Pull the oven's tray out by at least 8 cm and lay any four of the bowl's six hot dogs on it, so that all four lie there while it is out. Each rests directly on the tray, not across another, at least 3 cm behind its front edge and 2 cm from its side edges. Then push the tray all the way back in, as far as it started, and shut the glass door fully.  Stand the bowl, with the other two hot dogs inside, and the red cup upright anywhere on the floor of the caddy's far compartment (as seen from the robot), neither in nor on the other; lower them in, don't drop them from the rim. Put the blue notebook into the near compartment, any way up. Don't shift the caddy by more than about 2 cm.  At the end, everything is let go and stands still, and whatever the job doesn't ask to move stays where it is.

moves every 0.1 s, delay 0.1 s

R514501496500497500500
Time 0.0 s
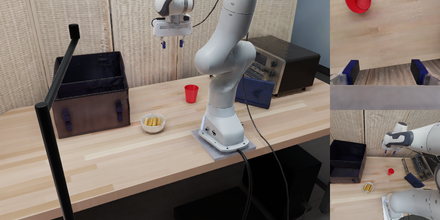C530 R513620618500600500597500523080e560515520

R529501492500493500500
R528501492500494500500
R536498489501492500500
R540495486502491500500
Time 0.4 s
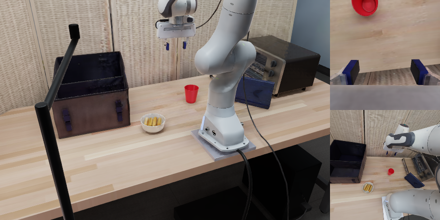C530 R519623618500600498596501528080e561514519

R546493483503489500500
R537492484503491501500
R538492483503491501500
R540493482503490500500
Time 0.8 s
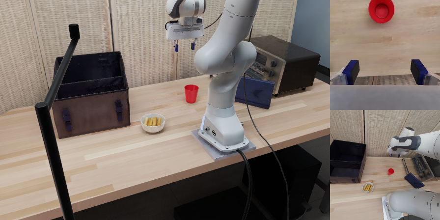C530 R531623615500600497593501536080e564515515

R545495481503488500500
R536495484503491500500
R536494483503491501500
R538494483503490500500
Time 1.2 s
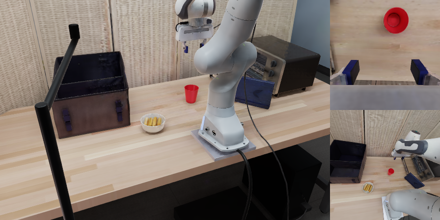C530 R542624612500600498590501544080e568515509

R543495482503488500500
R535494484502491500500
R536494483502491501474
R537494482502490501474
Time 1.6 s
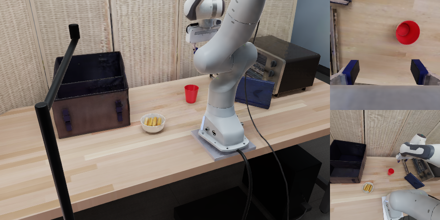C530 R554624609500600498585501552067e571516504

R543495481502488500488
R534494483502491500500
R534494482502491500500
R536494481502490500500
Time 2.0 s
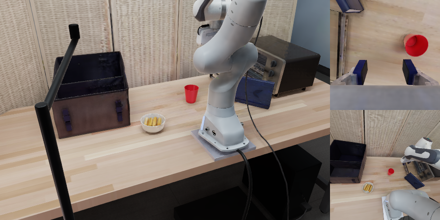C530 R565625606500600498580501559055e573517500

R541495480501488500500
R532494483501491501500
R533494483502491501500
R535494483502490500500
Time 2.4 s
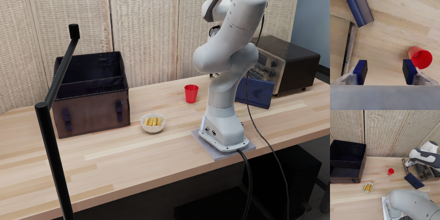C530 R577625603500600498575501566055e575518496

R540495481502488500500
R531495483502491500500
R531495483502491501500
R533495483502490500500
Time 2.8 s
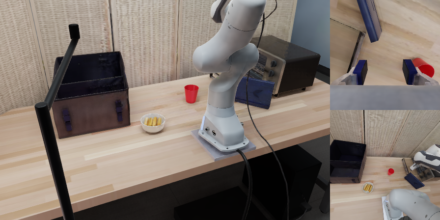C530 R588626599501600498569501573055e576519493

R539495482501488500500
R530495485501491500500
R532495485502491501500
R535495486502490500500
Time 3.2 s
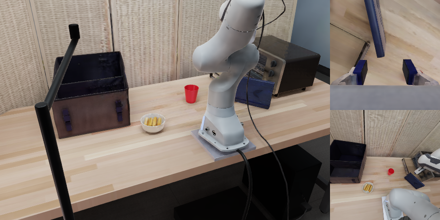C530 R599627595500600498562501579055e577520491

R541495486502488500500
R532494489502491500500
R528505491502492500500
R525516493501492499500
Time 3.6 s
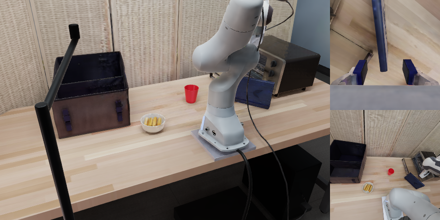C530 R610628591500600499555501584055e578520490

R521520495501493499500
R515527497501495499500
R508530500500496498500
R504530502499497498500
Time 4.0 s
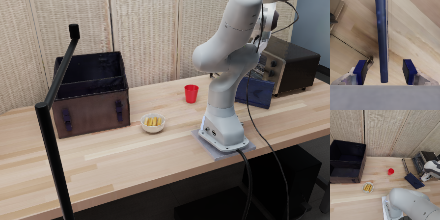C530 R615634589499600501551500586055e579520493

R502525503499497498500
R502521503499497498500e506496523
R502517503
R501514503
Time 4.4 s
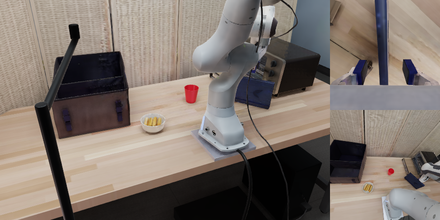C530 R615641589500600499550501586055e580518500

R500512503
R500512503
R500512502
R500512502
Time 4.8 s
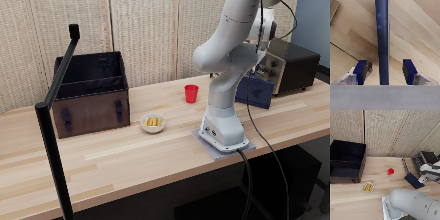C530 R615644590500600499550501586055e581518503

R500510502
R500507502
R499504502
R499502503
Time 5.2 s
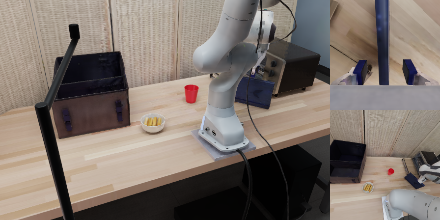C530 R616646589501600499550501587055e581517506

R499502503
R499501503
R499502503
R499502503
R499502503
R499502503
R499502503
R499501502
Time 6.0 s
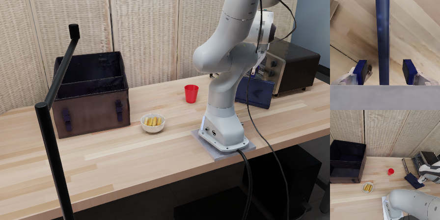C530 R616646590501600500549500587055e581517506

hold
hold
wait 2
R500507500
R499515500
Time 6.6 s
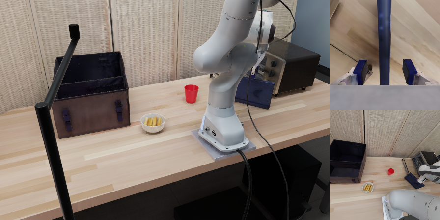C530 R616646590501600500549500587055e581517507

R499514500
R499516500
R499516500
R500515500
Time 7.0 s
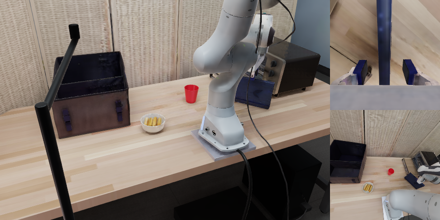C530 R615651590501600500548499587055e580517512

R500512500
R500511500
R499510500
R499510500
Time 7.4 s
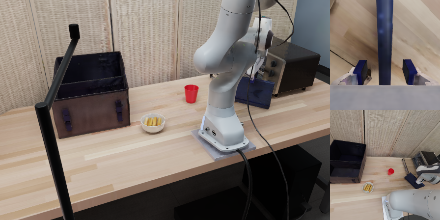C530 R616654590501600500548499587055e579517518

R499511499
R498510499
R498507499
R498505499
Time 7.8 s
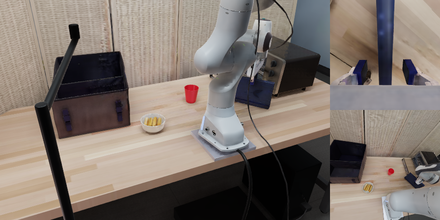C530 R616656590501600500548500588055e578517522

R498503499
R498502499
R498501499
R498501500
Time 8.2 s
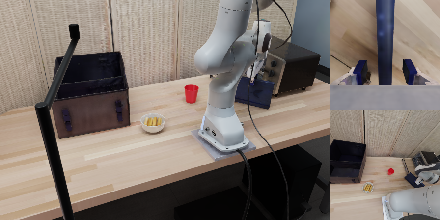C530 R616657590501600500548500587055e578517523

R498501500500501501460
R498501500500501501460
R498501500500501501461
R498501500500500500479
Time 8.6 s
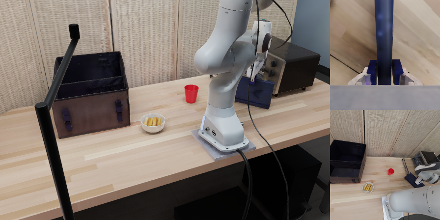C530 R616657590501600500549500587021e578517523

R498501500500500500479
R498501500500500500479
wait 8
R499485500
R499470500
R499447500
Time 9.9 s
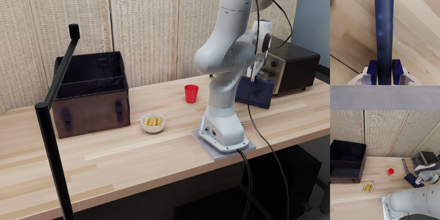C530 R615657589502600497547501588020e578517520

R500425503503502502480
R495409506505502502480
R497424505507502502480
R492424503506501500490
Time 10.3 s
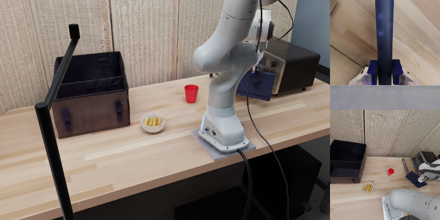C530 R614640591500600496547504588020e580518503

R478431503504500499490
R464430505502498498490
R458439508502497497490
R456449508503498498490
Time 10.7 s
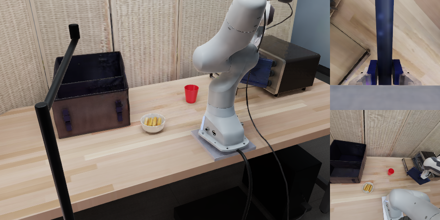C530 R605624593500600498543502590020e581522489

R457458507503498499490
R468468504
R468470503502499500490
R466469503501499500490
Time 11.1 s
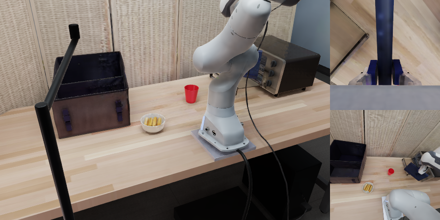C530 R593618597501600499538501592020e581523485

R461466504501499500490
R469467503
R468466504502500500490
R467465505502499500490
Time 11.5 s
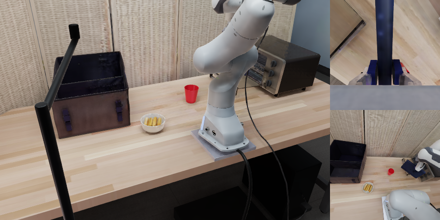C530 R582614599500600498535502594020e582523485

R462463506502499500490
R470466504
R469466503502500499490
R467466502502499499490
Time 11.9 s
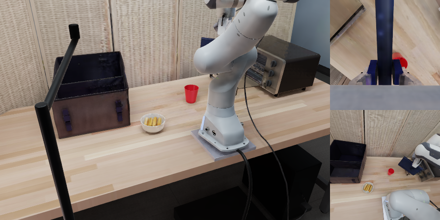C530 R572609602500600499531501595020e583523487

R462465502501498499490
R470468501
R468468500501500499490
R467469500501499499490
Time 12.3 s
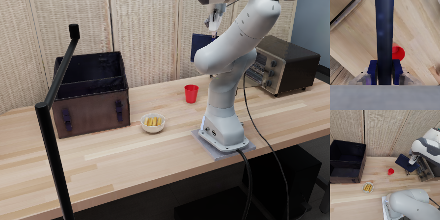C530 R561605603500600499526501597020e583523488

R461469499501499499490
R469472499
R468473498500500499490
R466474497500499499490
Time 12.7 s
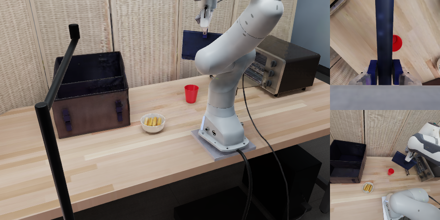C530 R549601602499600500521500598020e584522489

R461474496500498498490
R469476497
R467478496500499498490
R465479494500499498490
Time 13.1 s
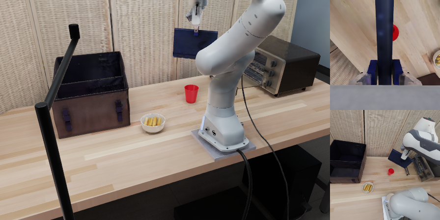C530 R538598601499600500516500599020e584522491

R460478492500499498490
R468480494
R467480492500499498490
R465481490499499498490
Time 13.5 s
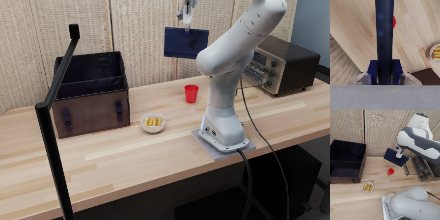C530 R527596598499600501512499599020e583521493

R461481487499498498490
R469482489
R468484487500499498490
R466485485500499498490
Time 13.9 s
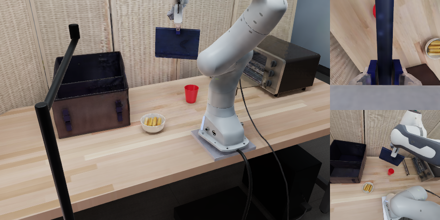C530 R516595594499600500506500600020e582520495

R461485482500499499490
R469485486
R468485486501499499490
R466485485501499499490
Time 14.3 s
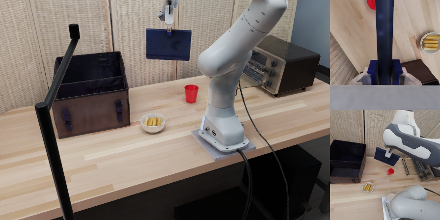C530 R506595588499600499502501600020e581519497

R461485482501498499490
R467486487
R465486486501500499490
R463487486501499499490
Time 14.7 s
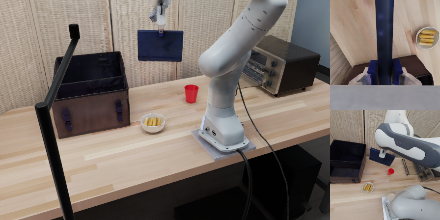C530 R496594582500600499497501600020e579518499

R459487484501499500490
R466487488
R464487487501499500490
R462487486501499500490
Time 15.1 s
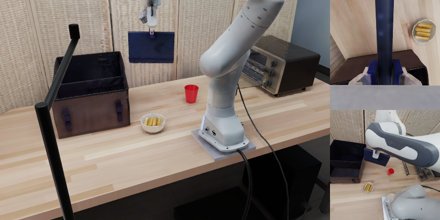C530 R486594577500600499492501600020e576517502

R457486484501498500490
R465487487
R463487487502499500490
R461487486502499500490
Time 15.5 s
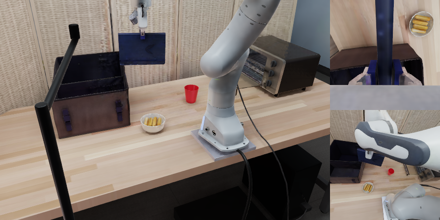C530 R475594571501600499487501599020e572516505

R457487483501499500490
R464487487
R463487486501499500490
R461487486501499500490
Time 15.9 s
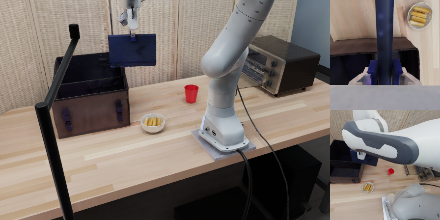C530 R465594566501600499482501598020e567515508

R456487483501498501490
R463487486
R462487485501499501490
R460487485501499500490
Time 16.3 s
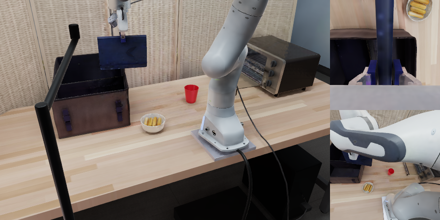C530 R455594560501600500477501597020e561515511

R456486483501499500490
R463486487
R462487487501499500490
R461487486501498500490
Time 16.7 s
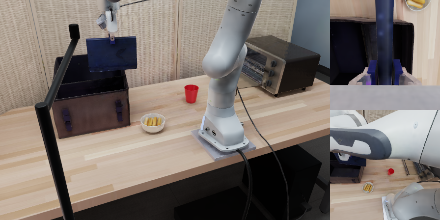C530 R444595555501600499473501596020e554515514

R457486484502498500490
R465486488
R464487488502499500490
R462489489503498499490
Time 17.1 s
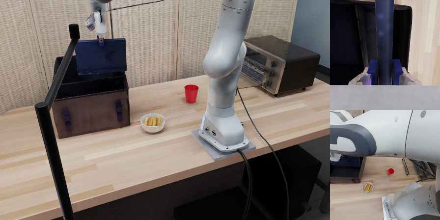C530 R433595548500600497469503595020e547516518

R458489487504498499490
R468489492504499499490
R475502496504500499490
R482514500504501499490
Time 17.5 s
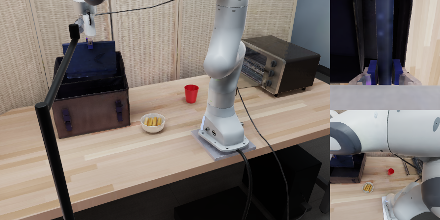C530 R424597543500600497464503593020e539517521

R488512504504502499490
R491519505504502500490
R495524505504502500490
R498530505505502500490
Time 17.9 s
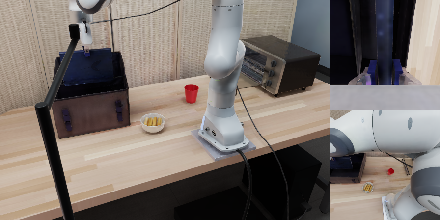C530 R420606543501600496464504593020e534519523

R500534505505503500490
R500526505505503500490
R500526505505503501490
R500526505505502501490
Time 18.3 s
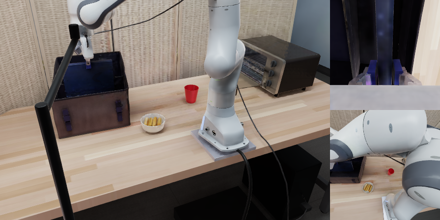C530 R421620542501600496464504593020e530521525

R500521505505502501490
R500524505504502501490
R499528506504502501490
R498522506504502501490
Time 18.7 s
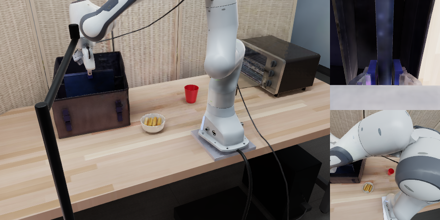C530 R421631542501600496464504593020e526523527

R498524506504502500490
R498522506504502500490
R498518506505502501490
R497514506505502501490
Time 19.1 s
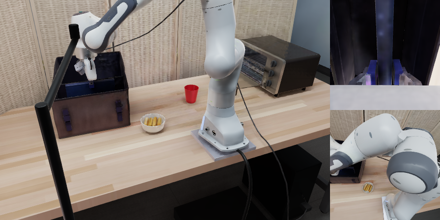C530 R421642542502600496464504593020e522526530

R498509506504502501490
R498501506504502501490
R497499507504502501490
R497498507505502501490
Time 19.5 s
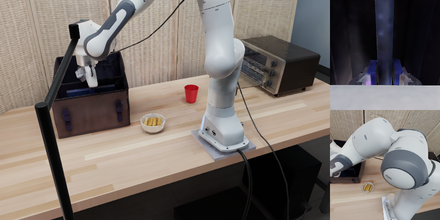C530 R421648542502600496464504593020e519528531

R497498506504502501490
R498496505504502501490
R498496505504502501490
R498496506504502501490
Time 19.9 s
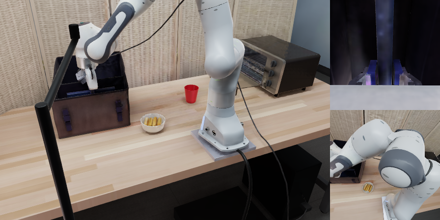C530 R421650542502600497464504593020e517529532

R498497506504502501490
R498498506504502501490
R498495506504502501490
R498492506504502501490
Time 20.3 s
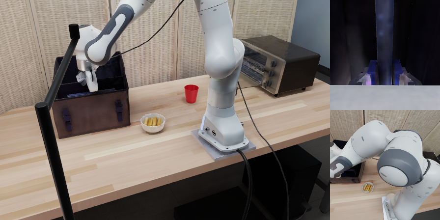C530 R421653542502600496465504593020e516530532

R497490506504502501490
R498490506504502501490
R498490506504502501490
R498490506504502501490
R498490506504502501490
R498490506504501501490
R498490505504501501490
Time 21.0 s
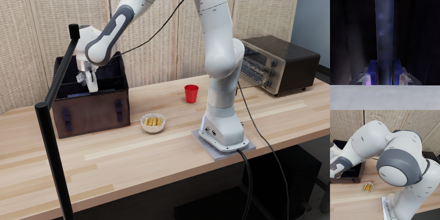C530 R421653543501600498465502594020e516530532

R498491503
R499491502
R499491502
R499491502
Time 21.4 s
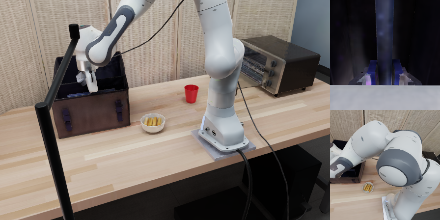C530 R421653543501600499465501594020e516530532

R499491503
R499491503
R499491502
R499491502
R499491502
R499491502
R499491502
R499491502
R500492502
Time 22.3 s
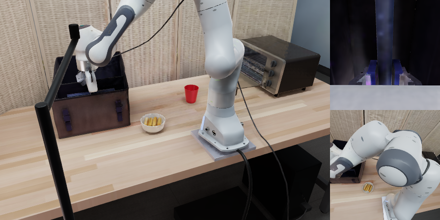C530 R420652544501600500466500594020e516530532

R501493501
R502496500
R503499500
R504501499
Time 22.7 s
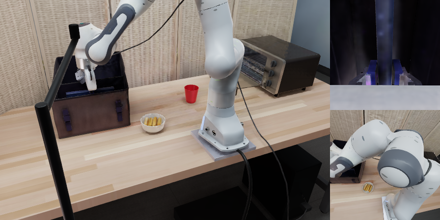C530 R419650544499600501466499594020e517529532

R504504499
R504507499
R504510499
R504513499
R503512499
R501510499
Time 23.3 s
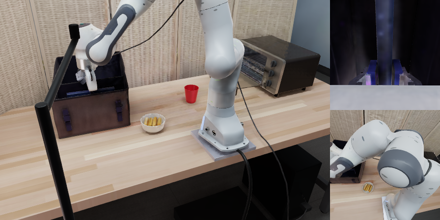C530 R421651544501600501466499594020e517529531

R500509499
R499509499
R499509499
R499509499
R499509499
R499509499
R499508499
R498506500
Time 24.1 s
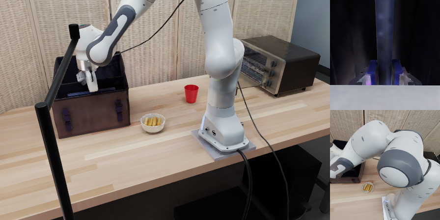C530 R421652544501600501466499594020e517529532

R498504500
R498501500
R498501500
R498501500
R498501500
R498501500
R498501500
R498501500
R498501500
R498501500
R498501500
R498501500
R498501500
R498501500
R498501500
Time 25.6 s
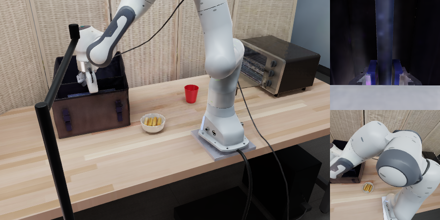C530 R421653544501600501466500594020e516530532

hold
hold
R499501500499500500528
R499501500499500500528
R500501500499500500521
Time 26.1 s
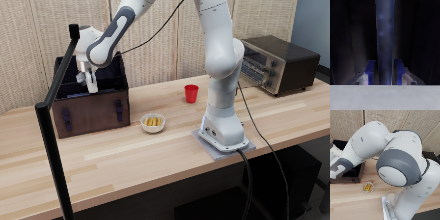C530 R420653544499600501466499594044e516530532

R504501500
R505501500
R506501500
R507501500499500497500
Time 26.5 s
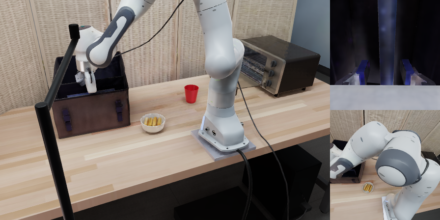C530 R419653544498600501466498594047e516530532

R507487500499500497500
R507472500499500497500
R508450500499500497500
R511431498499500496500
R519418498498500496500
R526414499498499496500
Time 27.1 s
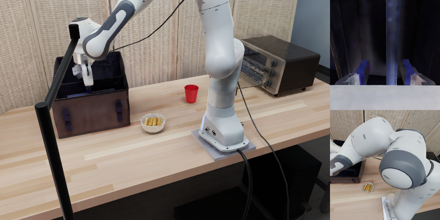C530 R416639545498600503467497594047e521526530

R539431504497499496500
R549451509497499497500
R556468511497499497500
R563484513497499496500
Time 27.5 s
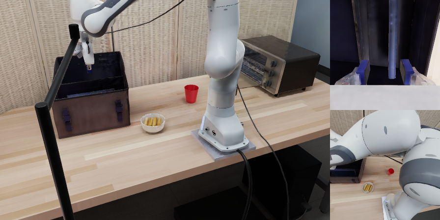C530 R422620549497600503467496594047e532520525

R566492513497499496500
R568496513496499496500
R555496507496499497500
R554496506497499498500
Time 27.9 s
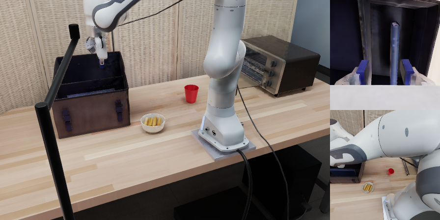C530 R435619556499600503466497594047e541517522

R555496507497499498500
R559496509497500499500
R550496506497500499500
R551496506497500500500
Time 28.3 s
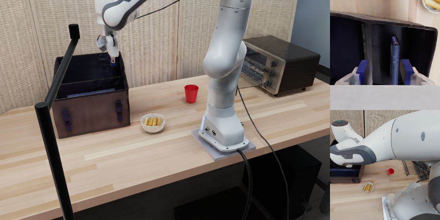C530 R446619561501600503466497594047e548516519

R552497506497499500500
R557498508497499500500
R548497505497499500500
R550498505496501501500
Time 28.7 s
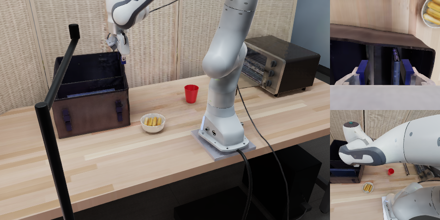C530 R457619566501600503466497594047e554515517

R551499505496502501500
R556500507496503501500
R547500503497502501500
R547502503496504501500
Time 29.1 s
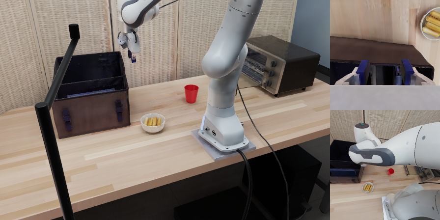C530 R468619571501600503469498595047e560514514

R549504503496506501500
R553507506496508500500
R544505502496507501500
R545507502496510501500
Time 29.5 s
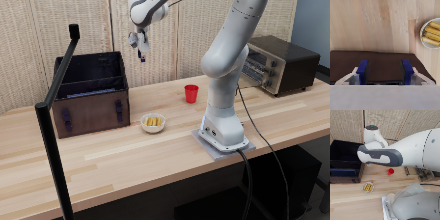C530 R478621576502600501477500597047e564515512

R546510503496513501500
R547512503496515501500
R550514504496517501500
R551514504495519501500
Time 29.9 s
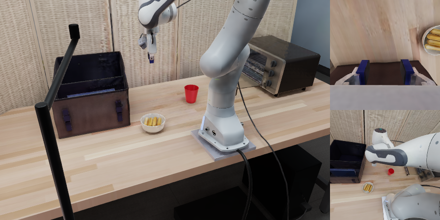C530 R489625581502600499489501599047e566515511

R548513502496518501500
R547513503496519501500
R547513503496520501500
R545512502496519501500
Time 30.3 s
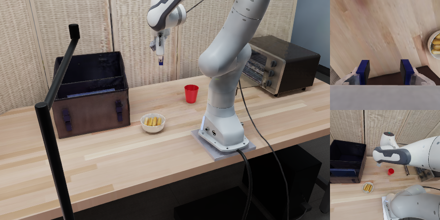C530 R501630587501600496508504600047e567515511

R546513502496519501486
R546514503496519502486
R543514502496518502494
R543516503496518501500
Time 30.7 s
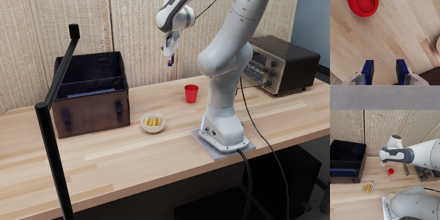C530 R513634592499600494527506596034e568515511

R543517503496519501500
R540517503495518501500
R540519505495519501500
R541521506495519501500
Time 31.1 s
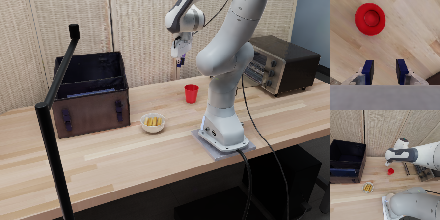C530 R525637597496600493544508590034e568515513

R538521506495518501500
R537524505494518501500
R536527505494519502500
R532526505494518502500
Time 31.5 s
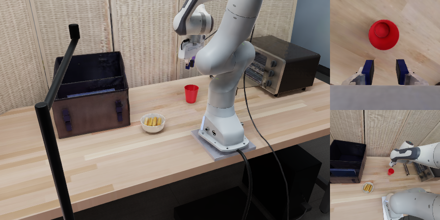C530 R537643602494600493559510580034e567515517

R524531503495514502500
R515532500495510502500
R509532498496506502500
R506529496496504502500
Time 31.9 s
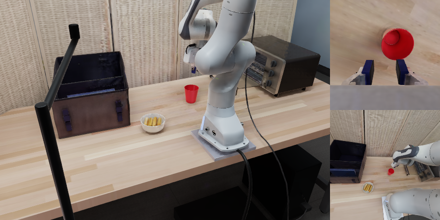C530 R544651604492599493569511572034e564515525

R503525495496502502500
R500521494496501502500
R498517493496500502500
R497515493496500502500
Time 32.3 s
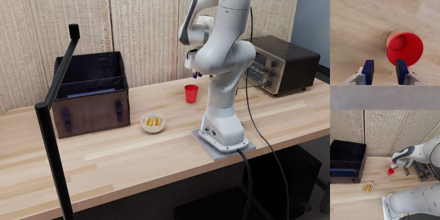C530 R546657605492599492570511570034e560516532

R497513492497500502500
R497513492497500502500
R497513492497500503500
R497510492497500503500
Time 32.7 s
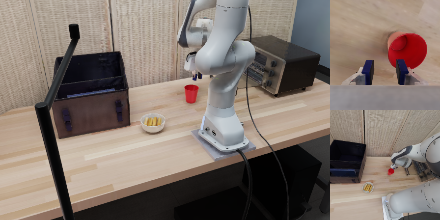C530 R546660605492599492571511570034e558517536

R497508492497499502500
R497505492497499502500
R497503491497500502500
R497503491497500502500
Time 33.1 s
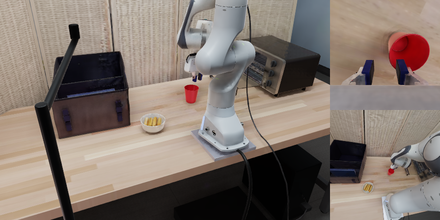C530 R546661605492599492570511570034e557517537

R497503490497500503500
R497503490497500503500
R497503490497500502500
R497503490497500502500
R497503490497500502500
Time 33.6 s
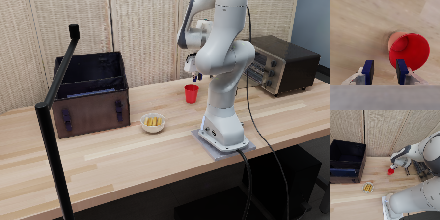C530 R546661605492599492571511570034e557517537

R497503490497500502500
R497503490497500502500
R497503490497500502500
R498503491497500502500
R498502491497499502500
R499501493
R499500494
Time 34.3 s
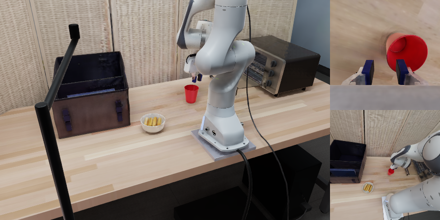C530 R545662604491599490570513570034e557517538

R499499495
R499499495
R499499495
R499499495
R499499495
R499499496
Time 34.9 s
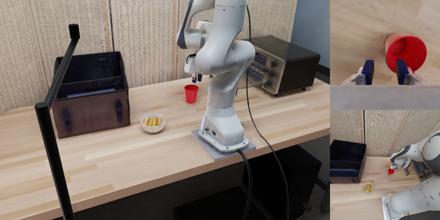C530 R545662604491599489570514570034e556517538

R500499497
R500498498
R500498499
R500498499
R499506498
R498513497
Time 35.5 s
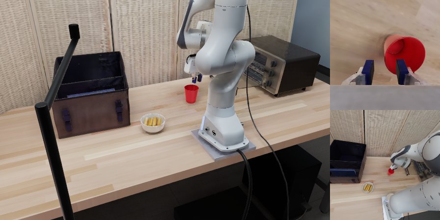C530 R545662603490599489570515570034e556518538

R499513498
R499517499
R499517501
R499517502
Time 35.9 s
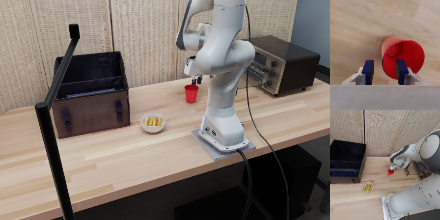C530 R544666602489599488570517570034e554519541

R499513503
R500512504
R499511505
R499511506
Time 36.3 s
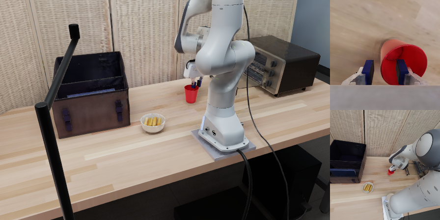C530 R544669601489599488570517570034e552520544

R499512506
R500512506
R501509506
R501507506
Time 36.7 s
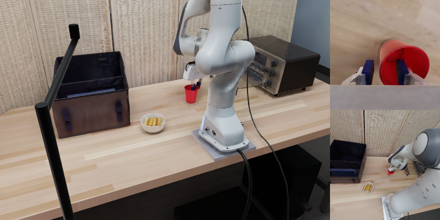C530 R543672600489599488570516570034e550521546

R502504506
R502502507
R502502507
R502501506
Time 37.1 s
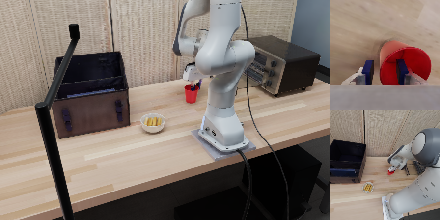C530 R543673600490599488570516570034e549521547

R502502506502501499466
R502502506502501499466
R502502506502501499482
R502502505
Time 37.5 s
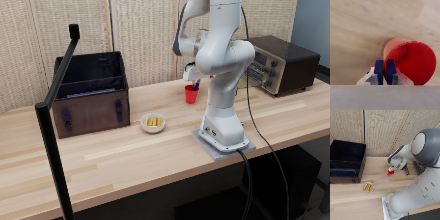C530 R543673601490599488570516570004e549521547

R502502505
R501502504
R502502504
R502502504
R502502504
R502502504
R502502504
R502502503
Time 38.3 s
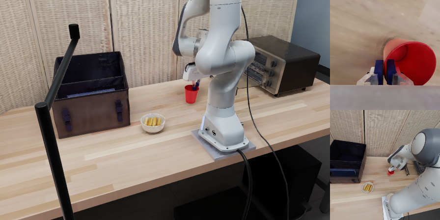C530 R543672601490599489570515570004e549522547

R501502503
R501502503
R501502503
R501487502
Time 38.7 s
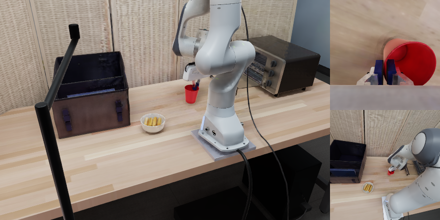C530 R544673601490599489570515570004e550521547

R501472502
R501449501
R498428497
R494412493500501503496
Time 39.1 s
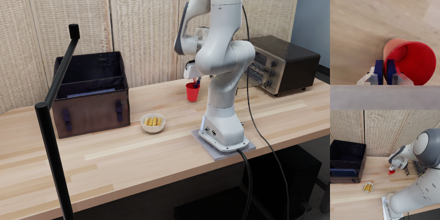C530 R545666604494599489570512570004e554519541

R493428489501501504496
R496427487501500504496
R499429485
R500424484
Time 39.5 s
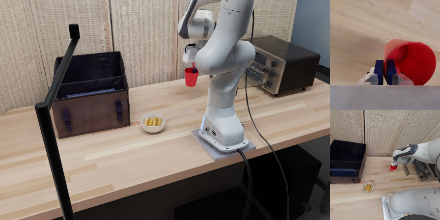C530 R543645605490599489570515570004e566515522

R493418486500502500496
R487415488
R475421488501503498496
R466429487501504497496
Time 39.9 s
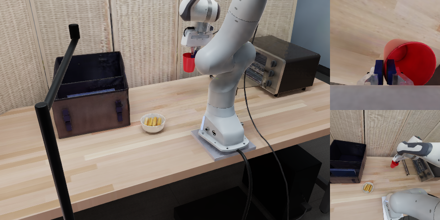C530 R537623603487599489570517569004e572516507

R461447487500505497496
R458462487500505497496
R457472488499505498496
R471481489498504499496
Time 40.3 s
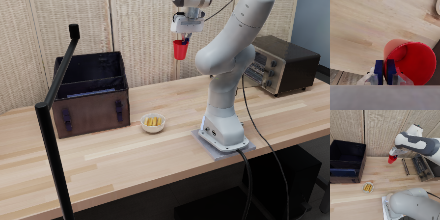C530 R524610602489599492573514567004e574517501

R470486490498505499496
R467489492498505499496
R460491492498506499496
R467493495498505499496
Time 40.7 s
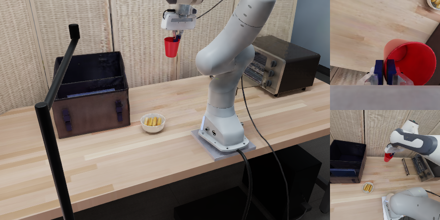C530 R514607599488599492575514565004e573516502

R465495497498505499496
R462496499498505499496
R456496499498506499496
R465497499499505499496
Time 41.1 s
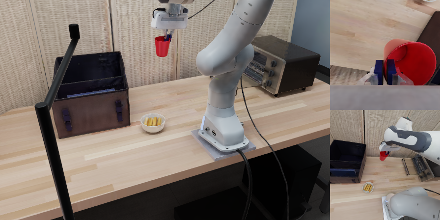C530 R502606598488599491577515562004e570516505

R463497499499505499496
R462497499499506499496
R457496499499506499496
R466496499499505499496
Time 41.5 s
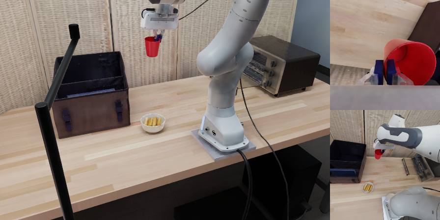C530 R491607597488599492579515559004e566515510

R463496499499505499496
R461495500499506499496
R456495499499506499496
R465495499499505499496
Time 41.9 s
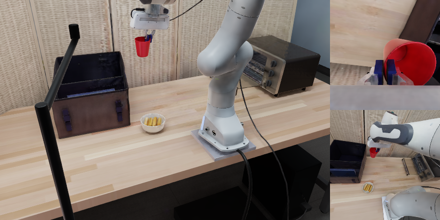C530 R479606596487599492581515556004e561514514

R463496500499505499496
R461496500500506499496
R456495500500506499496
R465495500500505499496
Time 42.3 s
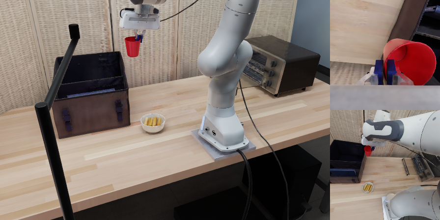C530 R468606595487599492583515554004e556515519

R463495500500505499496
R461495501500506499496
R456494500500506499496
R465495501500505498496
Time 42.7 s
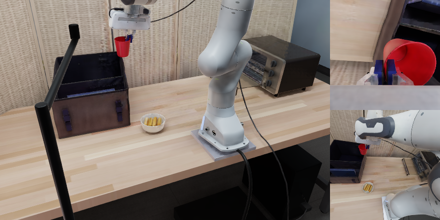C530 R456606594486599492585516551004e550516524

R464495502500505498496
R462495503501506498496
R458494502501506498496
R467495503501505497496
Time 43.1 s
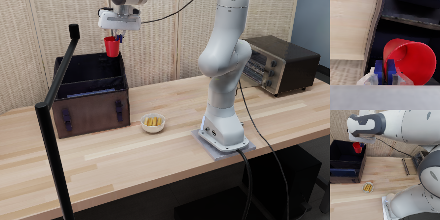C530 R444606593485598491587518547004e544517528

R466495503502505497496
R464495504502505496496
R459494504503505496496
R468494504503504496496
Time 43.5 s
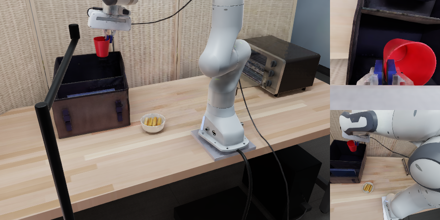C530 R432605592483598491588519543004e538520533

R467495504502504495496
R465495504502505495496
R460493504502506495496
R469494505503505495496
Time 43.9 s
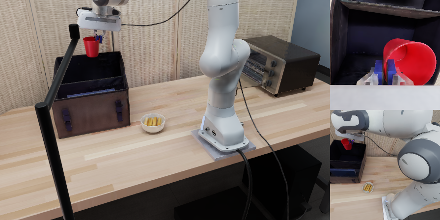C530 R420605591483598491589519540004e531523537

R467494505503505495496
R465495505503505495496
R459494505503505495496
R469494505503504496496
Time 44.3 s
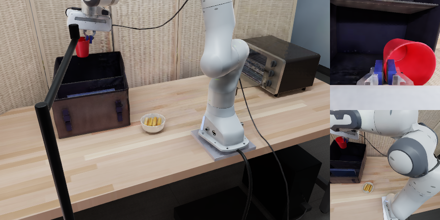C530 R409605590483598491591519537004e523528541

R473507506503504496496
R477519507503504496496
R486517507504504495496
R491522508504503496496
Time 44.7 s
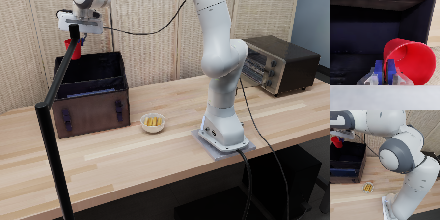C530 R401611589484598490592519535004e517533544

R496525508505503497496
R500530508505502497496
R503534508505502497496
R505539507506502497496
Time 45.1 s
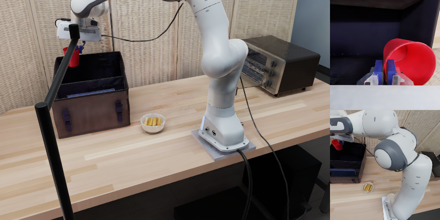C530 R398621590484598489592519534004e513538546

R506542506506502497496
R506533505506501497496e496506505
R506533505505501497496e495507505
R506533505505501497496
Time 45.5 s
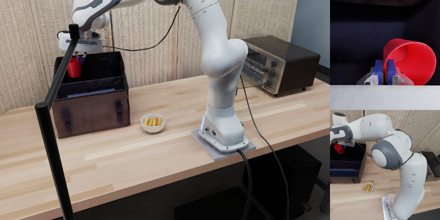C530 R398634590485598491592518534004e510541548

R506527505504501497496
R506531505504501497496
R505534505504501498496
R505529505505501498496
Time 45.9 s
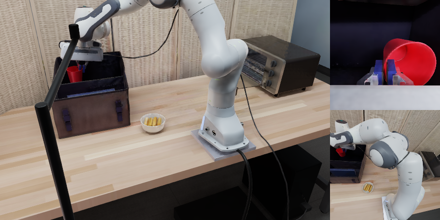C530 R398646590485598490593518534004e507545550

R505532505505501498496
R505534505504500498496
R505528505504500498496
R504525506504500497496
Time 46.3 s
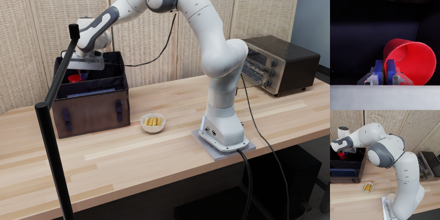C530 R399657590485598490593518533004e504550552

R504521506505500497496
R503517506505500498496
R502514507505500498496
R502507507505500498496
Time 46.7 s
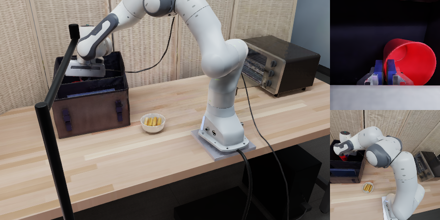C530 R399665590485598490593518533004e502553553

R502506507505500498496
R502505507505500498496
R502505507505500497496
R502503507505499497496
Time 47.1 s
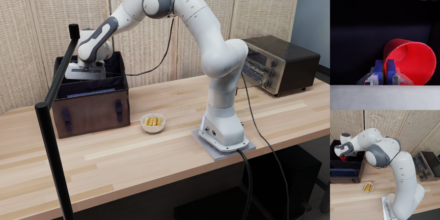C530 R399669589485598490593518533004e501555554

R501503507505499498496
R500503508505500498496
R500504508505500498496
R500504507505499498496
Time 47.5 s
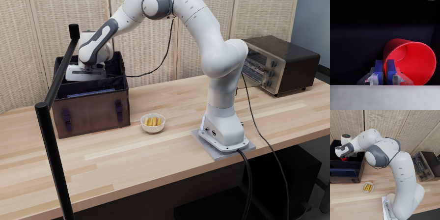C530 R400671589485598491593518533004e501556554

R500502507505499498496
R500500507505499498496
R500500507505499497496
R500500507505499497496
R500500507505499497496
R501500507504499497496
R501500507504499497496
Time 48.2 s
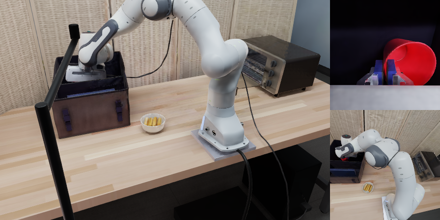C530 R399671590485598491593517533004e501557554

R501500506504500497496
R502500505503500497496
R502500505503500497496
R502500505503500498496
R502500505503500498496
R502500505503500498520
R502500505503500498520
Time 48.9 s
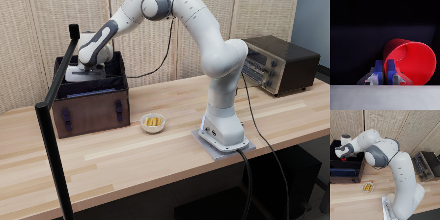C530 R399671590485598492593517534011e500557554

R502500505503500498513
R501499503502501498500
R500497501
R499497500
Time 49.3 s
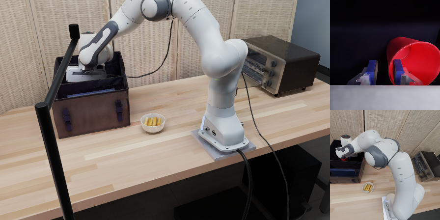C530 R400672591486599494593515534023e500557554

R501484500
R504472501
R505452500
R508435499
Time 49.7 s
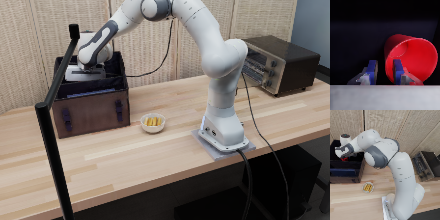C530 R398669592485599495593516534023e501555553

R510420498
R511413496
R512412495
R512414494
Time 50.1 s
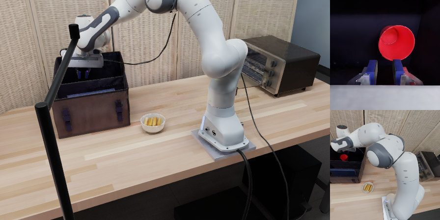C530 R398646593486599496593514534023e506547550

R513417493
R513419492
R525435489497500500500
R536451487496500500500
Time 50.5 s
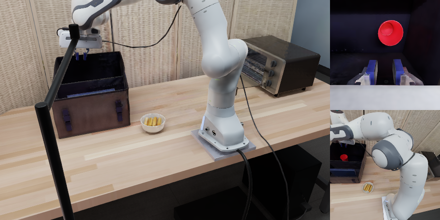C530 R399623594487599498593513534023e513538546

R545466485496500500500
R554482482496499499500
R560491480496499500500
R563496478496498500500
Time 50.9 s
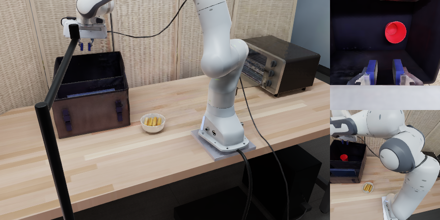C530 R409615593488599497594512533023e520531542

R551497481497498501500
R551497481497498502500
R552497481498498502500
R557497480498498502500
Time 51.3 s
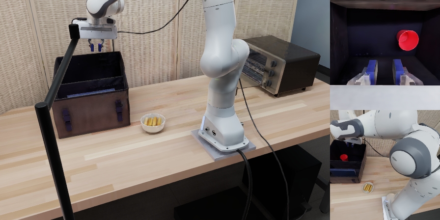C530 R422616591489599496594512533023e528525538

R548496482498498502500
R550496482498498503500
R551496482498499503500
R556498482499499503500
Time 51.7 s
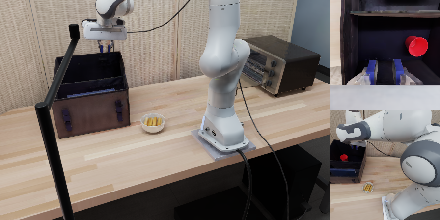C530 R433617588489599495594512533023e536520533

R548497484
R550497484499499503500
R552497483499499503500
R557498483499499503500
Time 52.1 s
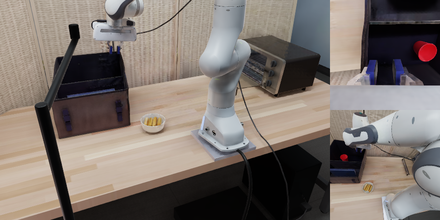C530 R445617586489599495594512533023e543517527

R547497485
R549498484499498503500
R550499483499497503500
R555500482499497503500
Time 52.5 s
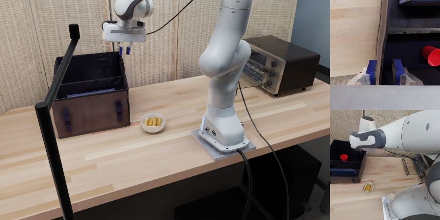C530 R457618585489599495593512534023e550515522

R546499484499497503500
R546502481500494503500
R547506478500490504500
R550510475499488504500
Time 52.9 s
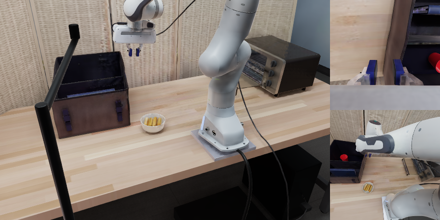C530 R468620582490599494592512538023e557515516

R545515473499483505500
R538518471499478505500
R527520469499475505500
R518522468498473505500
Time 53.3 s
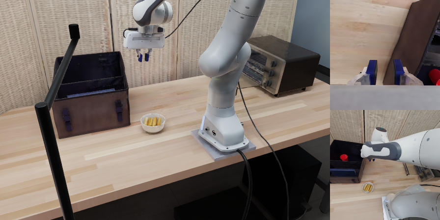C530 R479626577491599491582513556023e562514513

R513522469498473505500
R511522470498473505500
R510523472497473505500
R510525473497473504500
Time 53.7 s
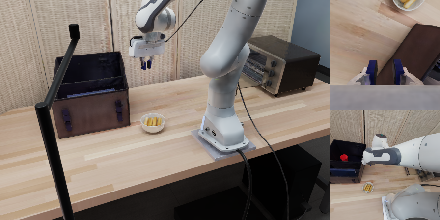C530 R481632570492599488563515576023e563514513

R509527474497473504492
R508529475497473503492
R508530475496472503500
R507530476496473502500
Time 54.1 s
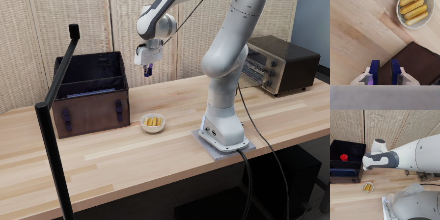C530 R483639564495599484539517591016e561514516

R507530476496473502500
R508530476496473502500
R508530476496473502500
R509529476496473502500
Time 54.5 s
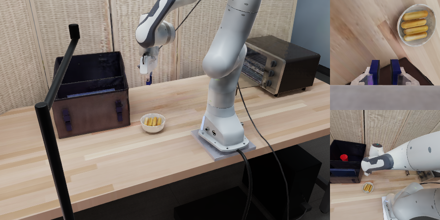C530 R485647559500598481512519598016e556515519

R508534474497474502500
R508538472497475502500
R507530478497482502500
R506530479497488501500
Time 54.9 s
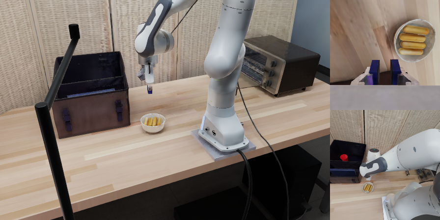C530 R486656553505598480486520597016e549516522

R504528482498493501500
R504527482498495502500
R504525483498496501500
R505522484498497501500
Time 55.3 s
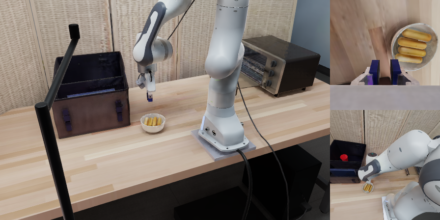C530 R485664550506598480481521596016e542517525

R505518487
R504514489
R504512490
R503511490
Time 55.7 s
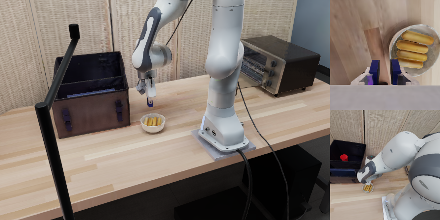C530 R485668548506598479480522595016e537519527

R503511490
R503511490
R503508492
R503505493
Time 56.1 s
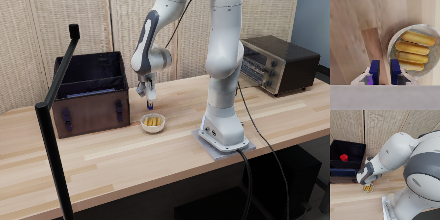C530 R485671546506598479480522595016e534520527

R503503494
R503502495
R503501495
R503501495
R503501495
R503501494
R504502494
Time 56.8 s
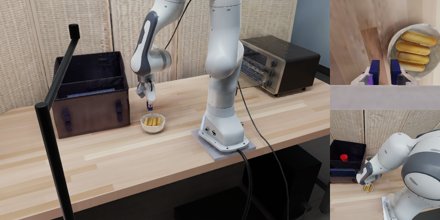C530 R485671546506598479479522595016e533520528

R504502495
R504501496
R504501496
R504501496
R504501496
R504501496
R504501496
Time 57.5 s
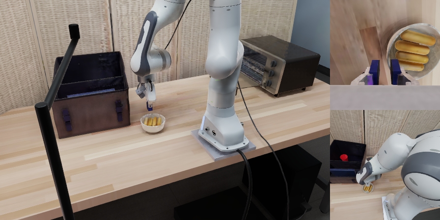C530 R485672546506597478479522595016e533520528

R504501497
R505501498
R504500499
R503500499
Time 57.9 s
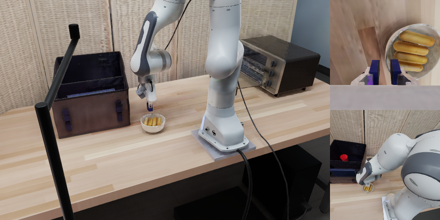C530 R485672545506597478479523595016e533520527

R502499499
R502499499
R502499499
R502499499
R502499499
R502499500
R502499500
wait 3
R501503499
R501508498
R501512497
R501514497
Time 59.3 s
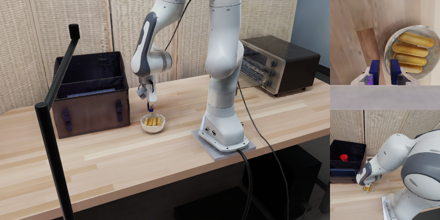C530 R486673544505598478479522595016e532521528

R501514498
R500514499
R499513500
R498513500
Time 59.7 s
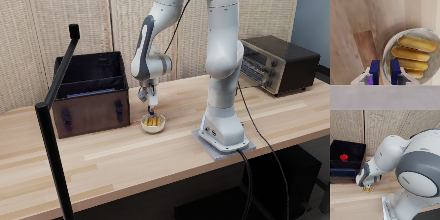C530 R487676543505598479479522595016e529522529

R497510501
R496507502
R495505503
R495503503
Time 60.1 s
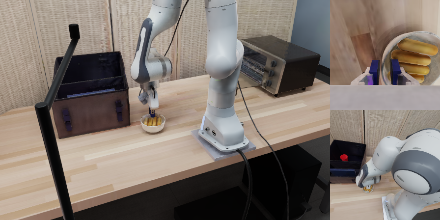C530 R488678543506598479479522595016e527523529

R496503503
R497502502499500500484
R497502501499500500484
R497502501
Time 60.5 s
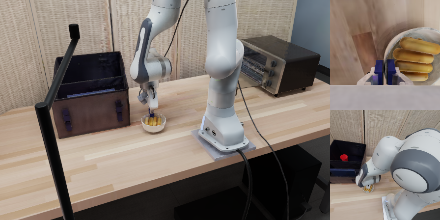C530 R487678543505598479479522595003e527523530

R497502501
R497502501
R497502501
R497502501
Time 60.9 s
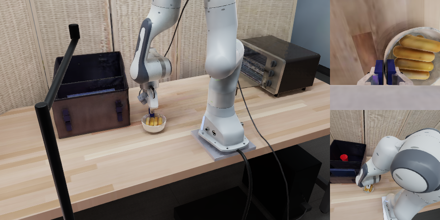C530 R487678543505598479478522595003e527523530

R497501501
R497501501
R498502501
R498501500
R498501500
R498501500
R501492504
R503482508
R511480520500502499497
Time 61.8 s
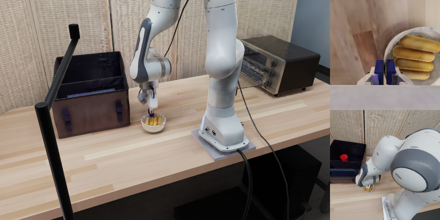C530 R486678544505598478479522595003e527523531

R519478531500503499497
R521478530500504500497
R524480533500505500497
R527483533500504500497
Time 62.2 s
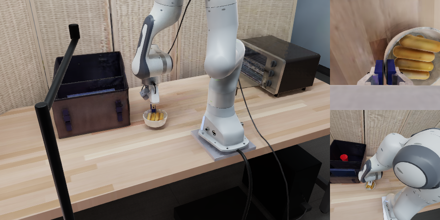C530 R490676554504598478483522596003e530523533

R527485531500503500497
R528486533499503500497
R528486534499504500497
R525486532499503500497
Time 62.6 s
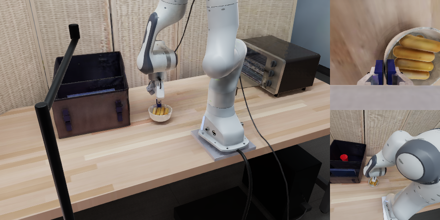C530 R497676565503598478488522597003e533522536

R525487534499503500497
R525487535499503500497
R523488532499503500497
R524490534499503499497
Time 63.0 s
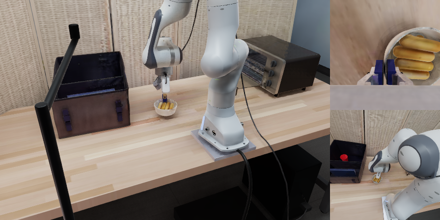C530 R504675576501598478493522597003e535522540

R525491536499504499497
R524493533499503499497
R525495535499503499497
R526497537499503498497
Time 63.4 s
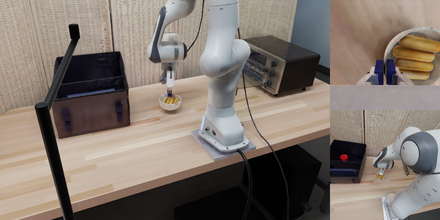C530 R510673587499598479498521598003e538523543

R524498535499503498497
R525498536498503498497
R526498538498503498497
R524498535498503498497
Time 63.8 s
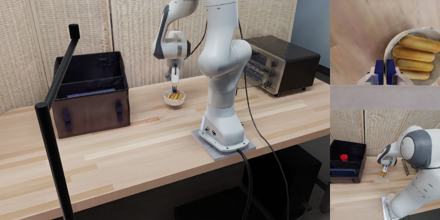C530 R517673598498598479503521598003e539524547

R525498537498503498497
R526498538498503497497
R525497535498503497497
R525497536499503497497
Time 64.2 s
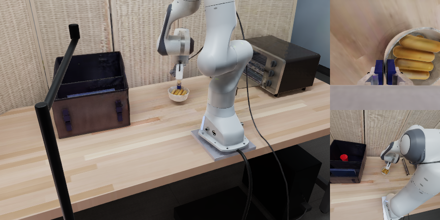C530 R523674610497598479509521597003e539527553

R524497534499502498497
R522497530498502498497
R519496524498501498497
R516500519498501498497
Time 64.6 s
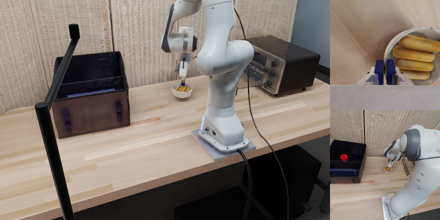C530 R529674620496598479512521597003e539529558

R513503514
R511505510
R509505507
R507503506498500498497
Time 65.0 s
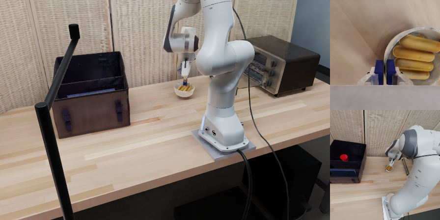C530 R532676624497598479513521597003e539532561

R505503504
R503503502
R503503500
R502502500
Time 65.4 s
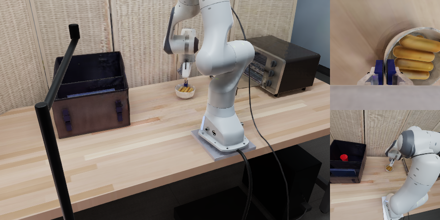C530 R532678625498598478513522597003e538534563

R502501500
R502501500
R502501500
R502501500
R502501500
R502501500
R502501499
R502501499
R502501499
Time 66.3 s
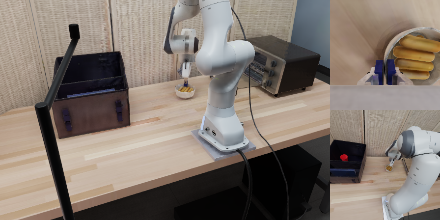C530 R532678625497597478514522597003e538534564

R502501499
R502501499500500500514
R502501499500500500513
R502501499500500500508
hold
R499496501
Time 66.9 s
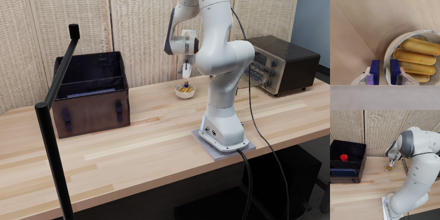C530 R533680624498597477514523596015e538534564

R499496501
R499485503
R500474506
R505459508503503500500
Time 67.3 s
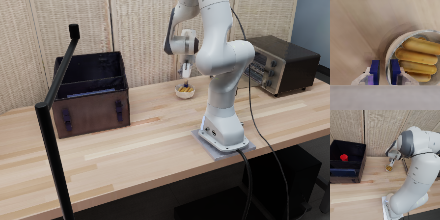C530 R533679626497597478513522597015e538534563

R511445507505505499500
R521432505510510497500
R526425501514515496500
R531434496517518495500
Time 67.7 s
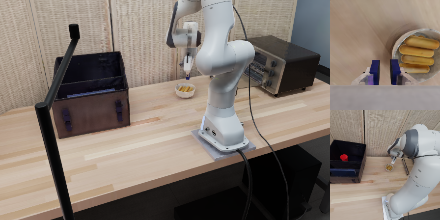C530 R538666633499599486521514597015e543529558

R532446493519519495500
R533464493519519495500
R533477495518519495500
R533484498518519494500
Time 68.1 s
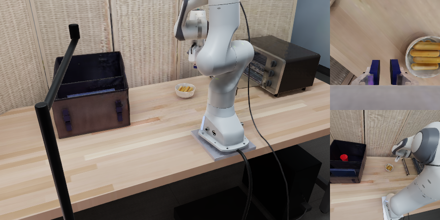C530 R550653636505600506540493592015e550522548

R533487501517519493500
R532486502517519492500
R531486503517519492500
R530486504516519492520
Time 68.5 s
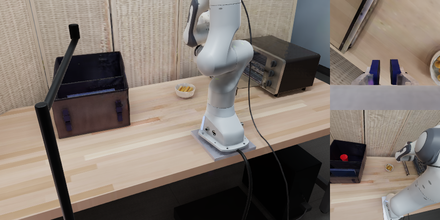C530 R563651640520596521554472579015e553521546

R530487505516518492520
R530489507515518491509
R531490510515518490500
R532491514514519487500
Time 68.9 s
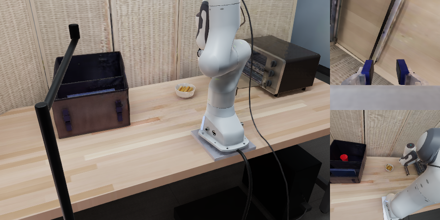C530 R575647642534589530564455562035e552521546

R534492517514519485500
R536493518512519483500
R537493518512518481500
R540497519511516480500
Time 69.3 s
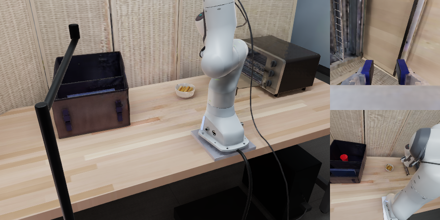C530 R586645646551580531568440543035e545524550

R542502519511514480500
R536503516509510483500
R536509517508507483500
R537514517508505484500
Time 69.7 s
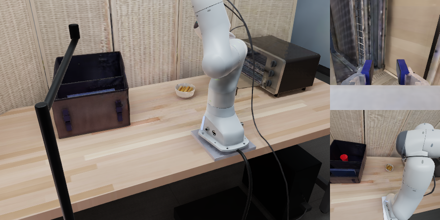C530 R597646651568568529561426529035e533533558

R537516517508503486500
R538520518507501487500e468556538
R539523518507499487500e471562538
R534521517506499489500
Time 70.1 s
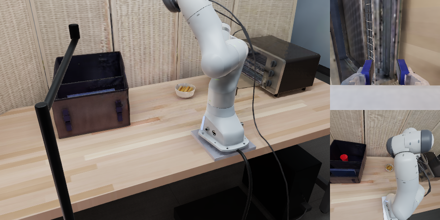C530 R608652655577556530551417523035e523546568

R531518516506499491500
R526514515505499493500
R522509514504498494500
R518505512503498496500
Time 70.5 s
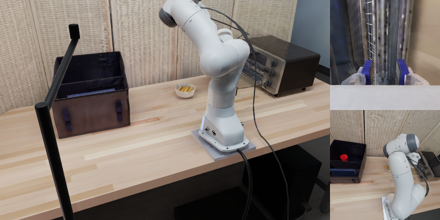C530 R617658659582548532544412520035e520560576

R513501509503498498500
R511498507503499499500
R509496505
R509494504
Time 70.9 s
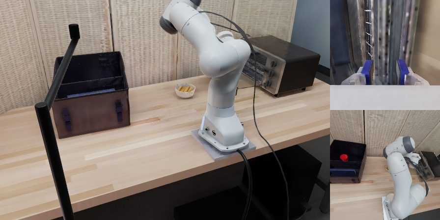C530 R621661661583545533541411519035e520566580

R509495504
R509495504
R509495504
R507495502
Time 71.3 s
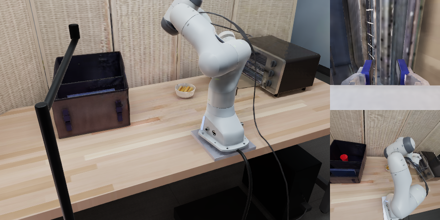C530 R623661662583545533541411519035e521568581

R504495501
R501495500
R500494500
R500494500
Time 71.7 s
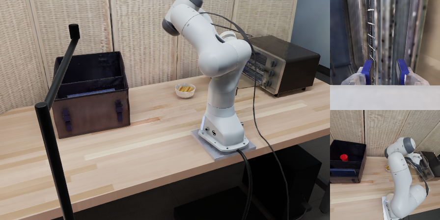C530 R624661663583545533541411519035e522569582

R500493499
R501493499
R501493499
R501493499
R501493499
R501493499
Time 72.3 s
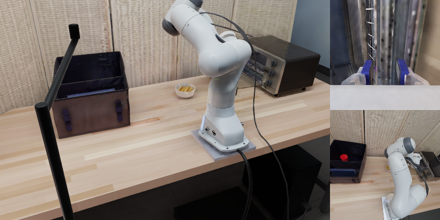C530 R624661663582546534542411519035e522569582

R500494499
R499495499
R498497499
R497498499
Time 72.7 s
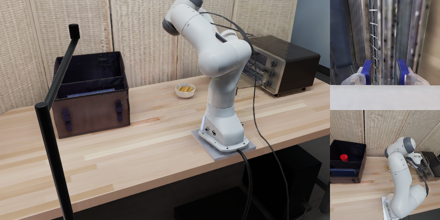C530 R625660663582546534542411518035e522568582

R497499499
R497499499
R498499499
R498499499
R499499498
R499499498
R499499498
R499499499
R499498499
R499499499
R499499499
R504499501
R510498503
R515498505
R519500508
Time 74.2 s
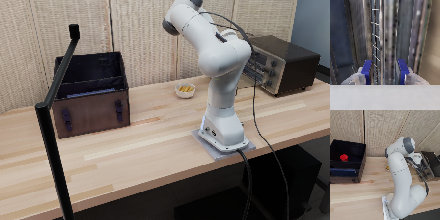C530 R626659663582545534542411517035e523569582

R516502507
R511503506
R506503504
R502503503
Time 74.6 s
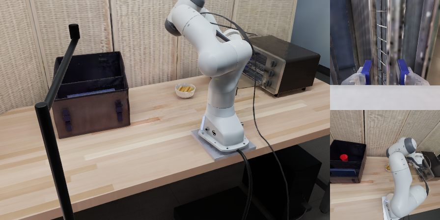C530 R629659664582545534542411517035e524569584

R501503502499499500464
R502503502499499500464
R502502502500500500481
R502501502500500500490
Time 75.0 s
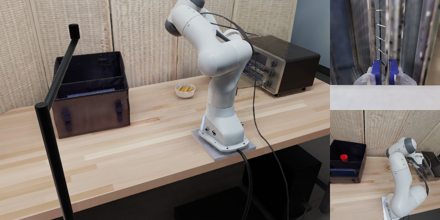C530 R629659664582545534542411517010e524570584

R502501502500500500490
R502501502500500500490
R491501497
R480501492
R466501486
R454501481
R457501482
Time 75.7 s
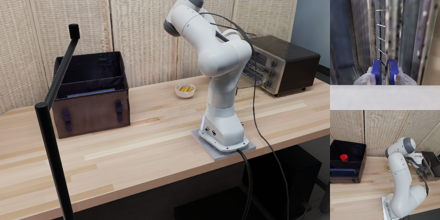C530 R625659663583544535541410517010e521569582

R452501480
R450501478
R458501482498501503491
R455501480498501503491
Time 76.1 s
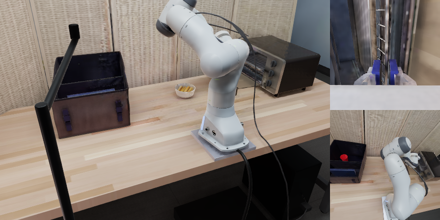C530 R615659659583542536539409517010e514567576

R453501479498501504491
R459501481498501504491
R459501481498501504491
R462501482497502504491
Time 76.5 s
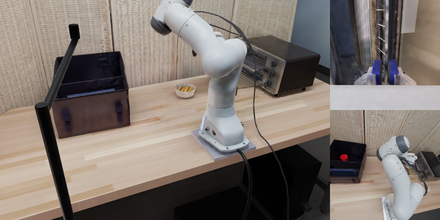C530 R605659655583541537538409516010e509564570

R464501482497502504491
R467501483497502504491
R473501486497502504491
R476501487497502504491
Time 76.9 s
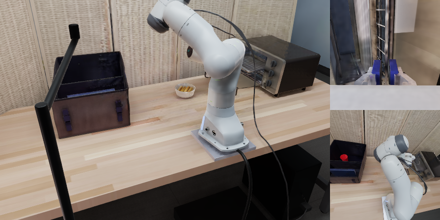C530 R599659652583541537538409516009e507561566

R479501488497502504491
R479501488497502504491
R479501488497502504491
R478501488497502504491
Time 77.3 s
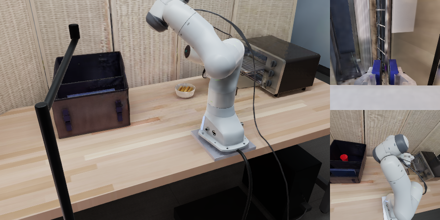C530 R596659651583541537538409516009e506559564

R478501488497502504491
R480500488497502504491
R483500489497502504491
R485500490497502504491
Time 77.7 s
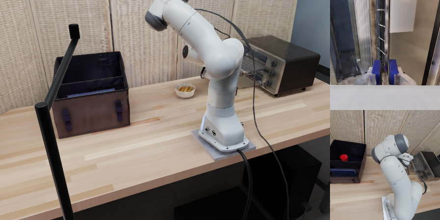C530 R593659650583541537538409516009e505558562

R487500491497502504491
R488500492497502504491
R488500492497502504491
R488500492497502504491
R488500492497502504491
R488500492497502504491
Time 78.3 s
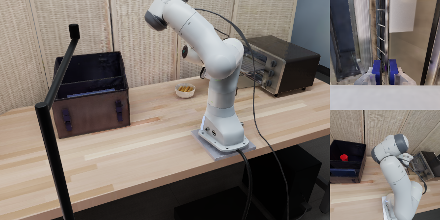C530 R593659650583541537538409516009e505557561

R489500492497502504491
R492500493497502504491
R495500495498501504491
R498500496498501503491
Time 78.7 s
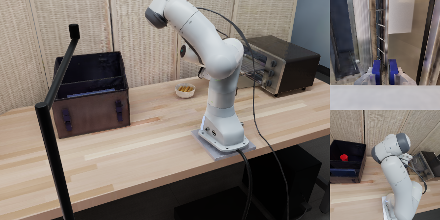C530 R590659649583543536540410517010e506555561

R500500496
R500500496
R500500496499501502525
R500500496499501502525
R500500497499501502517
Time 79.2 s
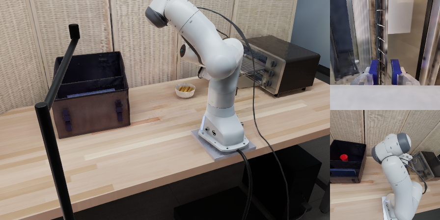C530 R590659648583544535540410517032e507554560

R501499498
R502498499
R503498499
R503498500
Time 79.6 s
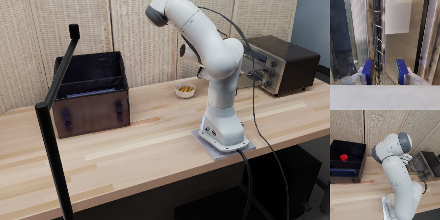C530 R589660648582545535541411517033e507553560

R491491495499500501500
R479483490
R467482483497495507500
R459484477494490512500
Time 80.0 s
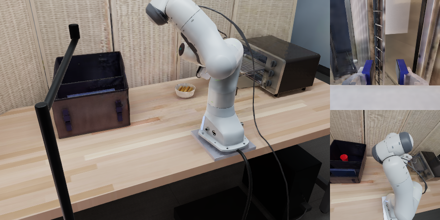C530 R585658647581547535543412519033e508549557

R459489472491487516500
R462493471489485519500
R465496472488484520500
R466497475488483520500
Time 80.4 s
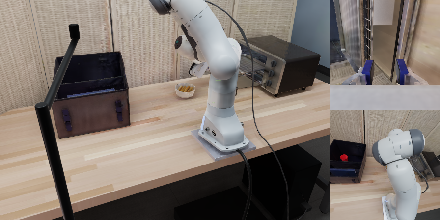C530 R572656639567563540553422534033e515538549

R465496476487483520500
R465496477487483519500
R464495478486483518529
R464495478486483518529
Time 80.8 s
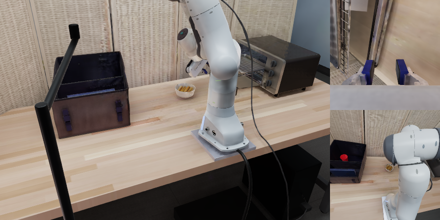C530 R561657631547579539558439554048e528527544

R464495478485484518514
R464496479484485518500
R464495479483485517500
R466495479483485516500
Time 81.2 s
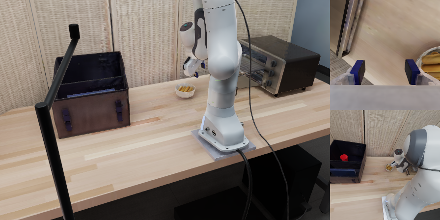C530 R549658624526592530556461573062e545520541

R467495479483485514500
R468496478483485512500
R468501478482485510500
R468506479482485509500
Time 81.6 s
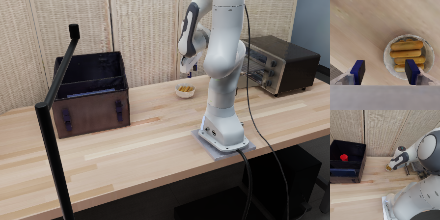C530 R538657616507599513546485587062e552518538

R477517486487489506500
R487524495492494503500
R497528504496497499500
R504531508497499496500
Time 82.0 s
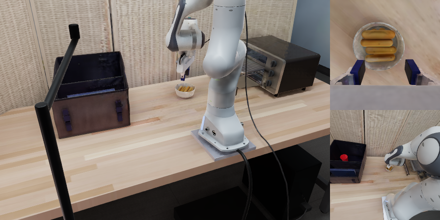C530 R529660609496600501536500593062e550518538

R507530512499501495500
R507528515500501494500
R507525515501502495500
R507523515501502495500
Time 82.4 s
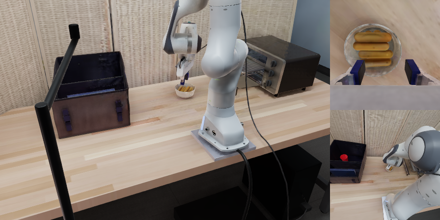C530 R529666609497600499535502594062e544520541

R507522514502502495500
R507522514502502496500
R506522513502502496500
R506519513501502496500
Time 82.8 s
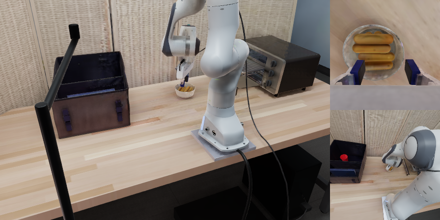C530 R529669609497600499535502594062e541522544

R507517513501502496500
R506514513501502496500
R506513512501502496500
R506512511501502496500
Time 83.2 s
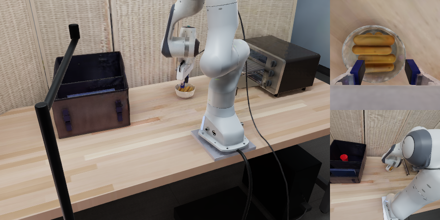C530 R529670609497600499535502594062e540523545

R506512511501502496500
R506512511501502496500
R506512511501502496500
R506512511501502496500
R506512509501502496500
R505512506500502497500
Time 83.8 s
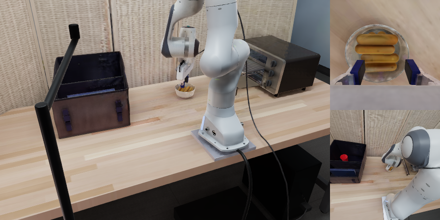C530 R530670612499600500535500594062e539524546

R503509502
R502506500
R501503499
R501502499
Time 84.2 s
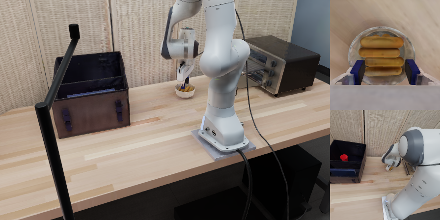C530 R531672612500600500536500593062e537525548

R501502499
R501502499
R501502498
R501502498
R500502498
R500502498
R501502498
R501502498
R501502498
R501502498
R501502498
R501505498
R501508498
R501509499
R501510499
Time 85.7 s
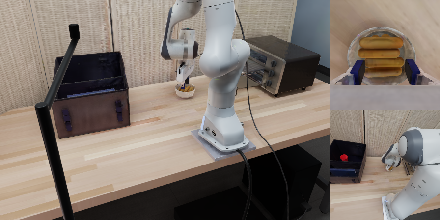C530 R530674612500600500538500593062e537526549

R501511500
R501510501
R501507502
R501504503
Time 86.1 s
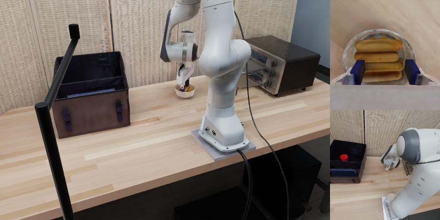C530 R531676612500600500539500592062e535527551

R501502502
hold
hold
hold
hold
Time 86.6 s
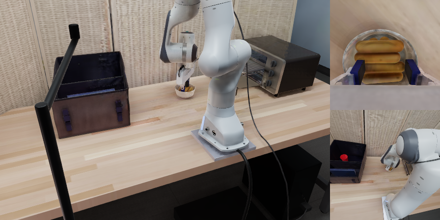C530 R531677612501600500538500592062e535528552

R501500501500498500516
R500500501500499500516
R500500501500499500507
hold
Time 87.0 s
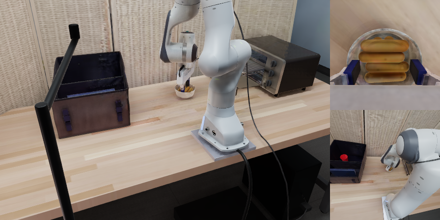C530 R531677612500600500537500593077e535528552

hold
hold
R500503499
R500505499
R500507500
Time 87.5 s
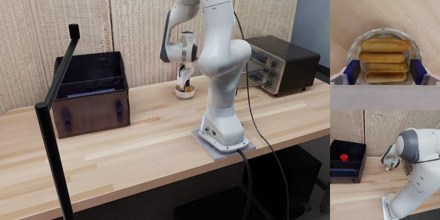C530 R531677612500600500537500593077e535528552

R500508500
R500507499
R500507499
R501507499
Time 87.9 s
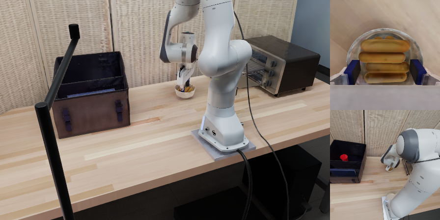C530 R531677612499600500537500593077e535528553

R501507499
R501506499500500499489
R501506499500500499489
R500505499500500499495
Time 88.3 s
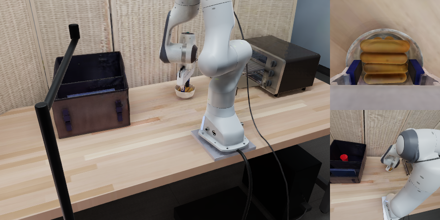C530 R531678612500600501537500593069e535528553

R500505499
R500505499
R500500500500500500500
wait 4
R500500500500500500506
R500500500500500500506
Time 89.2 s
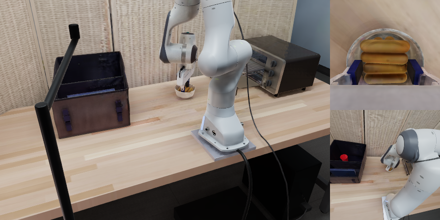C530 R531678612500600501537500593071e535528554

hold
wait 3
R500503500
R500506499
R501506499
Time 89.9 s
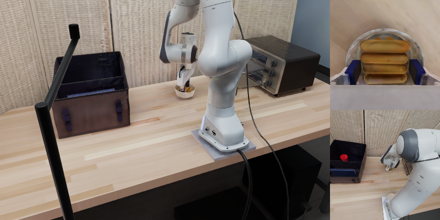C530 R531678612499600501537500593074e535528554

R501508500
R501509499
R501509499
R501509499
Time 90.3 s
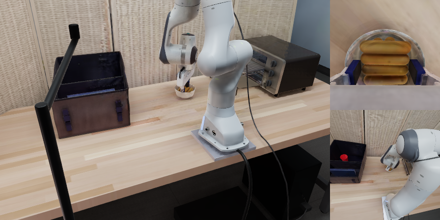C530 R531679612499600501537499593074e535529555

R501509499
R501508499
R501508499
R501508499499500499492
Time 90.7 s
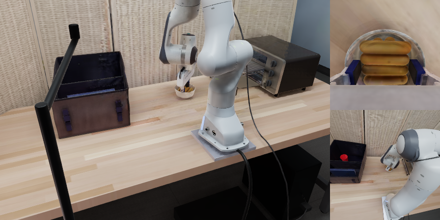C530 R531679612498600501537499593074e536529555

R501508499499500499492
R501508499499500499494
R501508498499500499494
R501508498499500498494
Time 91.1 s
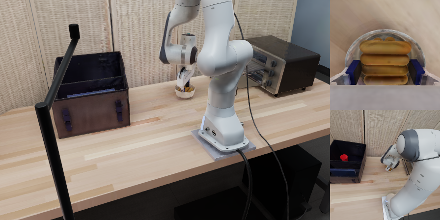C530 R531679612498600501537499593073e536529555

R501508498499500498504
R501508498
R501508498
R501508498
R501508498
R501508498
R501508498
R501508498
R501508498499500498490
R501508498
R501508498
R501508498
R501508498
R501495499
R500481499
R500462499
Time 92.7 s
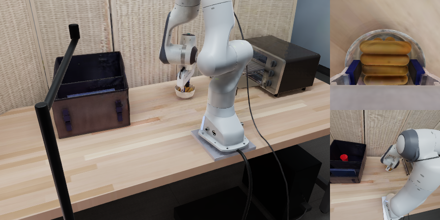C530 R531679613499600502536499593073e536528553

R498443497
R498425496499500502490
R500414492498500504490
R511429493498496505490
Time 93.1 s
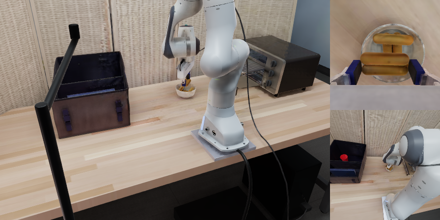C530 R532664618505600503534496594073e542523545

R522447497498493506490
R530465503498491505490
R525481501498492502490
R527488507498491500490
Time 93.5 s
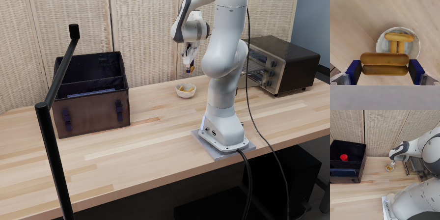C530 R540650621499600503528498596073e556517536

R529490513498489499490
R534489519498487499490
R529491516497490499490
R531493519497491499490
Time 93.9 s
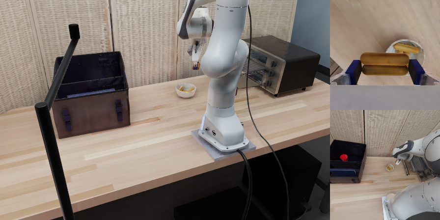C530 R548648626499600503517497599073e558517537

R532495521497490499490
R536495525497488499490
R530497520497491498490
R531497521497491498490
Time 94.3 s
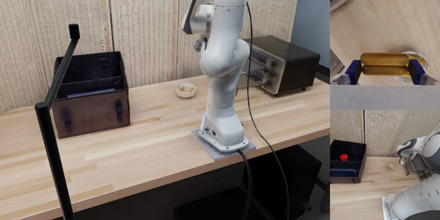C530 R558646633498600503506498600073e557518539

R532496522497490498490
R536495525497489499490
R530496521498491499490
R531496522498491499490
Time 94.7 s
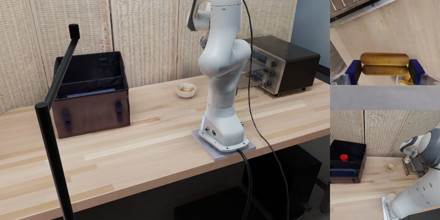C530 R568644639499600503495497600073e554520544

R531496523497490499490
R534495525497489499490
R527496521497491499490
R529496522497491499490
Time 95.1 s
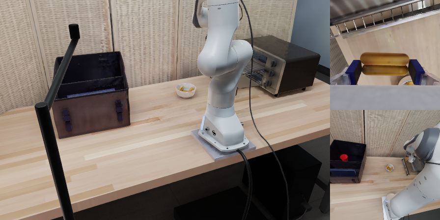C530 R577643646500600503484497599073e553522550

R530495524497490499490
R534494527497489500490
R528495522498491500490e504511521
R530496522498492500490e506513523
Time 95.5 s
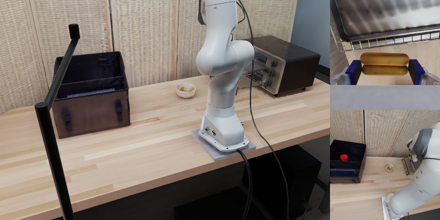C530 R587641653501600502473498596073e553525556

R531497523498492500490
R536496525497491500490
R529496521497493500490
R532500521497495500490
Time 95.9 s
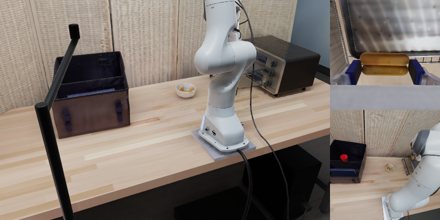C530 R597640659501600502464498593073e555529562

R534503521498497500490
R538505522498497500490
R532504517
R532509516
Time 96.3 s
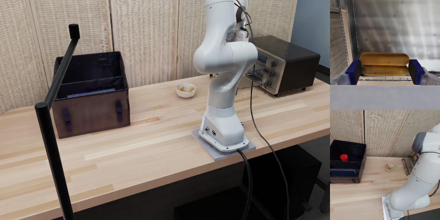C530 R607642665501600502461499592072e557534569

R530512515
R528513515
R521509512
R514511509
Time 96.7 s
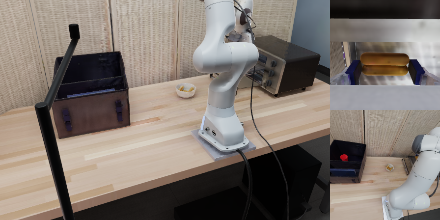C530 R615647668501600502461499592072e560539574

R507511506
R504512504e507509508
R503510503e507507506
R504507502
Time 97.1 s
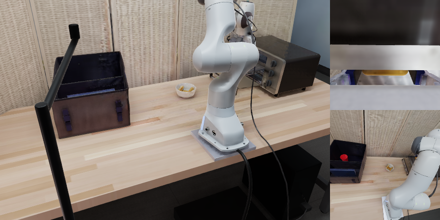C530 R616652670500600500460500592072e561543578

R506505502
R505504502
R504504502
R503505502
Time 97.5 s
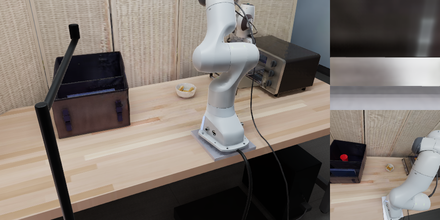C530 R617654669500600500461500592072e563544579

R504503502
R504501502
R504501502
R504501502
R504501502
R504501502
R503501502
R503501501
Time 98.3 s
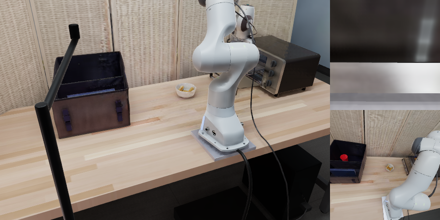C530 R617655670500600500461500592072e563545579

R502501501
hold
hold
R502501500500500500514
R502501500500500500508
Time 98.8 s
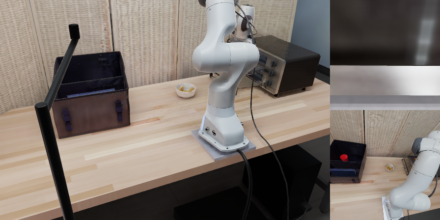C530 R617655670500600500461500592074e563545579

R501501500500500500505
hold
R500497501
R500495501
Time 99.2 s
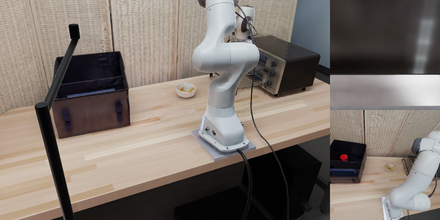C530 R618657670501600500461500592079e563545580

R499479500
R497464499
R485462490501497501500
R471464478500494502500
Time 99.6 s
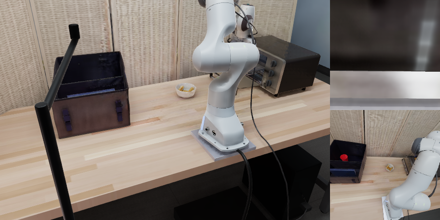C530 R618652672501600503460498592079e562544578

R462470470500492502500
R456482461499490502500
R454490457500490501500
R454496455501489500500
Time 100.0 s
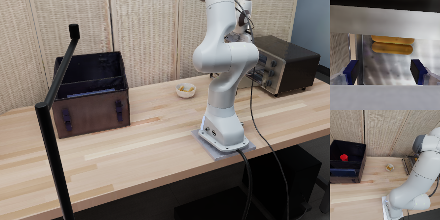C530 R607647668498600504453495588079e560537572

R464497461501491500500
R464497461501491501500
R462497462501490501500
R458497461502489501500
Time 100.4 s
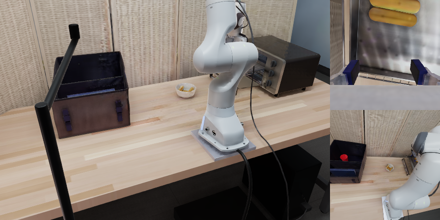C530 R597649661496600506446493584079e557532566

R464496465502491501500
R462496464502491501500
R460496463502490502500
R457496461502489502500
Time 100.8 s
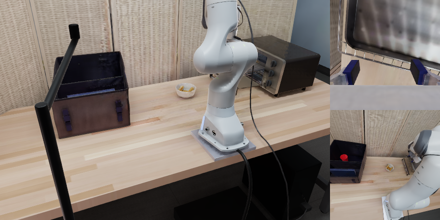C530 R587650655495600508440491579079e556528561

R464495466502490502500
R462495465502490502460
R461496465502490502460
R456497462502489502461
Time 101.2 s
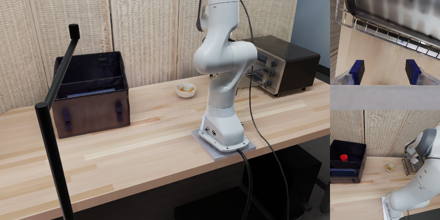C530 R577652648492599509433488573044e556525556

R463496467502491502481
R462496466502490503494
R461496465502490503500
R456497463503489504500
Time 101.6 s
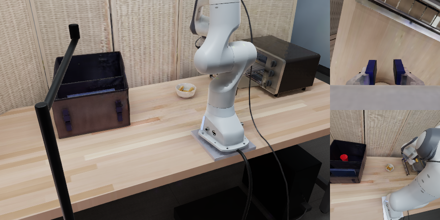C530 R567653642490599509427487567025e555523551

R463496467503492504500
R461496466503491504500
R460496465503491504500
R456497463503490504500
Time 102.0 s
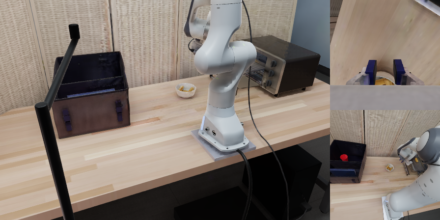C530 R557655636487599511421484560025e555521548

R463496468502492504500
R463496467502491504500
R462496466502491504500
R458497464503490505500
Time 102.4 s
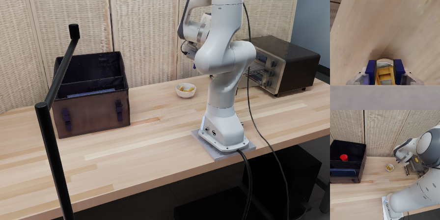C530 R546656629484598511417481553025e553520545

R465496468502492504500
R465500468502491503500
R465504468502491503500
R464507467502491504500
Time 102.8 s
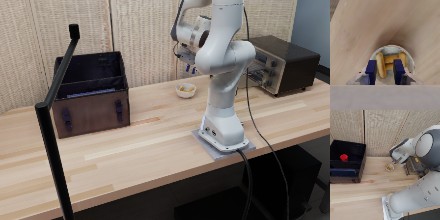C530 R535658623480597511414477545025e551520543

R471516471502492503500
R481521477501494501500
R490525484501496500500
R495525489
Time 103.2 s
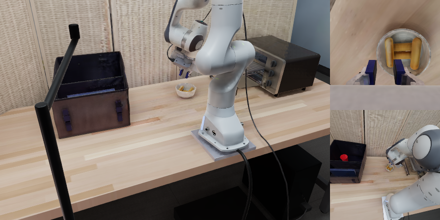C530 R528663617475596511412473540025e548521544

R497523493
R497519497e496509519
R498515499e499508517
R499512500
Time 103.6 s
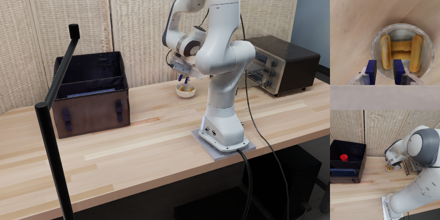C530 R527669615476596511412474539025e545523549

R500511500
R500510499
R498510498
R498508498
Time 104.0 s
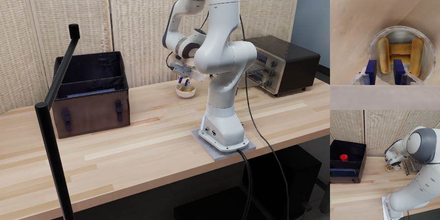C530 R527672616475596511412473539025e545525553

R498505498
R499502498
R499500498
R499500498
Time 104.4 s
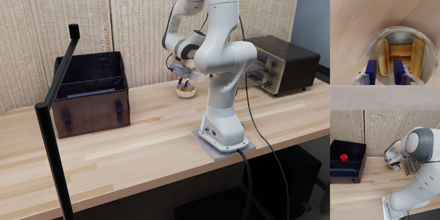C530 R527673616476596511412473539025e544526554

R499500497
R499500497
R499500497
R499500497
R499500497
R499500497
R499500497
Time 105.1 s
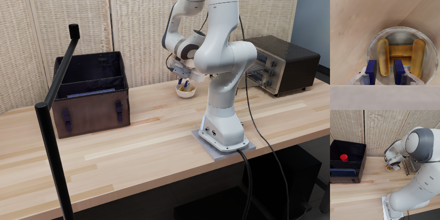C530 R527673616476596511412473539025e544526554

R500500497
R501500498
R502500498
R502500498
R501500498
R501500498
R501500498
R501499498
R501499498
R501499498
R501499498
R501499498
R501499498
hold
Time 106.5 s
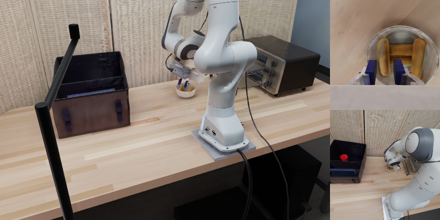C530 R527673615476596511412474538025e544526555

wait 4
R498504501
R496510501
R496510501
R496515503
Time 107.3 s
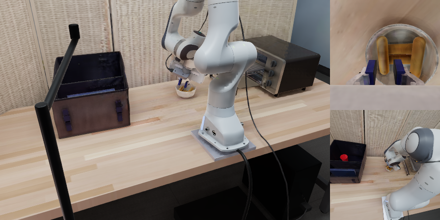C530 R526674614476596511411473538025e544526555

R496517505
R495518507
R495516508e504513522
R495515509e507513523
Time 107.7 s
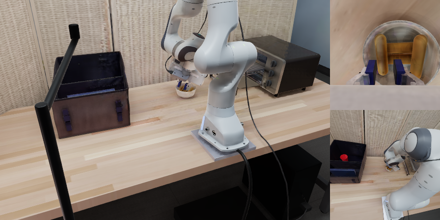C530 R526677614476597511411474538025e544528557

R495515509
R496516509
R496516508
R495514507
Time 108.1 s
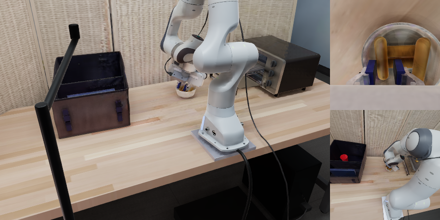C530 R526679615476597511411474538025e546530561

R495512506
R497510505
R497509505e498507509
R496507505e495506507
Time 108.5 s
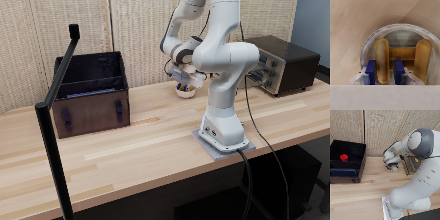C530 R526680615476597511412474539025e548531564

R495506505
R496507505
R496507505499499500481
R496507505499499500481e495506506
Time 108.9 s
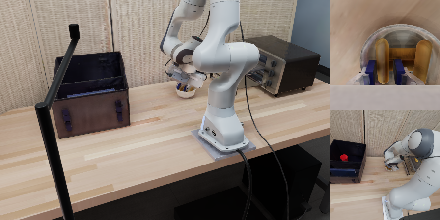C530 R525680615476597511412474539018e548531564

R496507505499499500490e494505506
R496506505499500500490
R496506504499500500490
R496506504
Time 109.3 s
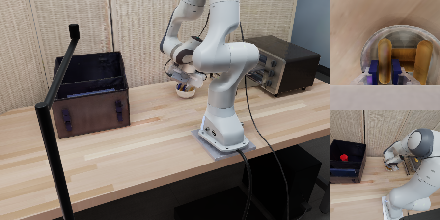C530 R525680615477597511411474538018e548531564

R496506504
R496506504
R496506504
R496506504
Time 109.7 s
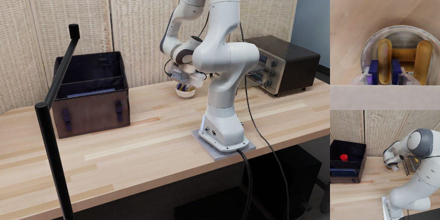C530 R525680615477597512411474538018e547531564

R497507502
R498507501
R499506500
R500506499
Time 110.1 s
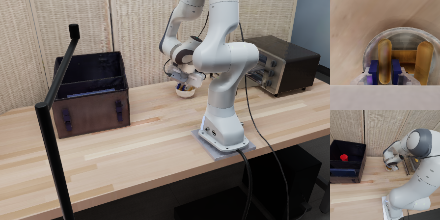C530 R524680616477597512411474538018e547532564

R500506499
R502493498
R505479497
R507460495
R509442491
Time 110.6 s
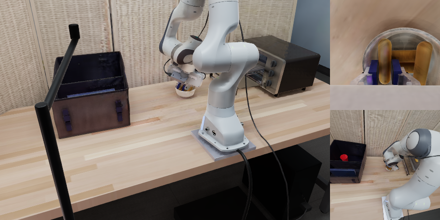C530 R525679618478597510411476538018e547529560

R508422489
R508410487501502502490
R506428484
R518445487500505501490
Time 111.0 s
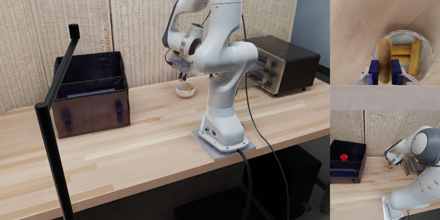C530 R527660620478597510411476539018e550521547

R530463493499508499490
R540472500498510497490
R532481501499508498490
R534484504499509498490
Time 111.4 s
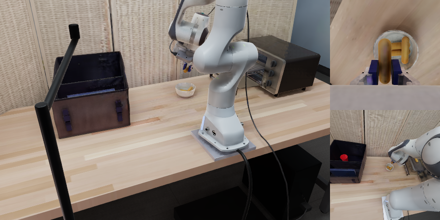C530 R535652621481598511414478547018e556517536

R536485506498510498490
R541484510498512498490
R534484509498510499490
R535483511498510499490
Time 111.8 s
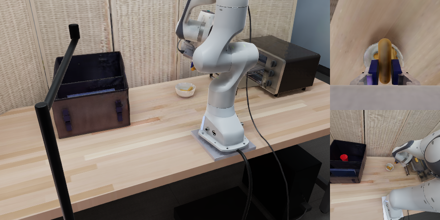C530 R546650624485598511419481556018e558517536

R536484512498511498490
R541484514498513497490
R533486510498510498490
R535487511497510498490
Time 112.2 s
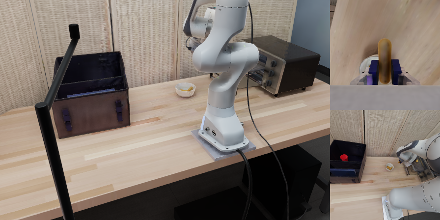C530 R557648628489599511426485565018e560517536

R537488513497511498490
R542488516496513497490
R534491514497510498490
R536493515496510498490
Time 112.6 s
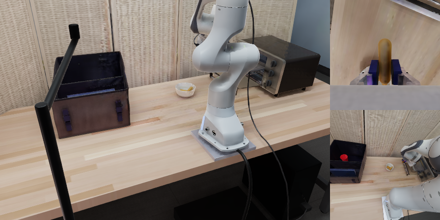C530 R568644631492599510434488574018e562517537

R537495517496511498490
R542494519495512497490
R535495516496510497490
R537495517496510497490
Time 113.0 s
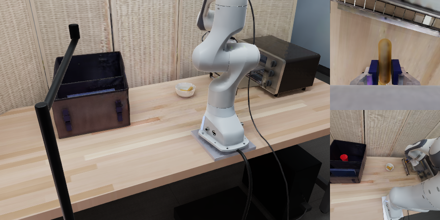C530 R579643636496600507442492581017e564518539

R538495517496511498490
R543493519495512498490
R536494516496510498490
R538496517496509498490
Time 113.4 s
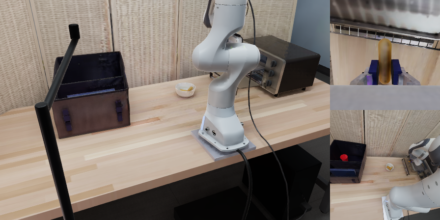C530 R590641640498600504451495587017e566520544

R539498518496508498490
R543499519496508498490
R536499516497506499490
R537503517497504499490
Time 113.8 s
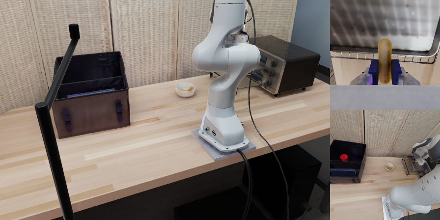C530 R601640644500600502458498591017e567522549

R538505518498503500490
R542507520
R534506517
R530513516
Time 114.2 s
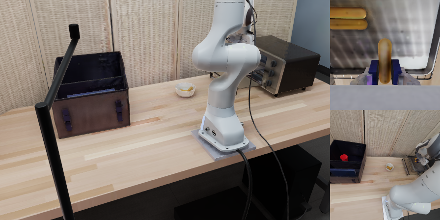C530 R612642649502600501462500592017e570525556

R524518515
R520520513500499503490
R515521511
R510519509
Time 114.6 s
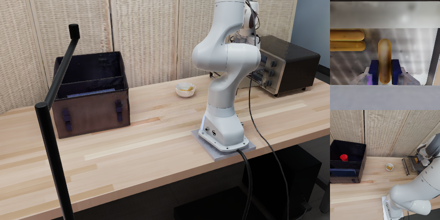C530 R618648651502600499462502592017e572529562

R505517508
R503512507502499502490
R501509506502499502490
R501507506502499503490
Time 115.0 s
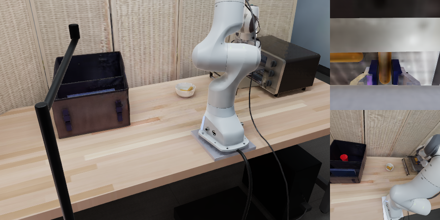C530 R620653652503600498462503592017e573532565

R500507506503499503490
R500508506503499503490
R500509506503499503490
R500508505502499503490
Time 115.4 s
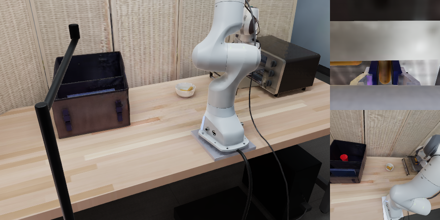C530 R620655652503600498462503592017e573533567

R500505505502499503490
R500502506503499503490
R500501505503499503490
R500501505503499503490
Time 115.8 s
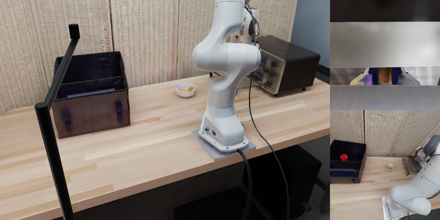C530 R620656652502600498461503592017e573534567

R500501505503499503490
R500501505503500503490
R500501505503500503490
R500501504502499503490
R500501504502499503490
R500501504502499503490
R500501504502499503490
R500501504502499503490
R500501504502499503490
R501501504
R501501503
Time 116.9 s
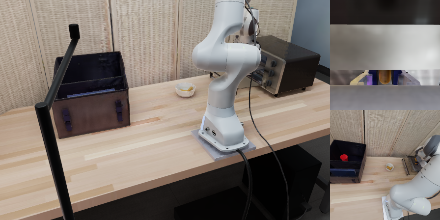C530 R620656653501600499461501592017e574534567

R501501502
hold
hold
hold
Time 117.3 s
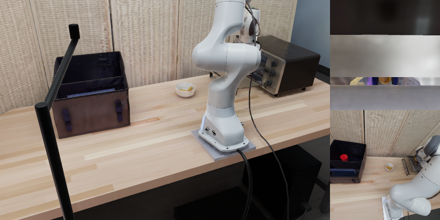C530 R620656653500600500461500592017e574534568

R499501500500500500514
R499501500500500500508
hold
hold
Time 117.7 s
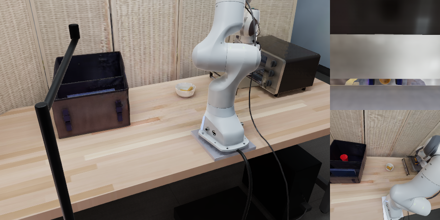C530 R620657653500600499460501592025e574534568

R501498501
R501497500
R501498500
R500484499
R500470499
R486461492499497499500
R472454482497494499500
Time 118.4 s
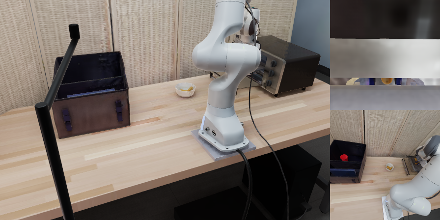C530 R620654655500600501460499592025e573533566

R460464473496491498500
R453477466495489497500
R451491461495489496500
R452498459494489496500
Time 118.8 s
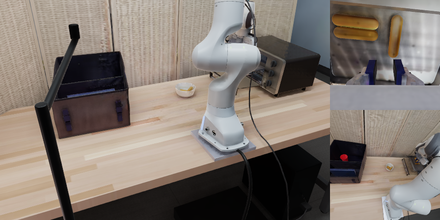C530 R608647652500600498450501587025e570528561

R454500461495490495500
R456499464496490495500
R456498465497490495500
R456497466498490495500
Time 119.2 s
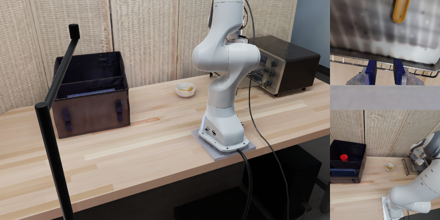C530 R594650644503600493440507580025e566525556

R456497466498490495500
R456497465498490495500
R456497465498490495500
R456497466499490495500
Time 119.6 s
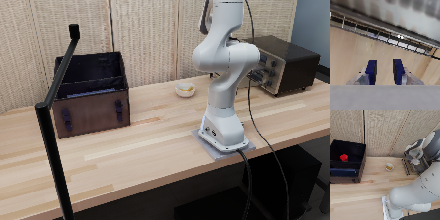C530 R581652638506599490432512572025e562523553

R457497467499490495500
R457497467499489495500
R458497467499489495500
R458497467500489494500
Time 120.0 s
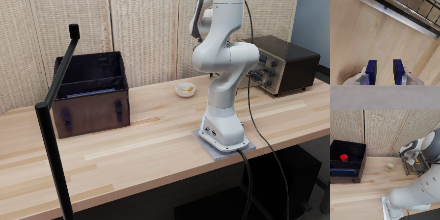C530 R567654631510599488424515563025e559522549

R459497467500490494500
R460497467500490494500
R460498468500489495500
R460498468500489495500
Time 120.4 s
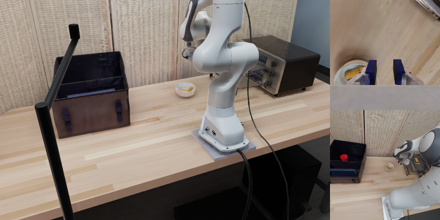C530 R553656625515598487418519554025e556521547

R461498469500489494500
R464503470501490494500
R466509471501490494500
R474510475501492495500
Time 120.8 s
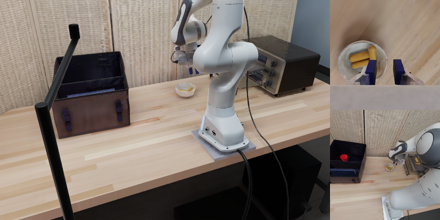C530 R540659618519597487413523544025e553521546

R484517481501494496500
R493522487502497496500
R498526491502498496500
R500524492501499497500
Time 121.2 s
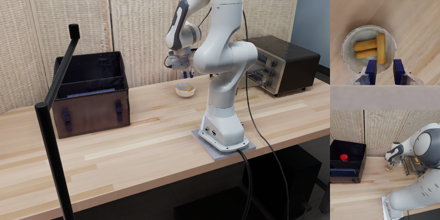C530 R535663615521597489411524540025e550522548

R500521493501499497500
R501516495501499497500
R501512497502500497500
R501510498502500497500
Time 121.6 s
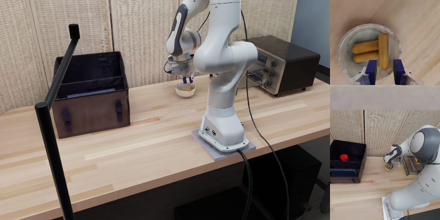C530 R535670613521597488411524539025e549524553

R502509499502500497500
R502509499502499497500
R502509499502499497500
R502506499502500497500
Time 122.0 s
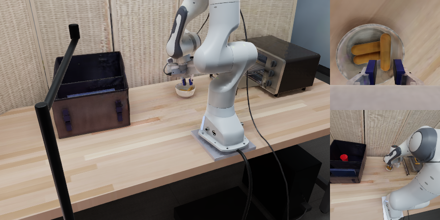C530 R534672613521597488411524539025e548525555

R503504499502500497500
R503501499502500497500
R503500499502500497500
R503500499502500497500
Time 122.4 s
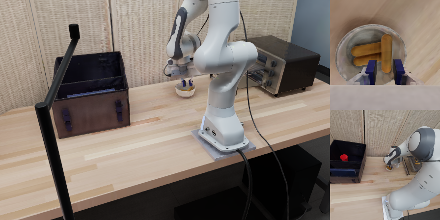C530 R534673614521597488411524539025e548526556

R503500499502500497500
R503500498502500497500
R503500498502500497500
R503500498502500497500
R503500498502499497500
R503500498502499497500
R502500498501500497500
R502500497
R502500497
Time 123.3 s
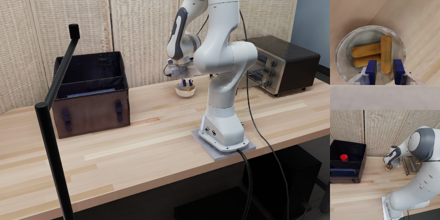C530 R535673614522597489411525539025e547526556

R502500498
R502500498
R502500498
R502500498
R502500498
R502500498
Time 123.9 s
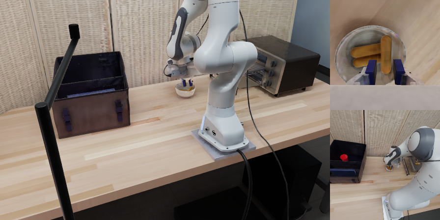C530 R535673614523597489412525539025e547526556

R501500497
R501499498
R501499498
R502499498
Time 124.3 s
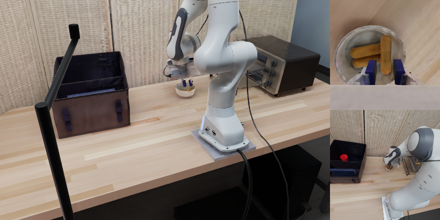C530 R535673614524597490412526539025e547526556

R502499498
R503505497
R504511496
R504510497
R503513497
R503513498
R502512498
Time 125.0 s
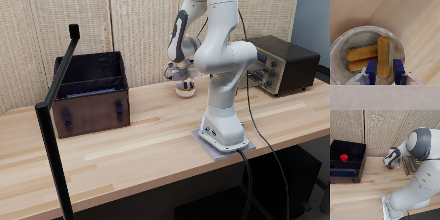C530 R536677613525596489412527539025e546528558

R501509499
R501508499
R501508500
R501508500
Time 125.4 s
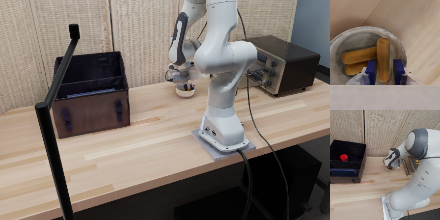C530 R537680612525596489412527539025e545529560

R502509500
R501508500
R502507499
R502507499
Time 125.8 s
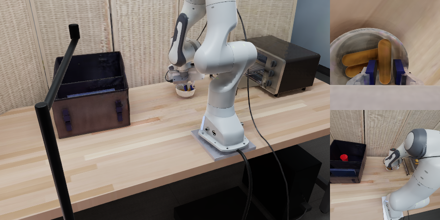C530 R537680612524596489412527539025e545530561

R502506499
R502506499
R502506499
R502506499
R502506499500500501482
R502506499500500501482
R502506498500500501490
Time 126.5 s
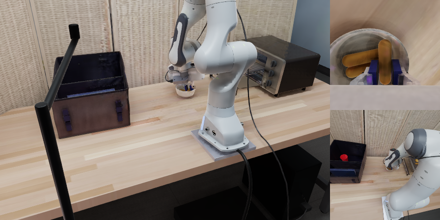C530 R537680612524596490412526539018e545529560

R502506498500500501490
R502506498500500501490
R502506498
R502506498
R502506498
R502506498
R502506498
R502506498
R502506498
R502506498
R499493499
R496480500
R494462501
R492444501
R494425500
R497413497
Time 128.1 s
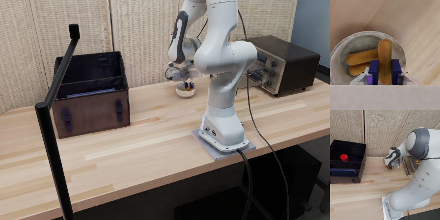C530 R536672615526596490412527540018e547526555

R515418499500505504490
R533429500501511506490
R545451501502513508490
R551470501502514508490
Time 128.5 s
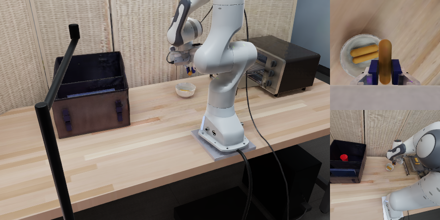C530 R543652619524597491416525548018e554519542

R549481500501514508490
R531488497500510507490
R527488499501509507490
R528486503503510508490
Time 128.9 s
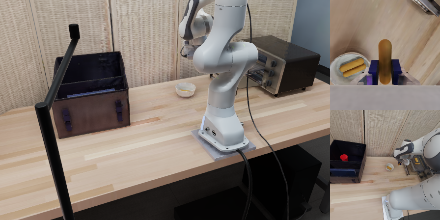C530 R557650620519597488422522559018e558518539

R534483507504512508490
R528483506504509507490
R530482507504509507490
R530482508504510508490
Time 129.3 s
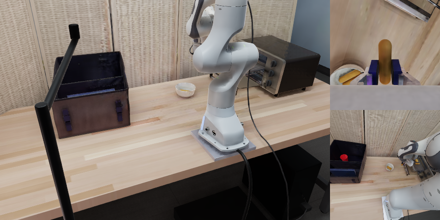C530 R568648623515598489429518568018e561518539

R535482510505512508490
R527484508504508507490
R529485509505509506490
R530485510505510507490
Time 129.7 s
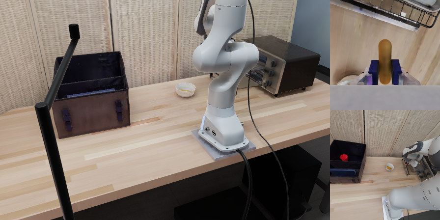C530 R579646625511599491437514577018e563518539

R535485512506512507490
R528487510505508506490
R530489511505509506490
R532490513505510506490
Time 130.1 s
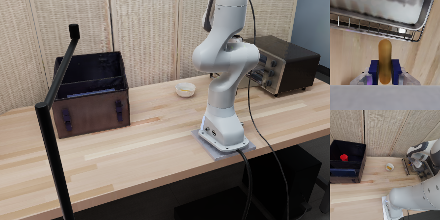C530 R589643628507600494446509584018e565518539

R537490516505511506490
R530493514504508505490
R532496516504506504490
R533499518503506504490
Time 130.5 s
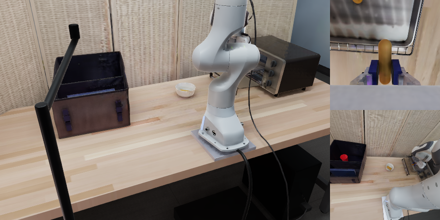C530 R600641630504600497456504590018e567518541

R538499520503506504490
R530500517503504504490
R532503519502502503490
R533505520502500503490
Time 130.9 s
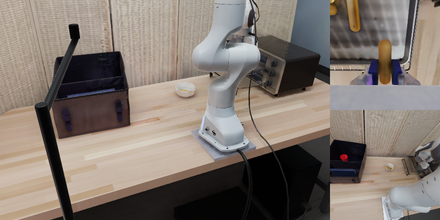C530 R611641634503600499461503592018e569521546

R538506523502500503490
R529505519502499504490
R525512517501499504490
R519517514501499504490
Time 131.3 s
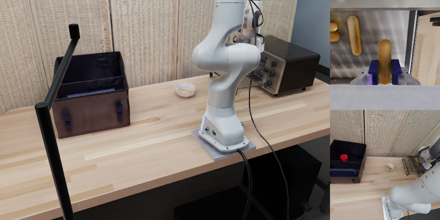C530 R621644638503600499462502592018e571524553

R515518513501499504490
R509519511502499503490
R505517510502499503490
R501515509503498503490
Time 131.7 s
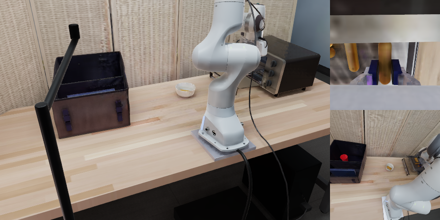C530 R625650640503600498462504593018e572527559

R499509508503498504490
R499506507503499504490
R499505506503499504490
R499505506503499504490
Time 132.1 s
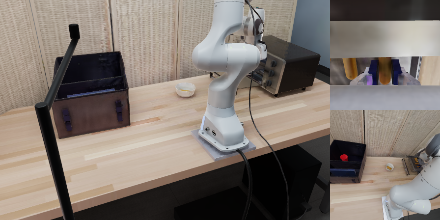C530 R625654640503600497462504592018e572529562

R499507506503499504490
R499508506504499503490
R499505507504499503490
R499502506503499503490
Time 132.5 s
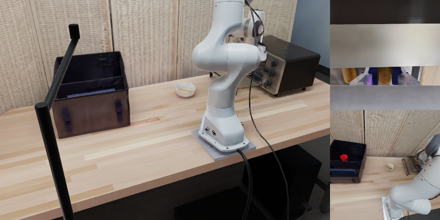C530 R625656641504600498462504592018e572530563

R498501505503499504490
R498501505503499504490
R498501505503499504490
R498501505503499504490
R498501505503499504490
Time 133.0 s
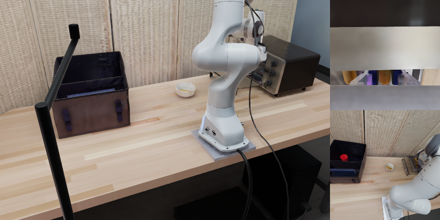C530 R625656641503600498462503592018e573530563

R498501504502499503490
R498501504
R498501504
R498501503
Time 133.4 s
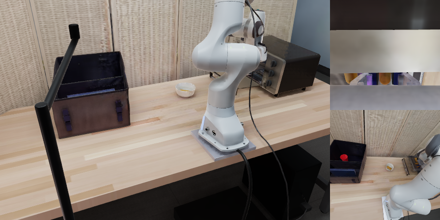C530 R625656641502600499461502592018e573530563

R498501503
R498501503
R498501503
R498501503
R499501503
R499501502
hold
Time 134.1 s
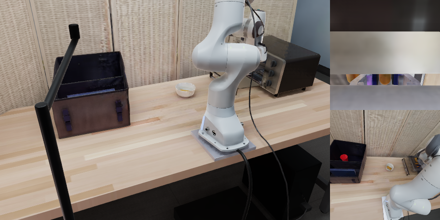C530 R625656642501600500461501592018e573531563

hold
R499501501501500501514
R499501501500500501508
hold
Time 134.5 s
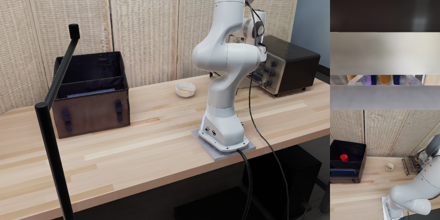C530 R624657642500600500461500592027e573531563

hold
R501497501
R501496501
R501496500
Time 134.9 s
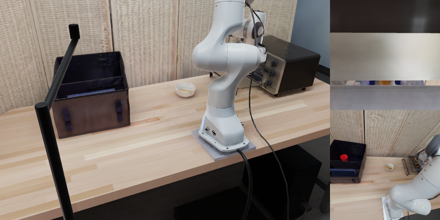C530 R624657642500600500461501592025e573531564

R500484500
R499471499
R485459498501500498500
R472450495501500496500
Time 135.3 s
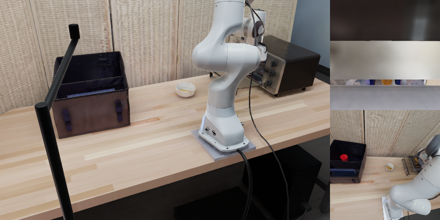C530 R625654644500600501461499592025e572530562

R458458491501500494500
R447471487502501493500
R445484483502501492500
R447492483502501492474
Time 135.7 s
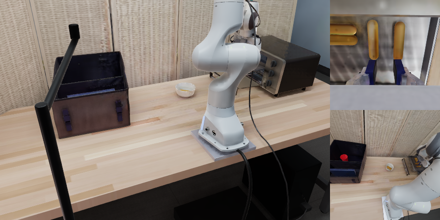C530 R613644646506600503460499592025e568525556

R449495484503501491474
R452494485503501492490
R453494486504501491500
R452494487505500492500
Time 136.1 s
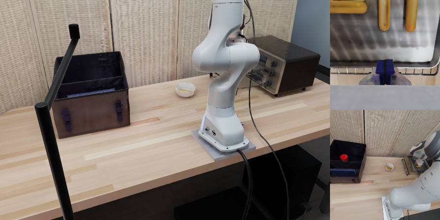C530 R598645645515599505461501592000e564523551

R454494487505500492500
R458504487505500491500
R463514487506501489500
R473515488506501491500
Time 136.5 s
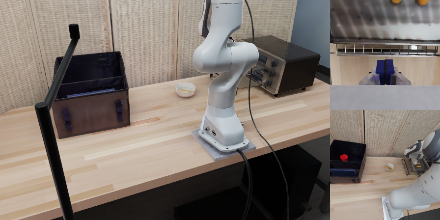C530 R585647645524597509460501592000e561522550

R484521489505501492500
R494524493504500492500
R500526495504500492500
R501524496503500493500
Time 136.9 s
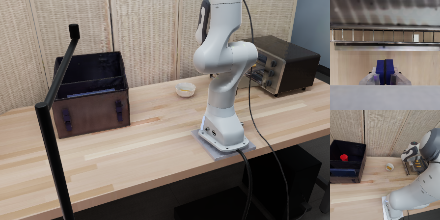C530 R581653643531594513461500592000e558523552

R499521497503500495500
R498516497503500495500
R499512498503500496500
R499510499502500496500
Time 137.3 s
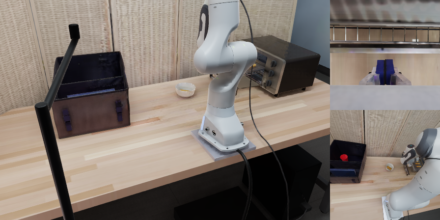C530 R581659642535593514461501592000e555525556

R499509499502500496500
R499509500503500496500
R499509500503500496500
R499506500502500497500e497504505
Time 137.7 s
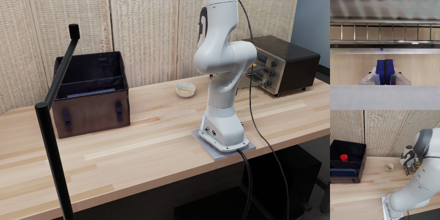C530 R581661642537592515461501592000e554527559

R499504500502499497500e499502503
hold
hold
hold
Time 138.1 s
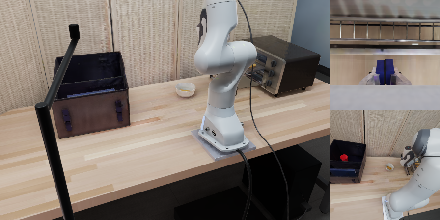C530 R581662642539591516461501592000e553528560

hold
hold
hold
hold
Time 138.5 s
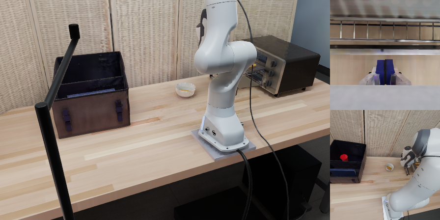C530 R581662642540590517461500592000e553528560

hold
hold
R509500503
R519500507
R527500511
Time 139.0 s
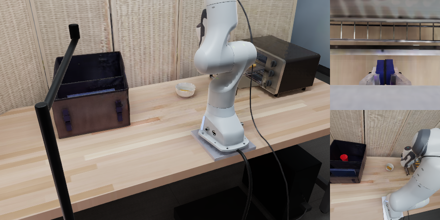C530 R582662642539590517461499592000e554528560

R532500515
R537501518
R541502520
R534502518
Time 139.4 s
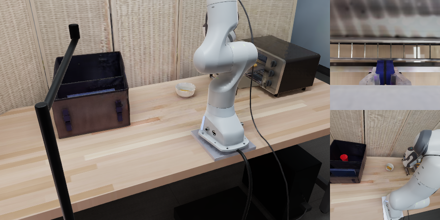C530 R593662646540590518461499592000e557529563

R536502519
R538502520
R533501518
R537501520
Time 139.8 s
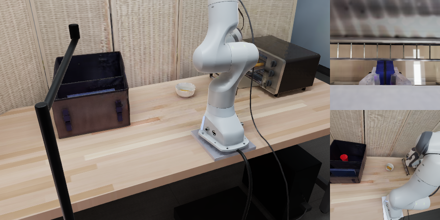C530 R604662650540590517461499592000e561532566

R539501521
R535501519
R535501519
R533501518
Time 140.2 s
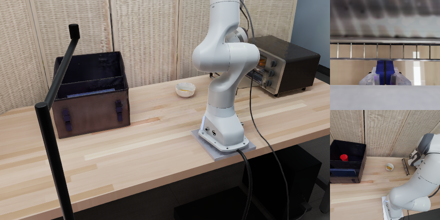C530 R614662655540590517461500592000e566535569

R525501515
R520501513
R515500511
R514500511
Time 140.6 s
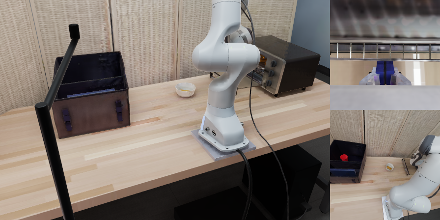C530 R621663657540590517461499592000e570537571

R514499511
R515499510
R514498510
R512498509
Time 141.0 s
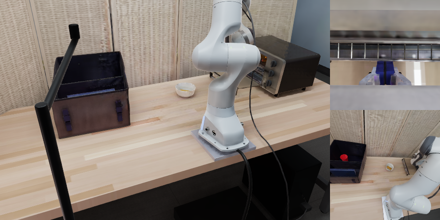C530 R625663659540590518461499592000e572538572

R511498508
R511498508
R511498508
R509498507
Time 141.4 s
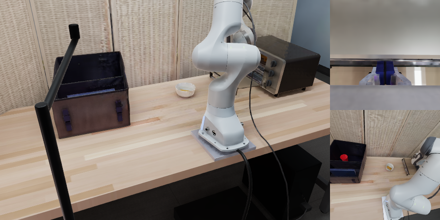C530 R627663660539590518461499592000e573539573

R508498506
R508497505
R508496505
R508496505
R508496505
R508496505
R508496505
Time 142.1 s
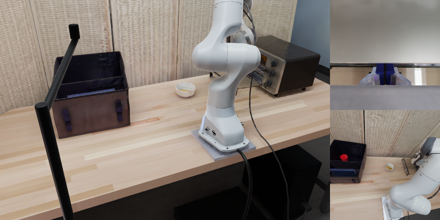C530 R627663661539590518461499592000e573539573

R508496505
R508496505
R508496505
R495495499500500497500
R482495494501500495500
R468494488502500493500
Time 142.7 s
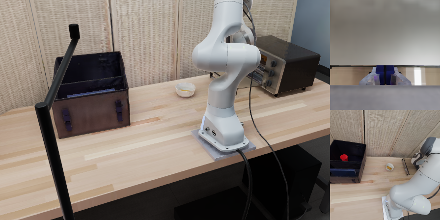C530 R627663661540590518461499592000e571539573

R456495482503500492500
R449496477503500492500
R448495473503500492500
R449493472503500493500
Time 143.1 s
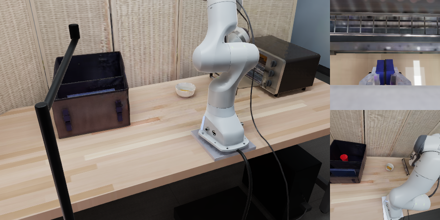C530 R614663658549585520461500592000e559538573

R451492472503500493500
R466492477502500496500
R467492476503500496500
R467492475503501495500
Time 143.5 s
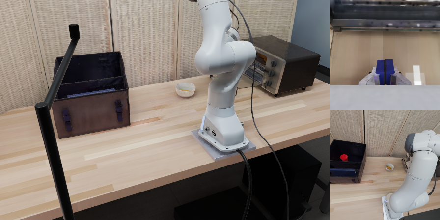C530 R602662654554581523460500592000e546537570

R461492472503501494500
R469493477502501495500
R467499477502501493500
R467504476503501491500e470499483
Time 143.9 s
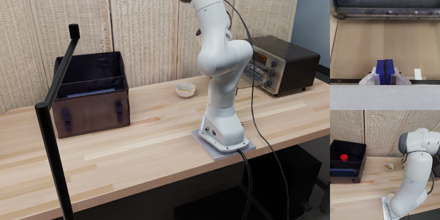C530 R591662649558577526460499592000e537536566

R469507477503501491500e470502485
R472518479504501489500
R478526483504501488500
R486525487504501489500
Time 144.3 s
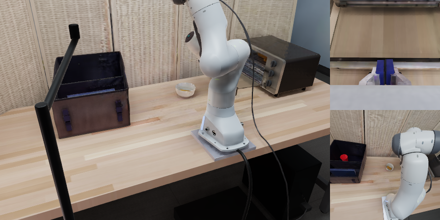C530 R581666644564571528461499592000e528539564

R494527491503500490500
R499524496502500492500
R501519500502499494500
R503516502502499496500
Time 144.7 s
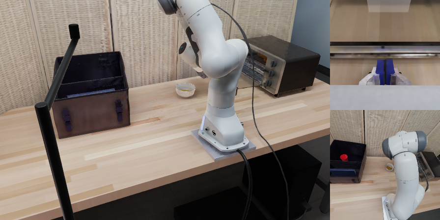C530 R579675642570566529461501592000e519547566

R503513502
R502511502
R502510501
R501507501
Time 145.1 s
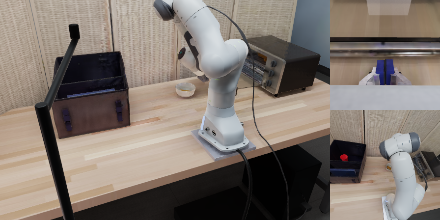C530 R580679642571564530461500592000e516552568

R503506501
R505505502
R506506502
R506505502
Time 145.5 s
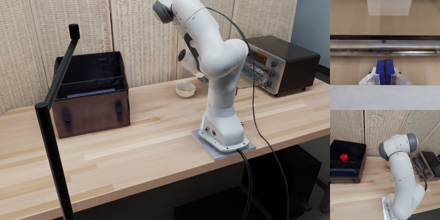C530 R581681643571564530461500592000e515554569

R504503501
R502501500
hold
hold
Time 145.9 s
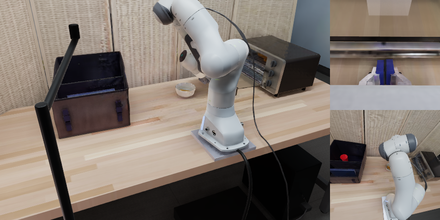C530 R582682643571564530461501592000e515556570

hold
hold
hold
hold
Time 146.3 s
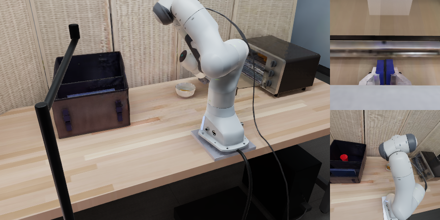C530 R581682643571564530461500592000e515556570

R501498499
R501499499
hold
hold
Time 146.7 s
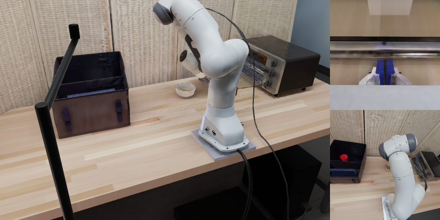C530 R582682643571564530460500592000e515556570

hold
hold
hold
hold
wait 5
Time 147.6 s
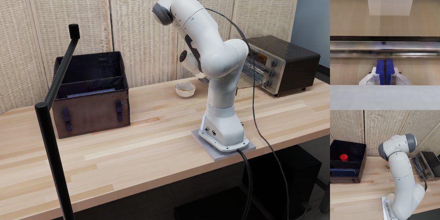C530 R582682643571564531460500592000e515556570

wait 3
R505500502
R510500504
R514500506
R517501508
R513502507
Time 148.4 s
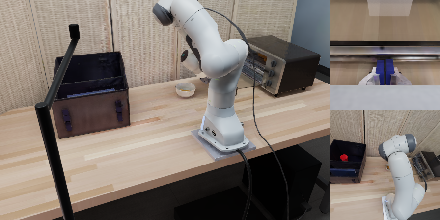C530 R584681643571564530461500592000e515556570

R509503507
R504503507
R502502508
R501495507
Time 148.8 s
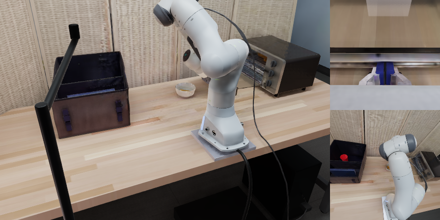C530 R586681644571564530461500592000e515557571

R501488507
R501480507
R501472506
R503461507499499502500
R505454505498500502500
R508448504497500504500
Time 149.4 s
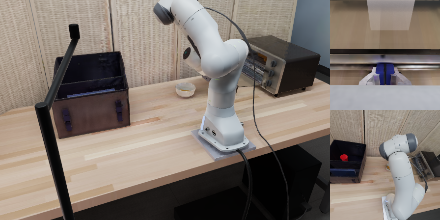C530 R587676646570564532460499592000e517553569

R511445502496501506500
R516444502495501509500
R519445503494502512500
R524446505493502515500
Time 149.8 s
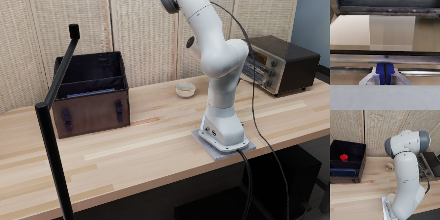C530 R590663648567568530459500591000e527541565

R527447506492502517500
R530450508492502518500
R532452509492502518500
R532457510493501517500
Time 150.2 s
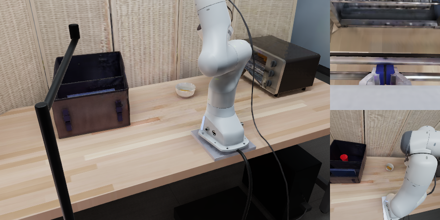C530 R598651650555580524461500592000e544530561

R532460513494500515500
R531465515495500513500
R529470515495500511500
R528474516495500510500
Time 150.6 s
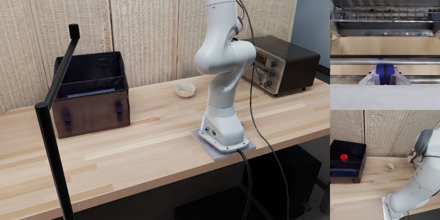C530 R609644653544588519461499592000e557526558

R527476516496499509500
R527479516496499508500
R527481516496499508500
R525484516497499507500
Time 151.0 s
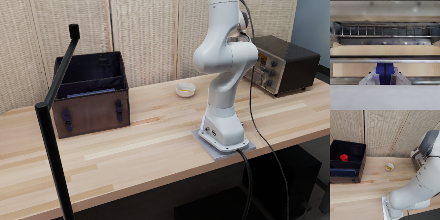C530 R617640656537591516462500592000e562526558

R523488516497499506500
R520492516498499505500
R517495516498499504500
R511497514498499503500
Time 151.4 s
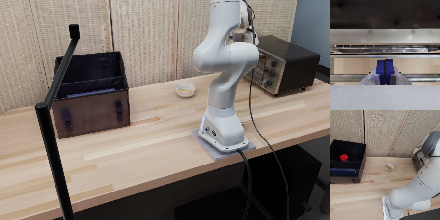C530 R624637659534593515462499592000e565527560

R509497513498499503500
R507497512498499503500
R507496512499499503500
R508495511499499503500
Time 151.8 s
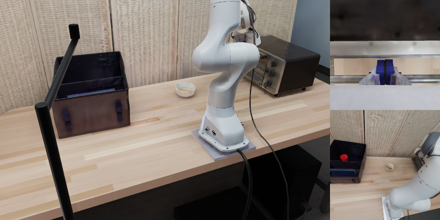C530 R626638660534593514462500592000e566528561

R510495511499499503500
R513494512
R513494512
R513493512
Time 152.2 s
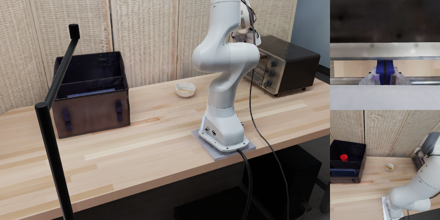C530 R626638661533594513462500593000e566529562

R513492511
R513492511
R513492511
R513492511
R513492511
R513492511
R513492512
R505484508
R497475505
R484464499
R470453493
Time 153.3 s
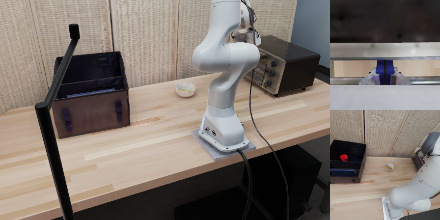C530 R625637661533594513462501592000e565528560

R461450486
R455453479500501502500
R454459474500501503500
R467470476500501503500
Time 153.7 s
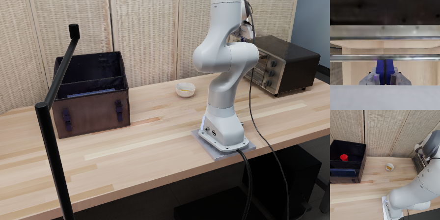C530 R614627659533593513462501593000e564523553

R468481475500505504500
R467490474501509504500
R462495473501512505500
R457498472501514505500
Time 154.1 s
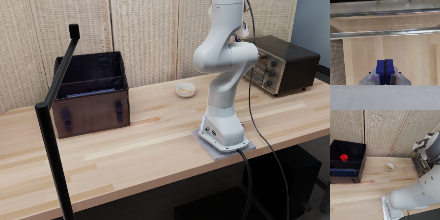C530 R604626654531594511470498595000e563520546

R456499472501516506500
R458500472502516506500
R458500473502516506500
R459500472503516506500
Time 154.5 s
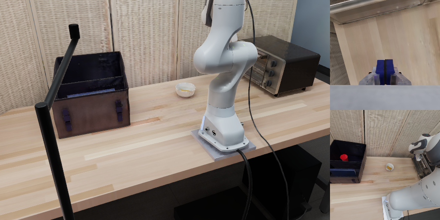C530 R591631647528596508487496599000e562519542

R459500473503516506500
R459500473503516505500
R459500474504516505500
R460499476504516505500
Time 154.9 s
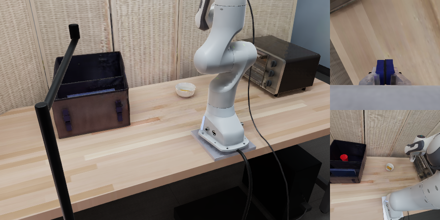C530 R579636640525597505506494600000e561518539

R459499476505516505524
R459500477506516505524
R460500478506515505515
R459501478506516505500
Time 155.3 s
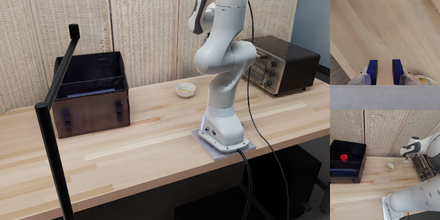C530 R567641633523597503524491597023e561517537

R459501478506516505500
R460500479506516505500
R460500479507516504500
R460501479507516504500
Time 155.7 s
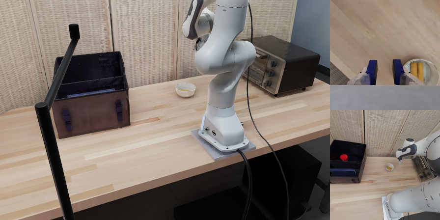C530 R555646627520598504542488590023e559517536

R461500480507515504500
R461501480507516504500
R460501480507516503500
R462500481507516503500
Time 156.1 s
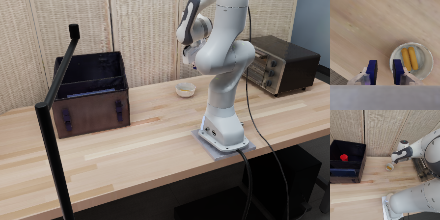C530 R543650620519598506558484580023e557517535

R461501481507516502500
R461503482507516502500
R462504483507516502500
R463509485506515502500
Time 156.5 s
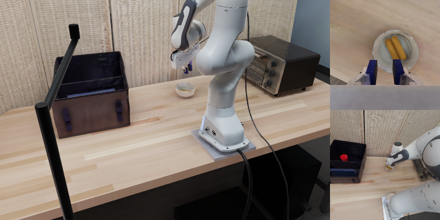C530 R532654613519598509571481567023e554517535

R464515486506515501500
R467517489505513500500
R475523494504510500500
R483525500503506500500
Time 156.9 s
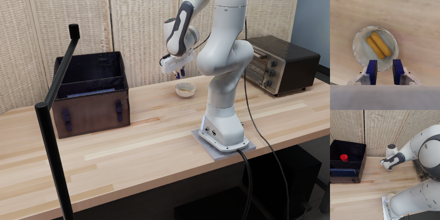C530 R522659607519598511581478555023e550518538

R489525504502504500500
R492521507
R493517510
R493512512
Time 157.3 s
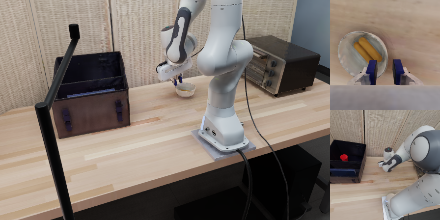C530 R521667605520598510583478552023e546521543

R494509512e495507516
R495507512e497506514
R495506512
R496506512
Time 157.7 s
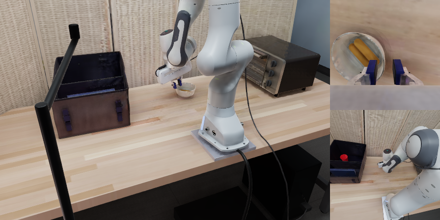C530 R520671605520597510583477552023e543523547

R496506512
R495504511
R495501511
R496499512
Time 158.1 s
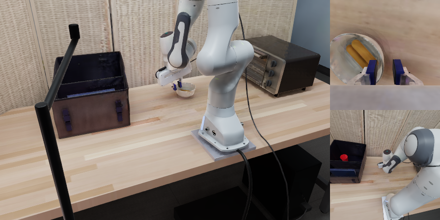C530 R520673605520597510583477552023e542524549

R496497512
R496497511
R496497511
R496497511
R496497511
R496497511
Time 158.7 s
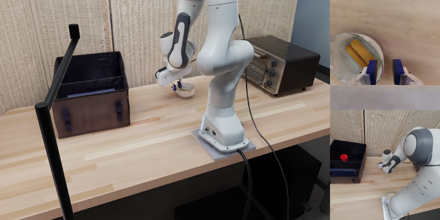C530 R520673605520597511583477552023e542524549

R497497509
R498498506
R499499503
hold
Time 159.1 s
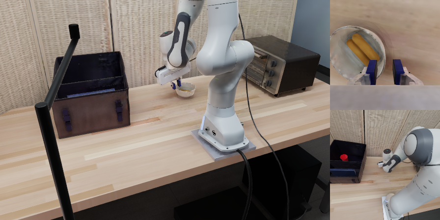C530 R519672608519597512583477551023e542524550

hold
hold
R501505500
R502510501
R502510501
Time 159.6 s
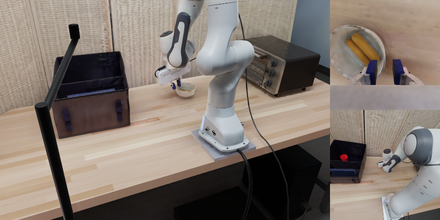C530 R519673608520597512582477552023e542525551

R502512502
R503512503
R503511504
R503508503
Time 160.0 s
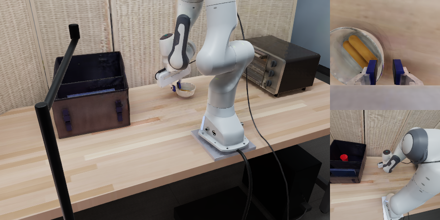C530 R519676608520597511582477552023e540526553

R503507503
R503507503
R503508503
R502508503
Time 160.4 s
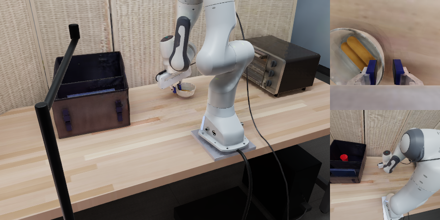C530 R520679608520597511582477552023e539528556

R501506502
R501503502
hold
hold
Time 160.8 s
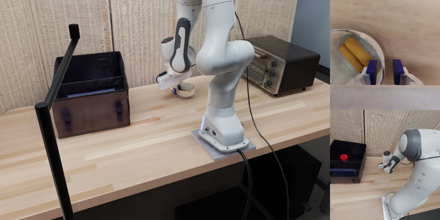C530 R521681608520597511583478552023e538529557

hold
hold
R500499500501500500476
R499499499501500500476
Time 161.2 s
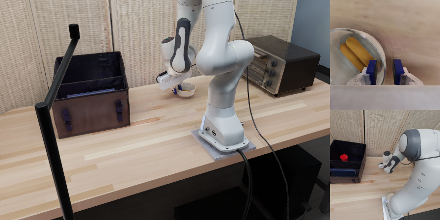C530 R521680609520597511583477552009e538529557

R499500499500500500491
hold
hold
hold
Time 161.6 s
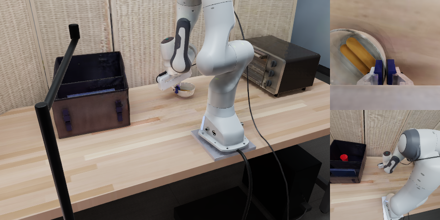C530 R520680609520597512583477552004e539528556

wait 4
R500484499
R500468499
R500445499
R502423498
R505408495
R507426491
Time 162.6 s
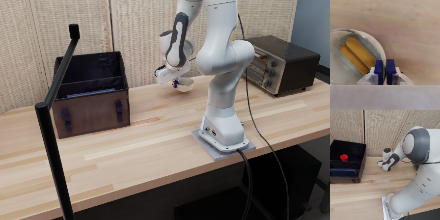C530 R518667612520597511583477551004e544523548

R509427487
R508428485
R505422486
R496416487
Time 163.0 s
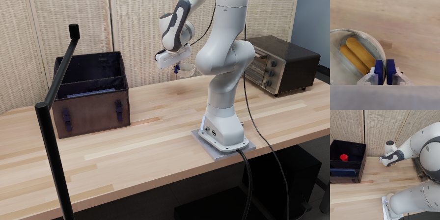C530 R520647612520597511583477551004e554516530

R488413486
R473418483
R461424481
R456442481
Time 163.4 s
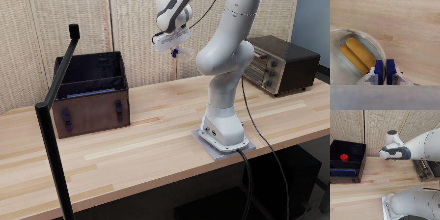C530 R513624609520597512583477551004e562514517

R455458482
R456470484
R468480488
R467486489
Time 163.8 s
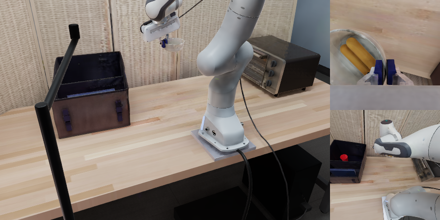C530 R500613604519597514582477553004e562514513

R463490490
R456492489498502499496
R462494491498502499496
R459495491497502499496
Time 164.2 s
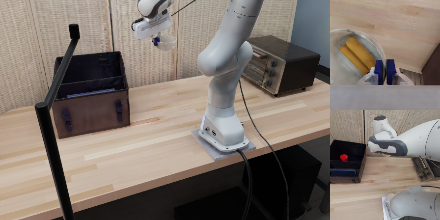C530 R490611601519597514582477552004e560514515

R458495490497502499496
R453494489497502499496
R461495491
R460495491
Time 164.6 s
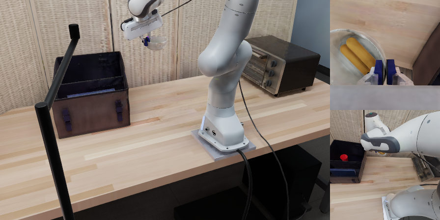C530 R478611599519597514582477552004e555515519

R459495490
R454494489
R461494490
R460494490
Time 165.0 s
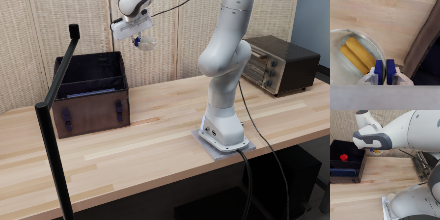C530 R467610596519597514582477552004e549516523

R458495490
R454494489
R461495490
R460495490
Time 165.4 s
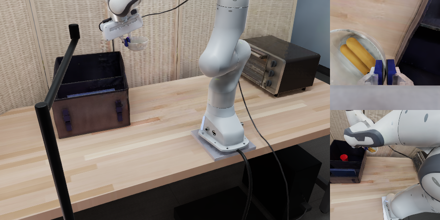C530 R455609593518597513582477552004e543517527

R458494491
R454493490
R462494492
R460494492
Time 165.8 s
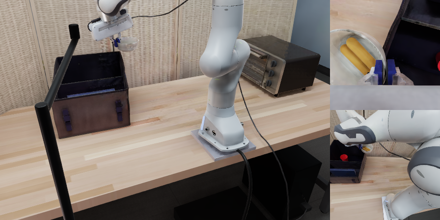C530 R443609590518598512582478552004e536520531

R459494493
R454493492
R462494494
R461500495
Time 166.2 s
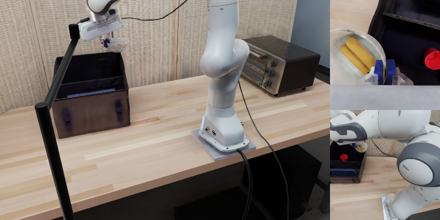C530 R431609586518598511583480552004e529523535

R461505495
R464507496
R473516498
R482523501
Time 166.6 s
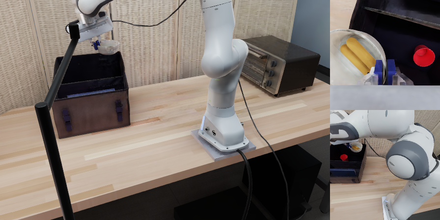C530 R421612584518598510583479552004e522528538

R491528503
R495530504
R496531504
R498532503
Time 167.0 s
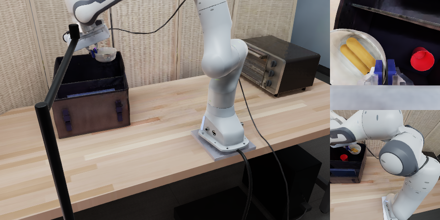C530 R419622584520598509583478552004e517532541

R500536503
R501540503
R502543503
R502545503
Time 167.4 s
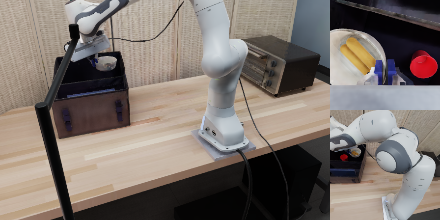C530 R419635584520598509583479552004e513535543

R501545503
R501545502
R500544502
R500544502
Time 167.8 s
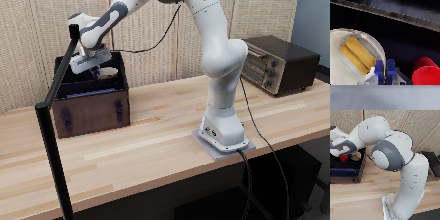C530 R419651584520598509583479552004e509540546

R500544502
R500543503
R500529503
R499524503
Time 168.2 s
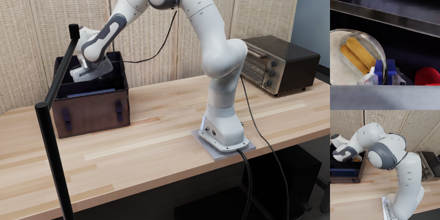C530 R420665584520598509583478552004e505546548

R498520503
R498512504503500500496
R497511504
R497511504
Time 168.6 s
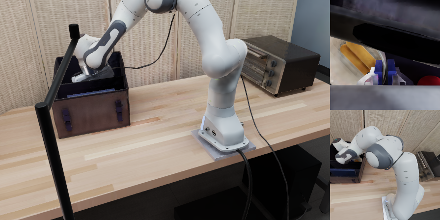C530 R420671583520598509583478552004e503549549

R496507504
R496508505
R496508505
R496509505
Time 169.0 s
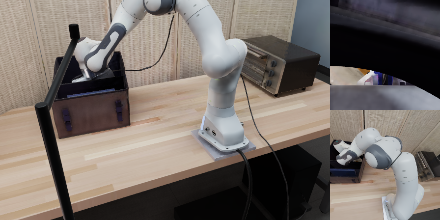C530 R420675583520598509583478552004e502551550

R496506505
R495505505
R495505505
R495506505
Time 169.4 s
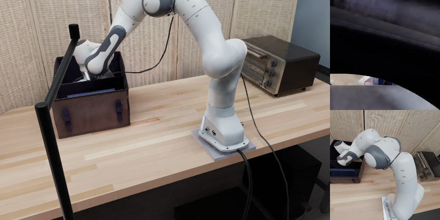C530 R420677583520598509583478552004e501552550

R496507504
R496504504
R496502504
R496501504
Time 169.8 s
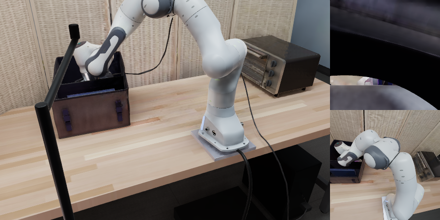C530 R420679583520597510583478552004e501553550

R496501504
R496501504
R496501504
R496501504
R497501504
R498501503
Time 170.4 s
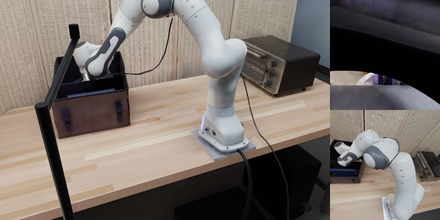C530 R420679584520597511583477551004e500554550

R499501502
hold
hold
hold
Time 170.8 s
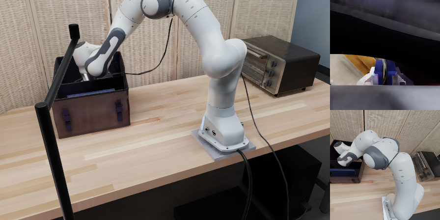C530 R419679584520597512583477551004e500554550

hold
R501500500500500500516
R501500500500500500516
R500500500500500500511
hold
R499497499
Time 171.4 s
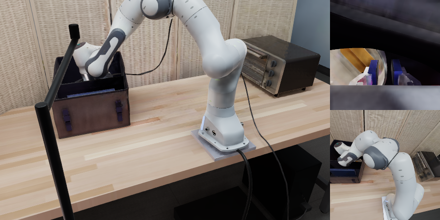C530 R419680585520597512583477551019e500555551

R499496499
R498485498
R496475496
R496458495
R498443494
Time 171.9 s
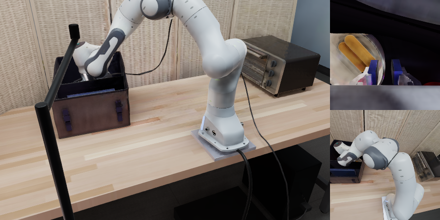C530 R417678585519597512583477551019e500553550

R502426493
R506415492
R508411491497500499540
R511411490496499499540
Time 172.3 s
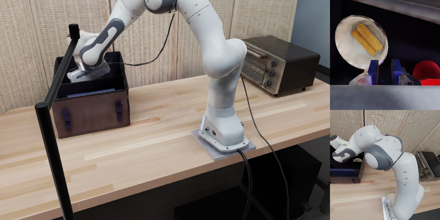C530 R415658586519597516583476550035e504546547

R512413490495499499540
R512415490495499499525
R511417490494499499511
R510419490494499500500
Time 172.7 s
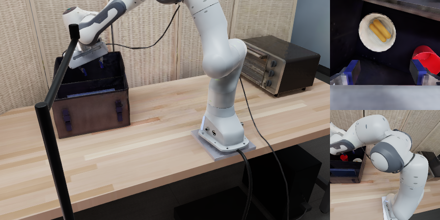C530 R415634586520597516583475549079e511537543

R509430490494498500500
R509441490494498500500
R509462489494498499500
R509478489494498499500
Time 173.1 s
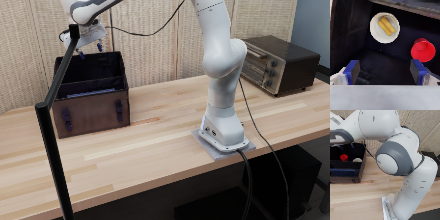C530 R416616586519597516583475549079e515533540

R508489489494498499500
R508493490494498499500
R508493490494498500500
R508493490494498500500
R508493490494498500500
R508493490494498500500
R508493490494498500500
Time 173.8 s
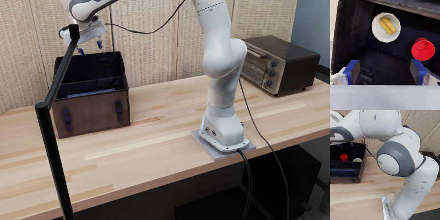C530 R416615586519597515583476550079e516532540

R508493492496499499500
R507493494
R505496495
R504498496
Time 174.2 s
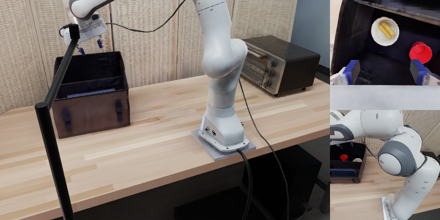C530 R417613584520597512583477551079e517532540

R504499497
R504500497
R504500497
R504500497
R504499497
R503499497
R503499498
R503499498
R503499498
R503499498
R503499498
R503499498
R503499498
R502499499
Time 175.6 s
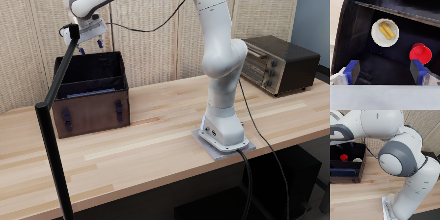C530 R417613584520597512583477551079e517531539

hold
hold
hold
hold
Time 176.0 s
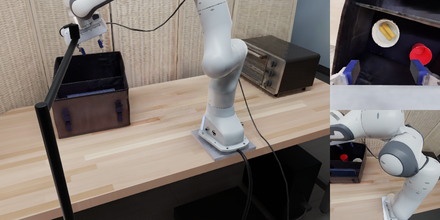C530 R418613583520597512583477551079e517531539

hold
hold
hold
hold
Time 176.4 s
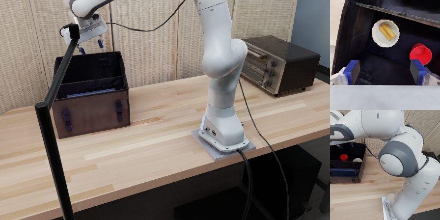C530 R418613583520597512583477551079e517531539

hold
hold
hold
hold
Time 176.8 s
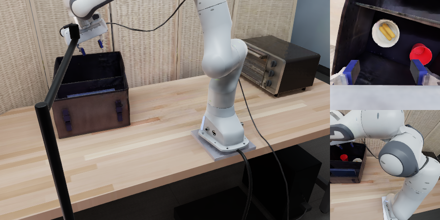C530 R418613583520597512583477551079e517531539

hold
hold
hold
hold
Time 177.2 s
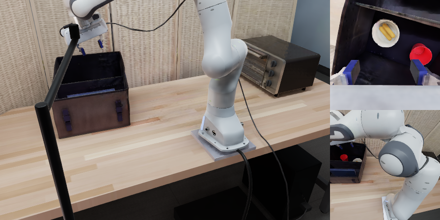C530 R418613583520597512583477551079e517531539

done
